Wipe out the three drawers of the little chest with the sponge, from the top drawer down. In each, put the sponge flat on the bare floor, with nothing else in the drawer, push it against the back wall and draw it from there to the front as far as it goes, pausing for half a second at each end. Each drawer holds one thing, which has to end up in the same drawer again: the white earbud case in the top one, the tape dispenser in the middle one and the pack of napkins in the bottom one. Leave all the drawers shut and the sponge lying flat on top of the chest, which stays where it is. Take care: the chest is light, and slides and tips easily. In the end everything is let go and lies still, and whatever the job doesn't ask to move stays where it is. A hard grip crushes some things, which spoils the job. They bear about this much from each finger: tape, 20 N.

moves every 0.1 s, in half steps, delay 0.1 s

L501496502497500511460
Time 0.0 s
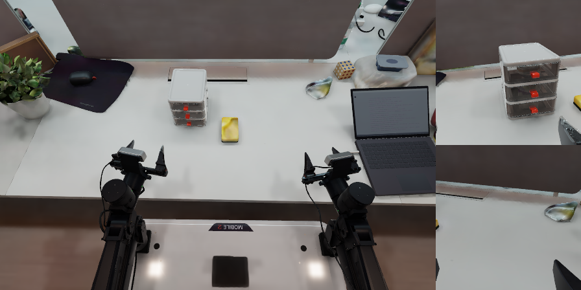C561 R576673342482505598598500519088 L443669347517495598598505483087

L501494504496500522460
L502488506495500533461
L502484506494500542480
L500484508493502544491
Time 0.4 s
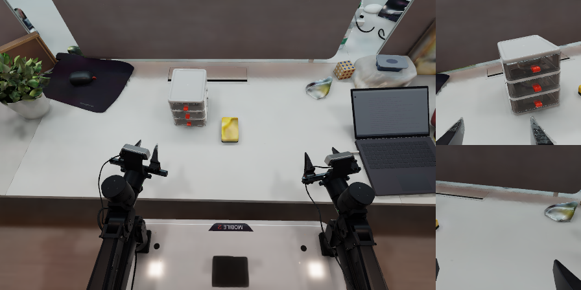C561 R576673342482505598598500519088 L443668348519501598597518482041

L501486510493502546500
L503488510493504546500
L501488510495504545500
L502488512494506544500
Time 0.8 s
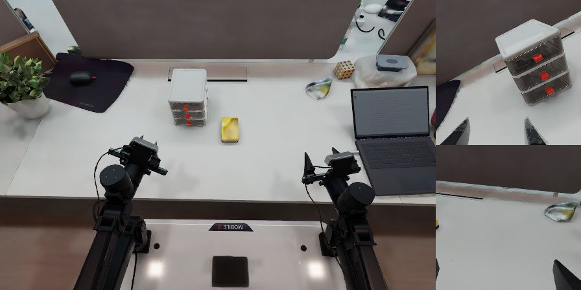C561 R576673342482505598598500519088 L444665350520512597586546477036

L502490514493506544500
L502488514493508544500
L502490514494508544500
L505492515494510544500
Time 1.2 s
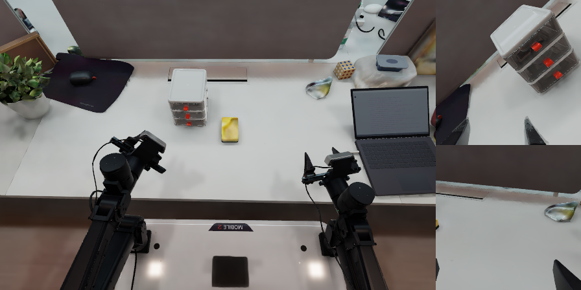C561 R576673342482505598598500519088 L444663352520521596572563471036

L505492515494510544500
L503490516494512544500
L503490516494512544500
L505492517494514544500
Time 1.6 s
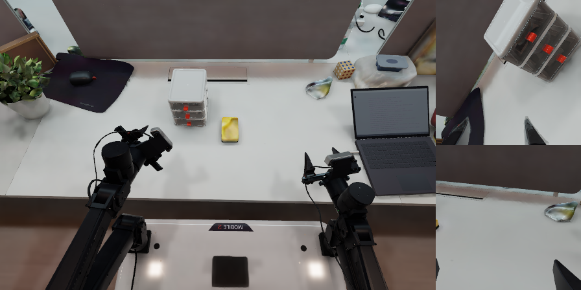C561 R576673342482505598598500519088 L445662355521530593550578463036

L505494517494514544500
L506496519494516542500
L508496519494516542500
L508496519494518542500
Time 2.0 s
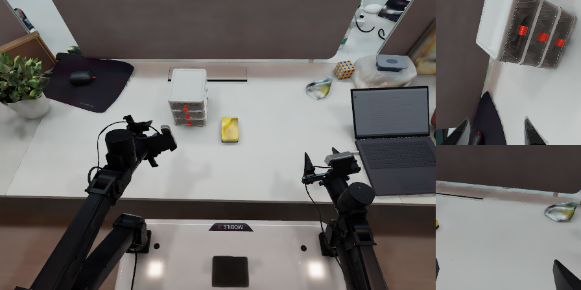C561 R576673342482505598598500519088 L446661358521540589524587456036

L508494519494518542500
L508496519493518540500
L510498518493518540500
L510500518493520540500
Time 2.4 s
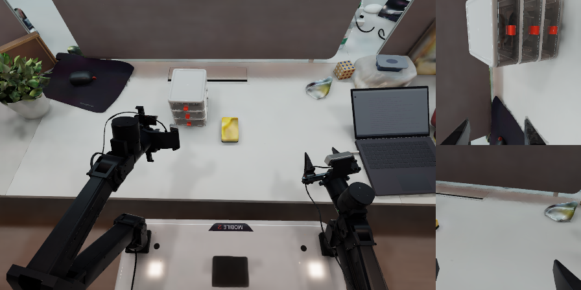C561 R576673342482505598598500519088 L448660362520549585496587450036

L510500520495522539500
L510500520495522539500
L510502520493522540500
L510502520493522538500
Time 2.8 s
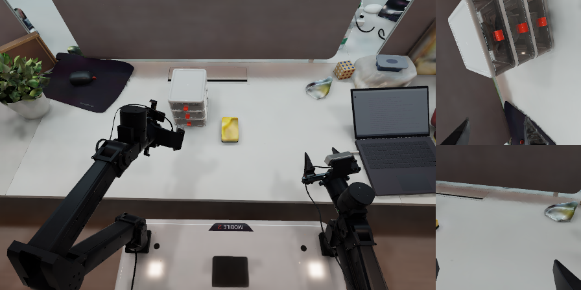C561 R576673342482505598598500519088 L451661367518558580469580449036

L512504519493524538500
L512504517495524537500
L512504517495526537500
L512506519493526538500
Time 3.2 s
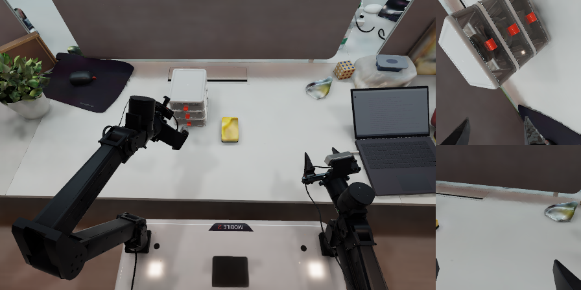C561 R576673342482505598598500519088 L454661371516566574441566454036

L514508519492526536500
L513510517492526536500
L513508517492526536500
L513510517492528536500
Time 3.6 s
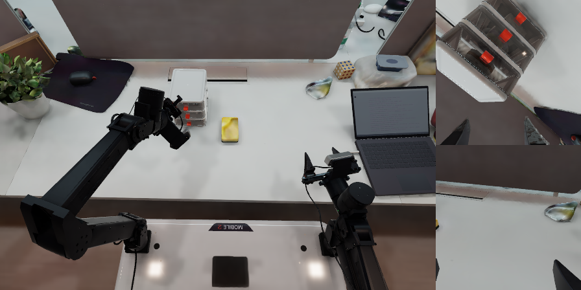C561 R576673342482505598598500519088 L457663375513572568424551461036

L513510517493528533500
L515512514492530534500
L515512516492530534500
L515514514492530534500
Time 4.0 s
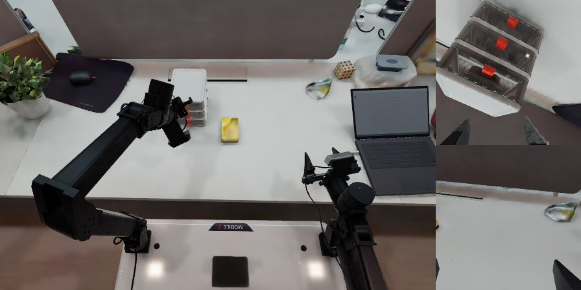C561 R576673342482505598598500519088 L461665378510577563409533475036

L514514512493528531500
L509508508494518523500
L506508506495516518500
L506508506495516518500
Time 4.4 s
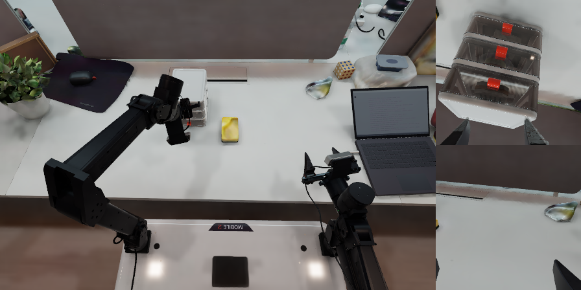C561 R576673342482505598598500519088 L464668381507581558402517488036

L506508506495518518500
L506506505496514516500
L506506505496512516500
L506508505495514516500
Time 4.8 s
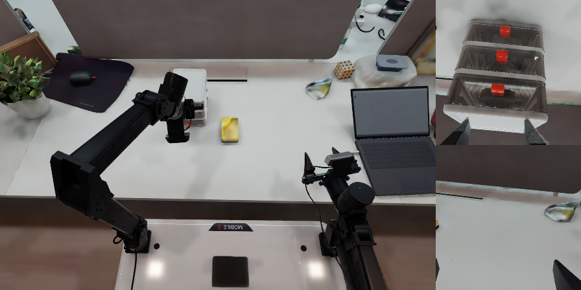C561 R576673342482505598598500519088 L466669382505583556400507498036

L503508503495514516500
L500504500497508509500
L498500499499502504500
hold
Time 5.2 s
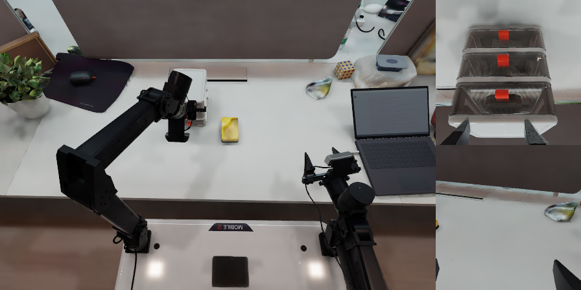C561 R576673342482505598598500519088 L467671383503585553400501505036

hold
hold
hold
hold
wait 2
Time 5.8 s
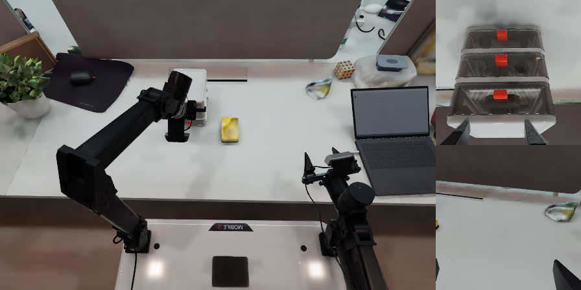C561 R576673342482505598598500519088 L467671383502585553400500504036

hold
L505518517
L509536537498502501500
L508546548
L508542548
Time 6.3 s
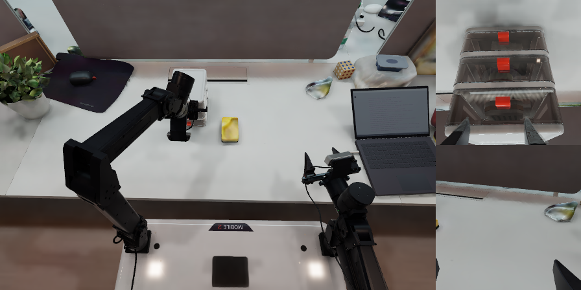C561 R576673342482505598598500519088 L468676388502586552400499505036

L507534542
L507530536
L503516522
L504506511
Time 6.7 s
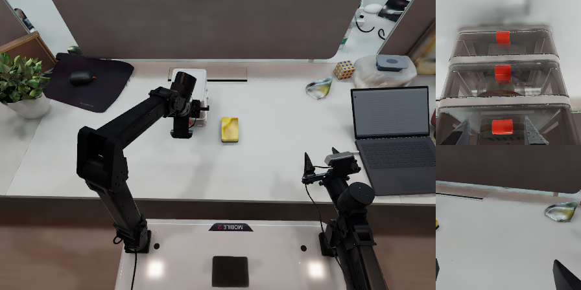C561 R576673342482505598598500519088 L469682393502585552400499505036

L504500505502500499475
L503500503502500499475
L501502504502500499485
L503502503
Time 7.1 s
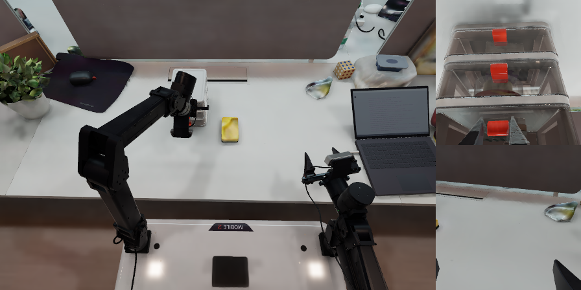C561 R576673342482505598598500519088 L468682394501585553400498505015

L503502503
hold
L500500473499500498506
L500500444
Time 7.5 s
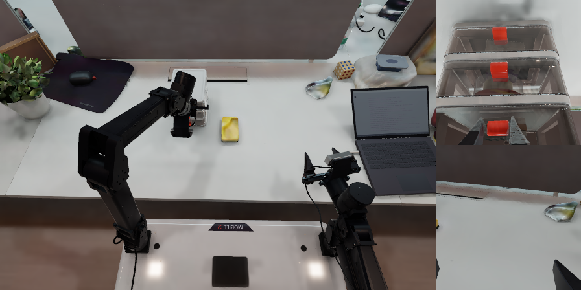C561 R576673342482505598598500519088 L468682394502584554400499505015

L499502421
L498502417
L498500440
L498500440
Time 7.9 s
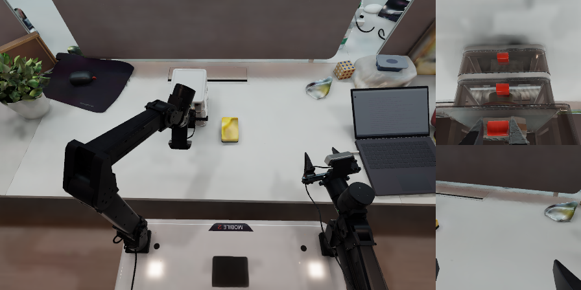C561 R576673342482505598598500519088 L468682380502585553400499505015

L497500430
L498500440
L498500440
L498498432
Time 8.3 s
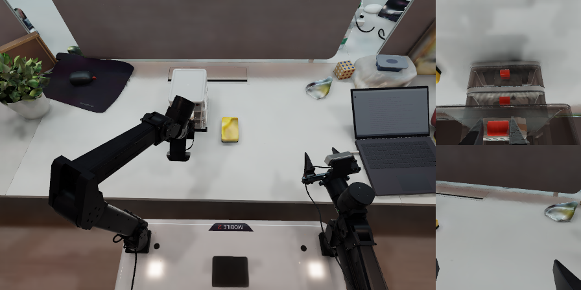C561 R576673342482505598598500519088 L468682371502585553400500505015

L497498449
L497498463
L496500468
L497498476
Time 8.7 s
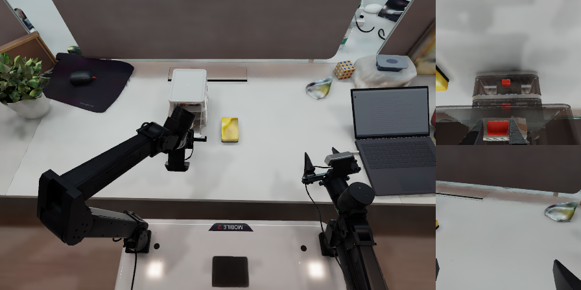C561 R576673342482505598598500519088 L468682362503585553400500505015

L496498489
L497498497
L497498497
L497498497501500502523
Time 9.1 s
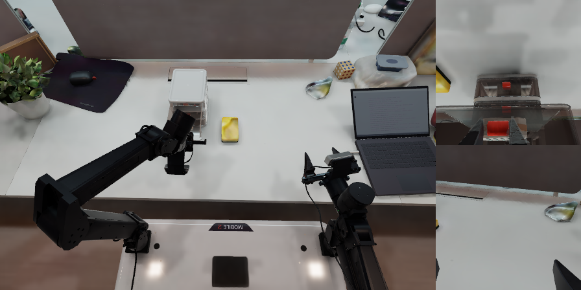C561 R576673342482505598598500519088 L468682360503585553400500506015

L499498496501500502523
L497500497501500502515
L496502499
L496502499
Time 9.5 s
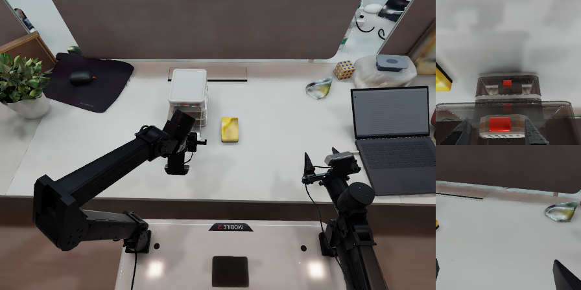C561 R576673342482505598598500519088 L468681360503584554400500506036

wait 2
L500480492488500502500
L500460487477500501500
L501438483466500500500
L499432475458500500500
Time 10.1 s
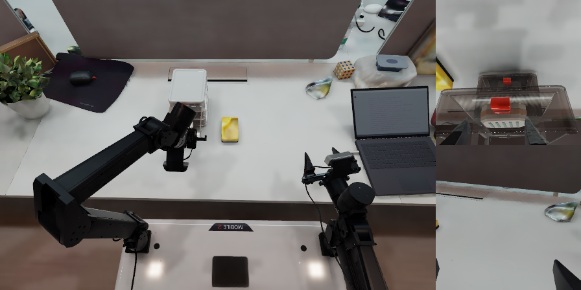C561 R576673342482505598598500519088 L468674359502589545400499506036

L498450507467500502534
L499474532477500501534
L501488544488500502522
L502488535494502500505
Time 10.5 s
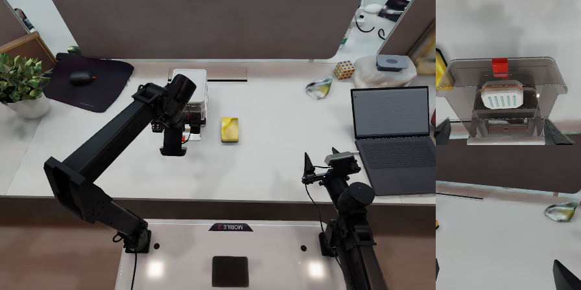C561 R576673342482505598598500519088 L468666365501595531400499504069

L502492529
L504496526
L505496522
L503496518
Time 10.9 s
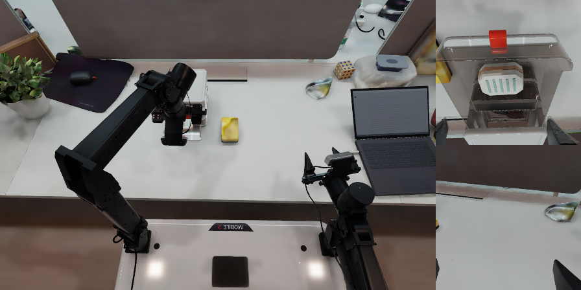C561 R576673342482505598598500519088 L468665370500595530400499505070

L502498514
L502498514
L504498513
L504498513
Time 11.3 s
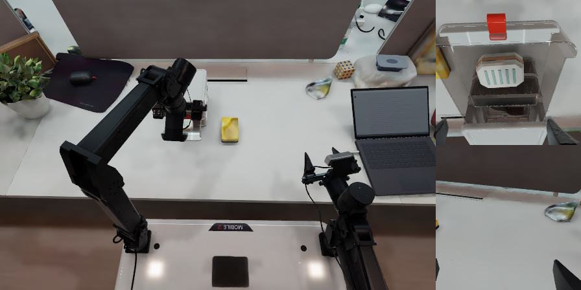C561 R576673342482505598598500519088 L468664373500595530400499505070

L503498510
L503500503
hold
hold
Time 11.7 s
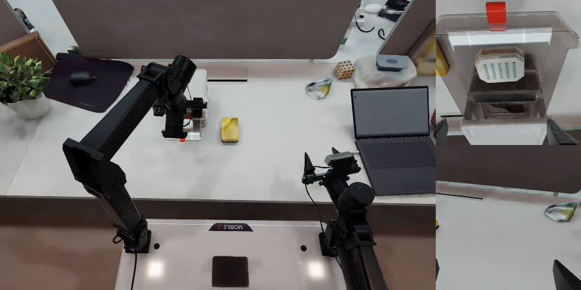C561 R576673342482505598598500519088 L468664375500595530400499505070

hold
L505524509497496497500
L506546519497492497500
L505560522499490496500
L506554519501490496500
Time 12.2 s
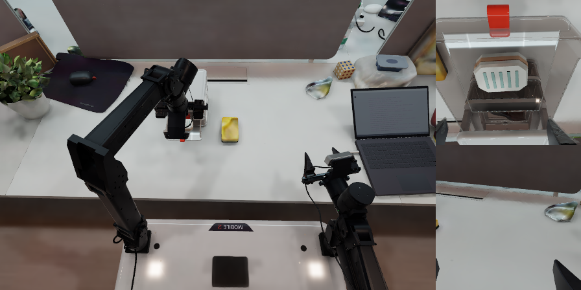C561 R576673342482505598598500519088 L468670376500596528400499503070

L507542515501492496500
L505534511
L502528506
L501524504
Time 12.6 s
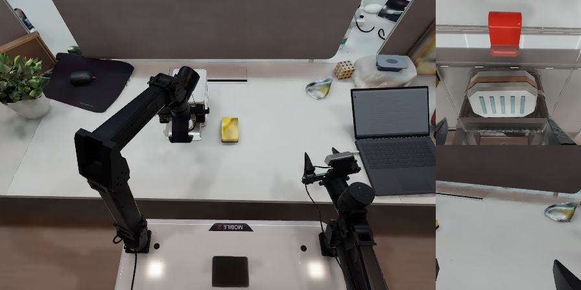C561 R576673342482505598598500519088 L469678378500596528400500499070

L502520501
L502512501
L502512501
L503514503
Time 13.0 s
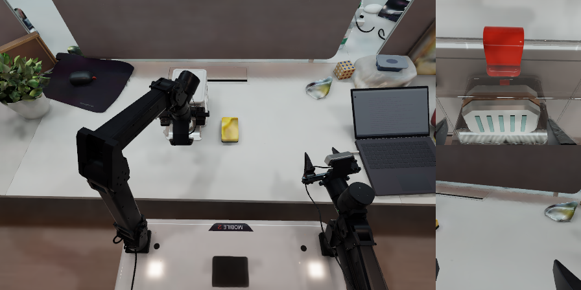C561 R576673342482505598598500519088 L469682378500596528400500499070

L502514501
L502512501
L501506502
hold
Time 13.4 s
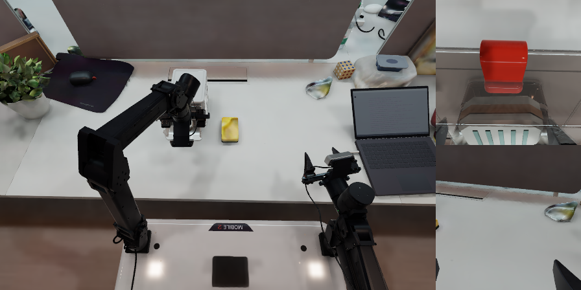C561 R576673342482505598598500519088 L469684378500596528400500499070

hold
hold
L502500501502500499479
L502500501502500499479
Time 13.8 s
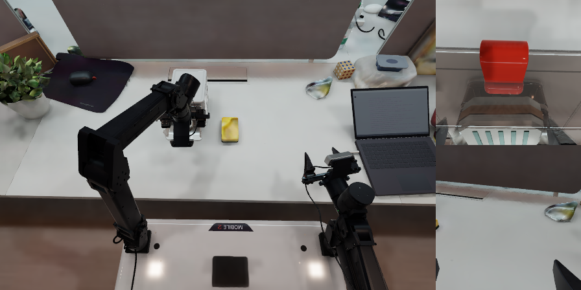C561 R576673342482505598598500519088 L469684378500596528400501499066

L500500500500500500487
L500500500500500500495
L500500500500500500495
L500500500500500500495
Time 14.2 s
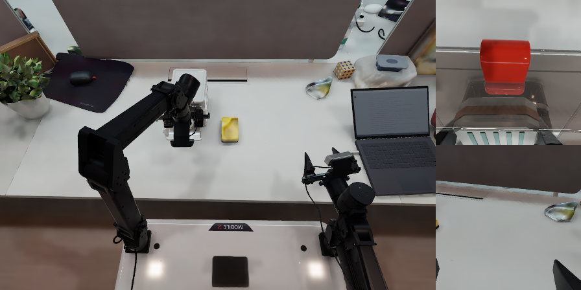C561 R576673342482505598598500519088 L469684378500596528400501499054

L500500500500500500505
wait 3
L498472501
L496446501
L503420495
L509412487
L529438470498502501500
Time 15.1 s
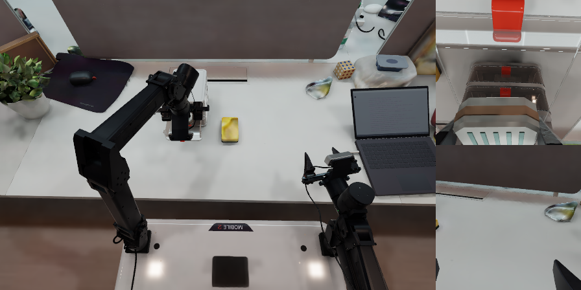C561 R576673342482505598598500519088 L469673379501596530400502499054

L547470456
L558484449497504503500
L559480455
L557482455502502501500
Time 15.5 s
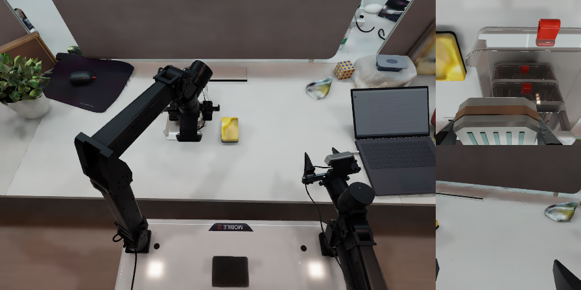C561 R576673342482505598598500519088 L479666371502596528400501502054

L557486455
L556504458501502502500
L555518460
L553530461501502504500
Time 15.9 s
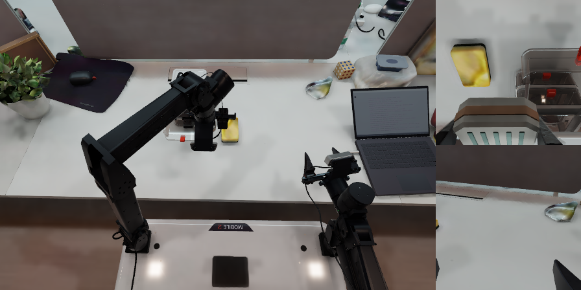C561 R576673342482505598598500519088 L491665363502596529400501504054

L540548473
L527564486
L519570494
L513568500
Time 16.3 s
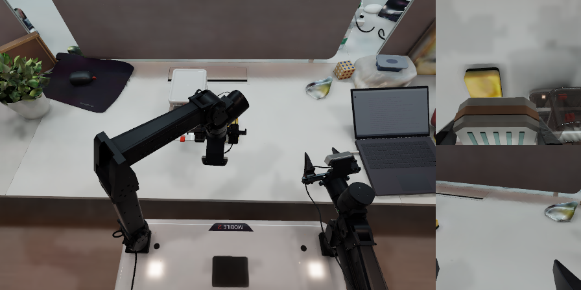C561 R576673342482505598598500519088 L498677357501596528400499505054

L509572501
L506574505
L504544507
L504544507
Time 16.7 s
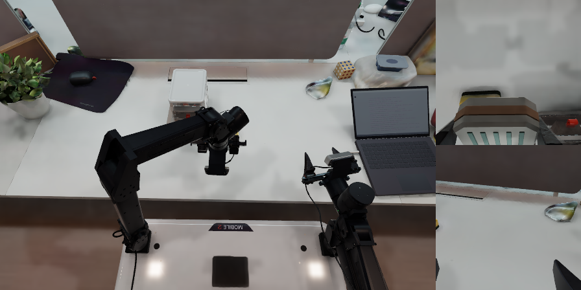C561 R576673342482505598598500519088 L498690356501596528400499505054

L502558508
L501570504
L502570506
L504568507
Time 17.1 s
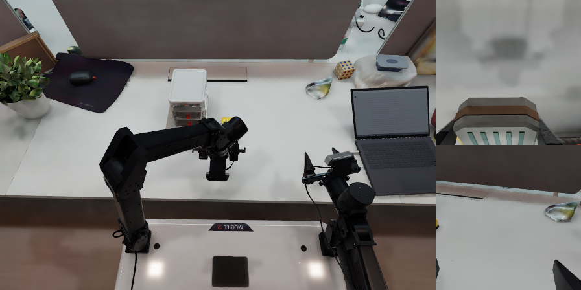C561 R576673342482505598598500519088 L498701356501596528400499505054

L502556508
L502542506
L504520505
L501508504
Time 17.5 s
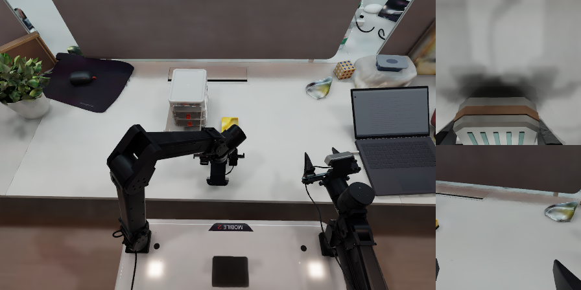C561 R576673342482505598598500519088 L498711356501596529400500504054

hold
hold
L499500502500502500517
L499500502500502500517
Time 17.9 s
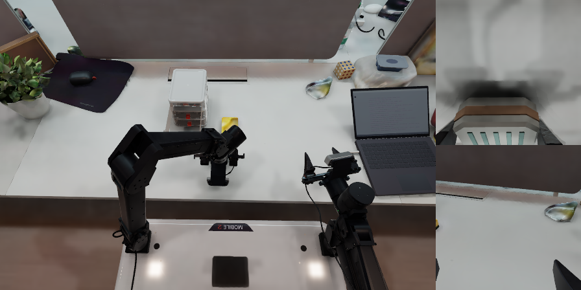C561 R576673342482505598598500519088 L499711357502596529400500504056

L500502500500502500512
hold
hold
hold
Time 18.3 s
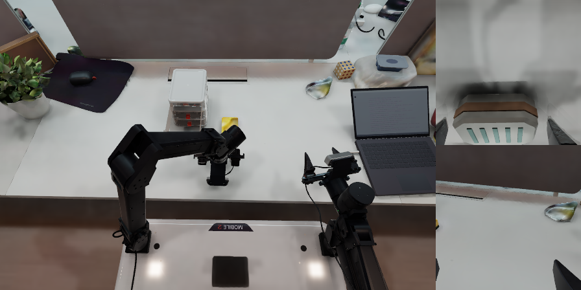C561 R576673342482505598598500519088 L499711357502596529400500505070

hold
L499474490
L499450482
L500420479
L499408482
L497398490
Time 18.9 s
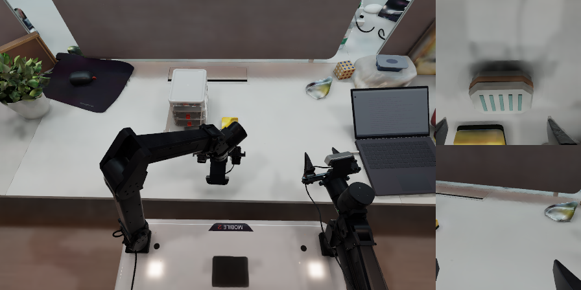C561 R576673342482505598598500519088 L499698354503595530400501506070

L496394499
L506428527501492504518
L515462550501486504518
L516488552501486504511
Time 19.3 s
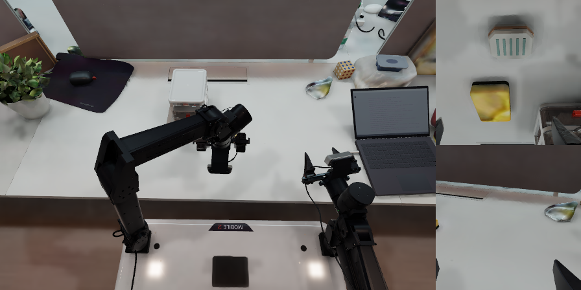C561 R576673342482505598598500519088 L502684357503595530400502504081

L516506554501486504500
L518516553503486503500
L519524549501488504500
L515518542502488501500
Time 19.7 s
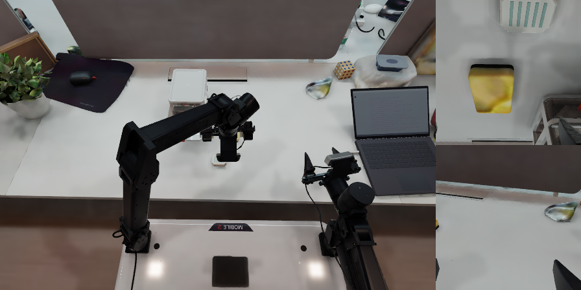C561 R576673342482505598598500519088 L505686368499595531400500496087

L507508523502492501500
L504506520502494501500
L506504521
L506508521502494501500
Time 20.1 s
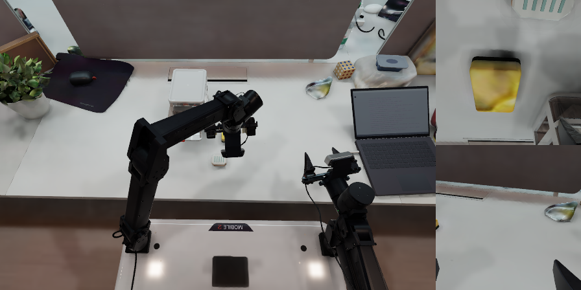C561 R576673342482505598598500519088 L508688373498595532400500493087

L505506517502494501500
L505504515501494502500
L503504516
L500506515500494500500
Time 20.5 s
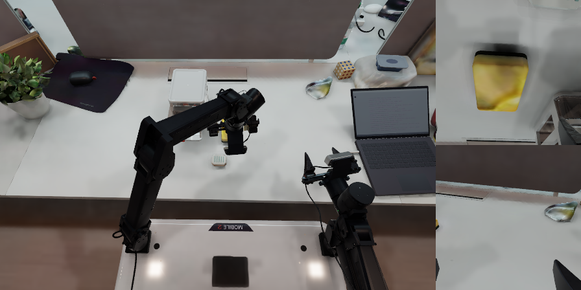C561 R576673342482505598598500519088 L509690376497595532400500490087

L502506512
L502502508
L501500504
hold
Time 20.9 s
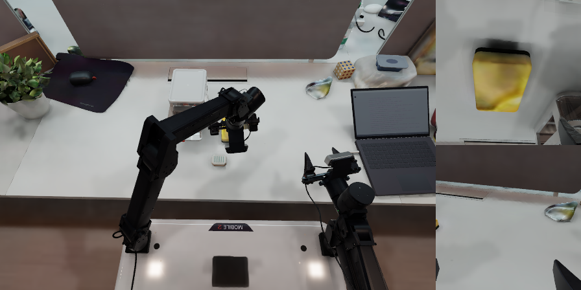C561 R576673342482505598598500519088 L509691378496595532401500489087

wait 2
L500520515502506501500
L500542527502514501500
L502558533502520501500
L502554533502520501500
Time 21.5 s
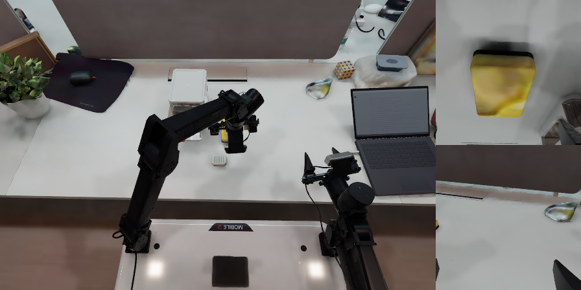C561 R576673342482505598598500519088 L509696380497595533400499493087

L506538525502516501500
L508532519502510499500
L505530515500506500500
L502528512
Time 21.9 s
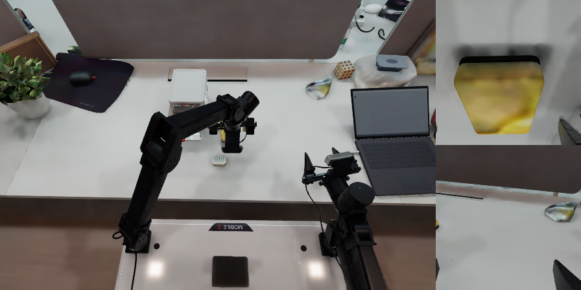C561 R576673342482505598598500519088 L510703385499594533400499500087

L501524510
L502514508
L502514506
L501514504
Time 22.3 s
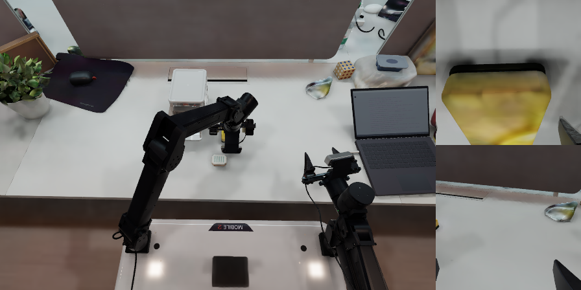C561 R576673342482505598598500519088 L509707387499594533400498501087

L502516506
L502516506
L502514506
L503508503
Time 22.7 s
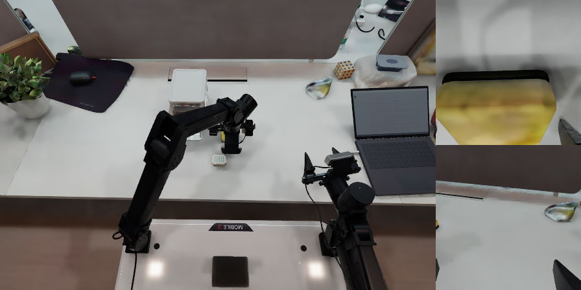C561 R576673342482505598598500519088 L509710388499594533400498501087

L502502501
L502500499501502498461
L502500499501502498461
L500498500500502500474
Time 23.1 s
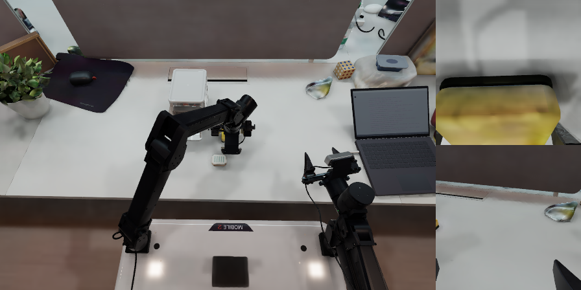C561 R576673342482505598598500519088 L509711388499594533400499502067

L501494502500500500491
L500494500500500500491
L500498500500500500491
hold
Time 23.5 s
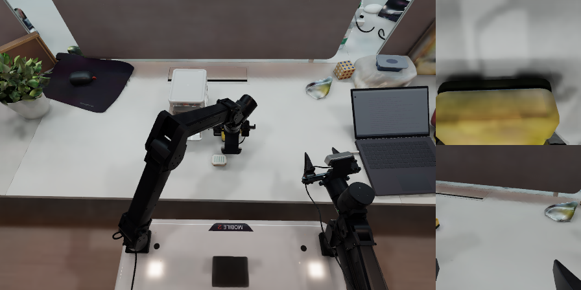C561 R576673342482505598598500519088 L510711388499594533400499502058

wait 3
L500476500
L500450500
L500426500
L499416498
L498412494
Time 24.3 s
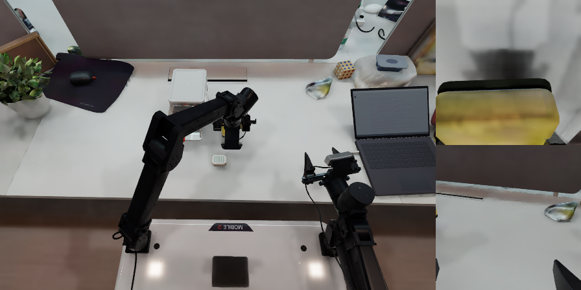C561 R576673342482505598598500519088 L510701389500594534400499502058

L498408494
L493404492
L486406488
L461422476
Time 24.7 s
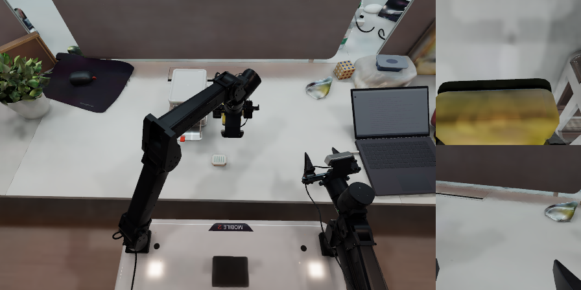C561 R576673342482505598598500519088 L510681389501594535400500502058

L443434469
L431456467
L430472469500502500490
L439486473
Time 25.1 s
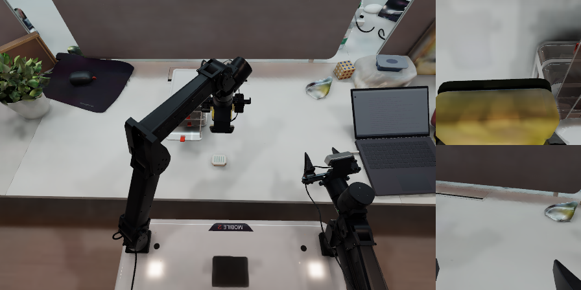C561 R576673342482505598598500519088 L499669383500594533400499502058

L442490476
L440492474
L438494475500504500490
L439494477
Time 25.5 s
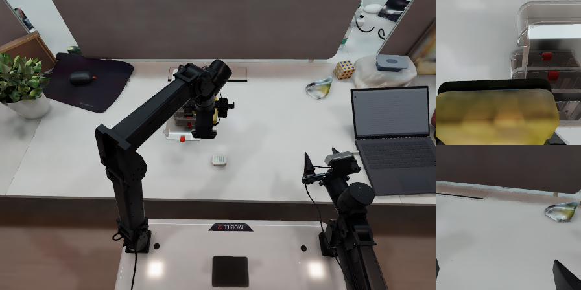C561 R576673342482505598598500519088 L487667377500594533400499503058

L445496477
L452498479
L462498484
L481500493
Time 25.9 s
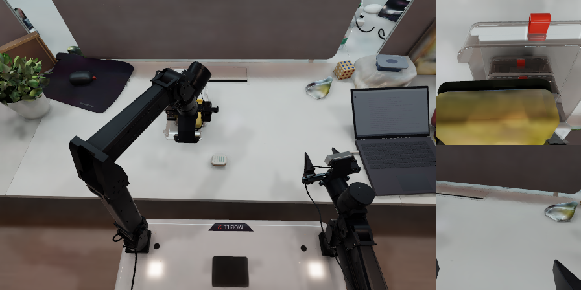C561 R576673342482505598598500519088 L474665372500594533400499503058

L486502496
L484504495
L481502493
L484500496
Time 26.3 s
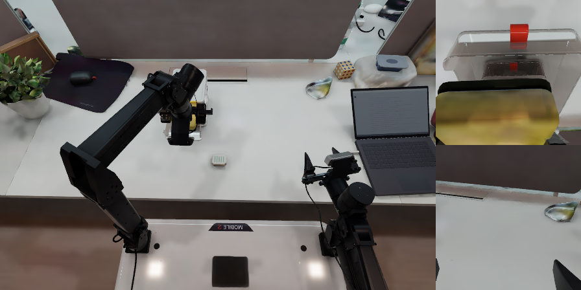C561 R576673342482505598598500519088 L472665370501594533400499504058

L489502497499502498490
L489502497
L489502497
L489502497
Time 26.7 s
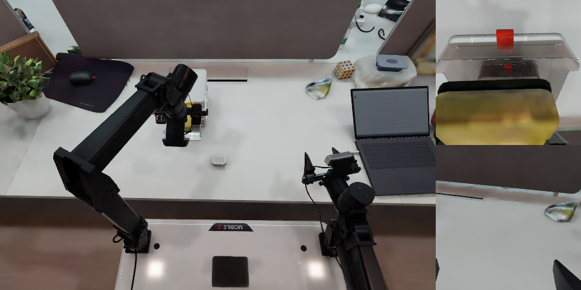C561 R576673342482505598598500519088 L469665369502595533400500504058

L494502500
hold
L502504501
L502504501
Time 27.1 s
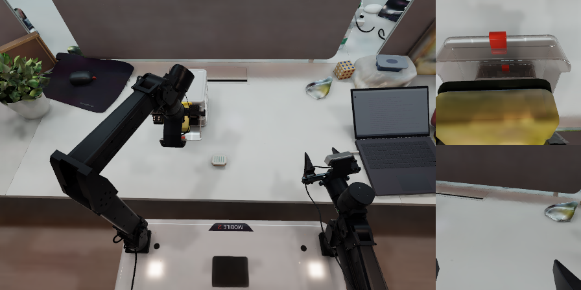C561 R576673342482505598598500519088 L467664368502595533400500505058

L501504504
L501502504
hold
hold
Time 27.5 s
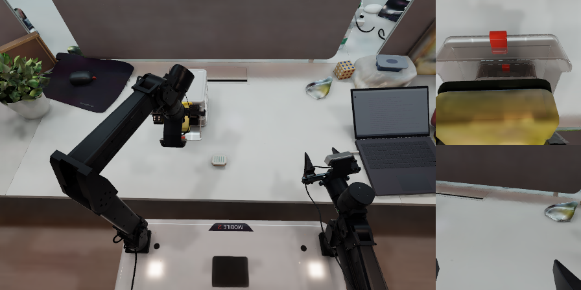C561 R576673342482505598598500519088 L468665368502595533400500505058

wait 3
L500512508492502500490
L501524516482502501490
L501540523471502502490
L501546523465500502490
L499552523480500502490
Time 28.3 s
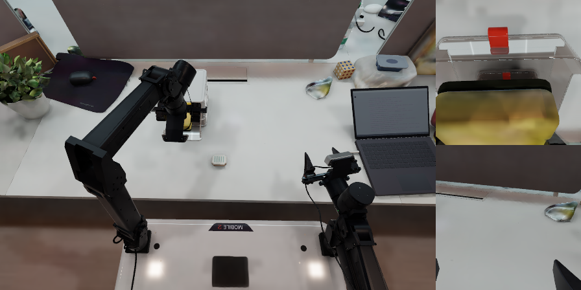C561 R576673342482505598598500519088 L468671374501598519400500505058

L498554520496502501490
L500544519518502499490
L502536520531500499490
L502520529529500499490
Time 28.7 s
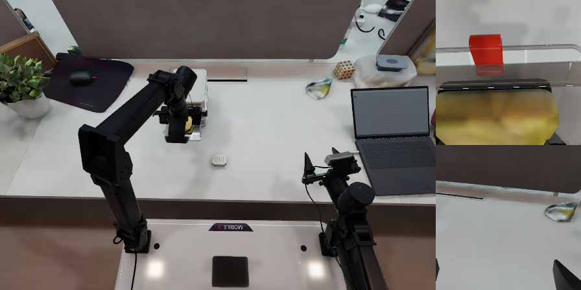C561 R576673342482505598598500519088 L467682376501598522400500505058

L503514537523500499490
L500508527513500500490
L498504521
L498502521
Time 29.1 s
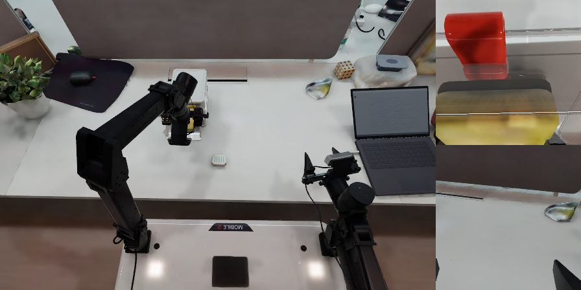C561 R576673342482505598598500519088 L469684381502595531400500506058

L498502521
L497500518
L497500511
L499502511
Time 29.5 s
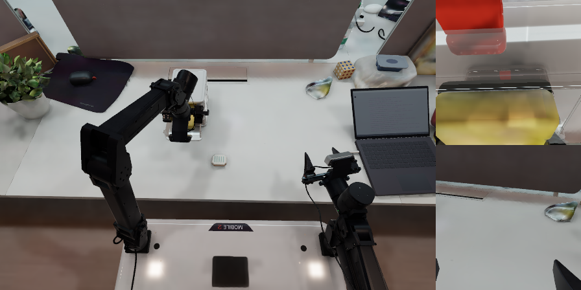C561 R576673342482505598598500519088 L469684384502595532400500506058

L500504513
L498504515
L499502509
L499502504
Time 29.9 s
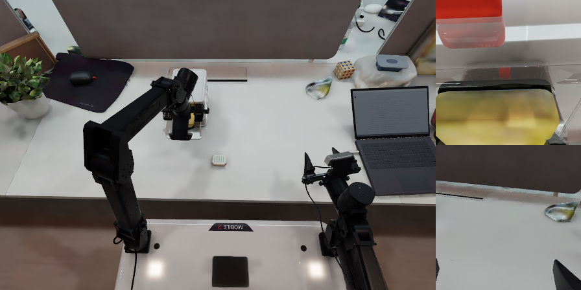C561 R576673342482505598598500519088 L469685386502595532400500506058

hold
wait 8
L497500482498498499490
L496498468
L496500453
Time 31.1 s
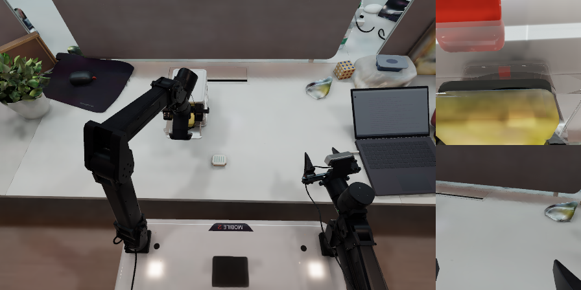C561 R576673342482505598598500519088 L468685386502595532400500506058

L496500453
L500500466
L501500470
L500500473
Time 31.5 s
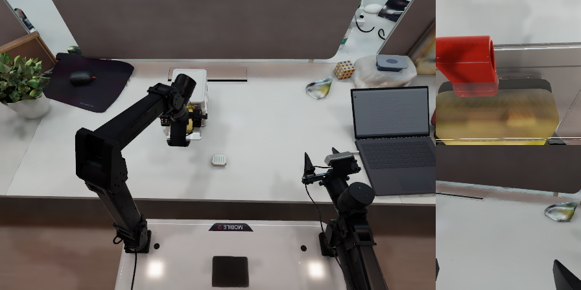C561 R576673342482505598598500519088 L467685380502595532400500505058

L500500473
L501500477
L502500485
L502500485
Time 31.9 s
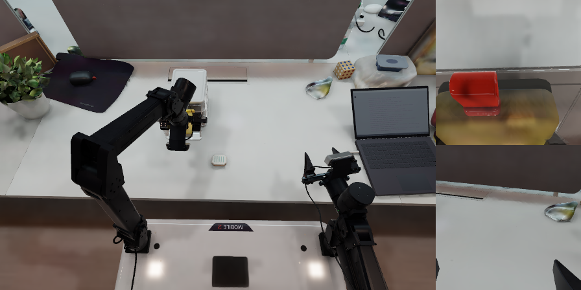C561 R576673342482505598598500519088 L467685376502595531400500505058

L500500481
L500500479
L501500483
L501500489
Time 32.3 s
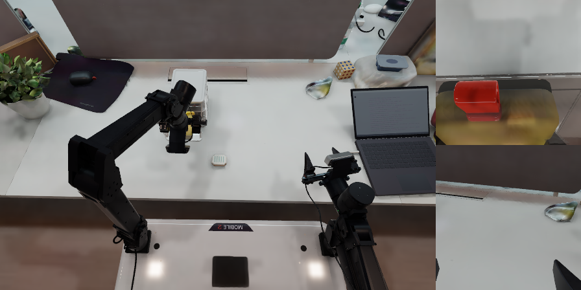C561 R576673342482505598598500519088 L467685374502595531400500505058

L502500493
L501500496
L501500496
L501500496
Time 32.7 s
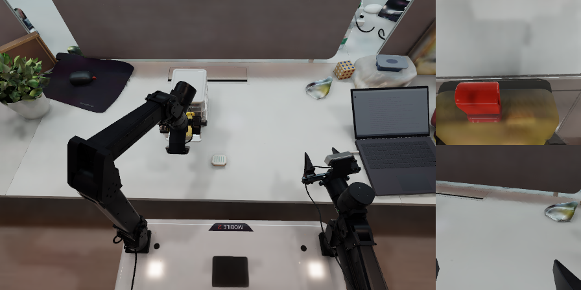C561 R576673342482505598598500519088 L467685373502595531400500505058

hold
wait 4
L502474508
L503450516
L502420514
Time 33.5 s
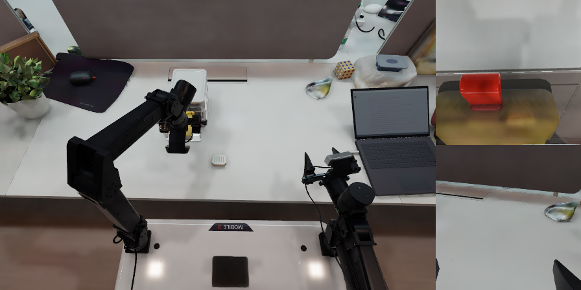C561 R576673342482505598598500519088 L468682374502595531400500505058

L500404506
L526430504
L555468508
L564492512
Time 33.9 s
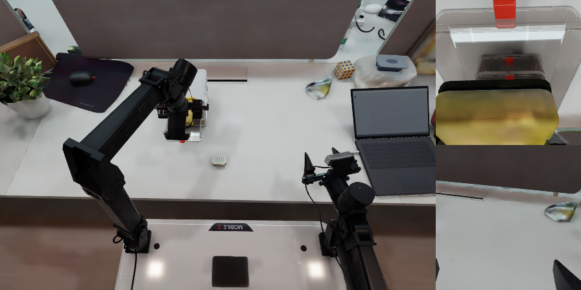C561 R576673342482505598598500519088 L474667375503595531400501506058

L563498516
L567500519
L573506520
L546504515
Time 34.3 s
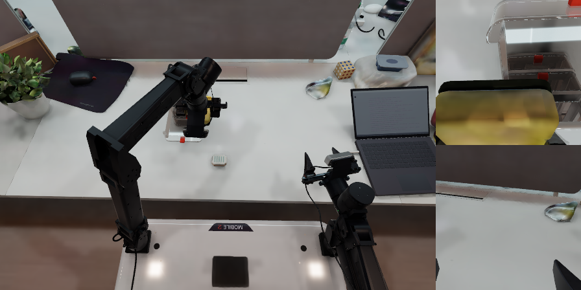C561 R576673342482505598598500519088 L485667377502595530400500506058

L546504515
L558504520
L573510521
L550510512
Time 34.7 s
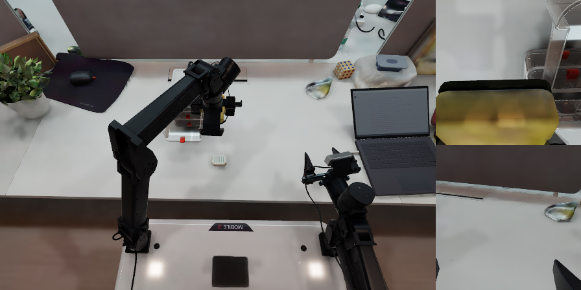C561 R576673342482505598598500519088 L497669380502595530400500506058

L540522513
L543536516
L556548519
L540530515
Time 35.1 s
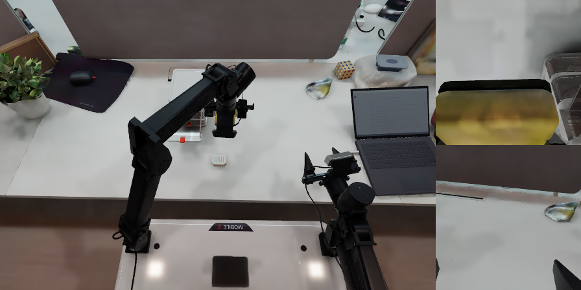C561 R576673342482505598598500519088 L506675381501596529400499506058

L521536514
L511552515
L513570515
L513542515506498498490
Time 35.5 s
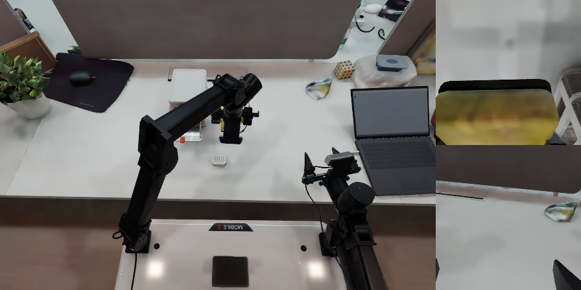C561 R576673342482505598598500519088 L509685381500596528400498505058

L510542514505500496490
L505558511
L503574510
L504570513507500496490
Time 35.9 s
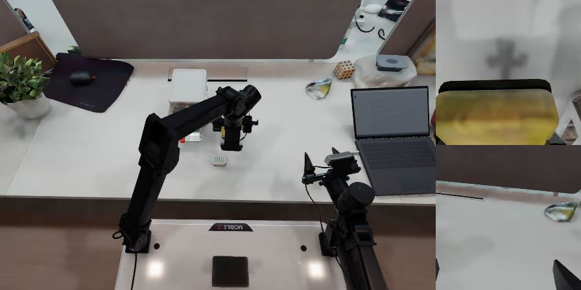C561 R576673342482505598598500519088 L510698381500596528400498505058

L507572515505500496490
L507546515
L504532513
L504526511
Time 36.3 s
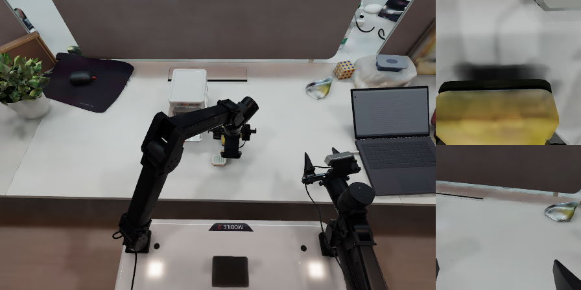C561 R576673342482505598598500519088 L510708381500596529400499505058

L503520510
L503510510
L503500510
L502500508
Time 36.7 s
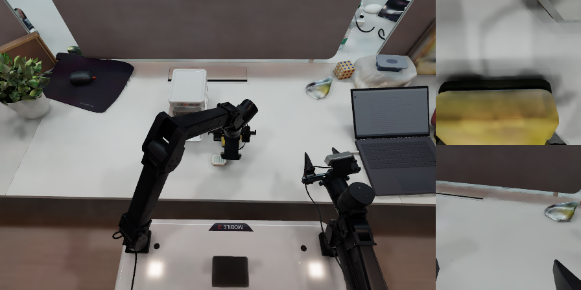C561 R576673342482505598598500519088 L510711381501596529400499505058

L502500506502500499527
L501500504502500499527
L499500502502500499519
hold
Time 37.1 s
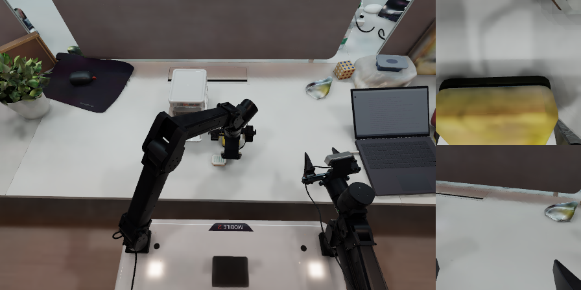C561 R576673342482505598598500519088 L511711382501595530400500505082

hold
hold
hold
L500470492
L500442481
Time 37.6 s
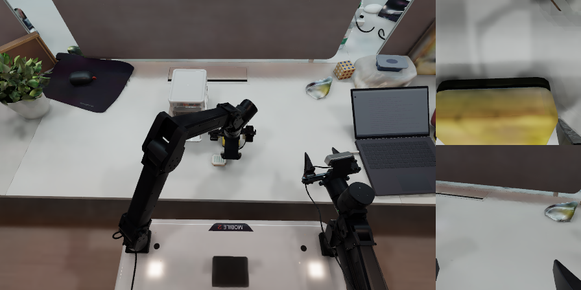C561 R576673342482505598598500519088 L510711382501595530400500505084

L501412477
L500398481
L492392480
L486390475
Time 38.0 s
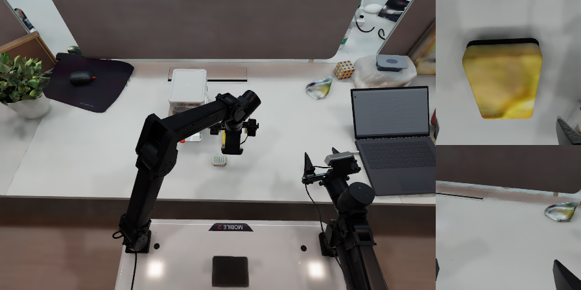C561 R576673342482505598598500519088 L511695380502595532400501506084

L479434450497498503492
L471480432495498504492
L468506424495498504495
L472516429
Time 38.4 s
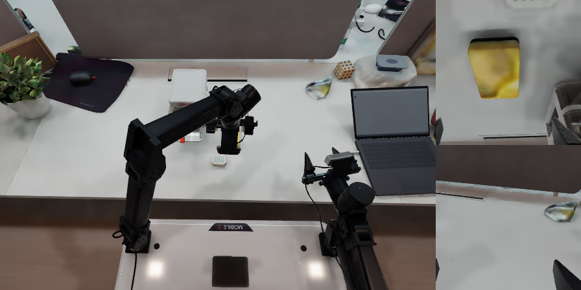C561 R576673342482505598598500519088 L506685368500596529400498506077

L477518438
L482520449
L485518458
L494508479
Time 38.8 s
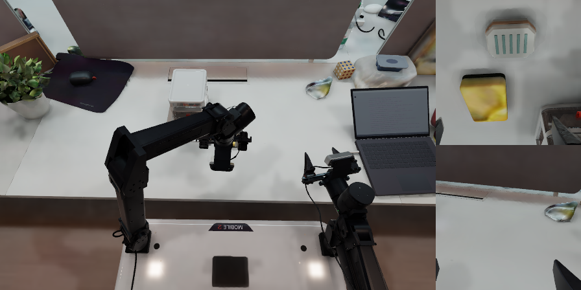C561 R576673342482505598598500519088 L501688357500596529400498506077

L495508483
L494508481
L492510475
L494506481
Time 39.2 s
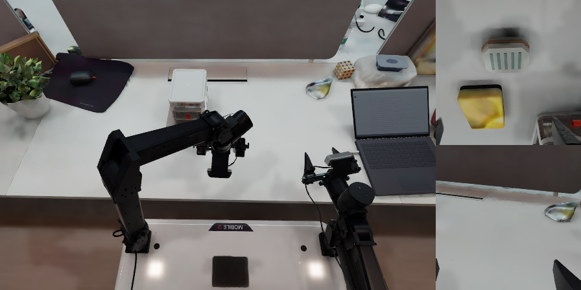C561 R576673342482505598598500519088 L500690354500595530400499505077

L493506485
L496506487
L496506487
L496506487
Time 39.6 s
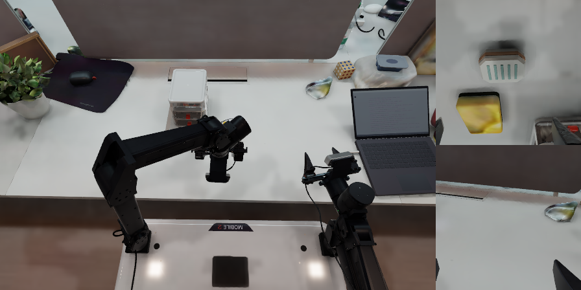C561 R576673342482505598598500519088 L499691351500595530400499505077

L497504490
L498502494
hold
hold
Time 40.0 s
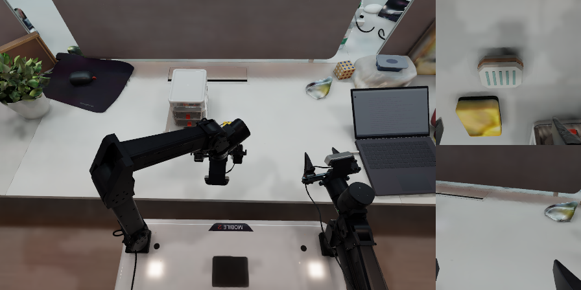C561 R576673342482505598598500519088 L498691350501595530400499505077

hold
hold
L502524508498500499500
L501548516
L502564520
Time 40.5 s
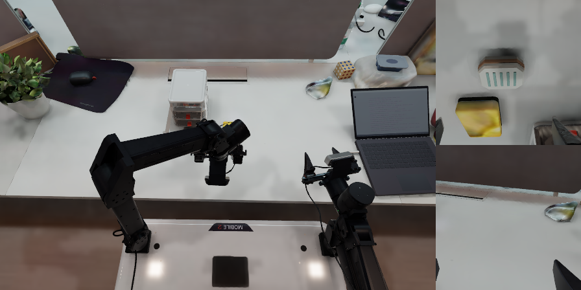C561 R576673342482505598598500519088 L498693350501595530400499505077

L505562522
L507546517
L506538513
L504532511
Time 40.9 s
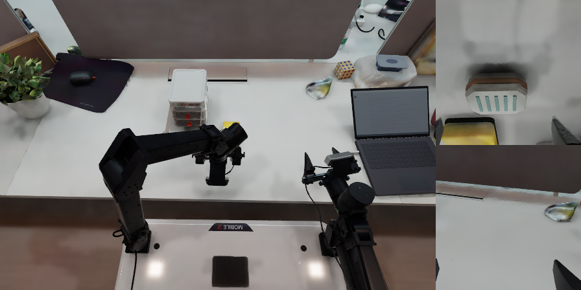C561 R576673342482505598598500519088 L498703354501595530400499504077

L503530510
L502526508
L501518504
L501516504
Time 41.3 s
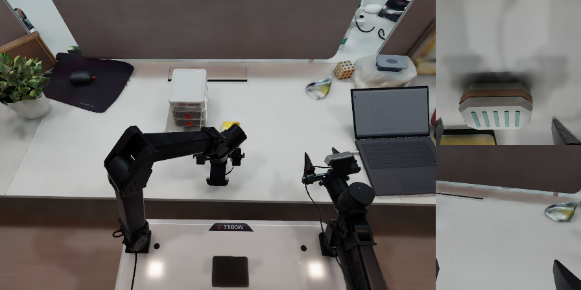C561 R576673342482505598598500519088 L498708356501595530400500504077

L501518504
L501522504
L501520504
L501516504
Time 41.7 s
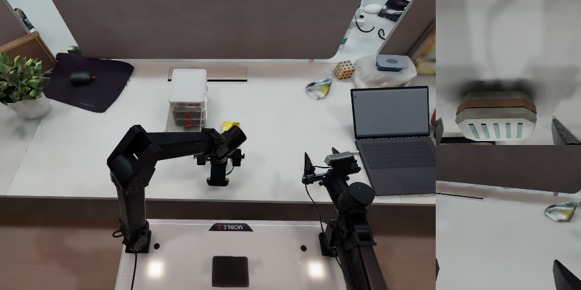C561 R576673342482505598598500519088 L499710356501595530400500504077

L500510500
L501508498
L501506498498502501472
L501506498498502501472
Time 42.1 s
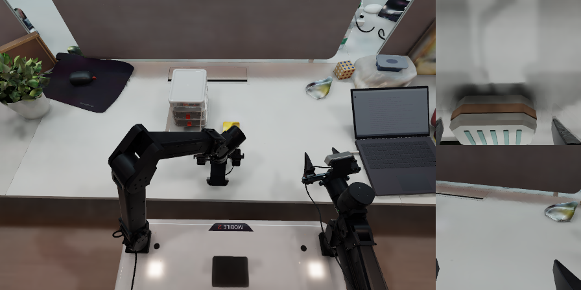C561 R576673342482505598598500519088 L498711357501595530400500504072

L501504498498502501483
L501504498498502501495
L501504498498500501495
L501504498498500501495
L499504498498500501505
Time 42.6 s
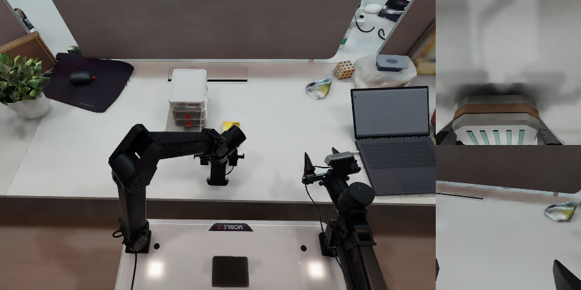C561 R576673342482505598598500519088 L498711357501595530400500504054

L499504498
L499504498
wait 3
L499502498
L499504498
L498476499
L498448499
L498416501
L501394504
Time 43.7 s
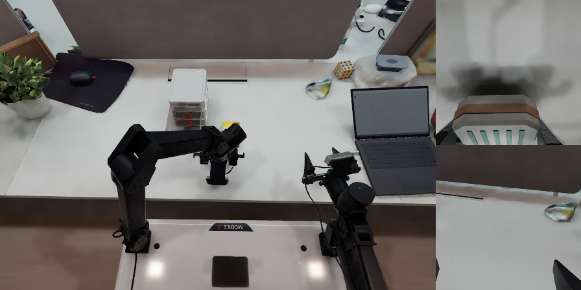C561 R576673342482505598598500519088 L498707356500596528400499505054

L498388501
L494386500
L483384505
L473384508
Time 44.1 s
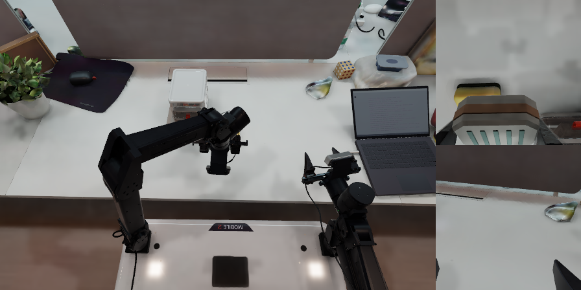C561 R576673342482505598598500519088 L500687357501596528400500506054

L446396523
L425410535
L419436542
L428456537
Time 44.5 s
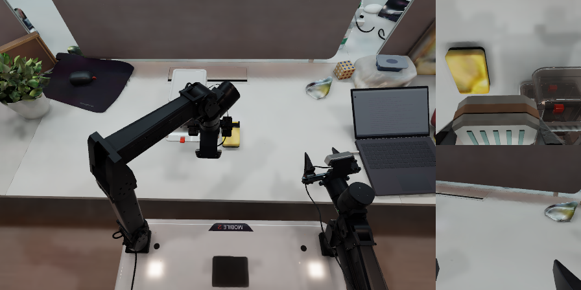C561 R576673342482505598598500519088 L490670363501596528400500504054

L433468535
L455474524
L455488524
L446502529
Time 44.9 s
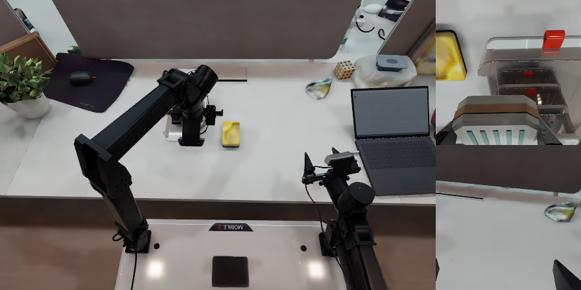C561 R576673342482505598598500519088 L479667369501596527400500504054

L442506535
L455522530506502498500
L466538525506502498500
L481552518506502498500
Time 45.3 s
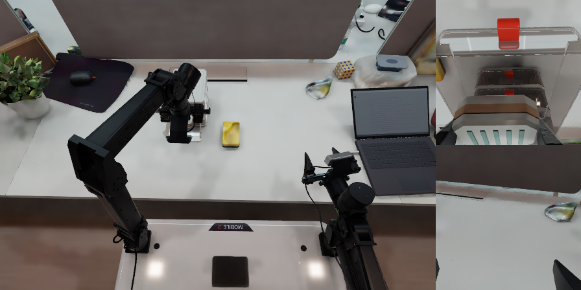C561 R576673342482505598598500519088 L470672373500596526400499504054

L493554512508502498500
L500542508508500498500
L503528510508500498500
L501508510508500498500
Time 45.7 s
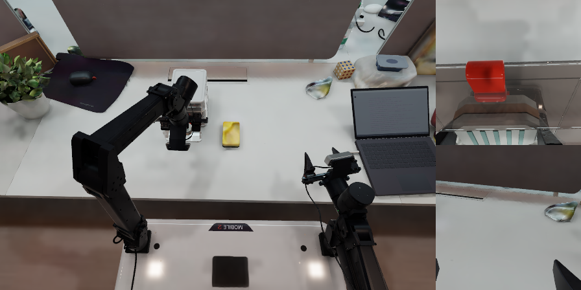C561 R576673342482505598598500519088 L468684374501596526400500505054

L500498506
hold
hold
L499498498500500500514
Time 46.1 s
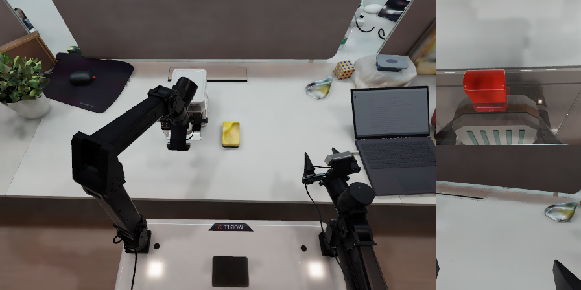C561 R576673342482505598598500519088 L468684375501596529400500505054

L499498498500500500512
L498496501500498500508
L497496503
L499496502
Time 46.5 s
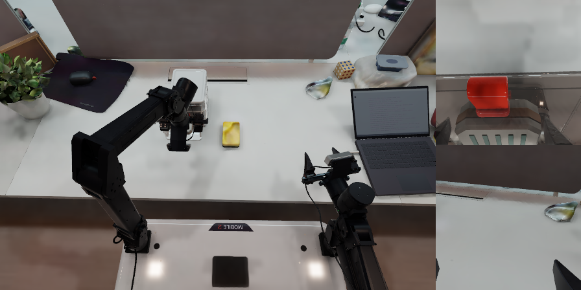C561 R576673342482505598598500519088 L468684374502596528400501505065

L499496504
L498468501
L499440498
L497440470506500500470
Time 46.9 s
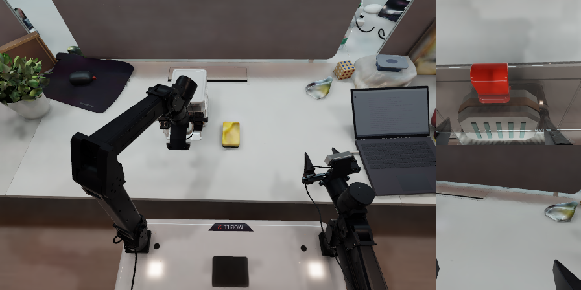C561 R576673342482505598598500519088 L468681375502596529400501505065

L495454443509500501470
L497474449507500502481
L496492447511498501500
L495506437513498500500
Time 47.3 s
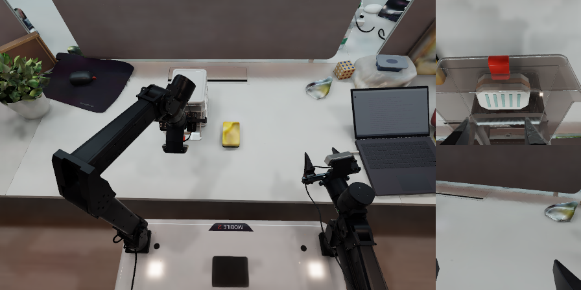C561 R576673342482505598598500519088 L468673365502594534400500506036

L497504436515498500500
L499530463514498498500
L500558481510496499500
L504548526512498498500
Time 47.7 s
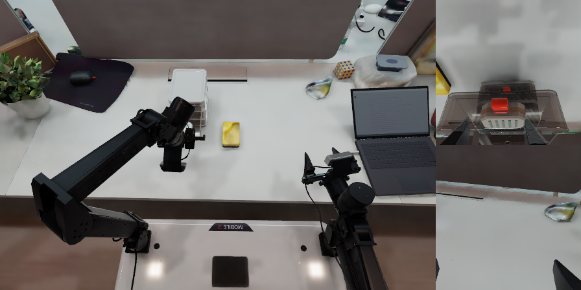C561 R576673342482505598598500519088 L467677355502592540400499506036

L505522565516498497500
L504506561514500498500
L504500561513502500500
L505496572515502500500
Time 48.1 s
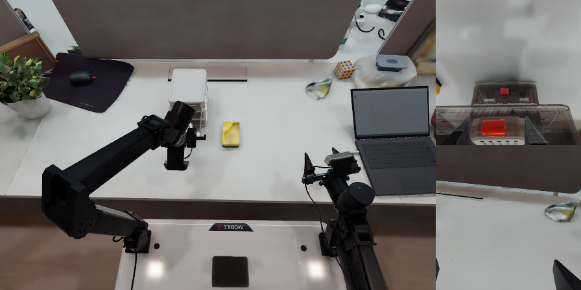C561 R576673342482505598598500519088 L467682363502589545400500505036

L507494565514500498500
L508492567516500497500
L506492575516502499500
L506494567516502499500
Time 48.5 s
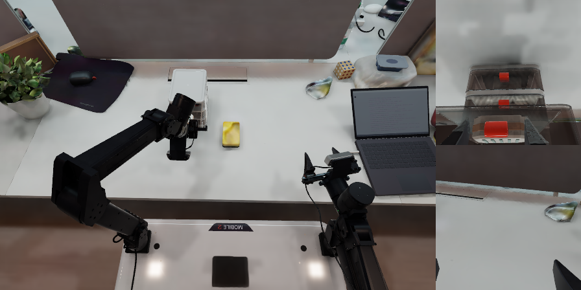C561 R576673342482505598598500519088 L468682374502586551400499505036

L506492561514502498500
L505492559514502498500
L505492559514502498500
L504492547512500498500
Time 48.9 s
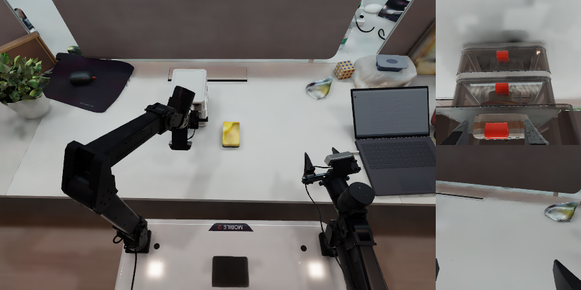C561 R576673342482505598598500519088 L468682385502582557400499505036

L505492538508500500500
L504492534506500498500
L504494532506502498500
L502494527506502498500
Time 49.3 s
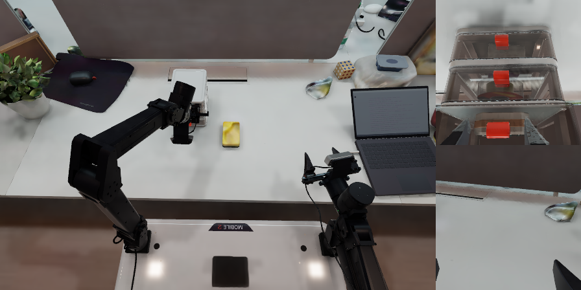C561 R576673342482505598598500519088 L468682390503581559400500505036

L503494524
L503494524
L503494524
L505496522
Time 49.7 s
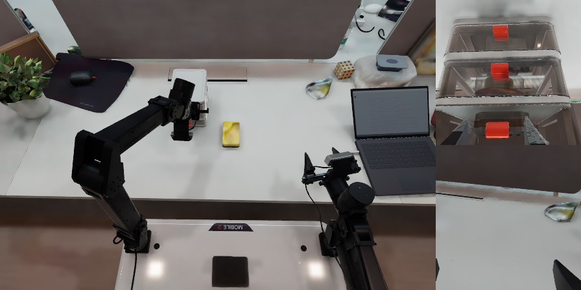C561 R576673342482505598598500519088 L469682394503580560400500505036

L503496516
L503496510
L502494508
L502494508
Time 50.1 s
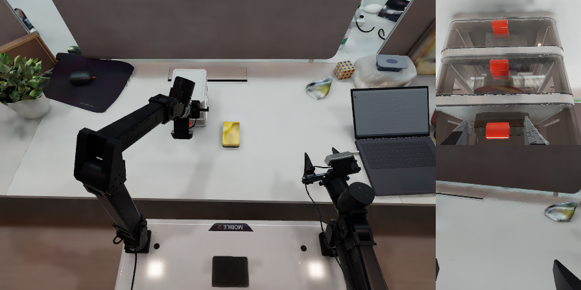C561 R576673342482505598598500519088 L469682395503580560400500506036

L502494508
L502496508
L502496506
L501498504
L501498504
L503498503
hold
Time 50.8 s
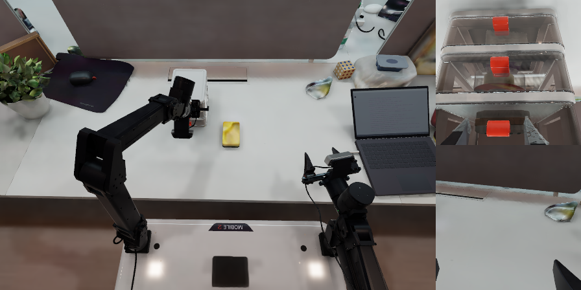C561 R576673342482505598598500519088 L469682396503580560400500506036

hold
hold
L500520492
L499540482502500501500
L499554482
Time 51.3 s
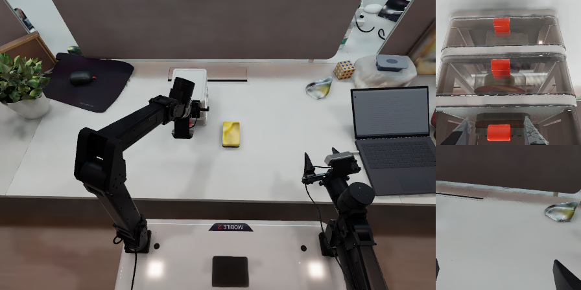C561 R576673342482505598598500519088 L469685395504579561400500506036

L499550490
L499544502
L498546507
L497530503
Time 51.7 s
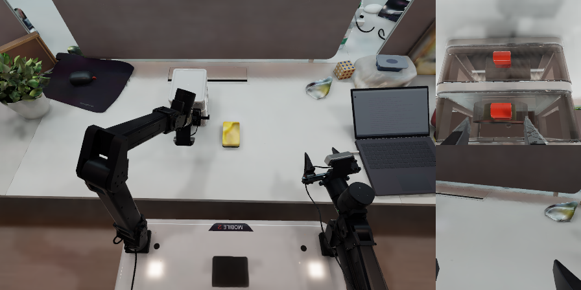C561 R576673342482505598598500519088 L469693395504578562400500506036

L497516497
L496508495498498501475
L496508493496498501475
L496508493496498501485
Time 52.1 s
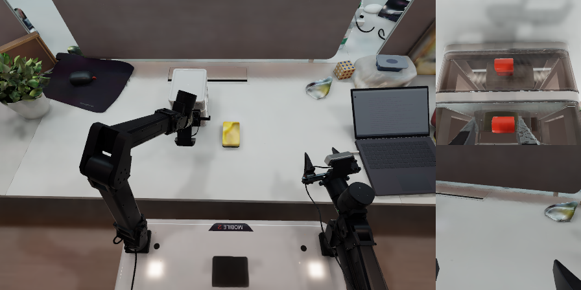C561 R576673342482505598598500519088 L469694396503578563400500505015

L497510490
L498508492
L498508492
L495508464496500501506
L495508437
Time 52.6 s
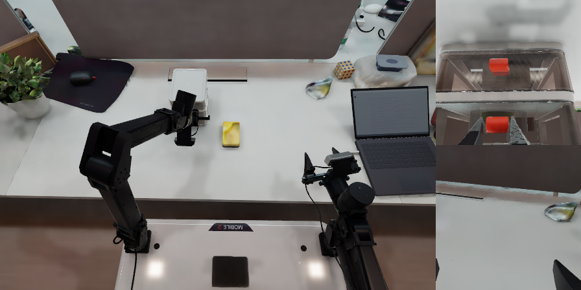C561 R576673342482505598598500519088 L469694395504577563400500505015

L494508420
L494506420
L495506441
L495506441
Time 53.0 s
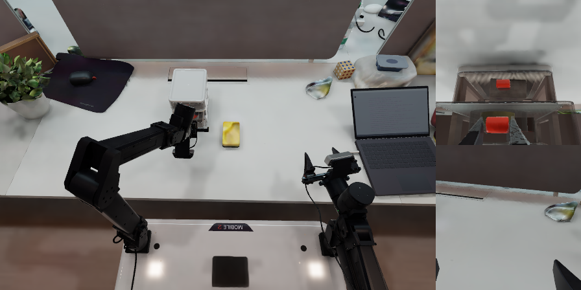C561 R576673342482505598598500519088 L468694382504578563400501505015

L495506430
L495506443
L495504441
L495504430
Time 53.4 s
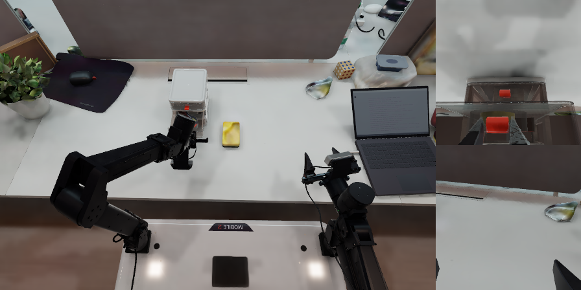C561 R576673342482505598598500519088 L468694372504578563400501505015

L496504447
L496504466
L497504470
L497504476
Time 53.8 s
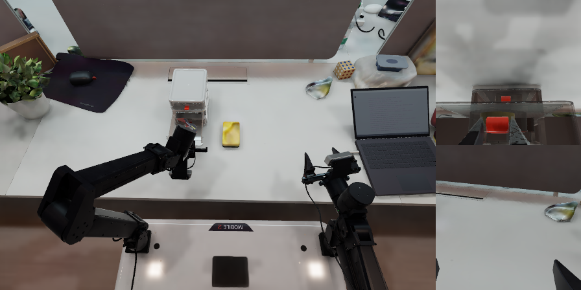C561 R576673342482505598598500519088 L468694362504578563400500505015

L496504489
L496502495
L499502496
L497504497499500502523
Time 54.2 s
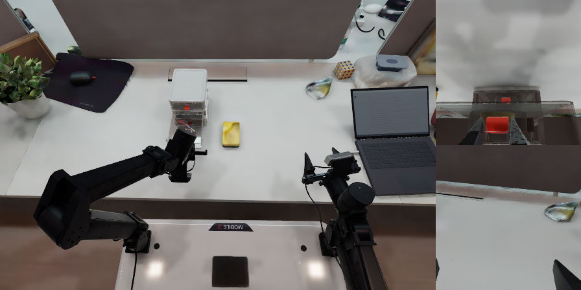C561 R576673342482505598598500519088 L468694361504578563400500505015

L497504497499500502523
L500500500500500500515
L504494505
L503494503
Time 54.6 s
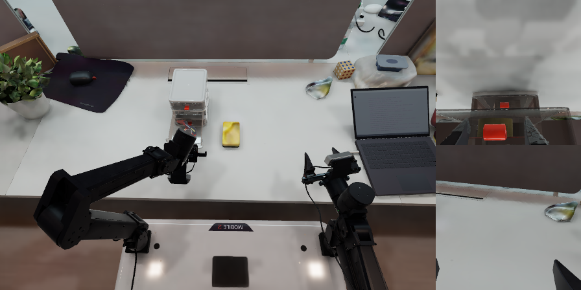C561 R576673342482505598598500519088 L467695360503579561400499505036

L503496503
L501496504
L500482500492500500500
L500468494482500501500
L499460484469500501500
L496460474459500502500
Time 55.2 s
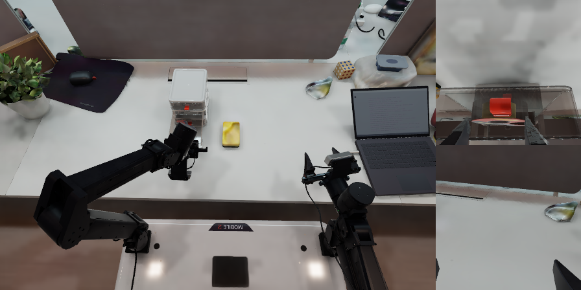C561 R576673342482505598598500519088 L468690361503582557400500506036

L495456476454500501540
L494456481453500502540
L495470510465502502530
L497486530480502502511
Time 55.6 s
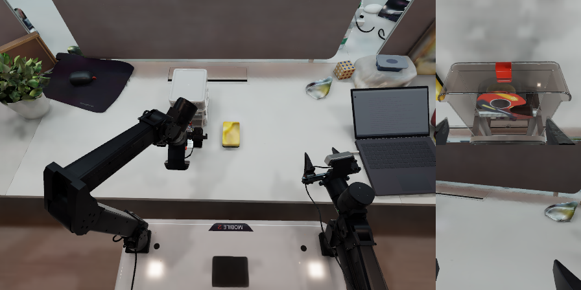C561 R576673342482505598598500519088 L468680361502593537400501504072

L497494539488502502500
L500492534492502500500
L501496516494504502500
L499500511
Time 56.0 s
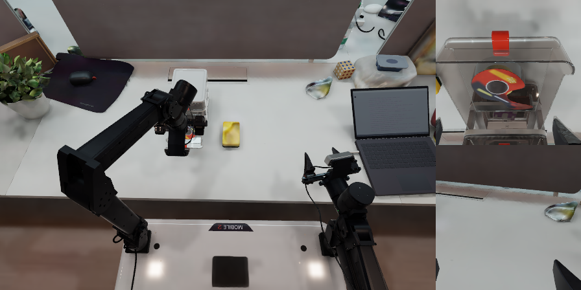C561 R576673342482505598598500519088 L468678369501595531400500504078

L500500513
L499500517
L500500513
L499500511
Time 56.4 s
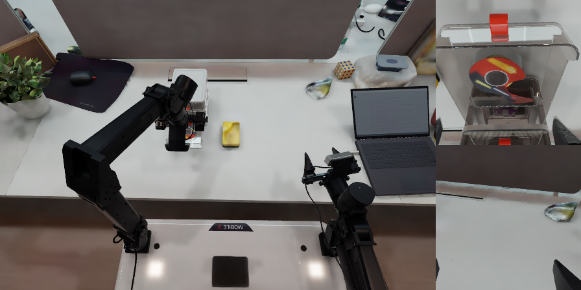C561 R576673342482505598598500519088 L468677372501595531400500505078

L500500508
L500500508
L500500508
hold
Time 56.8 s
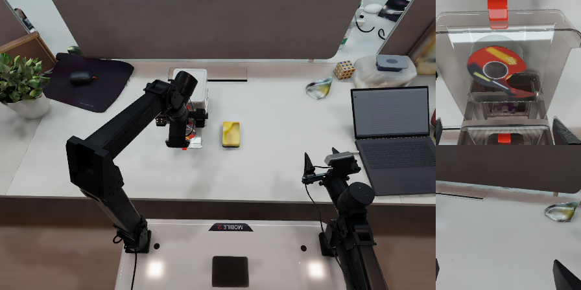C561 R576673342482505598598500519088 L468677375501595531400500505078

hold
L500502494
L500502494
L499502496
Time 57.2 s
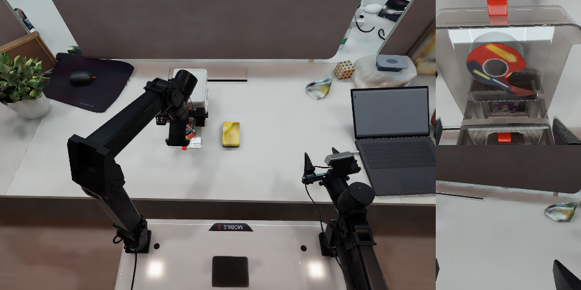C561 R576673342482505598598500519088 L468677375501595530400500505078

hold
hold
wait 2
L503518503491502499505
L504536507481504500505
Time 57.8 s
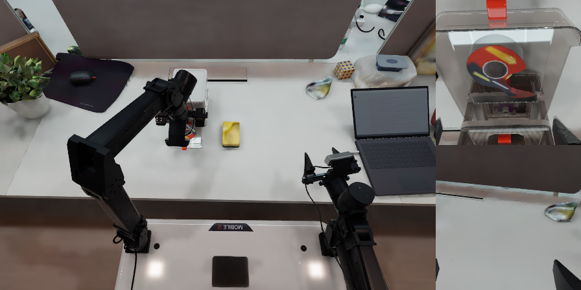C561 R576673342482505598598500519088 L468677375502596529400500506079

L505554509475504501500
L504554505477504501500
L501544504484504501500
L501532502492502500500
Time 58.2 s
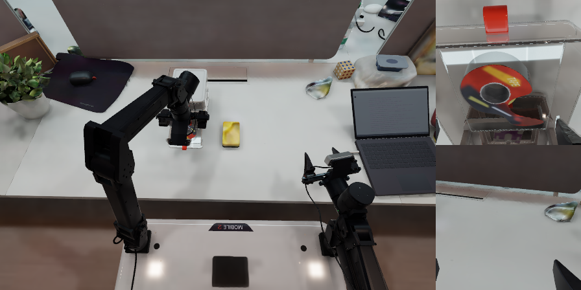C561 R576673342482505598598500519088 L469688377501599514400500508083

L500526500
L502524499
L502522501
L501518502
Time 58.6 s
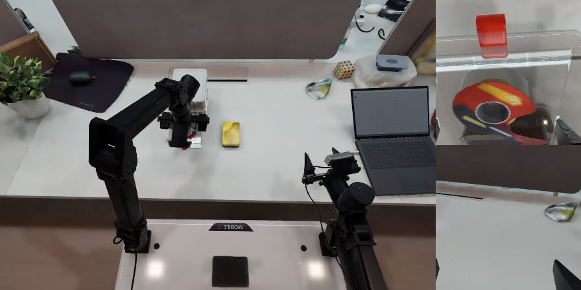C561 R576673342482505598598500519088 L469692377501599513400500508083

L501516502
L500516500
L500518500
L500516500
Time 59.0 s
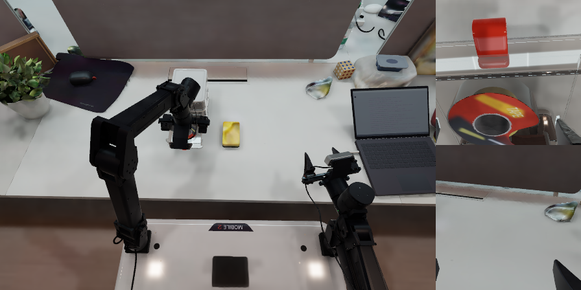C561 R576673342482505598598500519088 L469695377501599513400500508083

L500508500
hold
hold
hold
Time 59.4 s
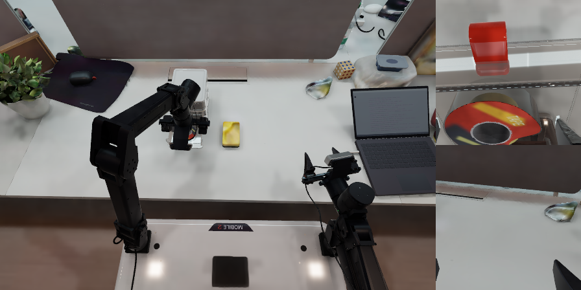C561 R576673342482505598598500519088 L469696377501599513400500508083

L500502500499500498495
L500502500499500498495
L500500500500500500490
L502500499500500500490
L500500500500500500490
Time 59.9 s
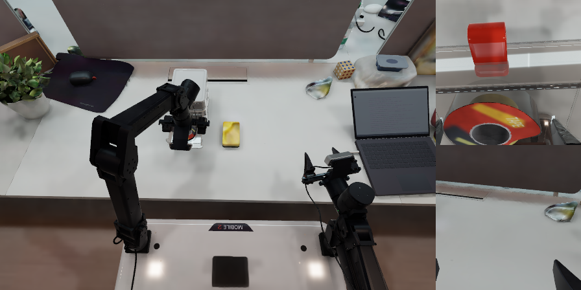C561 R576673342482505598598500519088 L469696377502599513400501508074

L500500500500500500490
L500500500500500500491
L500500500500500500495
hold
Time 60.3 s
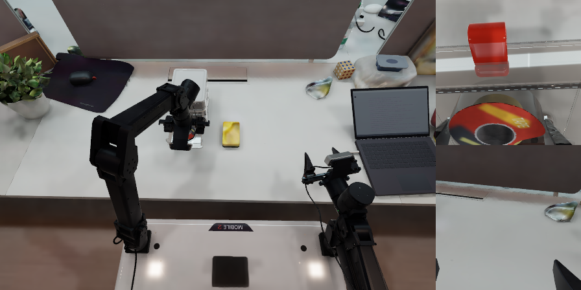C561 R576673342482505598598500519088 L469696377502599513400501508064

hold
hold
L500500500500500500506
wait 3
L498472499
L498444499
L507418489
L516408478
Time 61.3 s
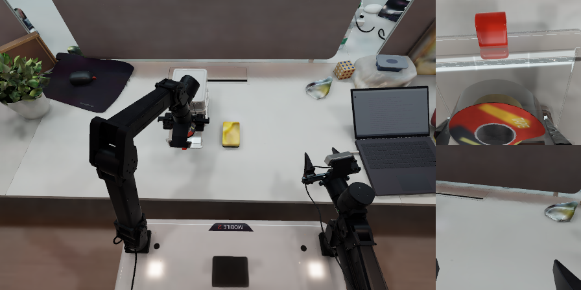C561 R576673342482505598598500519088 L469690377502599513400501508064

L536438460
L549472449
L559490446499496502500
L536494466499494502500
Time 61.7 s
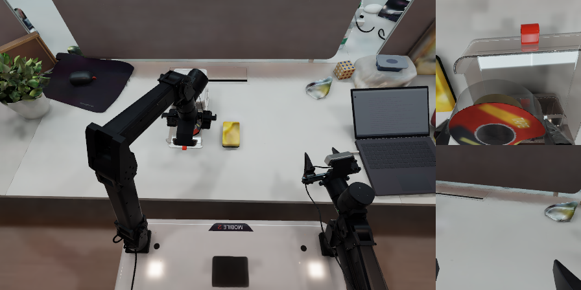C561 R576673342482505598598500519088 L478680369502599512400501510064

L534492469500494500500
L543492462500494500500
L560492450
L539494465
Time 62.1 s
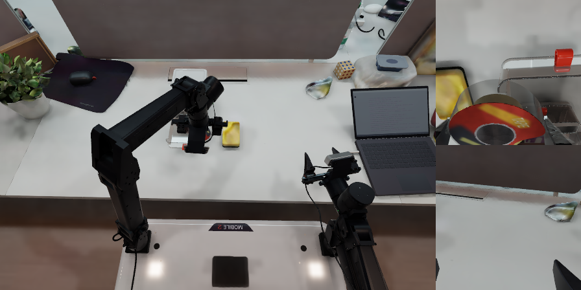C561 R576673342482505598598500519088 L486680363501599512400500508064

L534496469502494501500
L543500464502494501500
L558502451
L538502467
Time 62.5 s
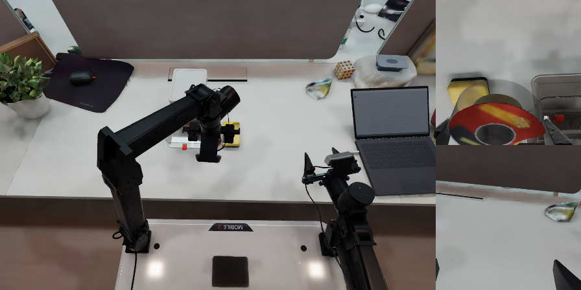C561 R576673342482505598598500519088 L494679356501599513400500507064

L525526478
L523548480501494502500
L531560478
L524566489
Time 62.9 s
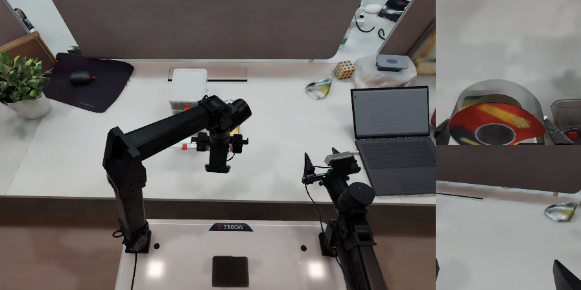C561 R576673342482505598598500519088 L500686350500599512400499506064

L511572501
L504574505
L504572507
L504572507
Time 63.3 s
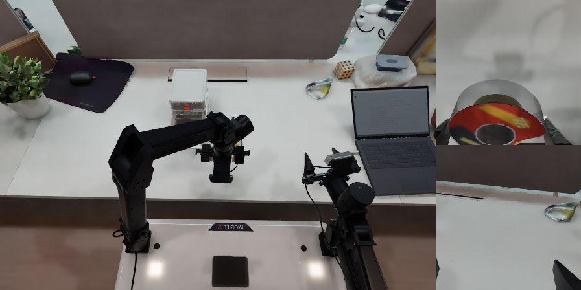C561 R576673342482505598598500519088 L501701349500599512400499505064

L504558507
L504544507
L504520507
L503508503
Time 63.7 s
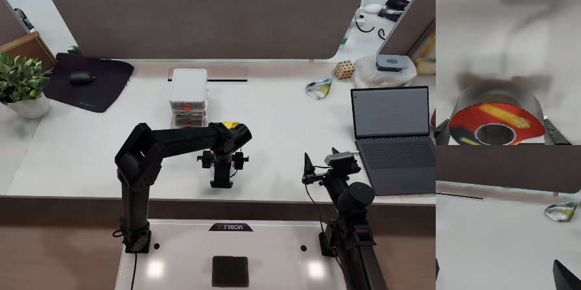C561 R576673342482505598598500519088 L502710349500599512400500505064

hold
hold
L500500500500500500518
L500500500500500500518
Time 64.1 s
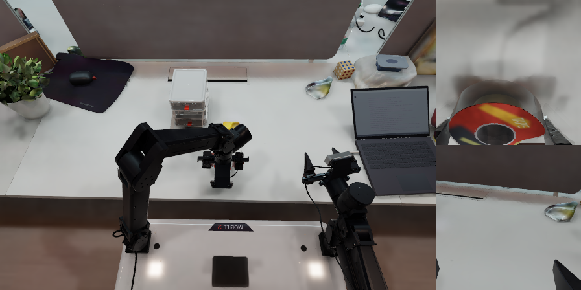C561 R576673342482505598598500519088 L502711349501599512400500505069

L500500500500500500512
hold
hold
hold
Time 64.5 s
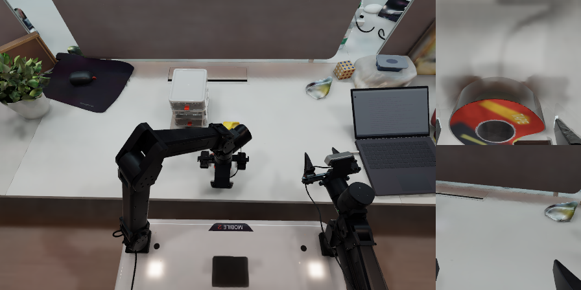C561 R576673342482505598598500519088 L502711349501599512400500505081

hold
L499472498
L500442494
L511424524508500500507
L521426554516500499507
L520448571519500500505
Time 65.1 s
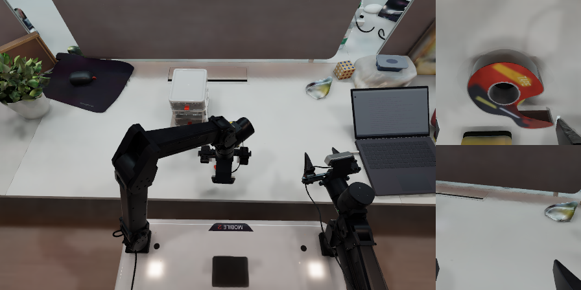C561 R576673342482505598598500519088 L504700352502599516400501505085

L514468567516500504500
L512478559511500503500
L511482549509500503500
L506488527507500502500
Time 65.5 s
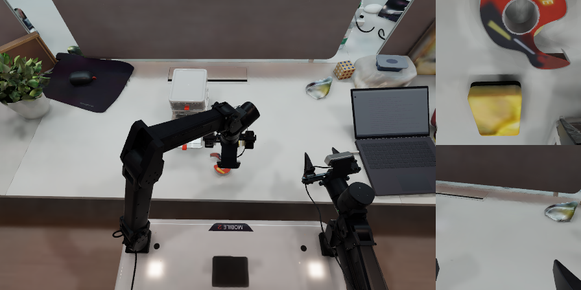C561 R576673342482505598598500519088 L508694366501596526400500504087

L504490520
L506490521504502501500
L506490525506502500500
L505490522506500500500
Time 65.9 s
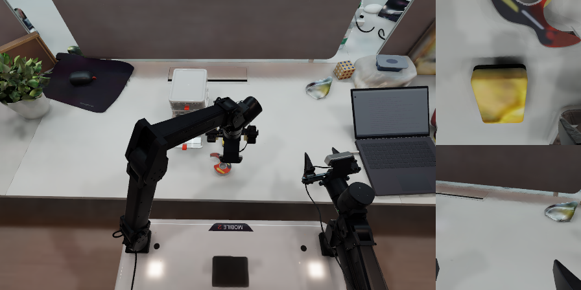C561 R576673342482505598598500519088 L509692369501596529400499505087

L506490521
L506492519504500501500
L503494518
L503492516504500501500
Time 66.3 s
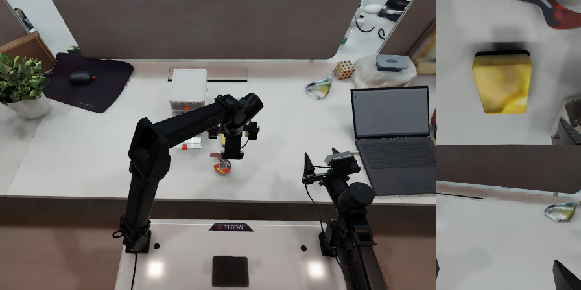C561 R576673342482505598598500519088 L510691372501595531400500504087

L502492512
L500494508
L500496506
L499498504
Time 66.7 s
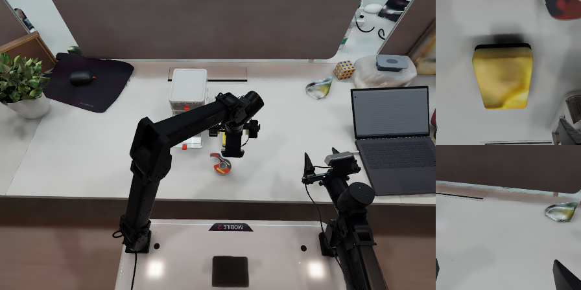C561 R576673342482505598598500519088 L511691374501595532400499504087

L499498504
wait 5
L502522508
L503546516
L503562522
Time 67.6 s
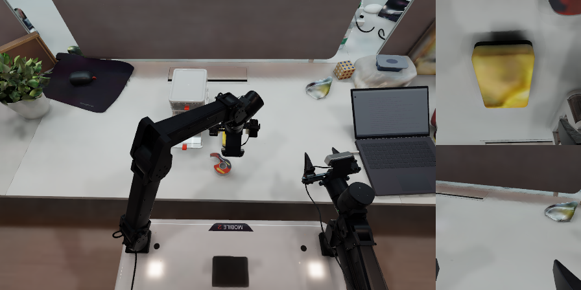C561 R576673342482505598598500519088 L511692375501594533400499505087

L502560520
L503542516
L504534513
L505530509
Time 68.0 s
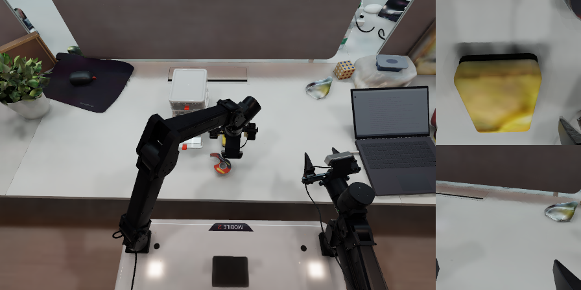C561 R576673342482505598598500519088 L511703379500594533400499504087

L502530508
L502524506
L502516501
L502514499
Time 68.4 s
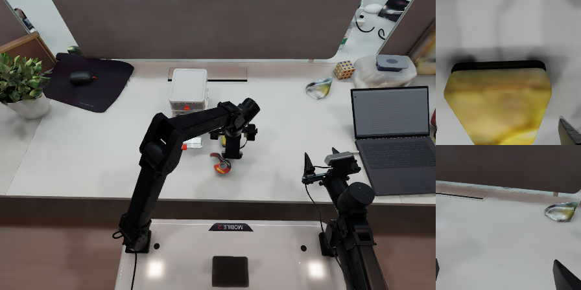C561 R576673342482505598598500519088 L511707381500594533400499504087

L502516501
L501520502
L501520502
L502514501
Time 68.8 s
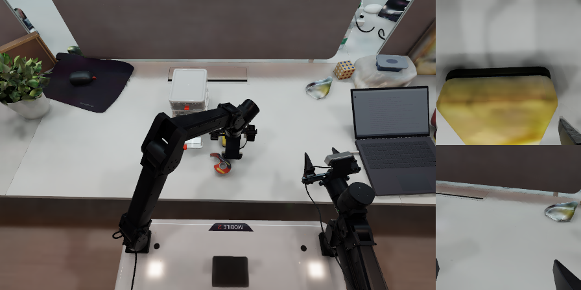C561 R576673342482505598598500519088 L511709382500594533400499504087

L502508499
L501504498
L501502498499502498462
L501502498499502498462
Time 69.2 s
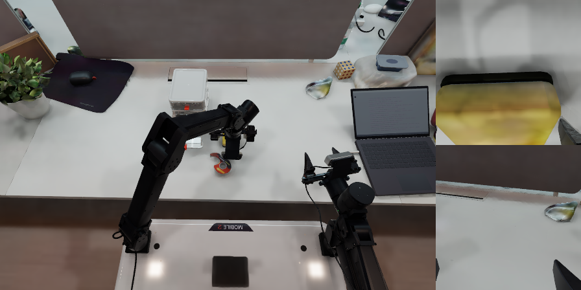C561 R576673342482505598598500519088 L511711382501594533400499504075

L501500496500502500474
L501498498500500500491
L501498498500500500491
L501498498500500500491
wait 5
L498472501
L498446501
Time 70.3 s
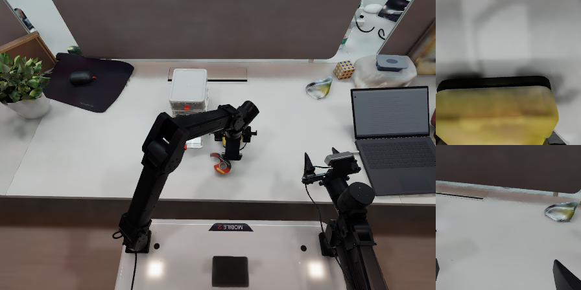C561 R576673342482505598598500519088 L511711382500595533400499505058

L501418502
L500408500
L479410492
L460412487
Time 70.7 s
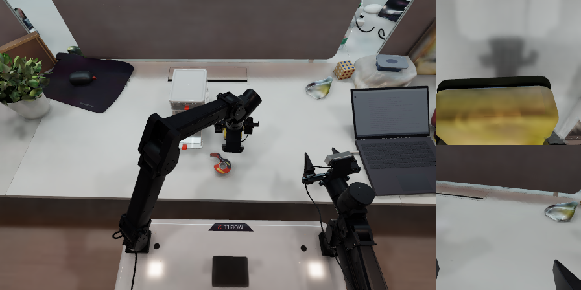C561 R576673342482505598598500519088 L511693382502594534400500505058

L440438483
L430464482
L425482479
L455490491
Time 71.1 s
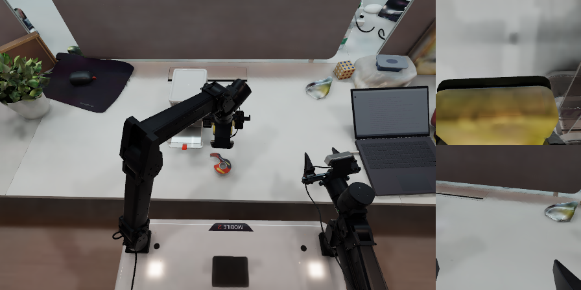C561 R576673342482505598598500519088 L500684378501594533400499504058

L458490492
L446492487
L428486484
L454490493
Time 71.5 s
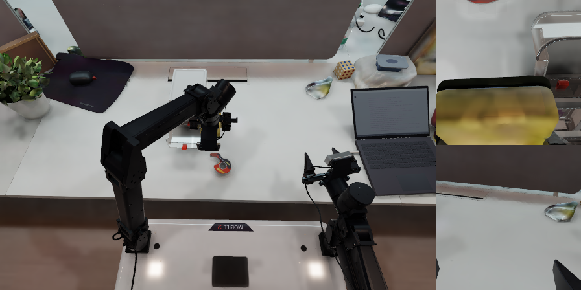C561 R576673342482505598598500519088 L490682375501595532400499505058

L456492493
L450494488
L442490488
L453490491
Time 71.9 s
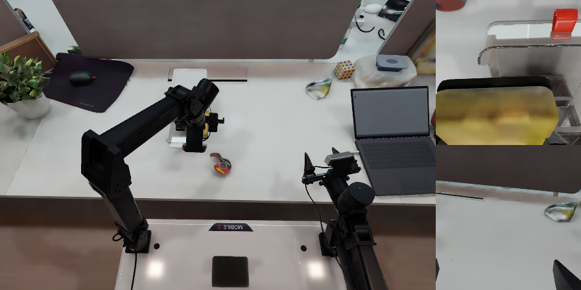C561 R576673342482505598598500519088 L479679372501594533400500504058

L475498495
L480498498498502499490
L478500496
L475498495
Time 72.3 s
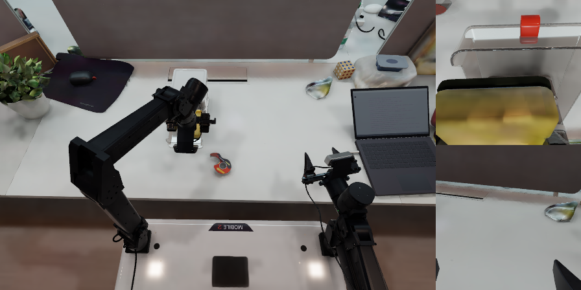C561 R576673342482505598598500519088 L473678371502595533400501505058

L479500494
L484500496
L484500496
L484500496
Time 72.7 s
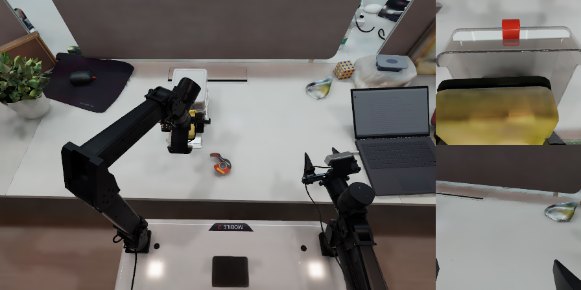C561 R576673342482505598598500519088 L470677370502595533400501505058

L484502496
L487502500
L494504500
L498504501
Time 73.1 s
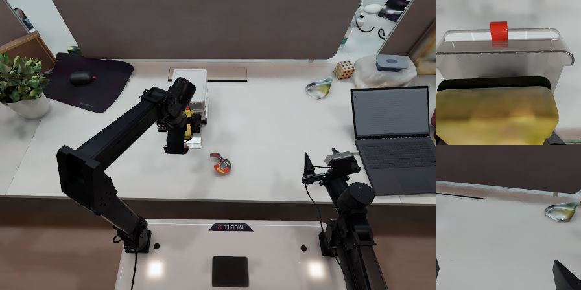C561 R576673342482505598598500519088 L468676369502595532400501505058

L498504501
hold
hold
hold
hold
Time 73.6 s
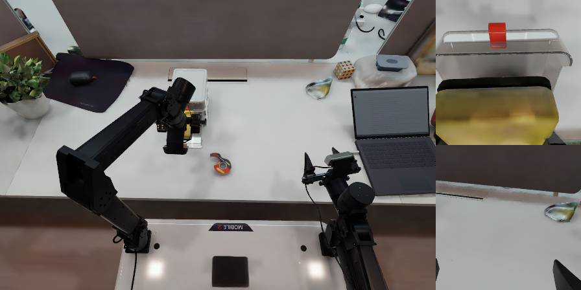C561 R576673342482505598598500519088 L467677369502595532400501505058

L501518510488500502490
L503534518477500501490
L503554524469500501490
L504560526467502502490
L501560525492502500490
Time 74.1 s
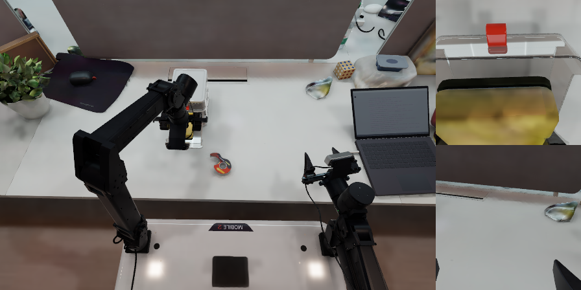C561 R576673342482505598598500519088 L468686374501599516400500505058

L502554520516502499490
L502540529531500499490
L505526538533500498490
L502510529523500499490
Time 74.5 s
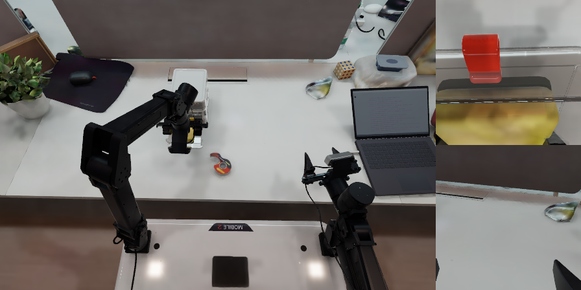C561 R576673342482505598598500519088 L467695377501597524400500505058

L502502527513500500490
L502500527
L502502529
L501502523
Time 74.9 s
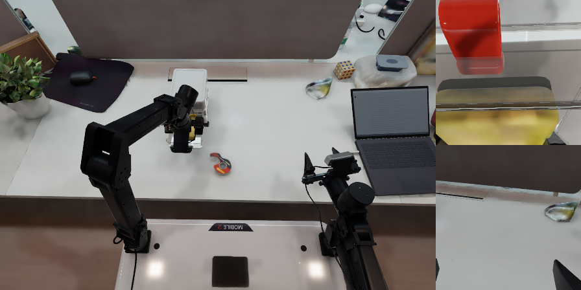C561 R576673342482505598598500519088 L468696381502595531400500506058

L500502515
L500502513
L501502516
L500504519
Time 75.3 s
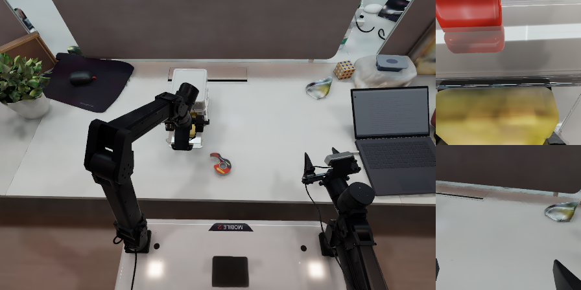C561 R576673342482505598598500519088 L469697384502595532400500506058

L499504517
L499504511
L499502504
hold
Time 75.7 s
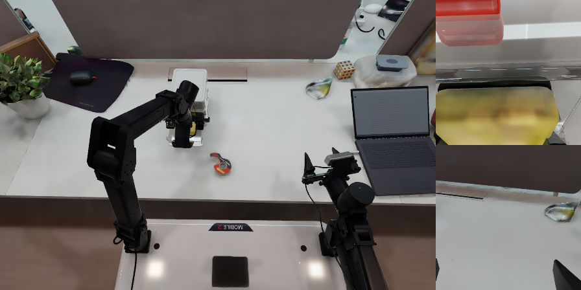C561 R576673342482505598598500519088 L469697386502595532400500506058

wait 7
L499500484498500501490
L497500470
L495500457
L497500455
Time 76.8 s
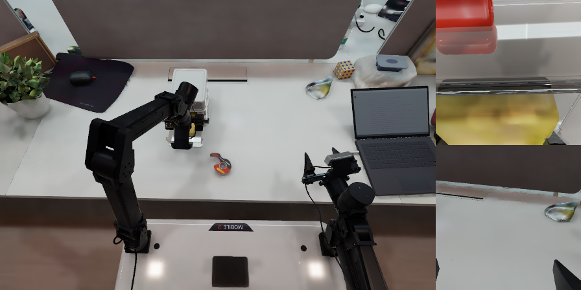C561 R576673342482505598598500519088 L468697384502595532400500506058

L500502466
L500502473
L501500475
L500500473
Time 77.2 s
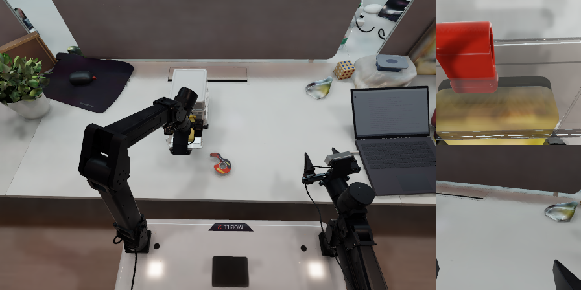C561 R576673342482505598598500519088 L468697379501595532400500506058

L501500477
L501500483
L501500483
L500500481
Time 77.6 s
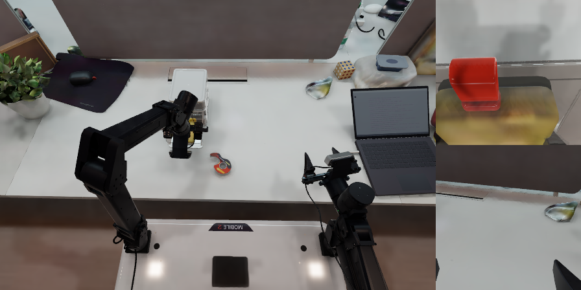C561 R576673342482505598598500519088 L467697376501595532400499506058

L500500479
L502500485
L501500491
L500500494
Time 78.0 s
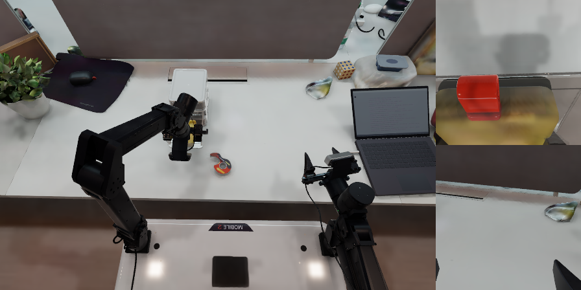C561 R576673342482505598598500519088 L467697374501595532400499506058

L500500494
L502500493
L502500493
L500500494
L501500496
hold
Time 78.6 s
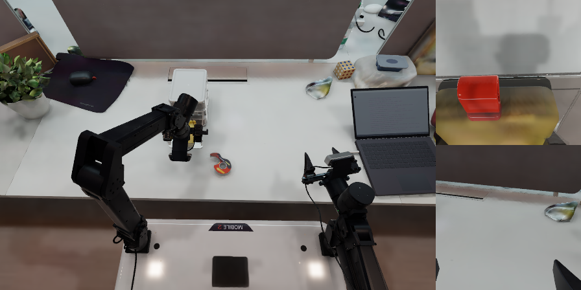C561 R576673342482505598598500519088 L467697373501595532400499505058

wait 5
L500482508493500498490
L501464518487500500490
L501438510485502498490
L499424496485502500490
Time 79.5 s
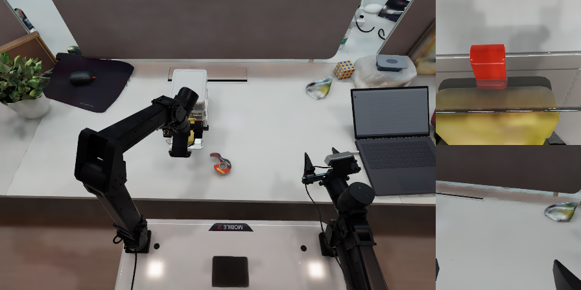C561 R576673342482505598598500519088 L468691374502597525400501505058

L522434483492500500490
L545454478
L549474481
L555484494504498501490
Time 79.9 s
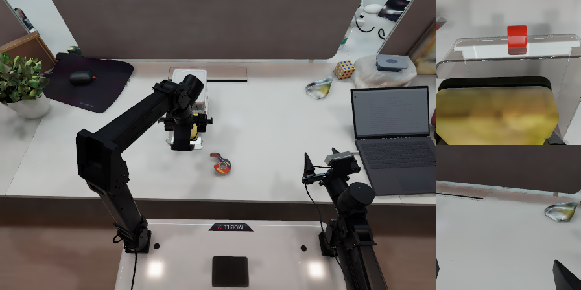C561 R576673342482505598598500519088 L474681370502598520400501507058

L565490501506498500490
L576492504506498500490
L548494506506496498490
L546494520506496500490
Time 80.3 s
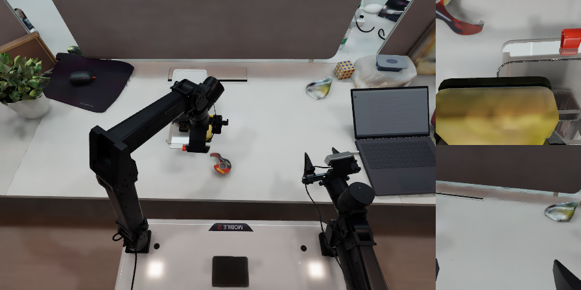C561 R576673342482505598598500519088 L486680368502598521400500507058

L556492533508496500490
L574494536510498499490
L547496523508498498490
L543498531508498500490
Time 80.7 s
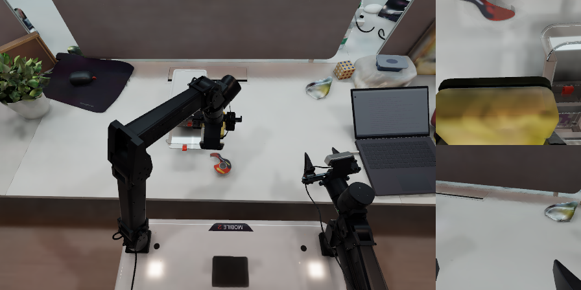C561 R576673342482505598598500519088 L496679371501597523400500507058

L551500545510498499490
L564506554512498498490
L542504535508498500490
L529524527508498500490
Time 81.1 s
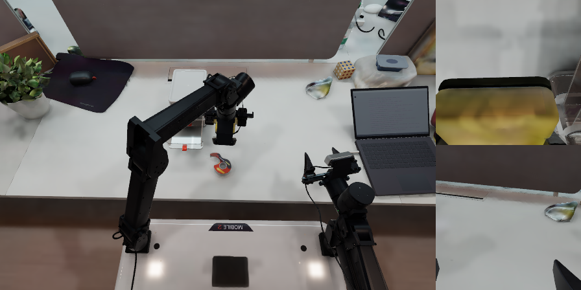C561 R576673342482505598598500519088 L505681377501596526400500507058

L525546528508498500490
L533560532510498497490
L525566526508498498490
L514568519507498496490
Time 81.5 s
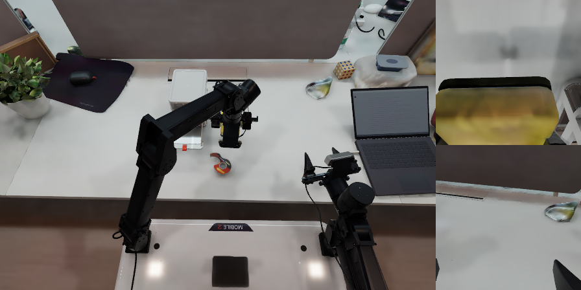C561 R576673342482505598598500519088 L509690380500596527400498506058

L509568516507500496490
L509568516507500496490
L510568518507500496490
L507554517507500496490
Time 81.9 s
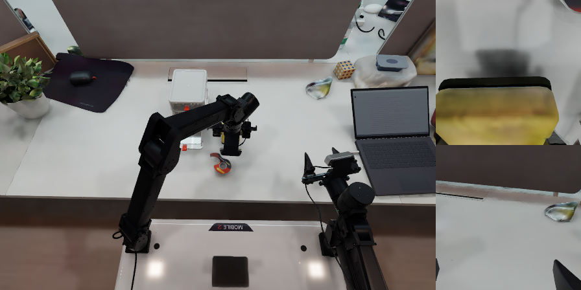C561 R576673342482505598598500519088 L510706380500596528400498506058

L507538517507500496490
L507516517507500496490
L507504515505500496490
L504498513
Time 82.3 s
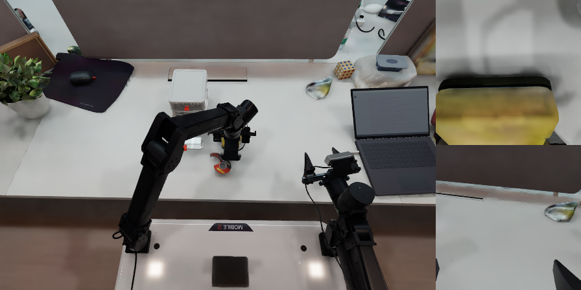C561 R576673342482505598598500519088 L510711380501596528400499506058

L504498513
L504498513504500499527
L504498513504500499527
L503498510504500499519
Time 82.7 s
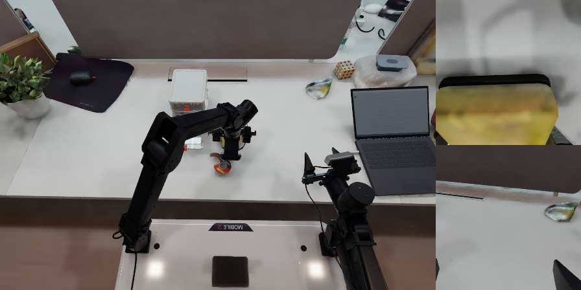C561 R576673342482505598598500519088 L510711381501596529400499506080

L502498506
L501498504
hold
hold
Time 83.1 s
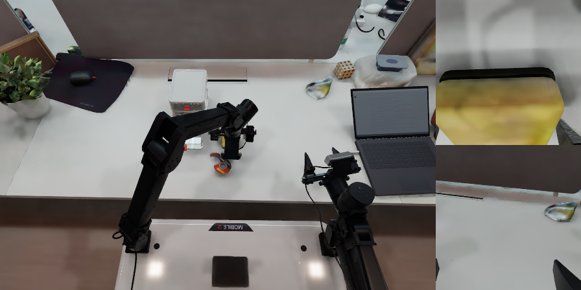C561 R576673342482505598598500519088 L511711382502595530400500506084

L499476490
L498450480
L492434454496500499500
L488430435493498498500
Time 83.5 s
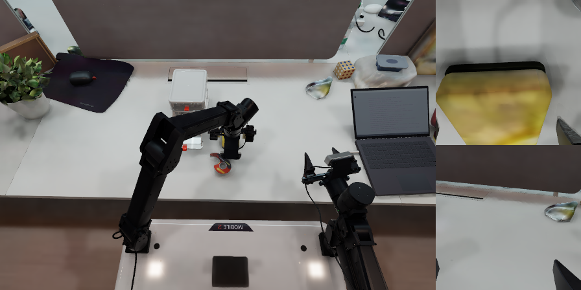C561 R576673342482505598598500519088 L510706379501595530400499506084

L482450422487498500500
L481468418485498500500
L480476422485498500500
L481476424485498500500
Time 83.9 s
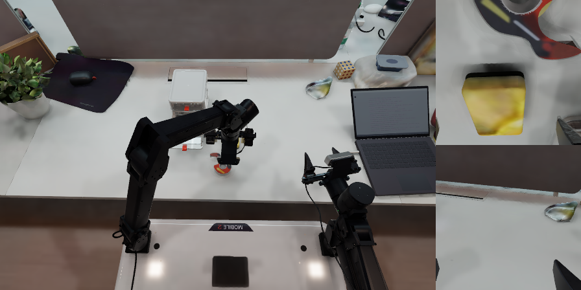C561 R576673342482505598598500519088 L507697367501597525400499506084

L483476430487498500500
L485482438487498500500
L486486448489498499500
L492492467492498500500
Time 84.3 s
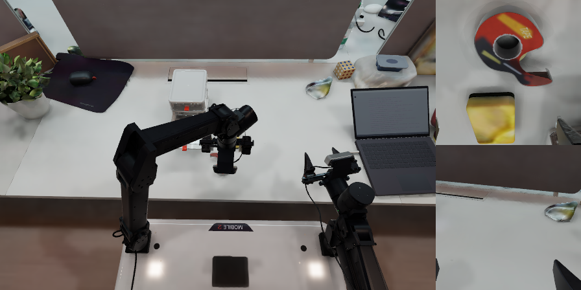C561 R576673342482505598598500519088 L504692355501598518400500506084

L494492473494498500500
L494492473494500500500
L493490471493500498500
L494492475494498500500
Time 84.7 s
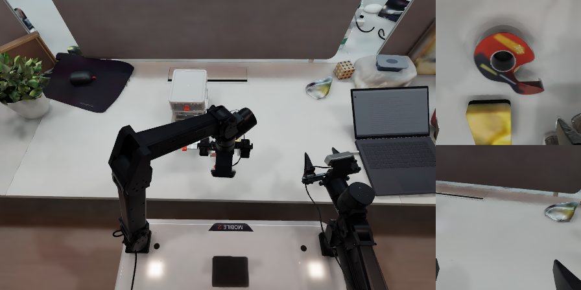C561 R576673342482505598598500519088 L503691351500599516400499506084

L495494476
L495496476496500499500
L495494476
L495494478494498500500
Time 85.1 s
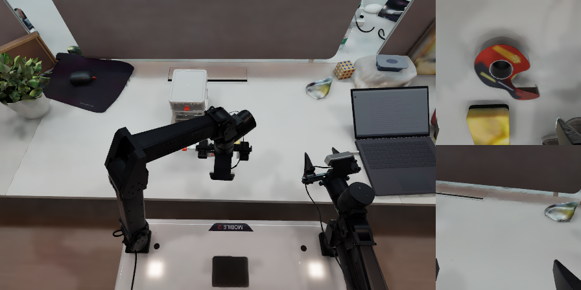C561 R576673342482505598598500519088 L502690348500599515400499506084

L497496484
L499498490
L500498494
L500498494
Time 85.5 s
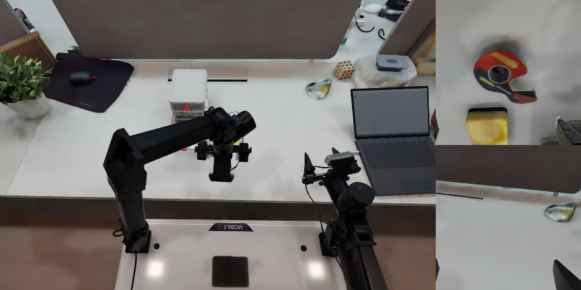C561 R576673342482505598598500519088 L502690347500599513400499505084

L500500494
L500500494
L501500496
L501498496
hold
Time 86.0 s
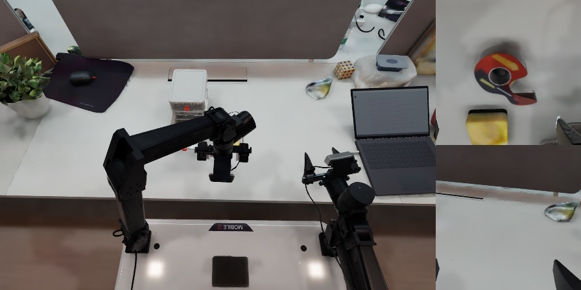C561 R576673342482505598598500519088 L502690346500599512400499505084

hold
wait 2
L502524506
L501550510502502499500
L502568514
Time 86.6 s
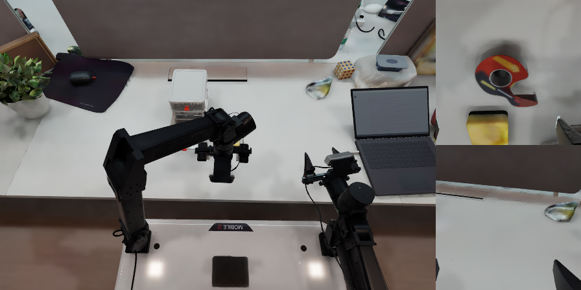C561 R576673342482505598598500519088 L502691346500599512400500505084

L503566516
L504550513
L504540511
L502536508
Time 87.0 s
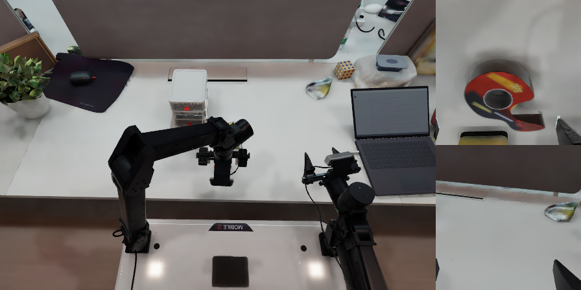C561 R576673342482505598598500519088 L502702348500599513400500505084

L500534508
L498530507
L499522504
L499520502
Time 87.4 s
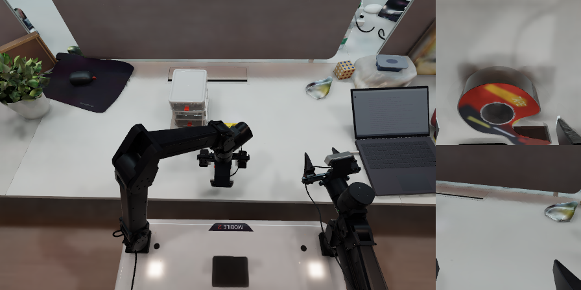C561 R576673342482505598598500519088 L502707349501599513400500505084

L499520504
L499522504
L499522504
L499518502
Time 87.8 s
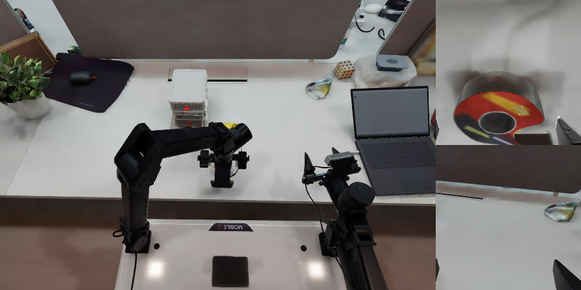C561 R576673342482505598598499519088 L502709349501599513400500505084

L498514501
L498510501
L498508501500500500495
L498506501500500500495
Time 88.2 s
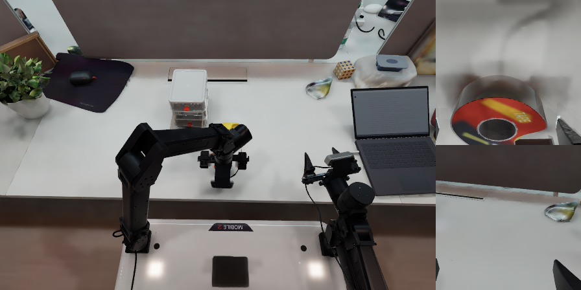C561 R576673342482505598598499519088 L502711350501599513400500505083

L496506501501500502490
L496506501501500502490
L498504501500500500490
L498504501500500500490
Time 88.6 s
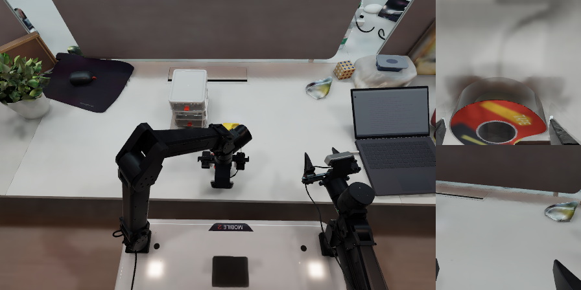C561 R576673342482505598598499519088 L502711350501599513400500505071

L500502500500500500490
L500500500500502500493
hold
hold
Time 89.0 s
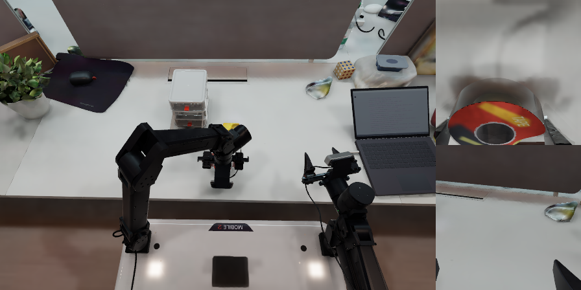C561 R576673342482505598598499519088 L502711350501599513400500505064

hold
L500500500500500500506
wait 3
L500474500
L500448500
L500420500
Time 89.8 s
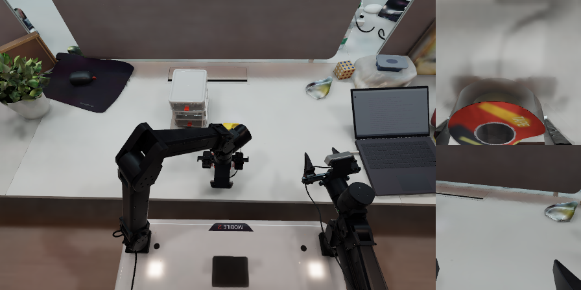C561 R576673342482505598598499519088 L502708350501599513400500505064

L499408498
L494402495
L491396497
L467406514
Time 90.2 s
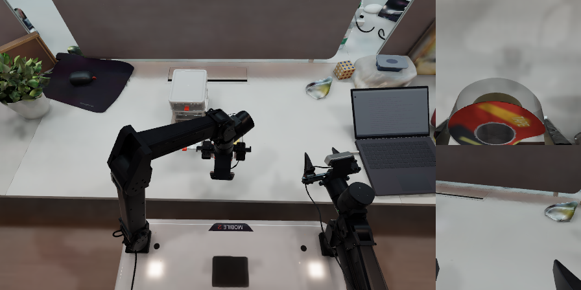C561 R576673342482505598598499519088 L502692351502599514400501506064

L444420530
L429454541
L431476542
L437490540
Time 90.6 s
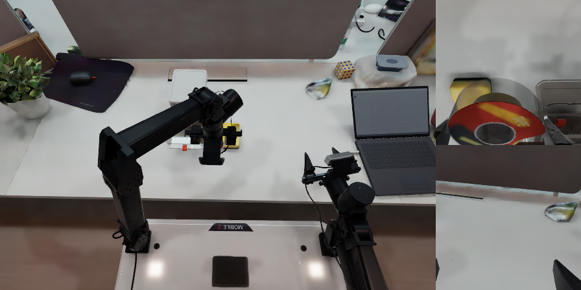C561 R576673342482505598598499519088 L493680357501599513400500504064

L439492540
L438494542
L440494543500502500500
L441496545
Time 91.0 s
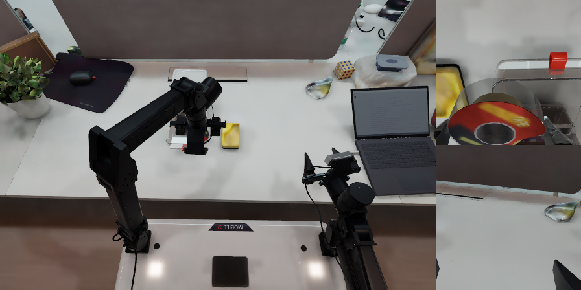C561 R576673342482505598598499519088 L479680366500599512400500504064

L441496545
L451500538
L468524526
L479546519
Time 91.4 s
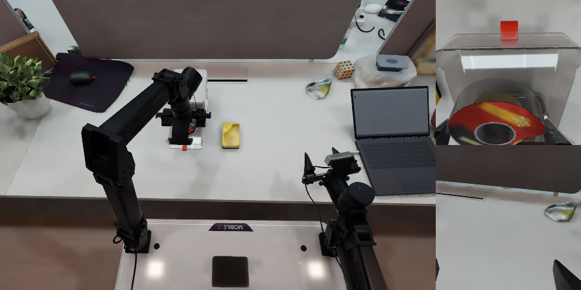C561 R576673342482505598598499519088 L470681373500599512400500504064

L493562511
L499564509
L502552508
L504538507
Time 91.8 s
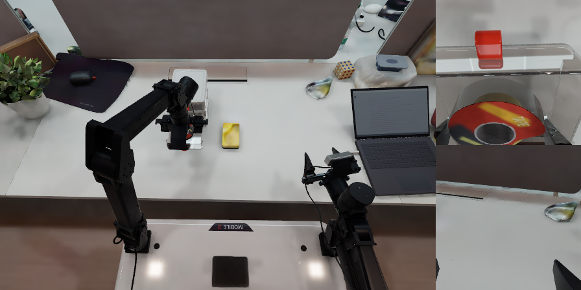C561 R576673342482505598598499519088 L467692374500599511400500505064

L504518505
L501506504
hold
hold
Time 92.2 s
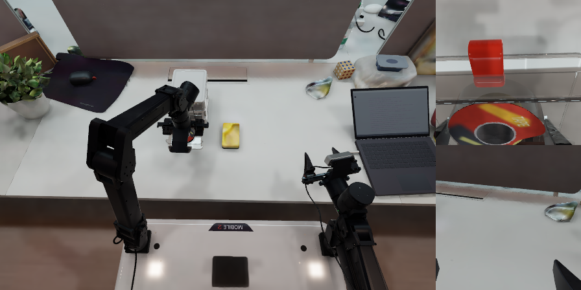C561 R576673342482505598598499519088 L468696374501599512400500505064

L502498501502500499514
L502498501502500499513
L500498500500500500508
hold
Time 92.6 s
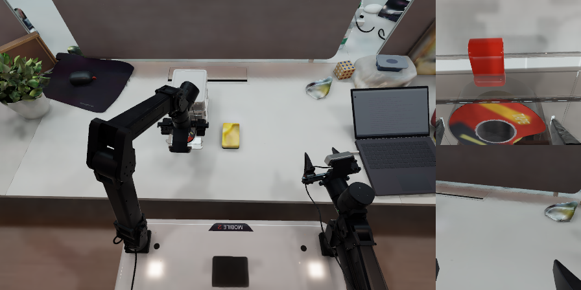C561 R576673342482505598598499519088 L468696374501599513400500505076

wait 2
L499468498
L501440496
L499440469513500500495
L496460440525500501495
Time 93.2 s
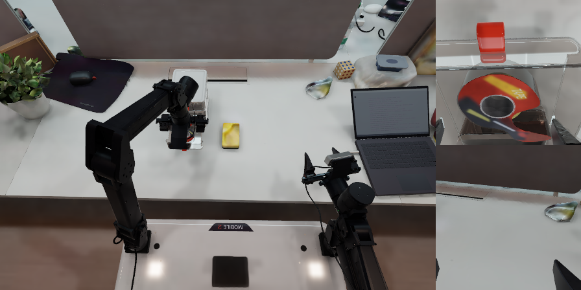C561 R576673342482505598598499519088 L468689374502599514400501505075

L497478451523498501490
L500490458527496500490
L498502446531496499490
L499502450529498499490
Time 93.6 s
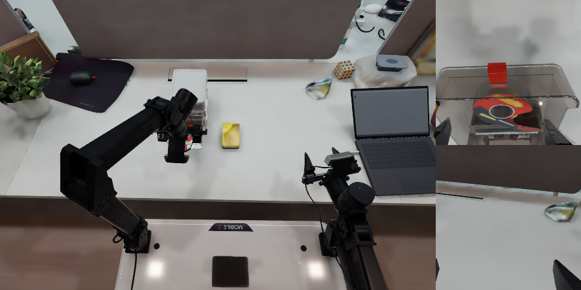C561 R576673342482505598598499519088 L467685360502595530400500507062

L500526473525496499490
L499554484520496498490
L500542492514496498490
L504520534514498498490
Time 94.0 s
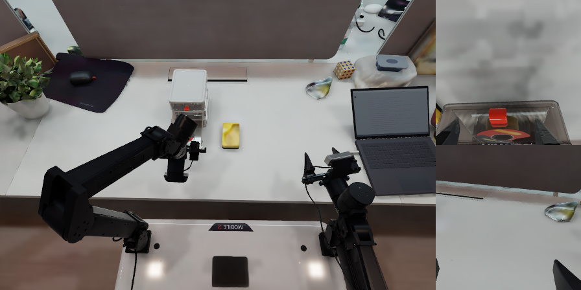C561 R576673342482505598598499519088 L467693353502592540400499506048

L506514569516498497490
L502512554513500500491
L505500557515500500495
L505494572515500500500
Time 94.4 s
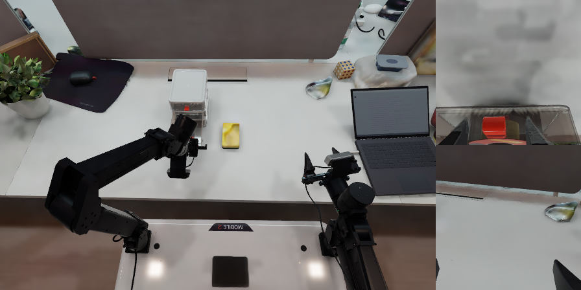C561 R576673342482505598598499519088 L468695362502589546400500506036

L505494570515500500500
L503492572516500499500
L505492578516500499500
L505492570516500497500
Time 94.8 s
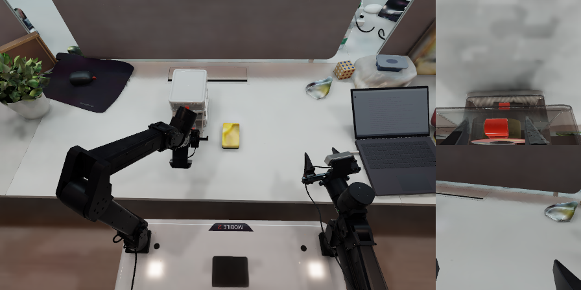C561 R576673342482505598598499519088 L468695373502586551400499505036

L503492566516500497500
L505492565515502500500
L505492563515500500500
L504492547512500498500
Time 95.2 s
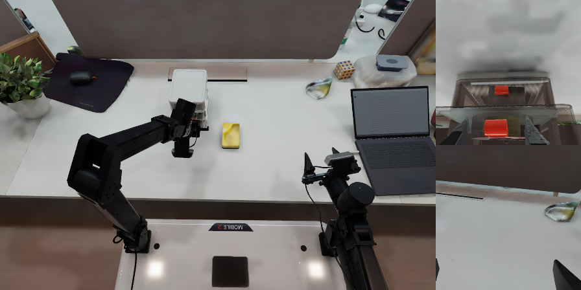C561 R576673342482505598598499519088 L468695384502582557400499505036

L503492539510500499500
L503492537508500500500
L502492535508500500500
L503492530508500498500
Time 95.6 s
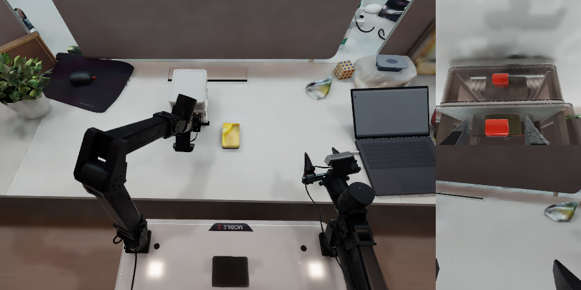C561 R576673342482505598598499519088 L469694390502580559400499505036

L503494522506500498500
L502494520
L503494522
L503496524
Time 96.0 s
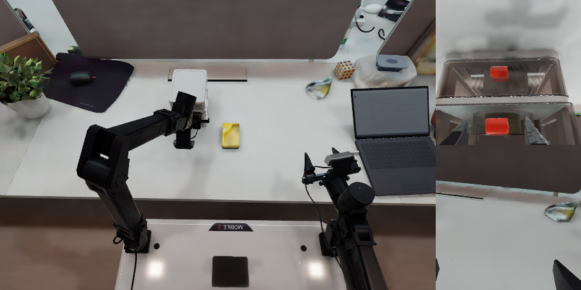C561 R576673342482505598598499519088 L469694393503580560400499505036

L503496522
L503496516
L501496510
L500496508
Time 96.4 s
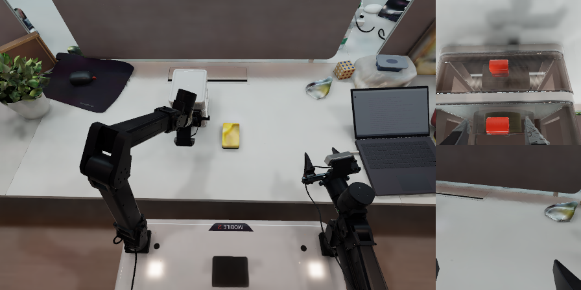C561 R576673342482505598598499519088 L469694395503580560400499505036

L500496508
L502496508
L502496508
L500496508
L500496506
L501496504
L501496504
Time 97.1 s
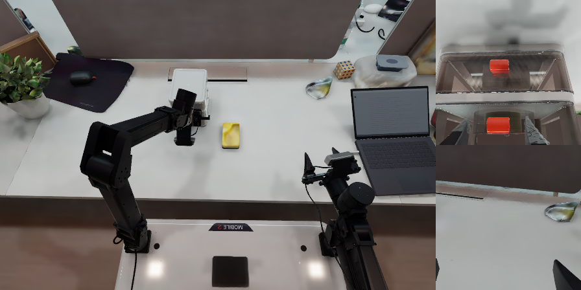C561 R576673342482505598598499519088 L469694396503579561400500506036

hold
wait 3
L500520492
L499540482
L497554482
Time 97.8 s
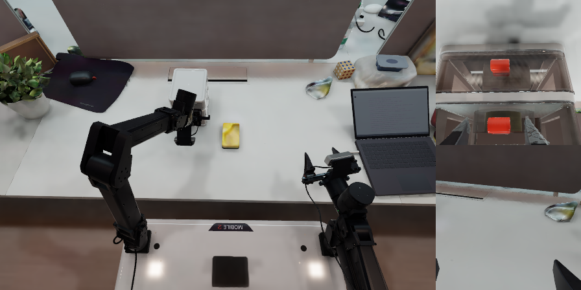C561 R576673342482505598598499519088 L469696396503578563400500505036

L498556488
L500550500
L499546504
L500530500
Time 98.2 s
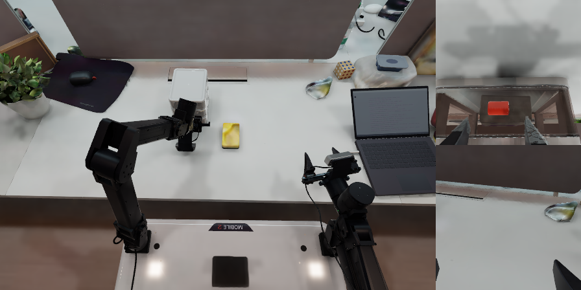C561 R576673342482505598598499519088 L469704396503578563400500505036

L500518494
L500510492498502501474
L498508492498502501474
L498508492496500501484
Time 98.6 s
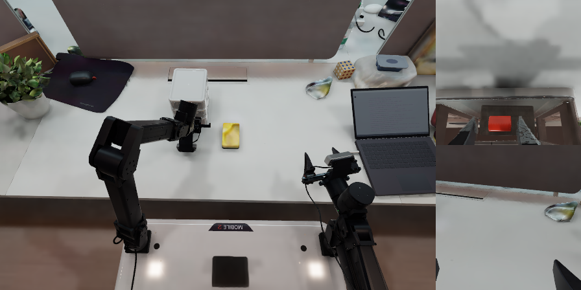C561 R576673342482505598598499519088 L469706396503577563400500505021

L499508490
L499508490
L498508492
L498508465496500501506
L497508436
L496508420
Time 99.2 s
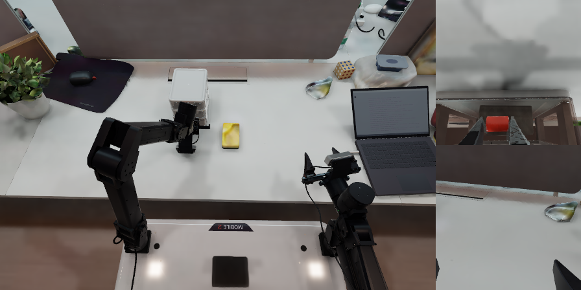C561 R576673342482505598598499519088 L469706393503577563400500505015

L496506418
L497506442
L497506442
L495506430
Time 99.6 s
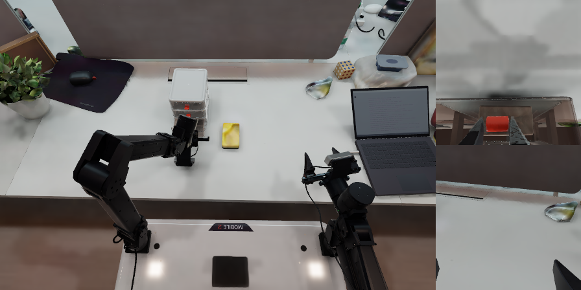C561 R576673342482505598598499519088 L468706379503578563400500505015

L497506442
L497504442
L495504430
L497504449
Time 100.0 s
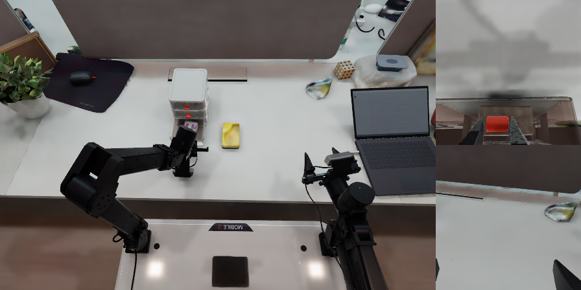C561 R576673342482505598598499519088 L468706367503578563400500505015

L498504465
L497504470
L497504476
L498504488
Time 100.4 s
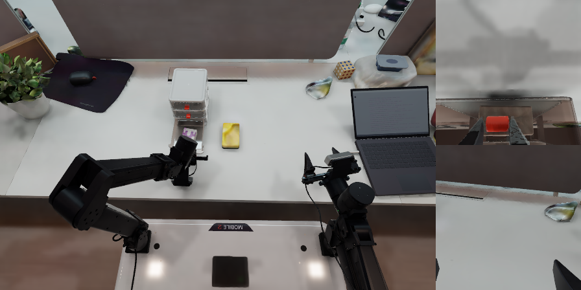C561 R576673342482505598598499519088 L467706361503578563400499505015

L499504496
L499504496
L499504496498500501523
L499504496498500501523
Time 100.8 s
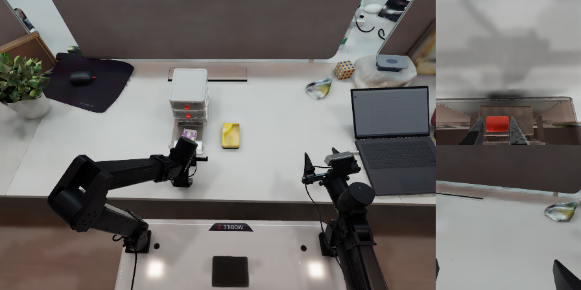C561 R576673342482505598598499519088 L467706361503578562400499505022

L500500500500500500515
L501496504
L501496504
L501496504
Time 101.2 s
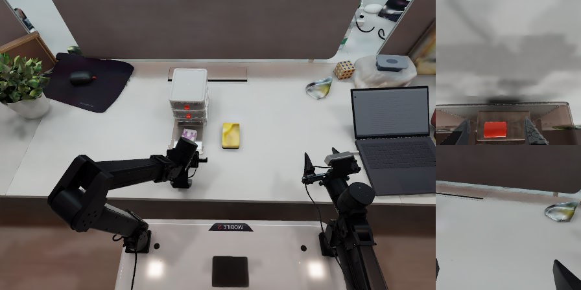C561 R576673342482505598598499519088 L467706360502579562400499505036

L501498504
L501484498491500499500
L500472494481500500500
L499460484469500501500
L495458476459500504500
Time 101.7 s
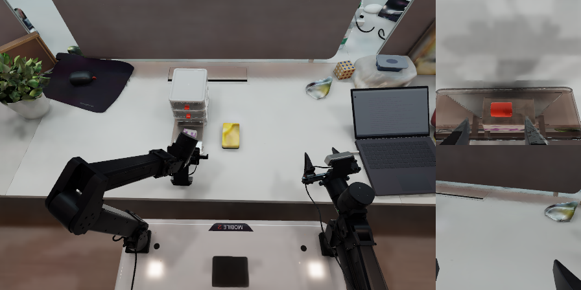C561 R576673342482505598598499519088 L468701361503583555400500506036

L493454477455500503532
L492452481453500504532
L493468511466500504521
L495484531480500504505
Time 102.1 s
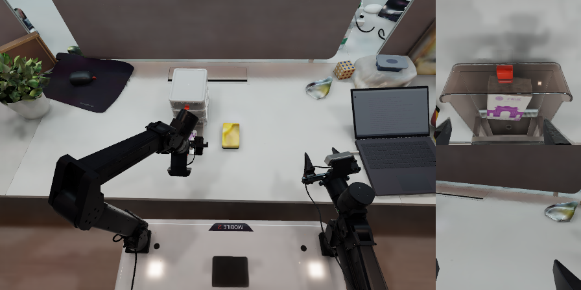C561 R576673342482505598598499519088 L468692361503594535400501505067

L495494539490502503500
L498492536494502502500
L500494519
L498496515
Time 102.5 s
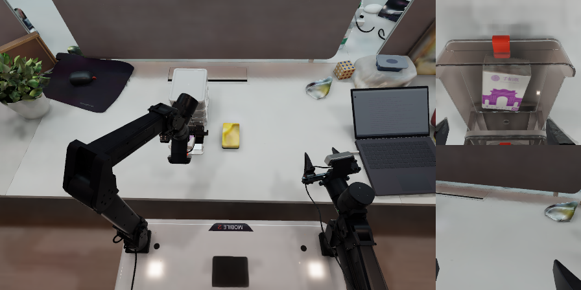C561 R576673342482505598598499519088 L468690369502595532400500504068

L498498515
L497496518
L498498513
L499498511
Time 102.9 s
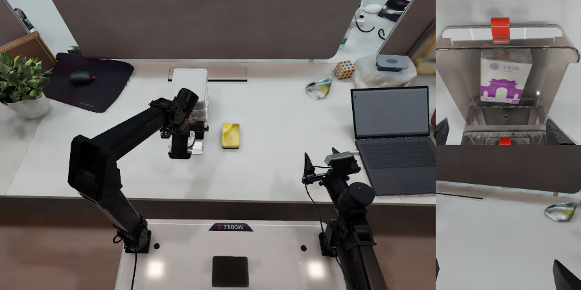C561 R576673342482505598598499519088 L468690372502595531400500504068

L499498511
L499496511
L497498511
L499500504
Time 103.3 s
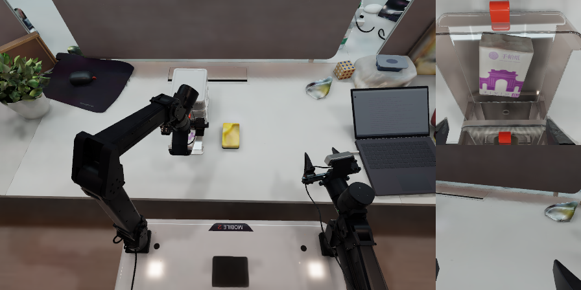C561 R576673342482505598598499519088 L468689375502595531400500504068

hold
hold
hold
hold
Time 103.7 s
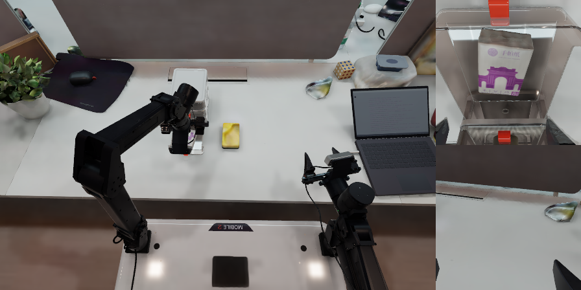C561 R576673342482505598598499519088 L468689376501595531400500504068

hold
hold
hold
hold
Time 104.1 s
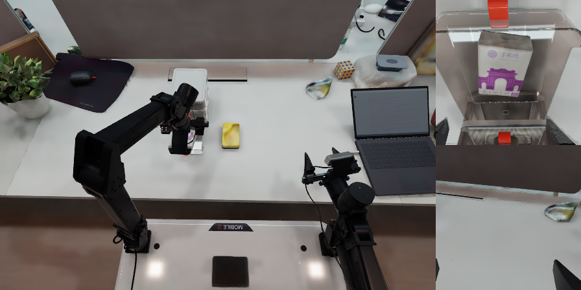C561 R576673342482505598598499519088 L468689375501595530400500505068

L500518508500512500500
L501538516499522498500
L503554522499526498500
L504554520500524500500
L505544517502518499500
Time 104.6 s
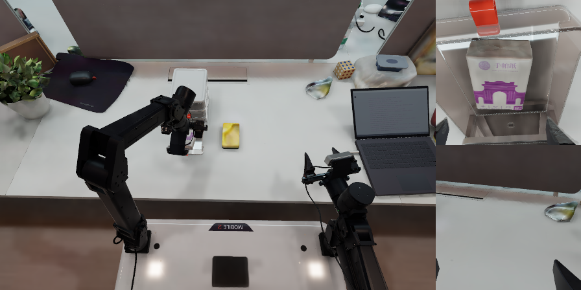C561 R576673342482505598598499519088 L468698378505596528402500518068

L505534511502510499500
L502530506
L501526502
L501522502
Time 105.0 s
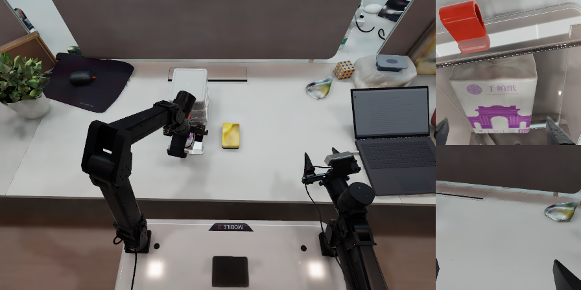C561 R576673342482505598598499519088 L469704379507596528403500522068

L501516504
L501516502
L500516500
L500516500
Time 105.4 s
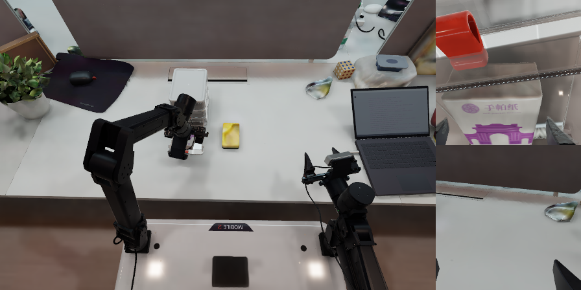C561 R576673342482505598598499519088 L469707379507596528403500522068

L501514502
L501510502
L500506500
hold
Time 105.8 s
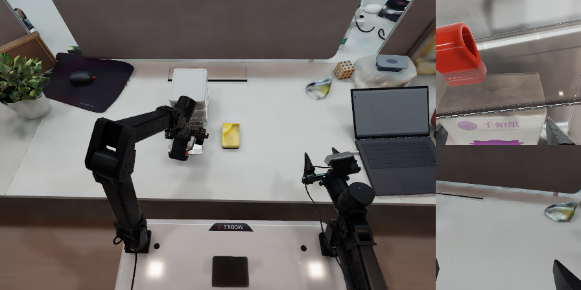C561 R576673342482505598598499519088 L469709379507596528403500522068

hold
L500500500500500500473
L500500500500500500473
L500500500500500500483
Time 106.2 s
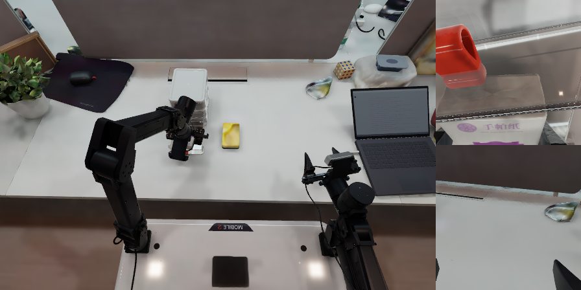C561 R576673342482505598598499519088 L469709379507596528403500522052

hold
hold
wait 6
L500476500
L500450500
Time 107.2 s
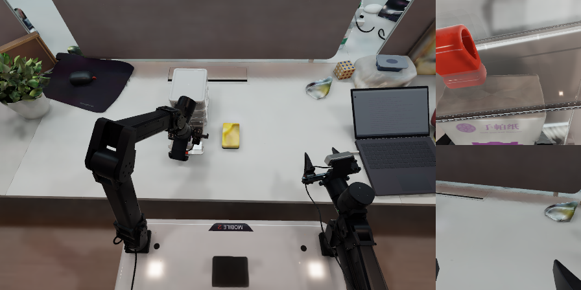C561 R576673342482505598598499519088 L469709379507596528403500522044

L507424496
L514412492
L536444472500494500500
L552478459498490501500
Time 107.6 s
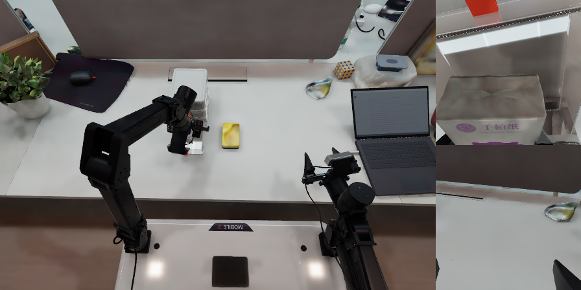C561 R576673342482505598598499519088 L471696379508595529403501523044

L556498456498488501500
L554502458500486500500
L555504460501486502500
L555504460500486500500
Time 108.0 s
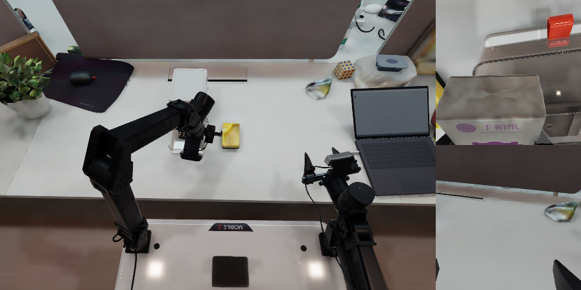C561 R576673342482505598598499519088 L484695370506596529402501518044

L555506460500486500500
L557506462502486499500
L555504462502486501500
L550518466501486502500
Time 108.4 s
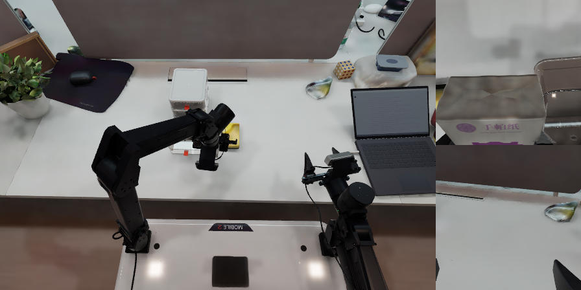C561 R576673342482505598598499519088 L494696363504596529401500513044

L547534469501486502500
L533532477502490499500
L517538493504494499500
L503550503
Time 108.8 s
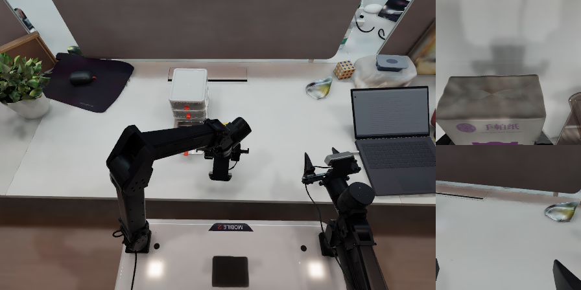C561 R576673342482505598598499519088 L502702357502596529400500508044

L499550504
L499536504
L502516506
L499506504
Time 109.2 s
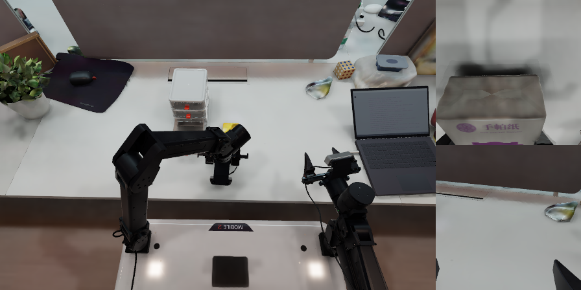C561 R576673342482505598598499519088 L502710357502596529400500507044

L499500504
hold
L499498502500498500525
L499498502500498500525
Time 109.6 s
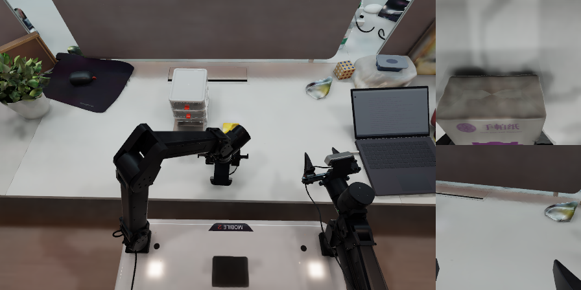C561 R576673342482505598598499519088 L502711357502596529400500507052

L499498502500498500516
hold
hold
hold
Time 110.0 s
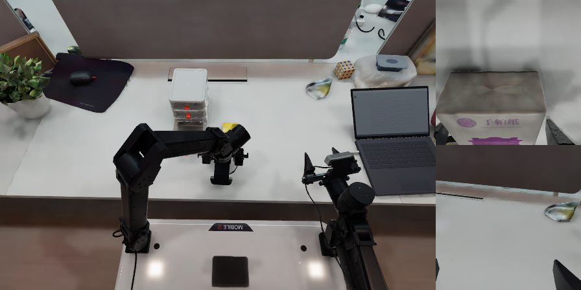C561 R576673342482505598598499519088 L502711357502595530400500506068

hold
L500476492
L499454484
L509432501502500499520
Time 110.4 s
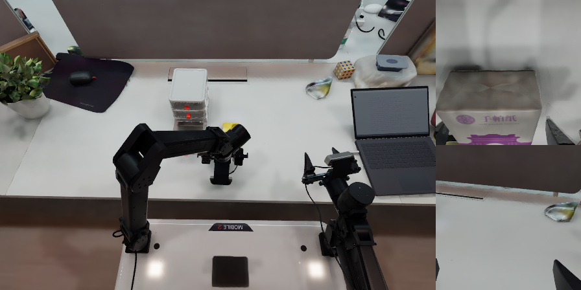C561 R576673342482505598598499519088 L502707356501596529400499506068

L520424525504500499520
L522440544504500501512
L518464545
L512480540
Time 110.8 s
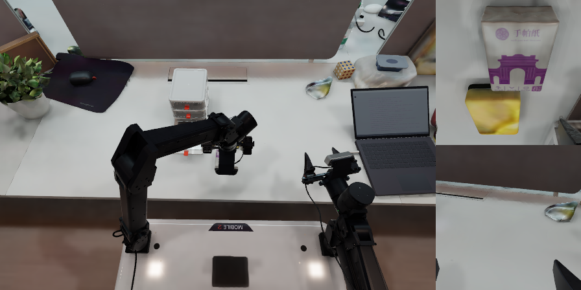C561 R576673342482505598598499519088 L507696363502595532400501505087

L512482532
L508488519
L508490512501502502500
L507490515
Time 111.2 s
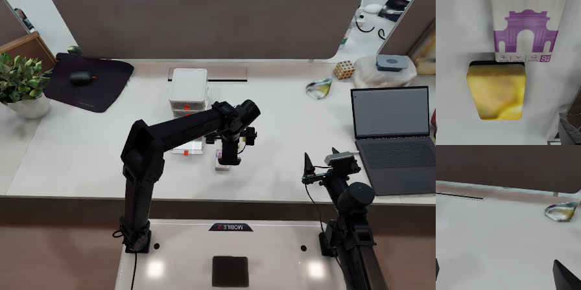C561 R576673342482505598598499519088 L508693368501595532400500505087

L507490517
L507492515
L505492511
L505492511
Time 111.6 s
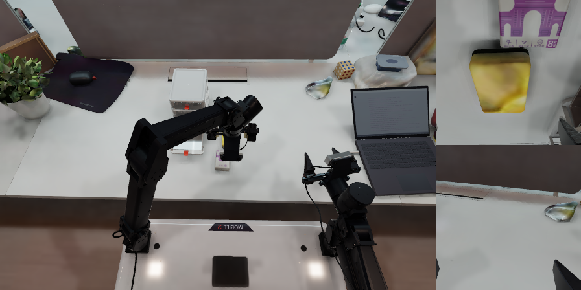C561 R576673342482505598598499519088 L510692371501595532400500505087

L505492511
L504494511
L502498506
hold
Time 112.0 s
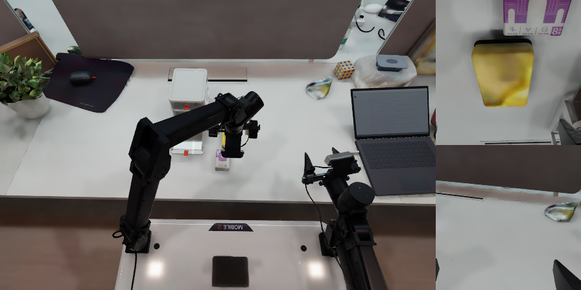C561 R576673342482505598598499519088 L510690373501595532400499505087

hold
hold
hold
L504522505502502499500
L504546511
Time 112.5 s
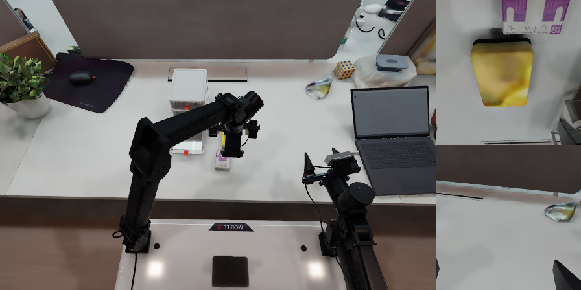C561 R576673342482505598598499519088 L510691374501595533400499505087

L503562518
L504556520
L505540517503502497500
L507532515
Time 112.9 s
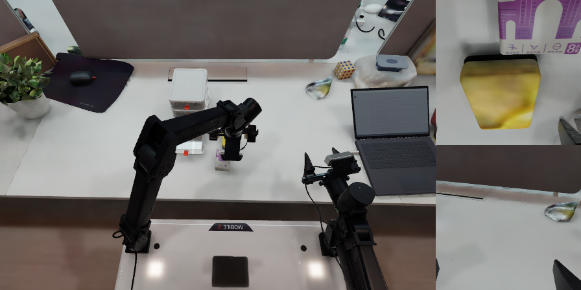C561 R576673342482505598598499519088 L510701376500594533400498506087

L506530513
L504528511
L503522510
L504514505
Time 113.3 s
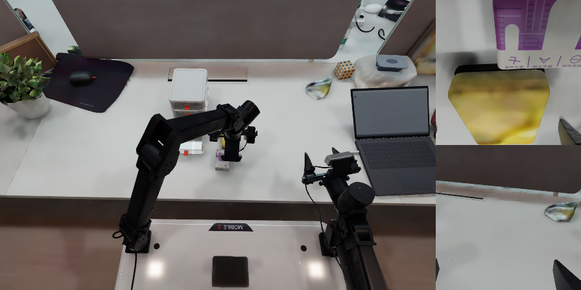C561 R576673342482505598598499519088 L511707379501594534400499506087

L503512503
L504514505
L502518506
L502518506
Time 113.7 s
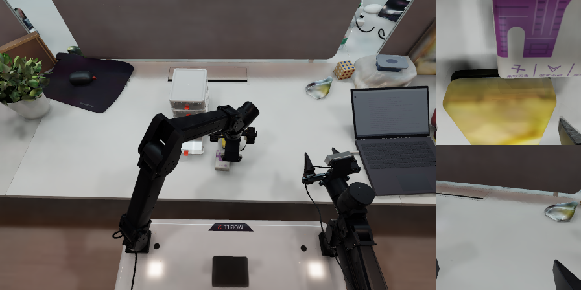C561 R576673342482505598598499519088 L511709379501594534400499506087

L502512506
L503506503
hold
L502502499499500498462
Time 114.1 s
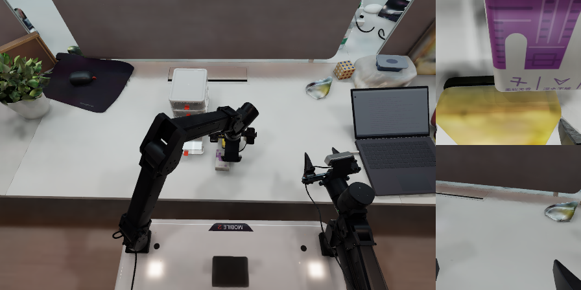C561 R576673342482505598598499519088 L511711380501594534400499506087

L502502499499500498461
L502500499499500498474
L502500499500500500491
L500502500500500500491
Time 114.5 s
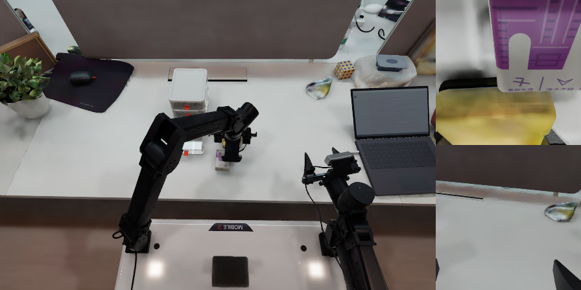C561 R576673342482505598598499519088 L511711380502594533400500506058

L500500500500500500491
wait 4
L500474500
L500448500
L484426496
L470416490
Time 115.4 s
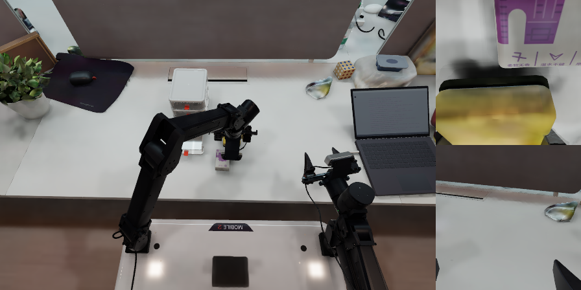C561 R576673342482505598598499519088 L511706380501594533400499506058

L447440485
L432464483
L423482482
L455486491
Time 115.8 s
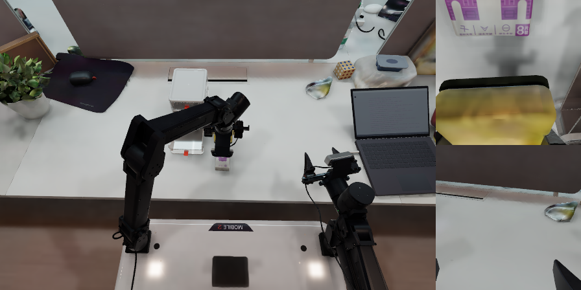C561 R576673342482505598598499519088 L498696377501595532400499505058

L458484492
L448484487
L428480484
L454484493
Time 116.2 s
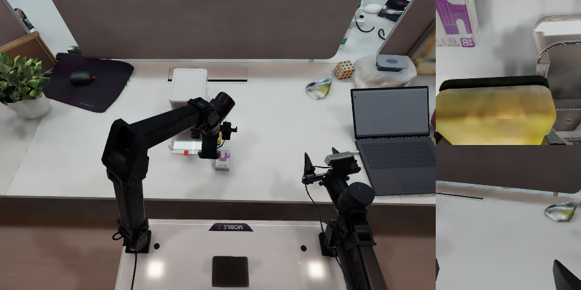C561 R576673342482505598598499519088 L488694374501595533400500506058

L457486490
L452488485
L442484488
L453486491
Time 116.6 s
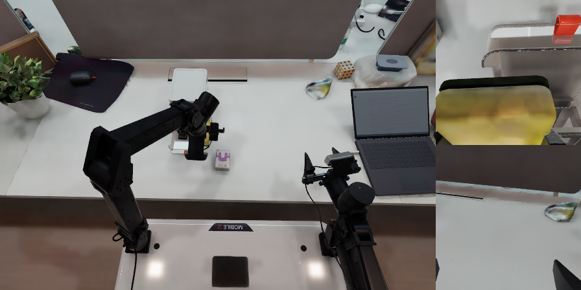C561 R576673342482505598598499519088 L478691372502594533400500505058

L475492495
L482492495
L480494496
L477492494
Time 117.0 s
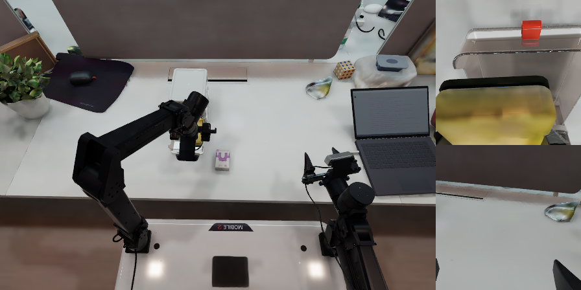C561 R576673342482505598598499519088 L474690370502594533400500506058

L480494496
L484494496
L484494496
L486494496
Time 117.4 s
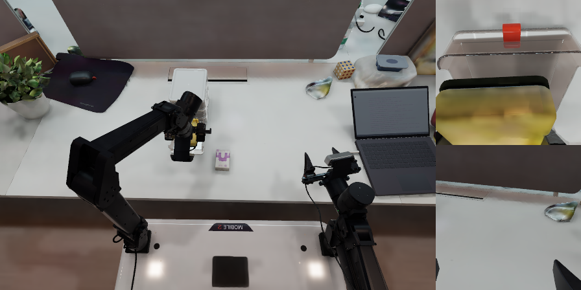C561 R576673342482505598598499519088 L470690370502594533400500506058

L486494496500500500490
L491496497
L493498498
hold
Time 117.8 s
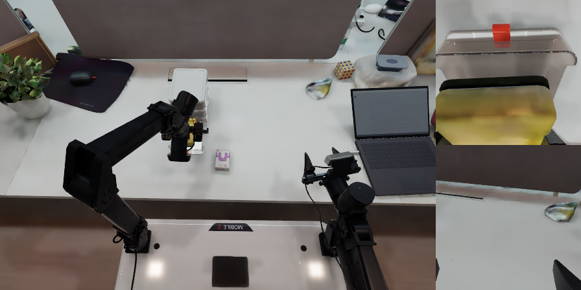C561 R576673342482505598598499519088 L468689369502594533400500506058

hold
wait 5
L500512506490500501490
L499524511480500502490
L499540517471500501490
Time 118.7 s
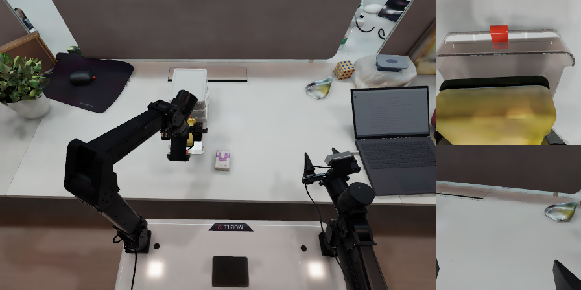C561 R576673342482505598598499519088 L468690370502595530400500506058

L500546519465500502490
L501552523479500500490
L501556523494502500490
L503548522516502499490
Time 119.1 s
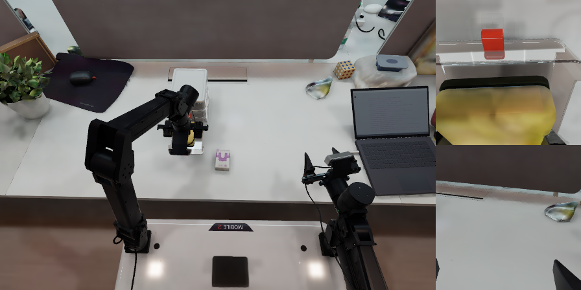C561 R576673342482505598598499519088 L467699374501599514400500505058

L505542522531500499490
L503528530529500499490
L506516540522500497490
L503510530514500498490
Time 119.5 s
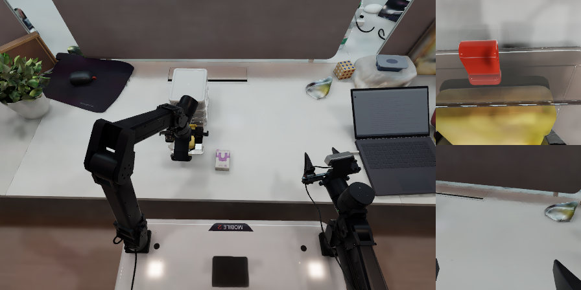C561 R576673342482505598598499519088 L468707377502596526400500506058

L501510523
L501504525
L501502525
L501502523
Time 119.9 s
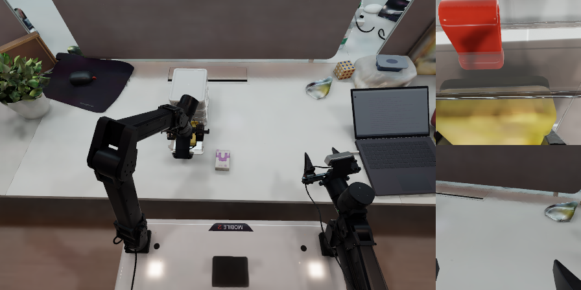C561 R576673342482505598598499519088 L468708381503595530400501506058

L500502515
L500504513
L500506513
L500508515
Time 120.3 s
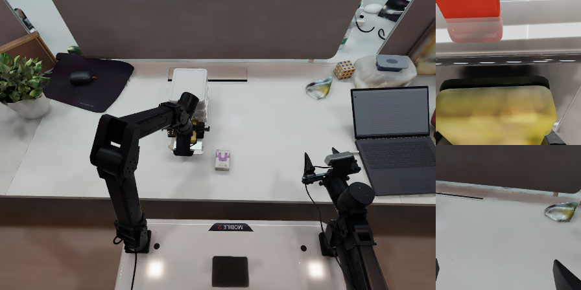C561 R576673342482505598598499519088 L468708384503595531400501506058

L500506513
L500504508
L501504504
hold
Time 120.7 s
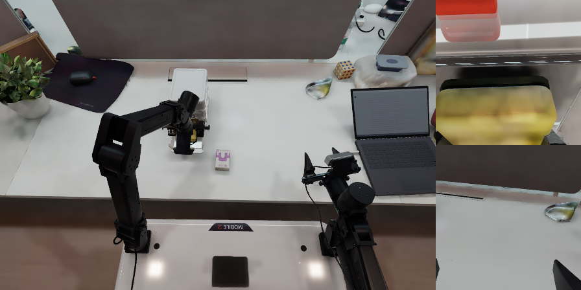C561 R576673342482505598598499519088 L468709386502595531400501506058

hold
hold
hold
hold
hold
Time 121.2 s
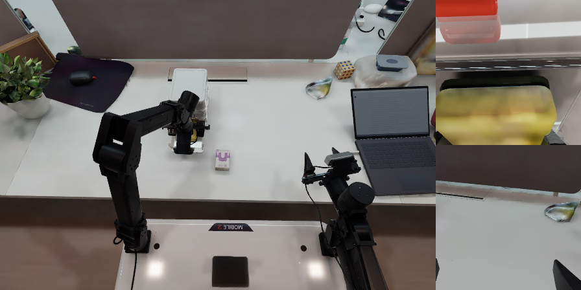C561 R576673342482505598598499519088 L468709386502595531400500506058

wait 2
L497500484
L496500468499500502490
L495500456
L497500455
L498500467
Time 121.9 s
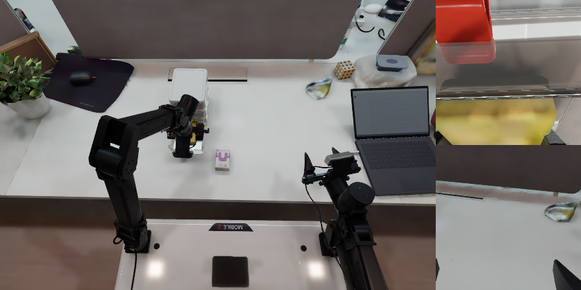C561 R576673342482505598598499519088 L468709382502595531400500506058

L498500471
L498500473
L498500473
L499498477
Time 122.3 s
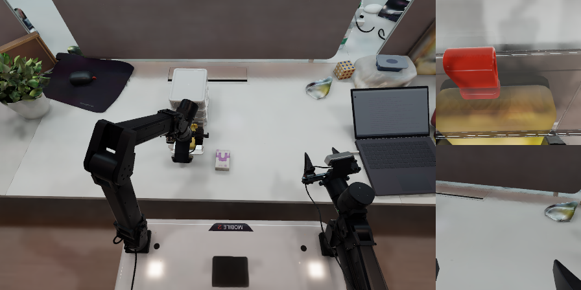C561 R576673342482505598598499519088 L468709377502595531400500506058

L499498484
L500500485
L499500484
L498500480
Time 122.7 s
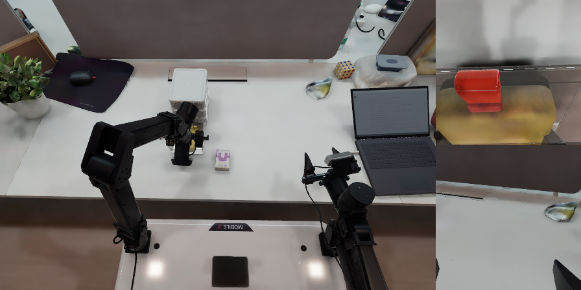C561 R576673342482505598598499519088 L468709375502595531400500506058

L497500484
L499500490
L498500492
L498500492
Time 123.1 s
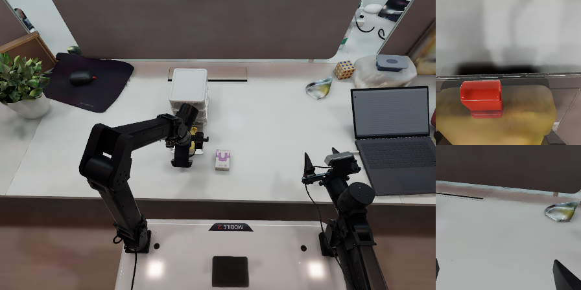C561 R576673342482505598598499519088 L467709373502595531400500506058

L498500492
L498500492
L500500492
L498500494
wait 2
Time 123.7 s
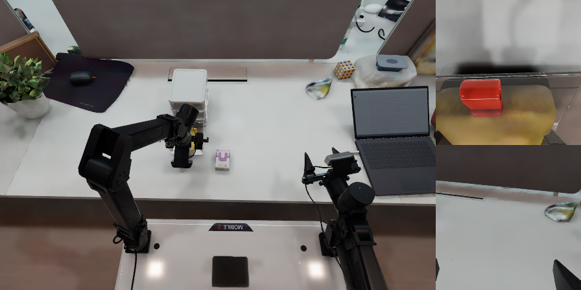C561 R576673342482505598598499519088 L467709372501595531400499506058

hold
L500482508496500499490
L501464518491498499490
L503438510485500498490
L501422496481500500490
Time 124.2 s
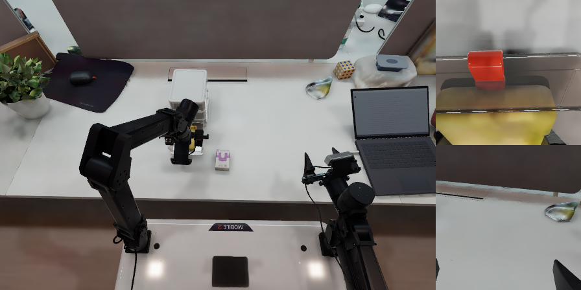C561 R576673342482505598598499519088 L468704373501596526400500506058

L499404484489500499490
L497394478
L498384488508500500490
L500382500515500500490
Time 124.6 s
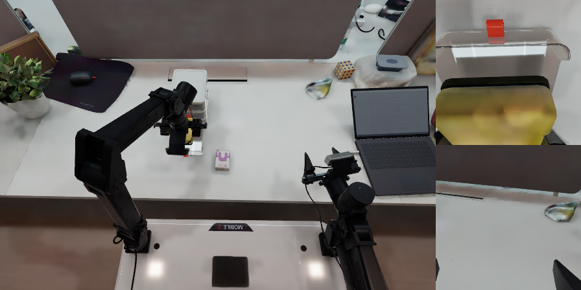C561 R576673342482505598598499519088 L467684370502598521400501506058

L500388521516500499490
L499394538516498499490
L500438561511498501490
L500480575
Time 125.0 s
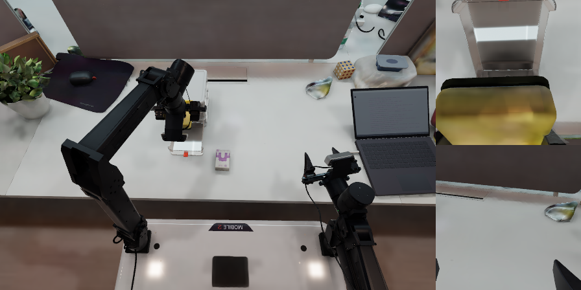C561 R576673342482505598598499519088 L468666374503596529400502506058

L500502584
L503500585
L503498587506502498490
L505500584
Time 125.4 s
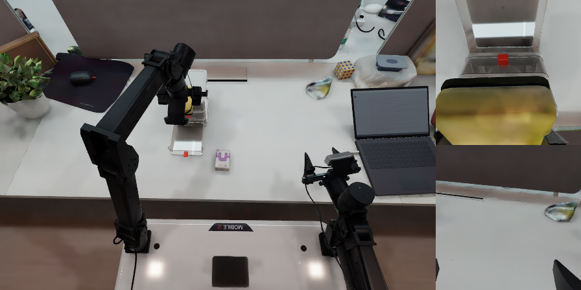C561 R576673342482505598598499519088 L468666389501596528400500505058

L505502584
L504506582
L504506574
L500520548
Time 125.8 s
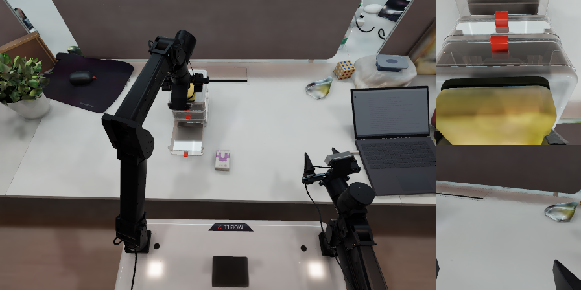C561 R576673342482505598598499519088 L469667404502595530400501505058

L499536523
L501522516
L503498518508502498490
L502496514
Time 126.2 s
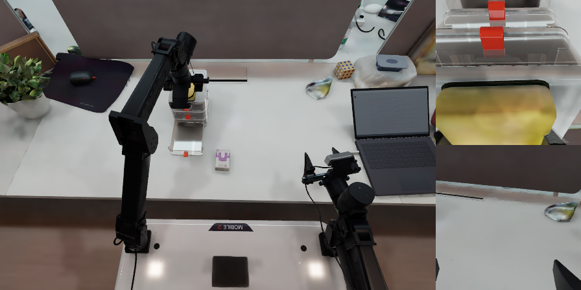C561 R576673342482505598598499519088 L469672407501596528400500505058

L502496512
L502498512504502499527
L502498512504502499527
L501498510504500499519
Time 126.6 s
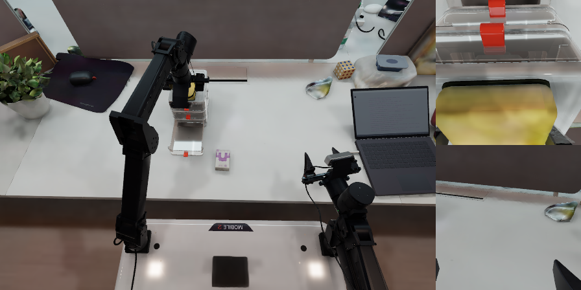C561 R576673342482505598598499519088 L469672408502596528400500505072

L500496506
L501496504
hold
hold
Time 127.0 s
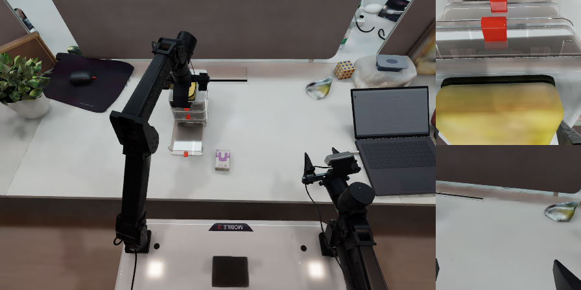C561 R576673342482505598598499519088 L469672409502596529400501506083

L499470490
L498444480
L507442460506500498490
L517458445508500498490
L533484444510500499493
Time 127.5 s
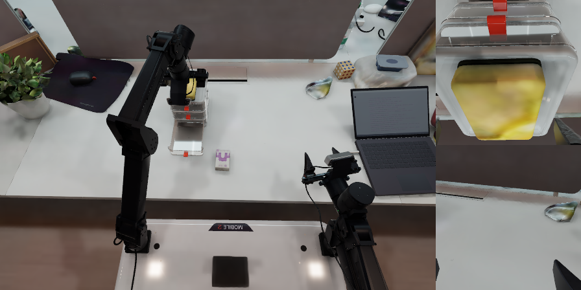C561 R576673342482505598598499519088 L470663402503595531400501506075

L539506448508498500500
L538532447
L524522468
L524516468
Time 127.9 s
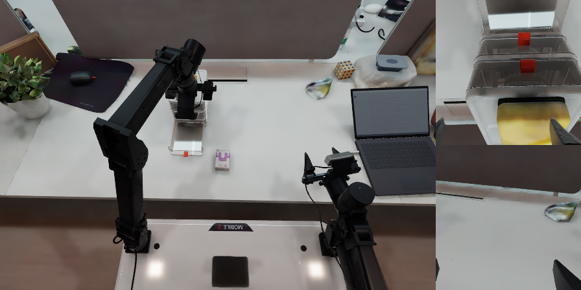C561 R576673342482505598598499519088 L476666393503594533400501507074

L526522456502496499500
L535530443
L526518463
L525518465500498500500
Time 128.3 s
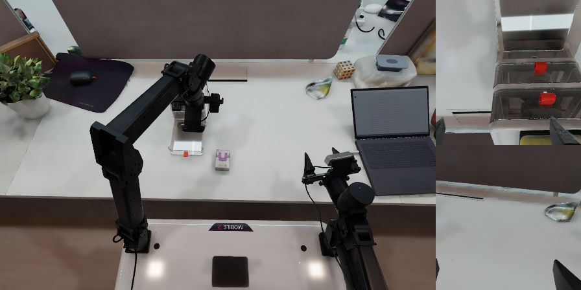C561 R576673342482505598598499519088 L482671384503594533400501507074

L528526456
L534534441
L524520461
L523518466500496500500
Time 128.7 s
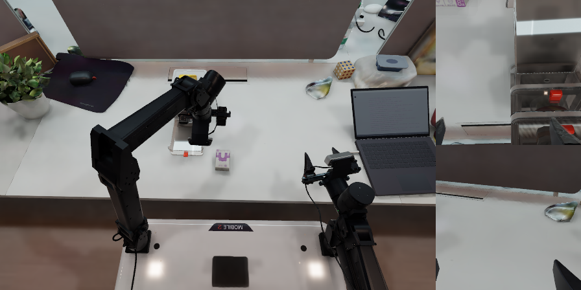C561 R576673342482505598598499519088 L488677374503595531400501508074

L526524456
L534534441
L524522461
L522520464500496500500
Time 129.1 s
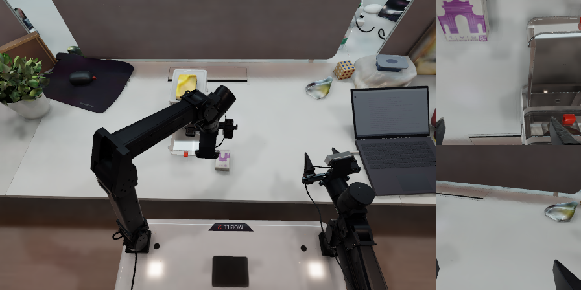C561 R576673342482505598598499519088 L492681366503595530400501507074

L525524459
L529528451
L523522459
L511510480
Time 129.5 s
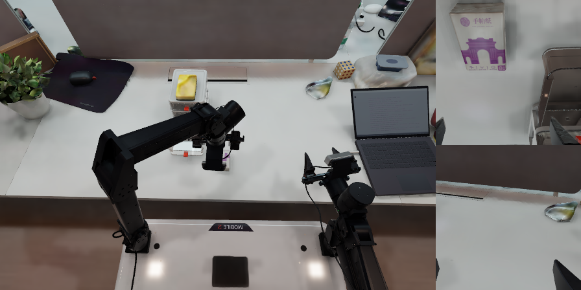C561 R576673342482505598598499519088 L497686358502596530400500507074

L510508484501496502500
L509510483
L510514478
L507514483
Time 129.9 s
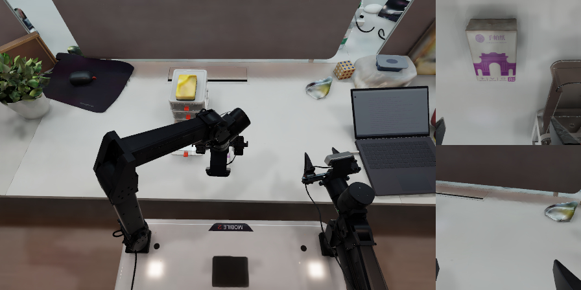C561 R576673342482505598598499519088 L500688354502595530400501506074

L507510488
L505510488
L504512486
L505510488
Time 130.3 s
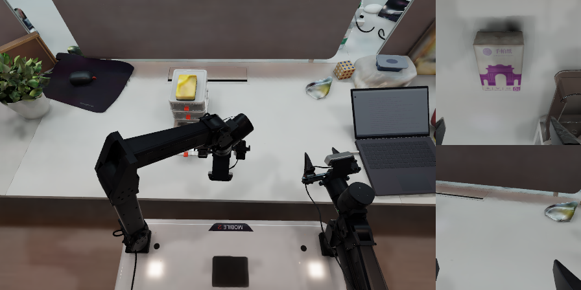C561 R576673342482505598598499519088 L501689352502595530400501505074

L503508491
L501506496
L498506499
L498504499
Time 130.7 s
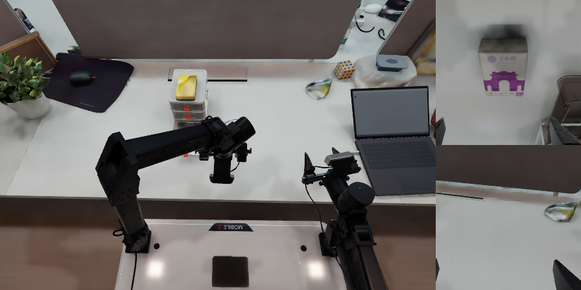C561 R576673342482505598598499519088 L502690351502595530400501505074

L498504499
L498504499
L498504499
hold
hold
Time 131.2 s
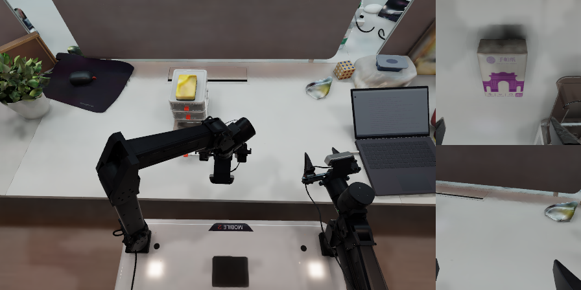C561 R576673342482505598598499519088 L502691350501595530400500505074

hold
hold
L500524508
L500546515498502501500
L500560521
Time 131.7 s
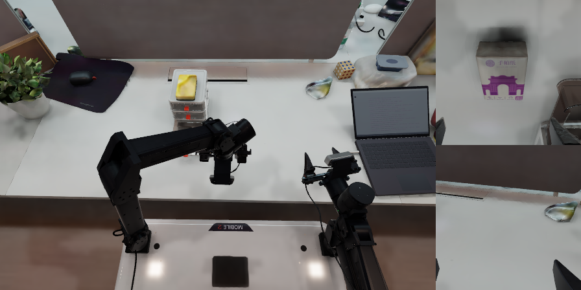C561 R576673342482505598598499519088 L502693351501595530400499505074

L503556522
L506542519
L507532515
L506528513
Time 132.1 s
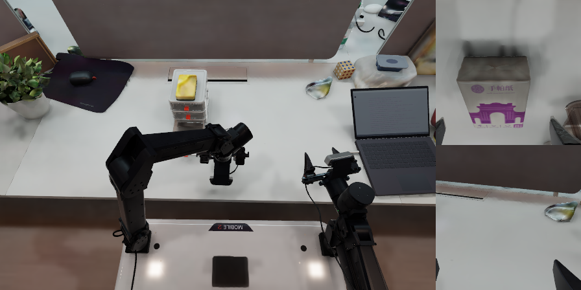C561 R576673342482505598598499519088 L502704355500596530400499505074

L503526510
L502522508
L502514506
L504512505
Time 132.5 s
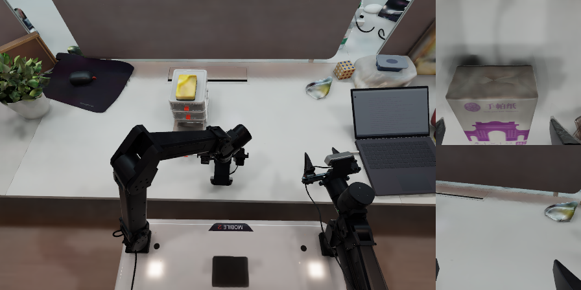C561 R576673342482505598598499519088 L502708356500595530400499505074

L504512505
L502514506
L502516506
L502512506
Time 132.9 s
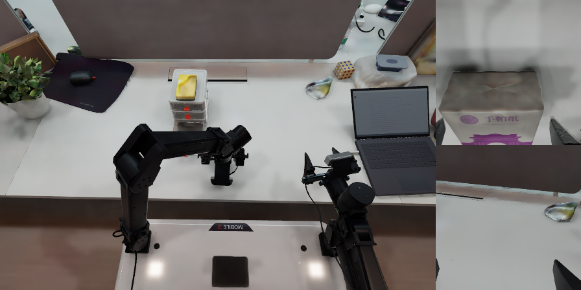C561 R576673342482505598598499519088 L502710357501595530400499505074

L503506503
L502502499
L502500499499502498467
L502500499498502499467
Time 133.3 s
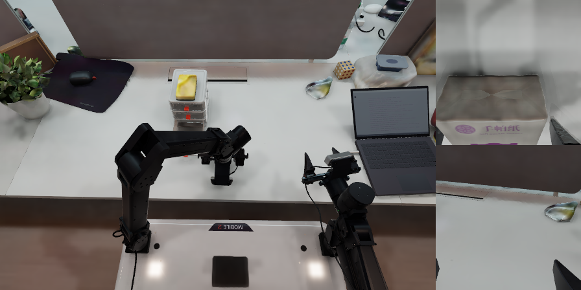C561 R576673342482505598598499519088 L502712357501595530400499505062

L502500499498502501479
L500500500500502500495
hold
hold
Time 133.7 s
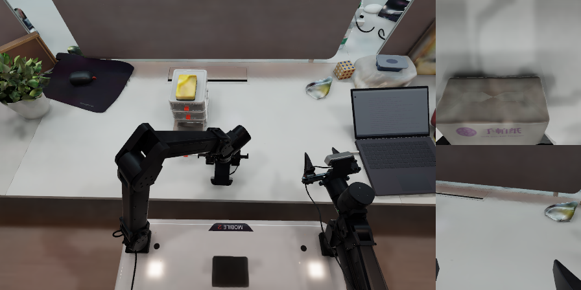C561 R576673342482505598598499519088 L502712357501596529400499506044

hold
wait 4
L500472500
L501446502
L488424508
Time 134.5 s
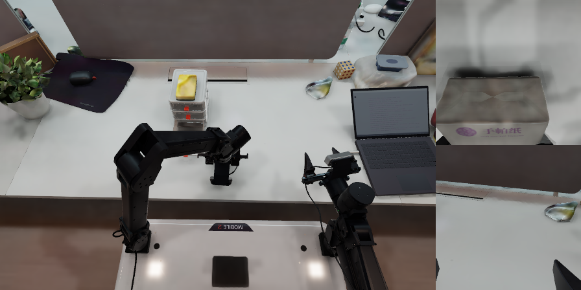C561 R576673342482505598598499519088 L502709357501596529400499506044

L472422513
L450446521
L436468530
L433482533
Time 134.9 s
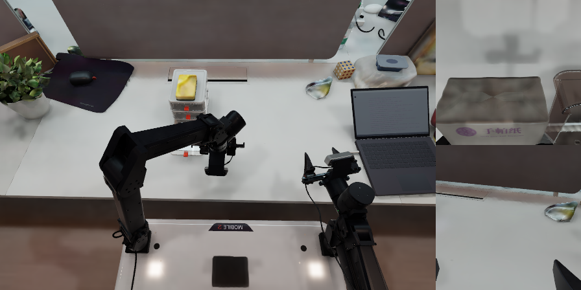C561 R576673342482505598598499519088 L494696362501595530400500505044

L460490519
L460490520
L451488525
L431482536
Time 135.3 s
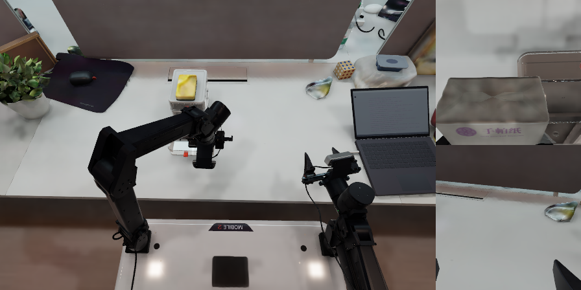C561 R576673342482505598598499519088 L486694366501596529400500506044

L458488521
L460496520
L451500525
L443498532
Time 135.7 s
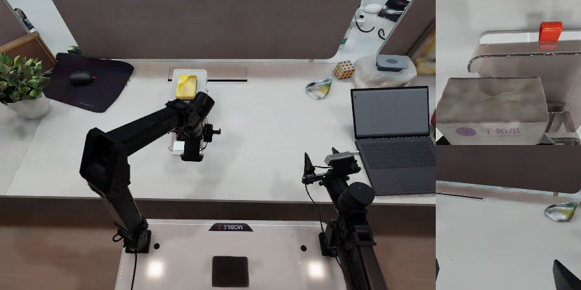C561 R576673342482505598598499519088 L475693372501596529400500505044

L460520525
L474546518
L488564510
L500568508
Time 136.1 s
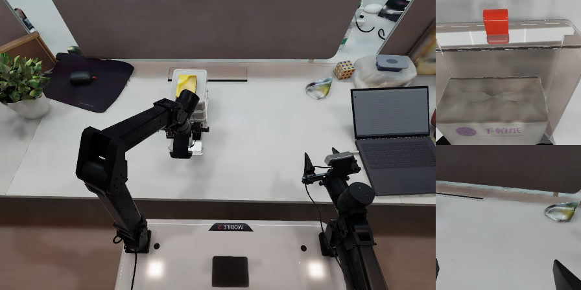C561 R576673342482505598598499519088 L468698375501596528400499506044

L504556507
L506542506
L506522506
L504510505
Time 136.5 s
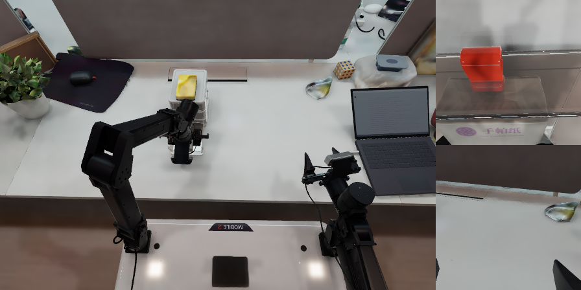C561 R576673342482505598598499519088 L468708375501596529400500506044

L503502503
hold
L502502501499498498520
L502502501499498498520
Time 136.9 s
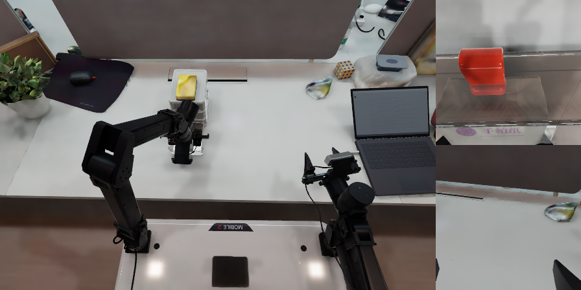C561 R576673342482505598598499519088 L468708375502596529400500506050

L502502501500500500512
hold
hold
hold
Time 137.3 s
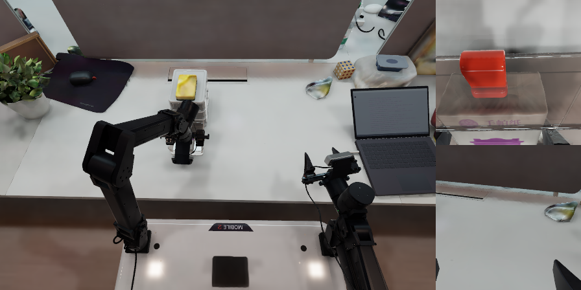C561 R576673342482505598598499519088 L468708375502596529400500506062

hold
L499470498
L499442496
L496438468504498501473
L495452441508498500473
L495476443506500500483
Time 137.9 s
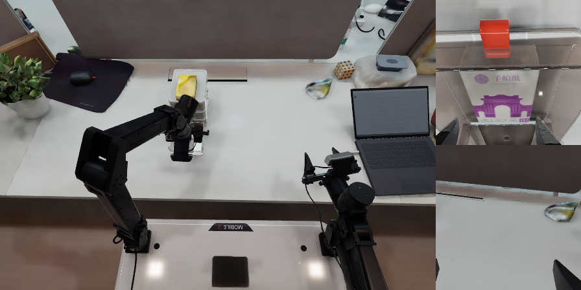C561 R576673342482505598598499519088 L468698371502595532400501506039

L495492443509500501500
L495502435513498502500
L496502432515498500500
L495528457512498498500
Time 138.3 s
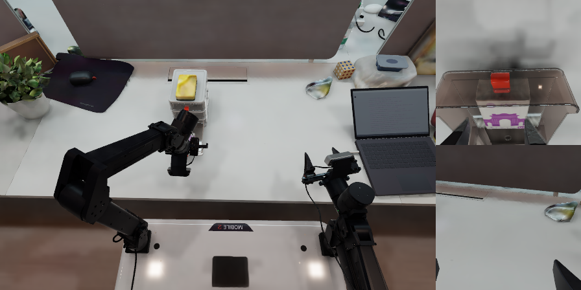C561 R576673342482505598598499519088 L468698360502593537400500507036

L497556478510498499500
L500544492506498500500
L504518532510498499500
L503508566514498498500
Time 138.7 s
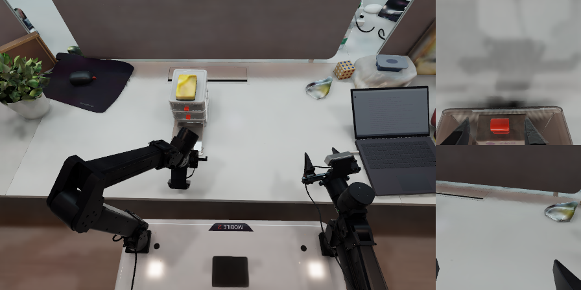C561 R576673342482505598598499519088 L467705355502591541400500506036

L500506556513500500500
L503500558513502500500
L503496570515502500500
L503494564515502500500
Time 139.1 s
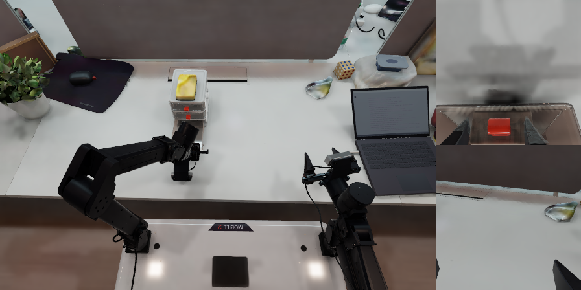C561 R576673342482505598598499519088 L468707367502588548400500505036

L503492566515502500500
L504492574515500500500
L503492564515500500500
L502492560514502498500
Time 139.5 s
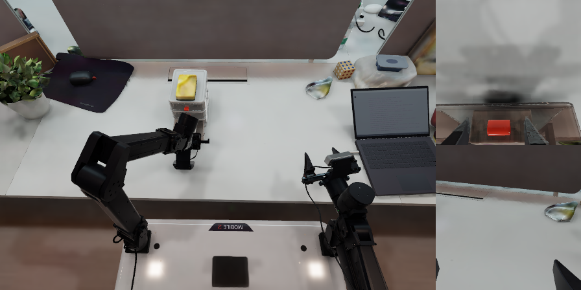C561 R576673342482505598598499519088 L468707379502584554400500505036

L502492560513502500500
L502492560513500500500
L503492543510500499500
L500494535508500500500
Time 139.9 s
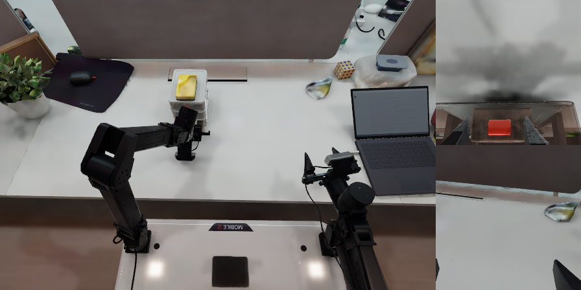C561 R576673342482505598598499519088 L469706387503581558400500505036

L499494532506502500500
L501494529506502500500
L501494525
L501494518
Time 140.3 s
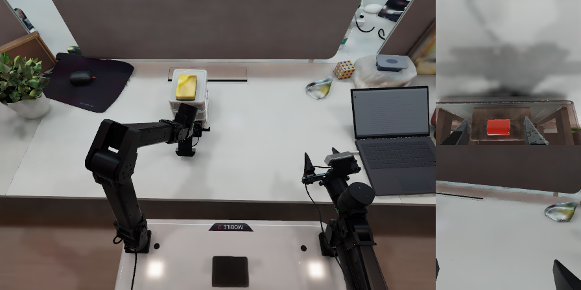C561 R576673342482505598598499519088 L469706392503580560400500505036

L501494516
L501494518
L502496520
L501496518
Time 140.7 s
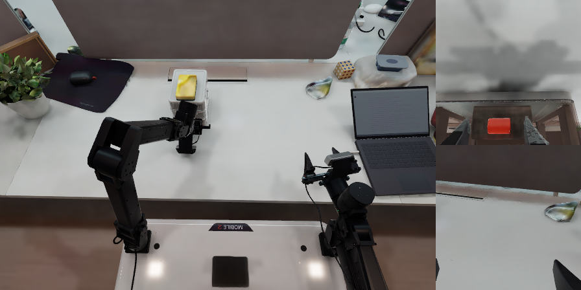C561 R576673342482505598598499519088 L469706395503579561400500505036

L499498511
L498496507
L500496506
L500496506
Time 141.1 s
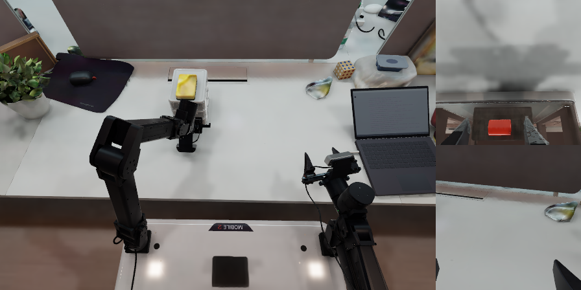C561 R576673342482505598598499519088 L469706396503580560400500505036

L500494506
L500494506
L499494504
L499496504
L501496504
L501496504
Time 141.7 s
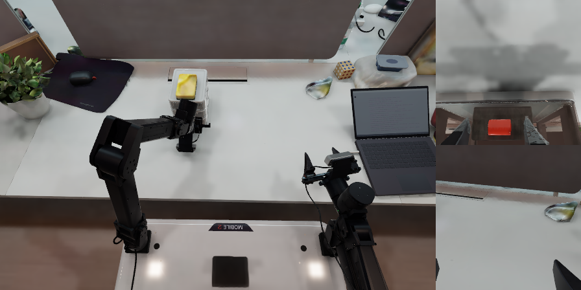C561 R576673342482505598598499519088 L469706396503580560400499506036

hold
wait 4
L499490477
L497478455
L496452439496498501540
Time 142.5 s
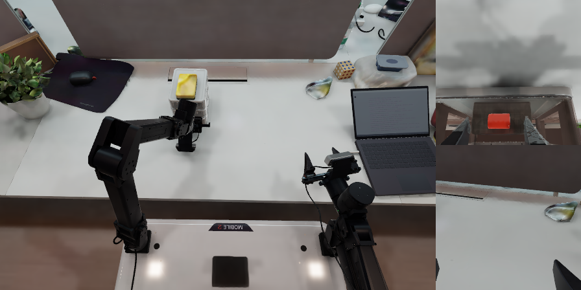C561 R576673342482505598598499519088 L469703394503578563400500506036

L498438432490498501540
L495426437484498501540
L492422446480498502521
L492432454480500504509
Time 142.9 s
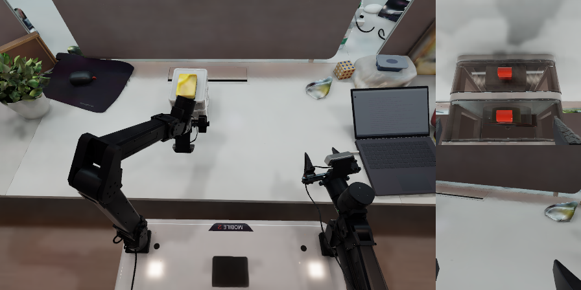C561 R576673342482505598598499519088 L469689387504579561400500505082

L494448454480500504500
L495480464484500503500
L497502476488500502500
L497512484490500501500
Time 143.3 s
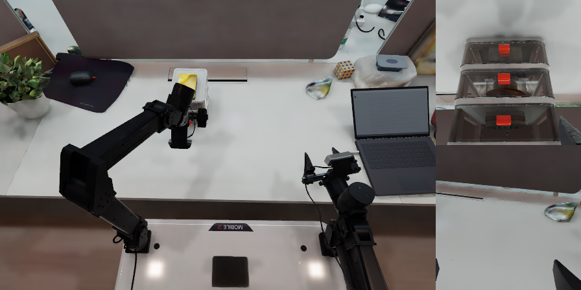C561 R576673342482505598598499519088 L468679382502583556400500505087

L498510488492500500500
L498510488494500500500
L500512487494500500500
L499510490
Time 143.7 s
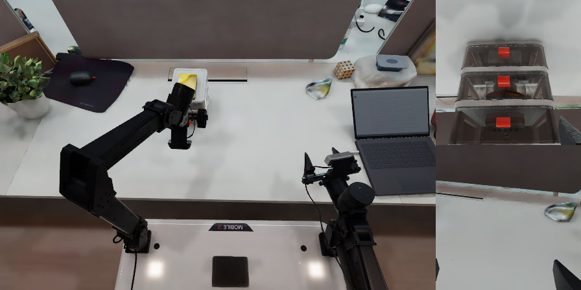C561 R576673342482505598598499519088 L468679381503584554400500505087

L498506494
L499504496
hold
hold
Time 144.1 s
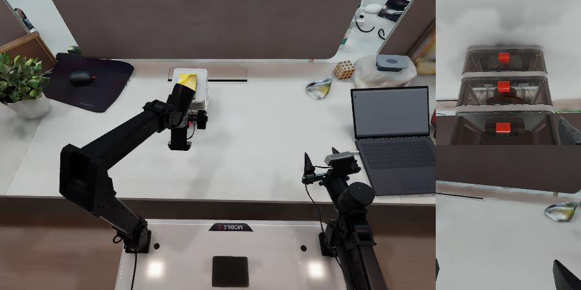C561 R576673342482505598598499519088 L468680381503585553400500505087

hold
hold
hold
hold
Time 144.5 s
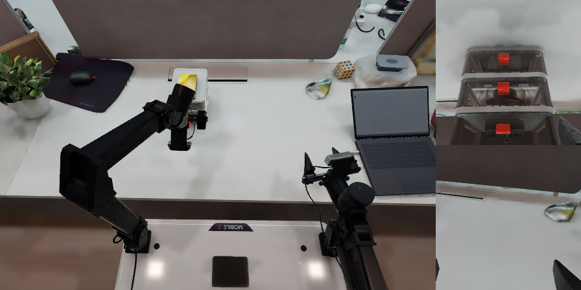C561 R576673342482505598598499519088 L468680380503585553400500505087

hold
hold
hold
hold
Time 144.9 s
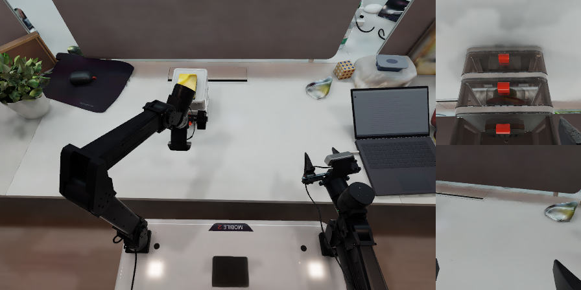C561 R576673342482505598598499519088 L468680380503585553400500505087

hold
hold
hold
hold
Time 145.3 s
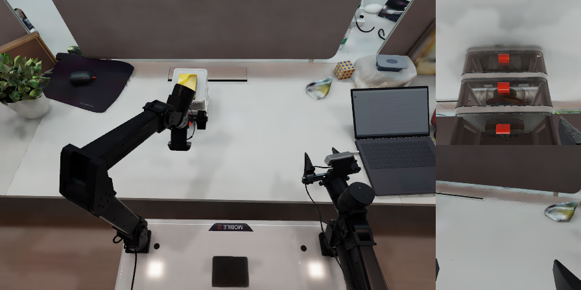C561 R576673342482505598598499519088 L468680380503585553400500505087

done
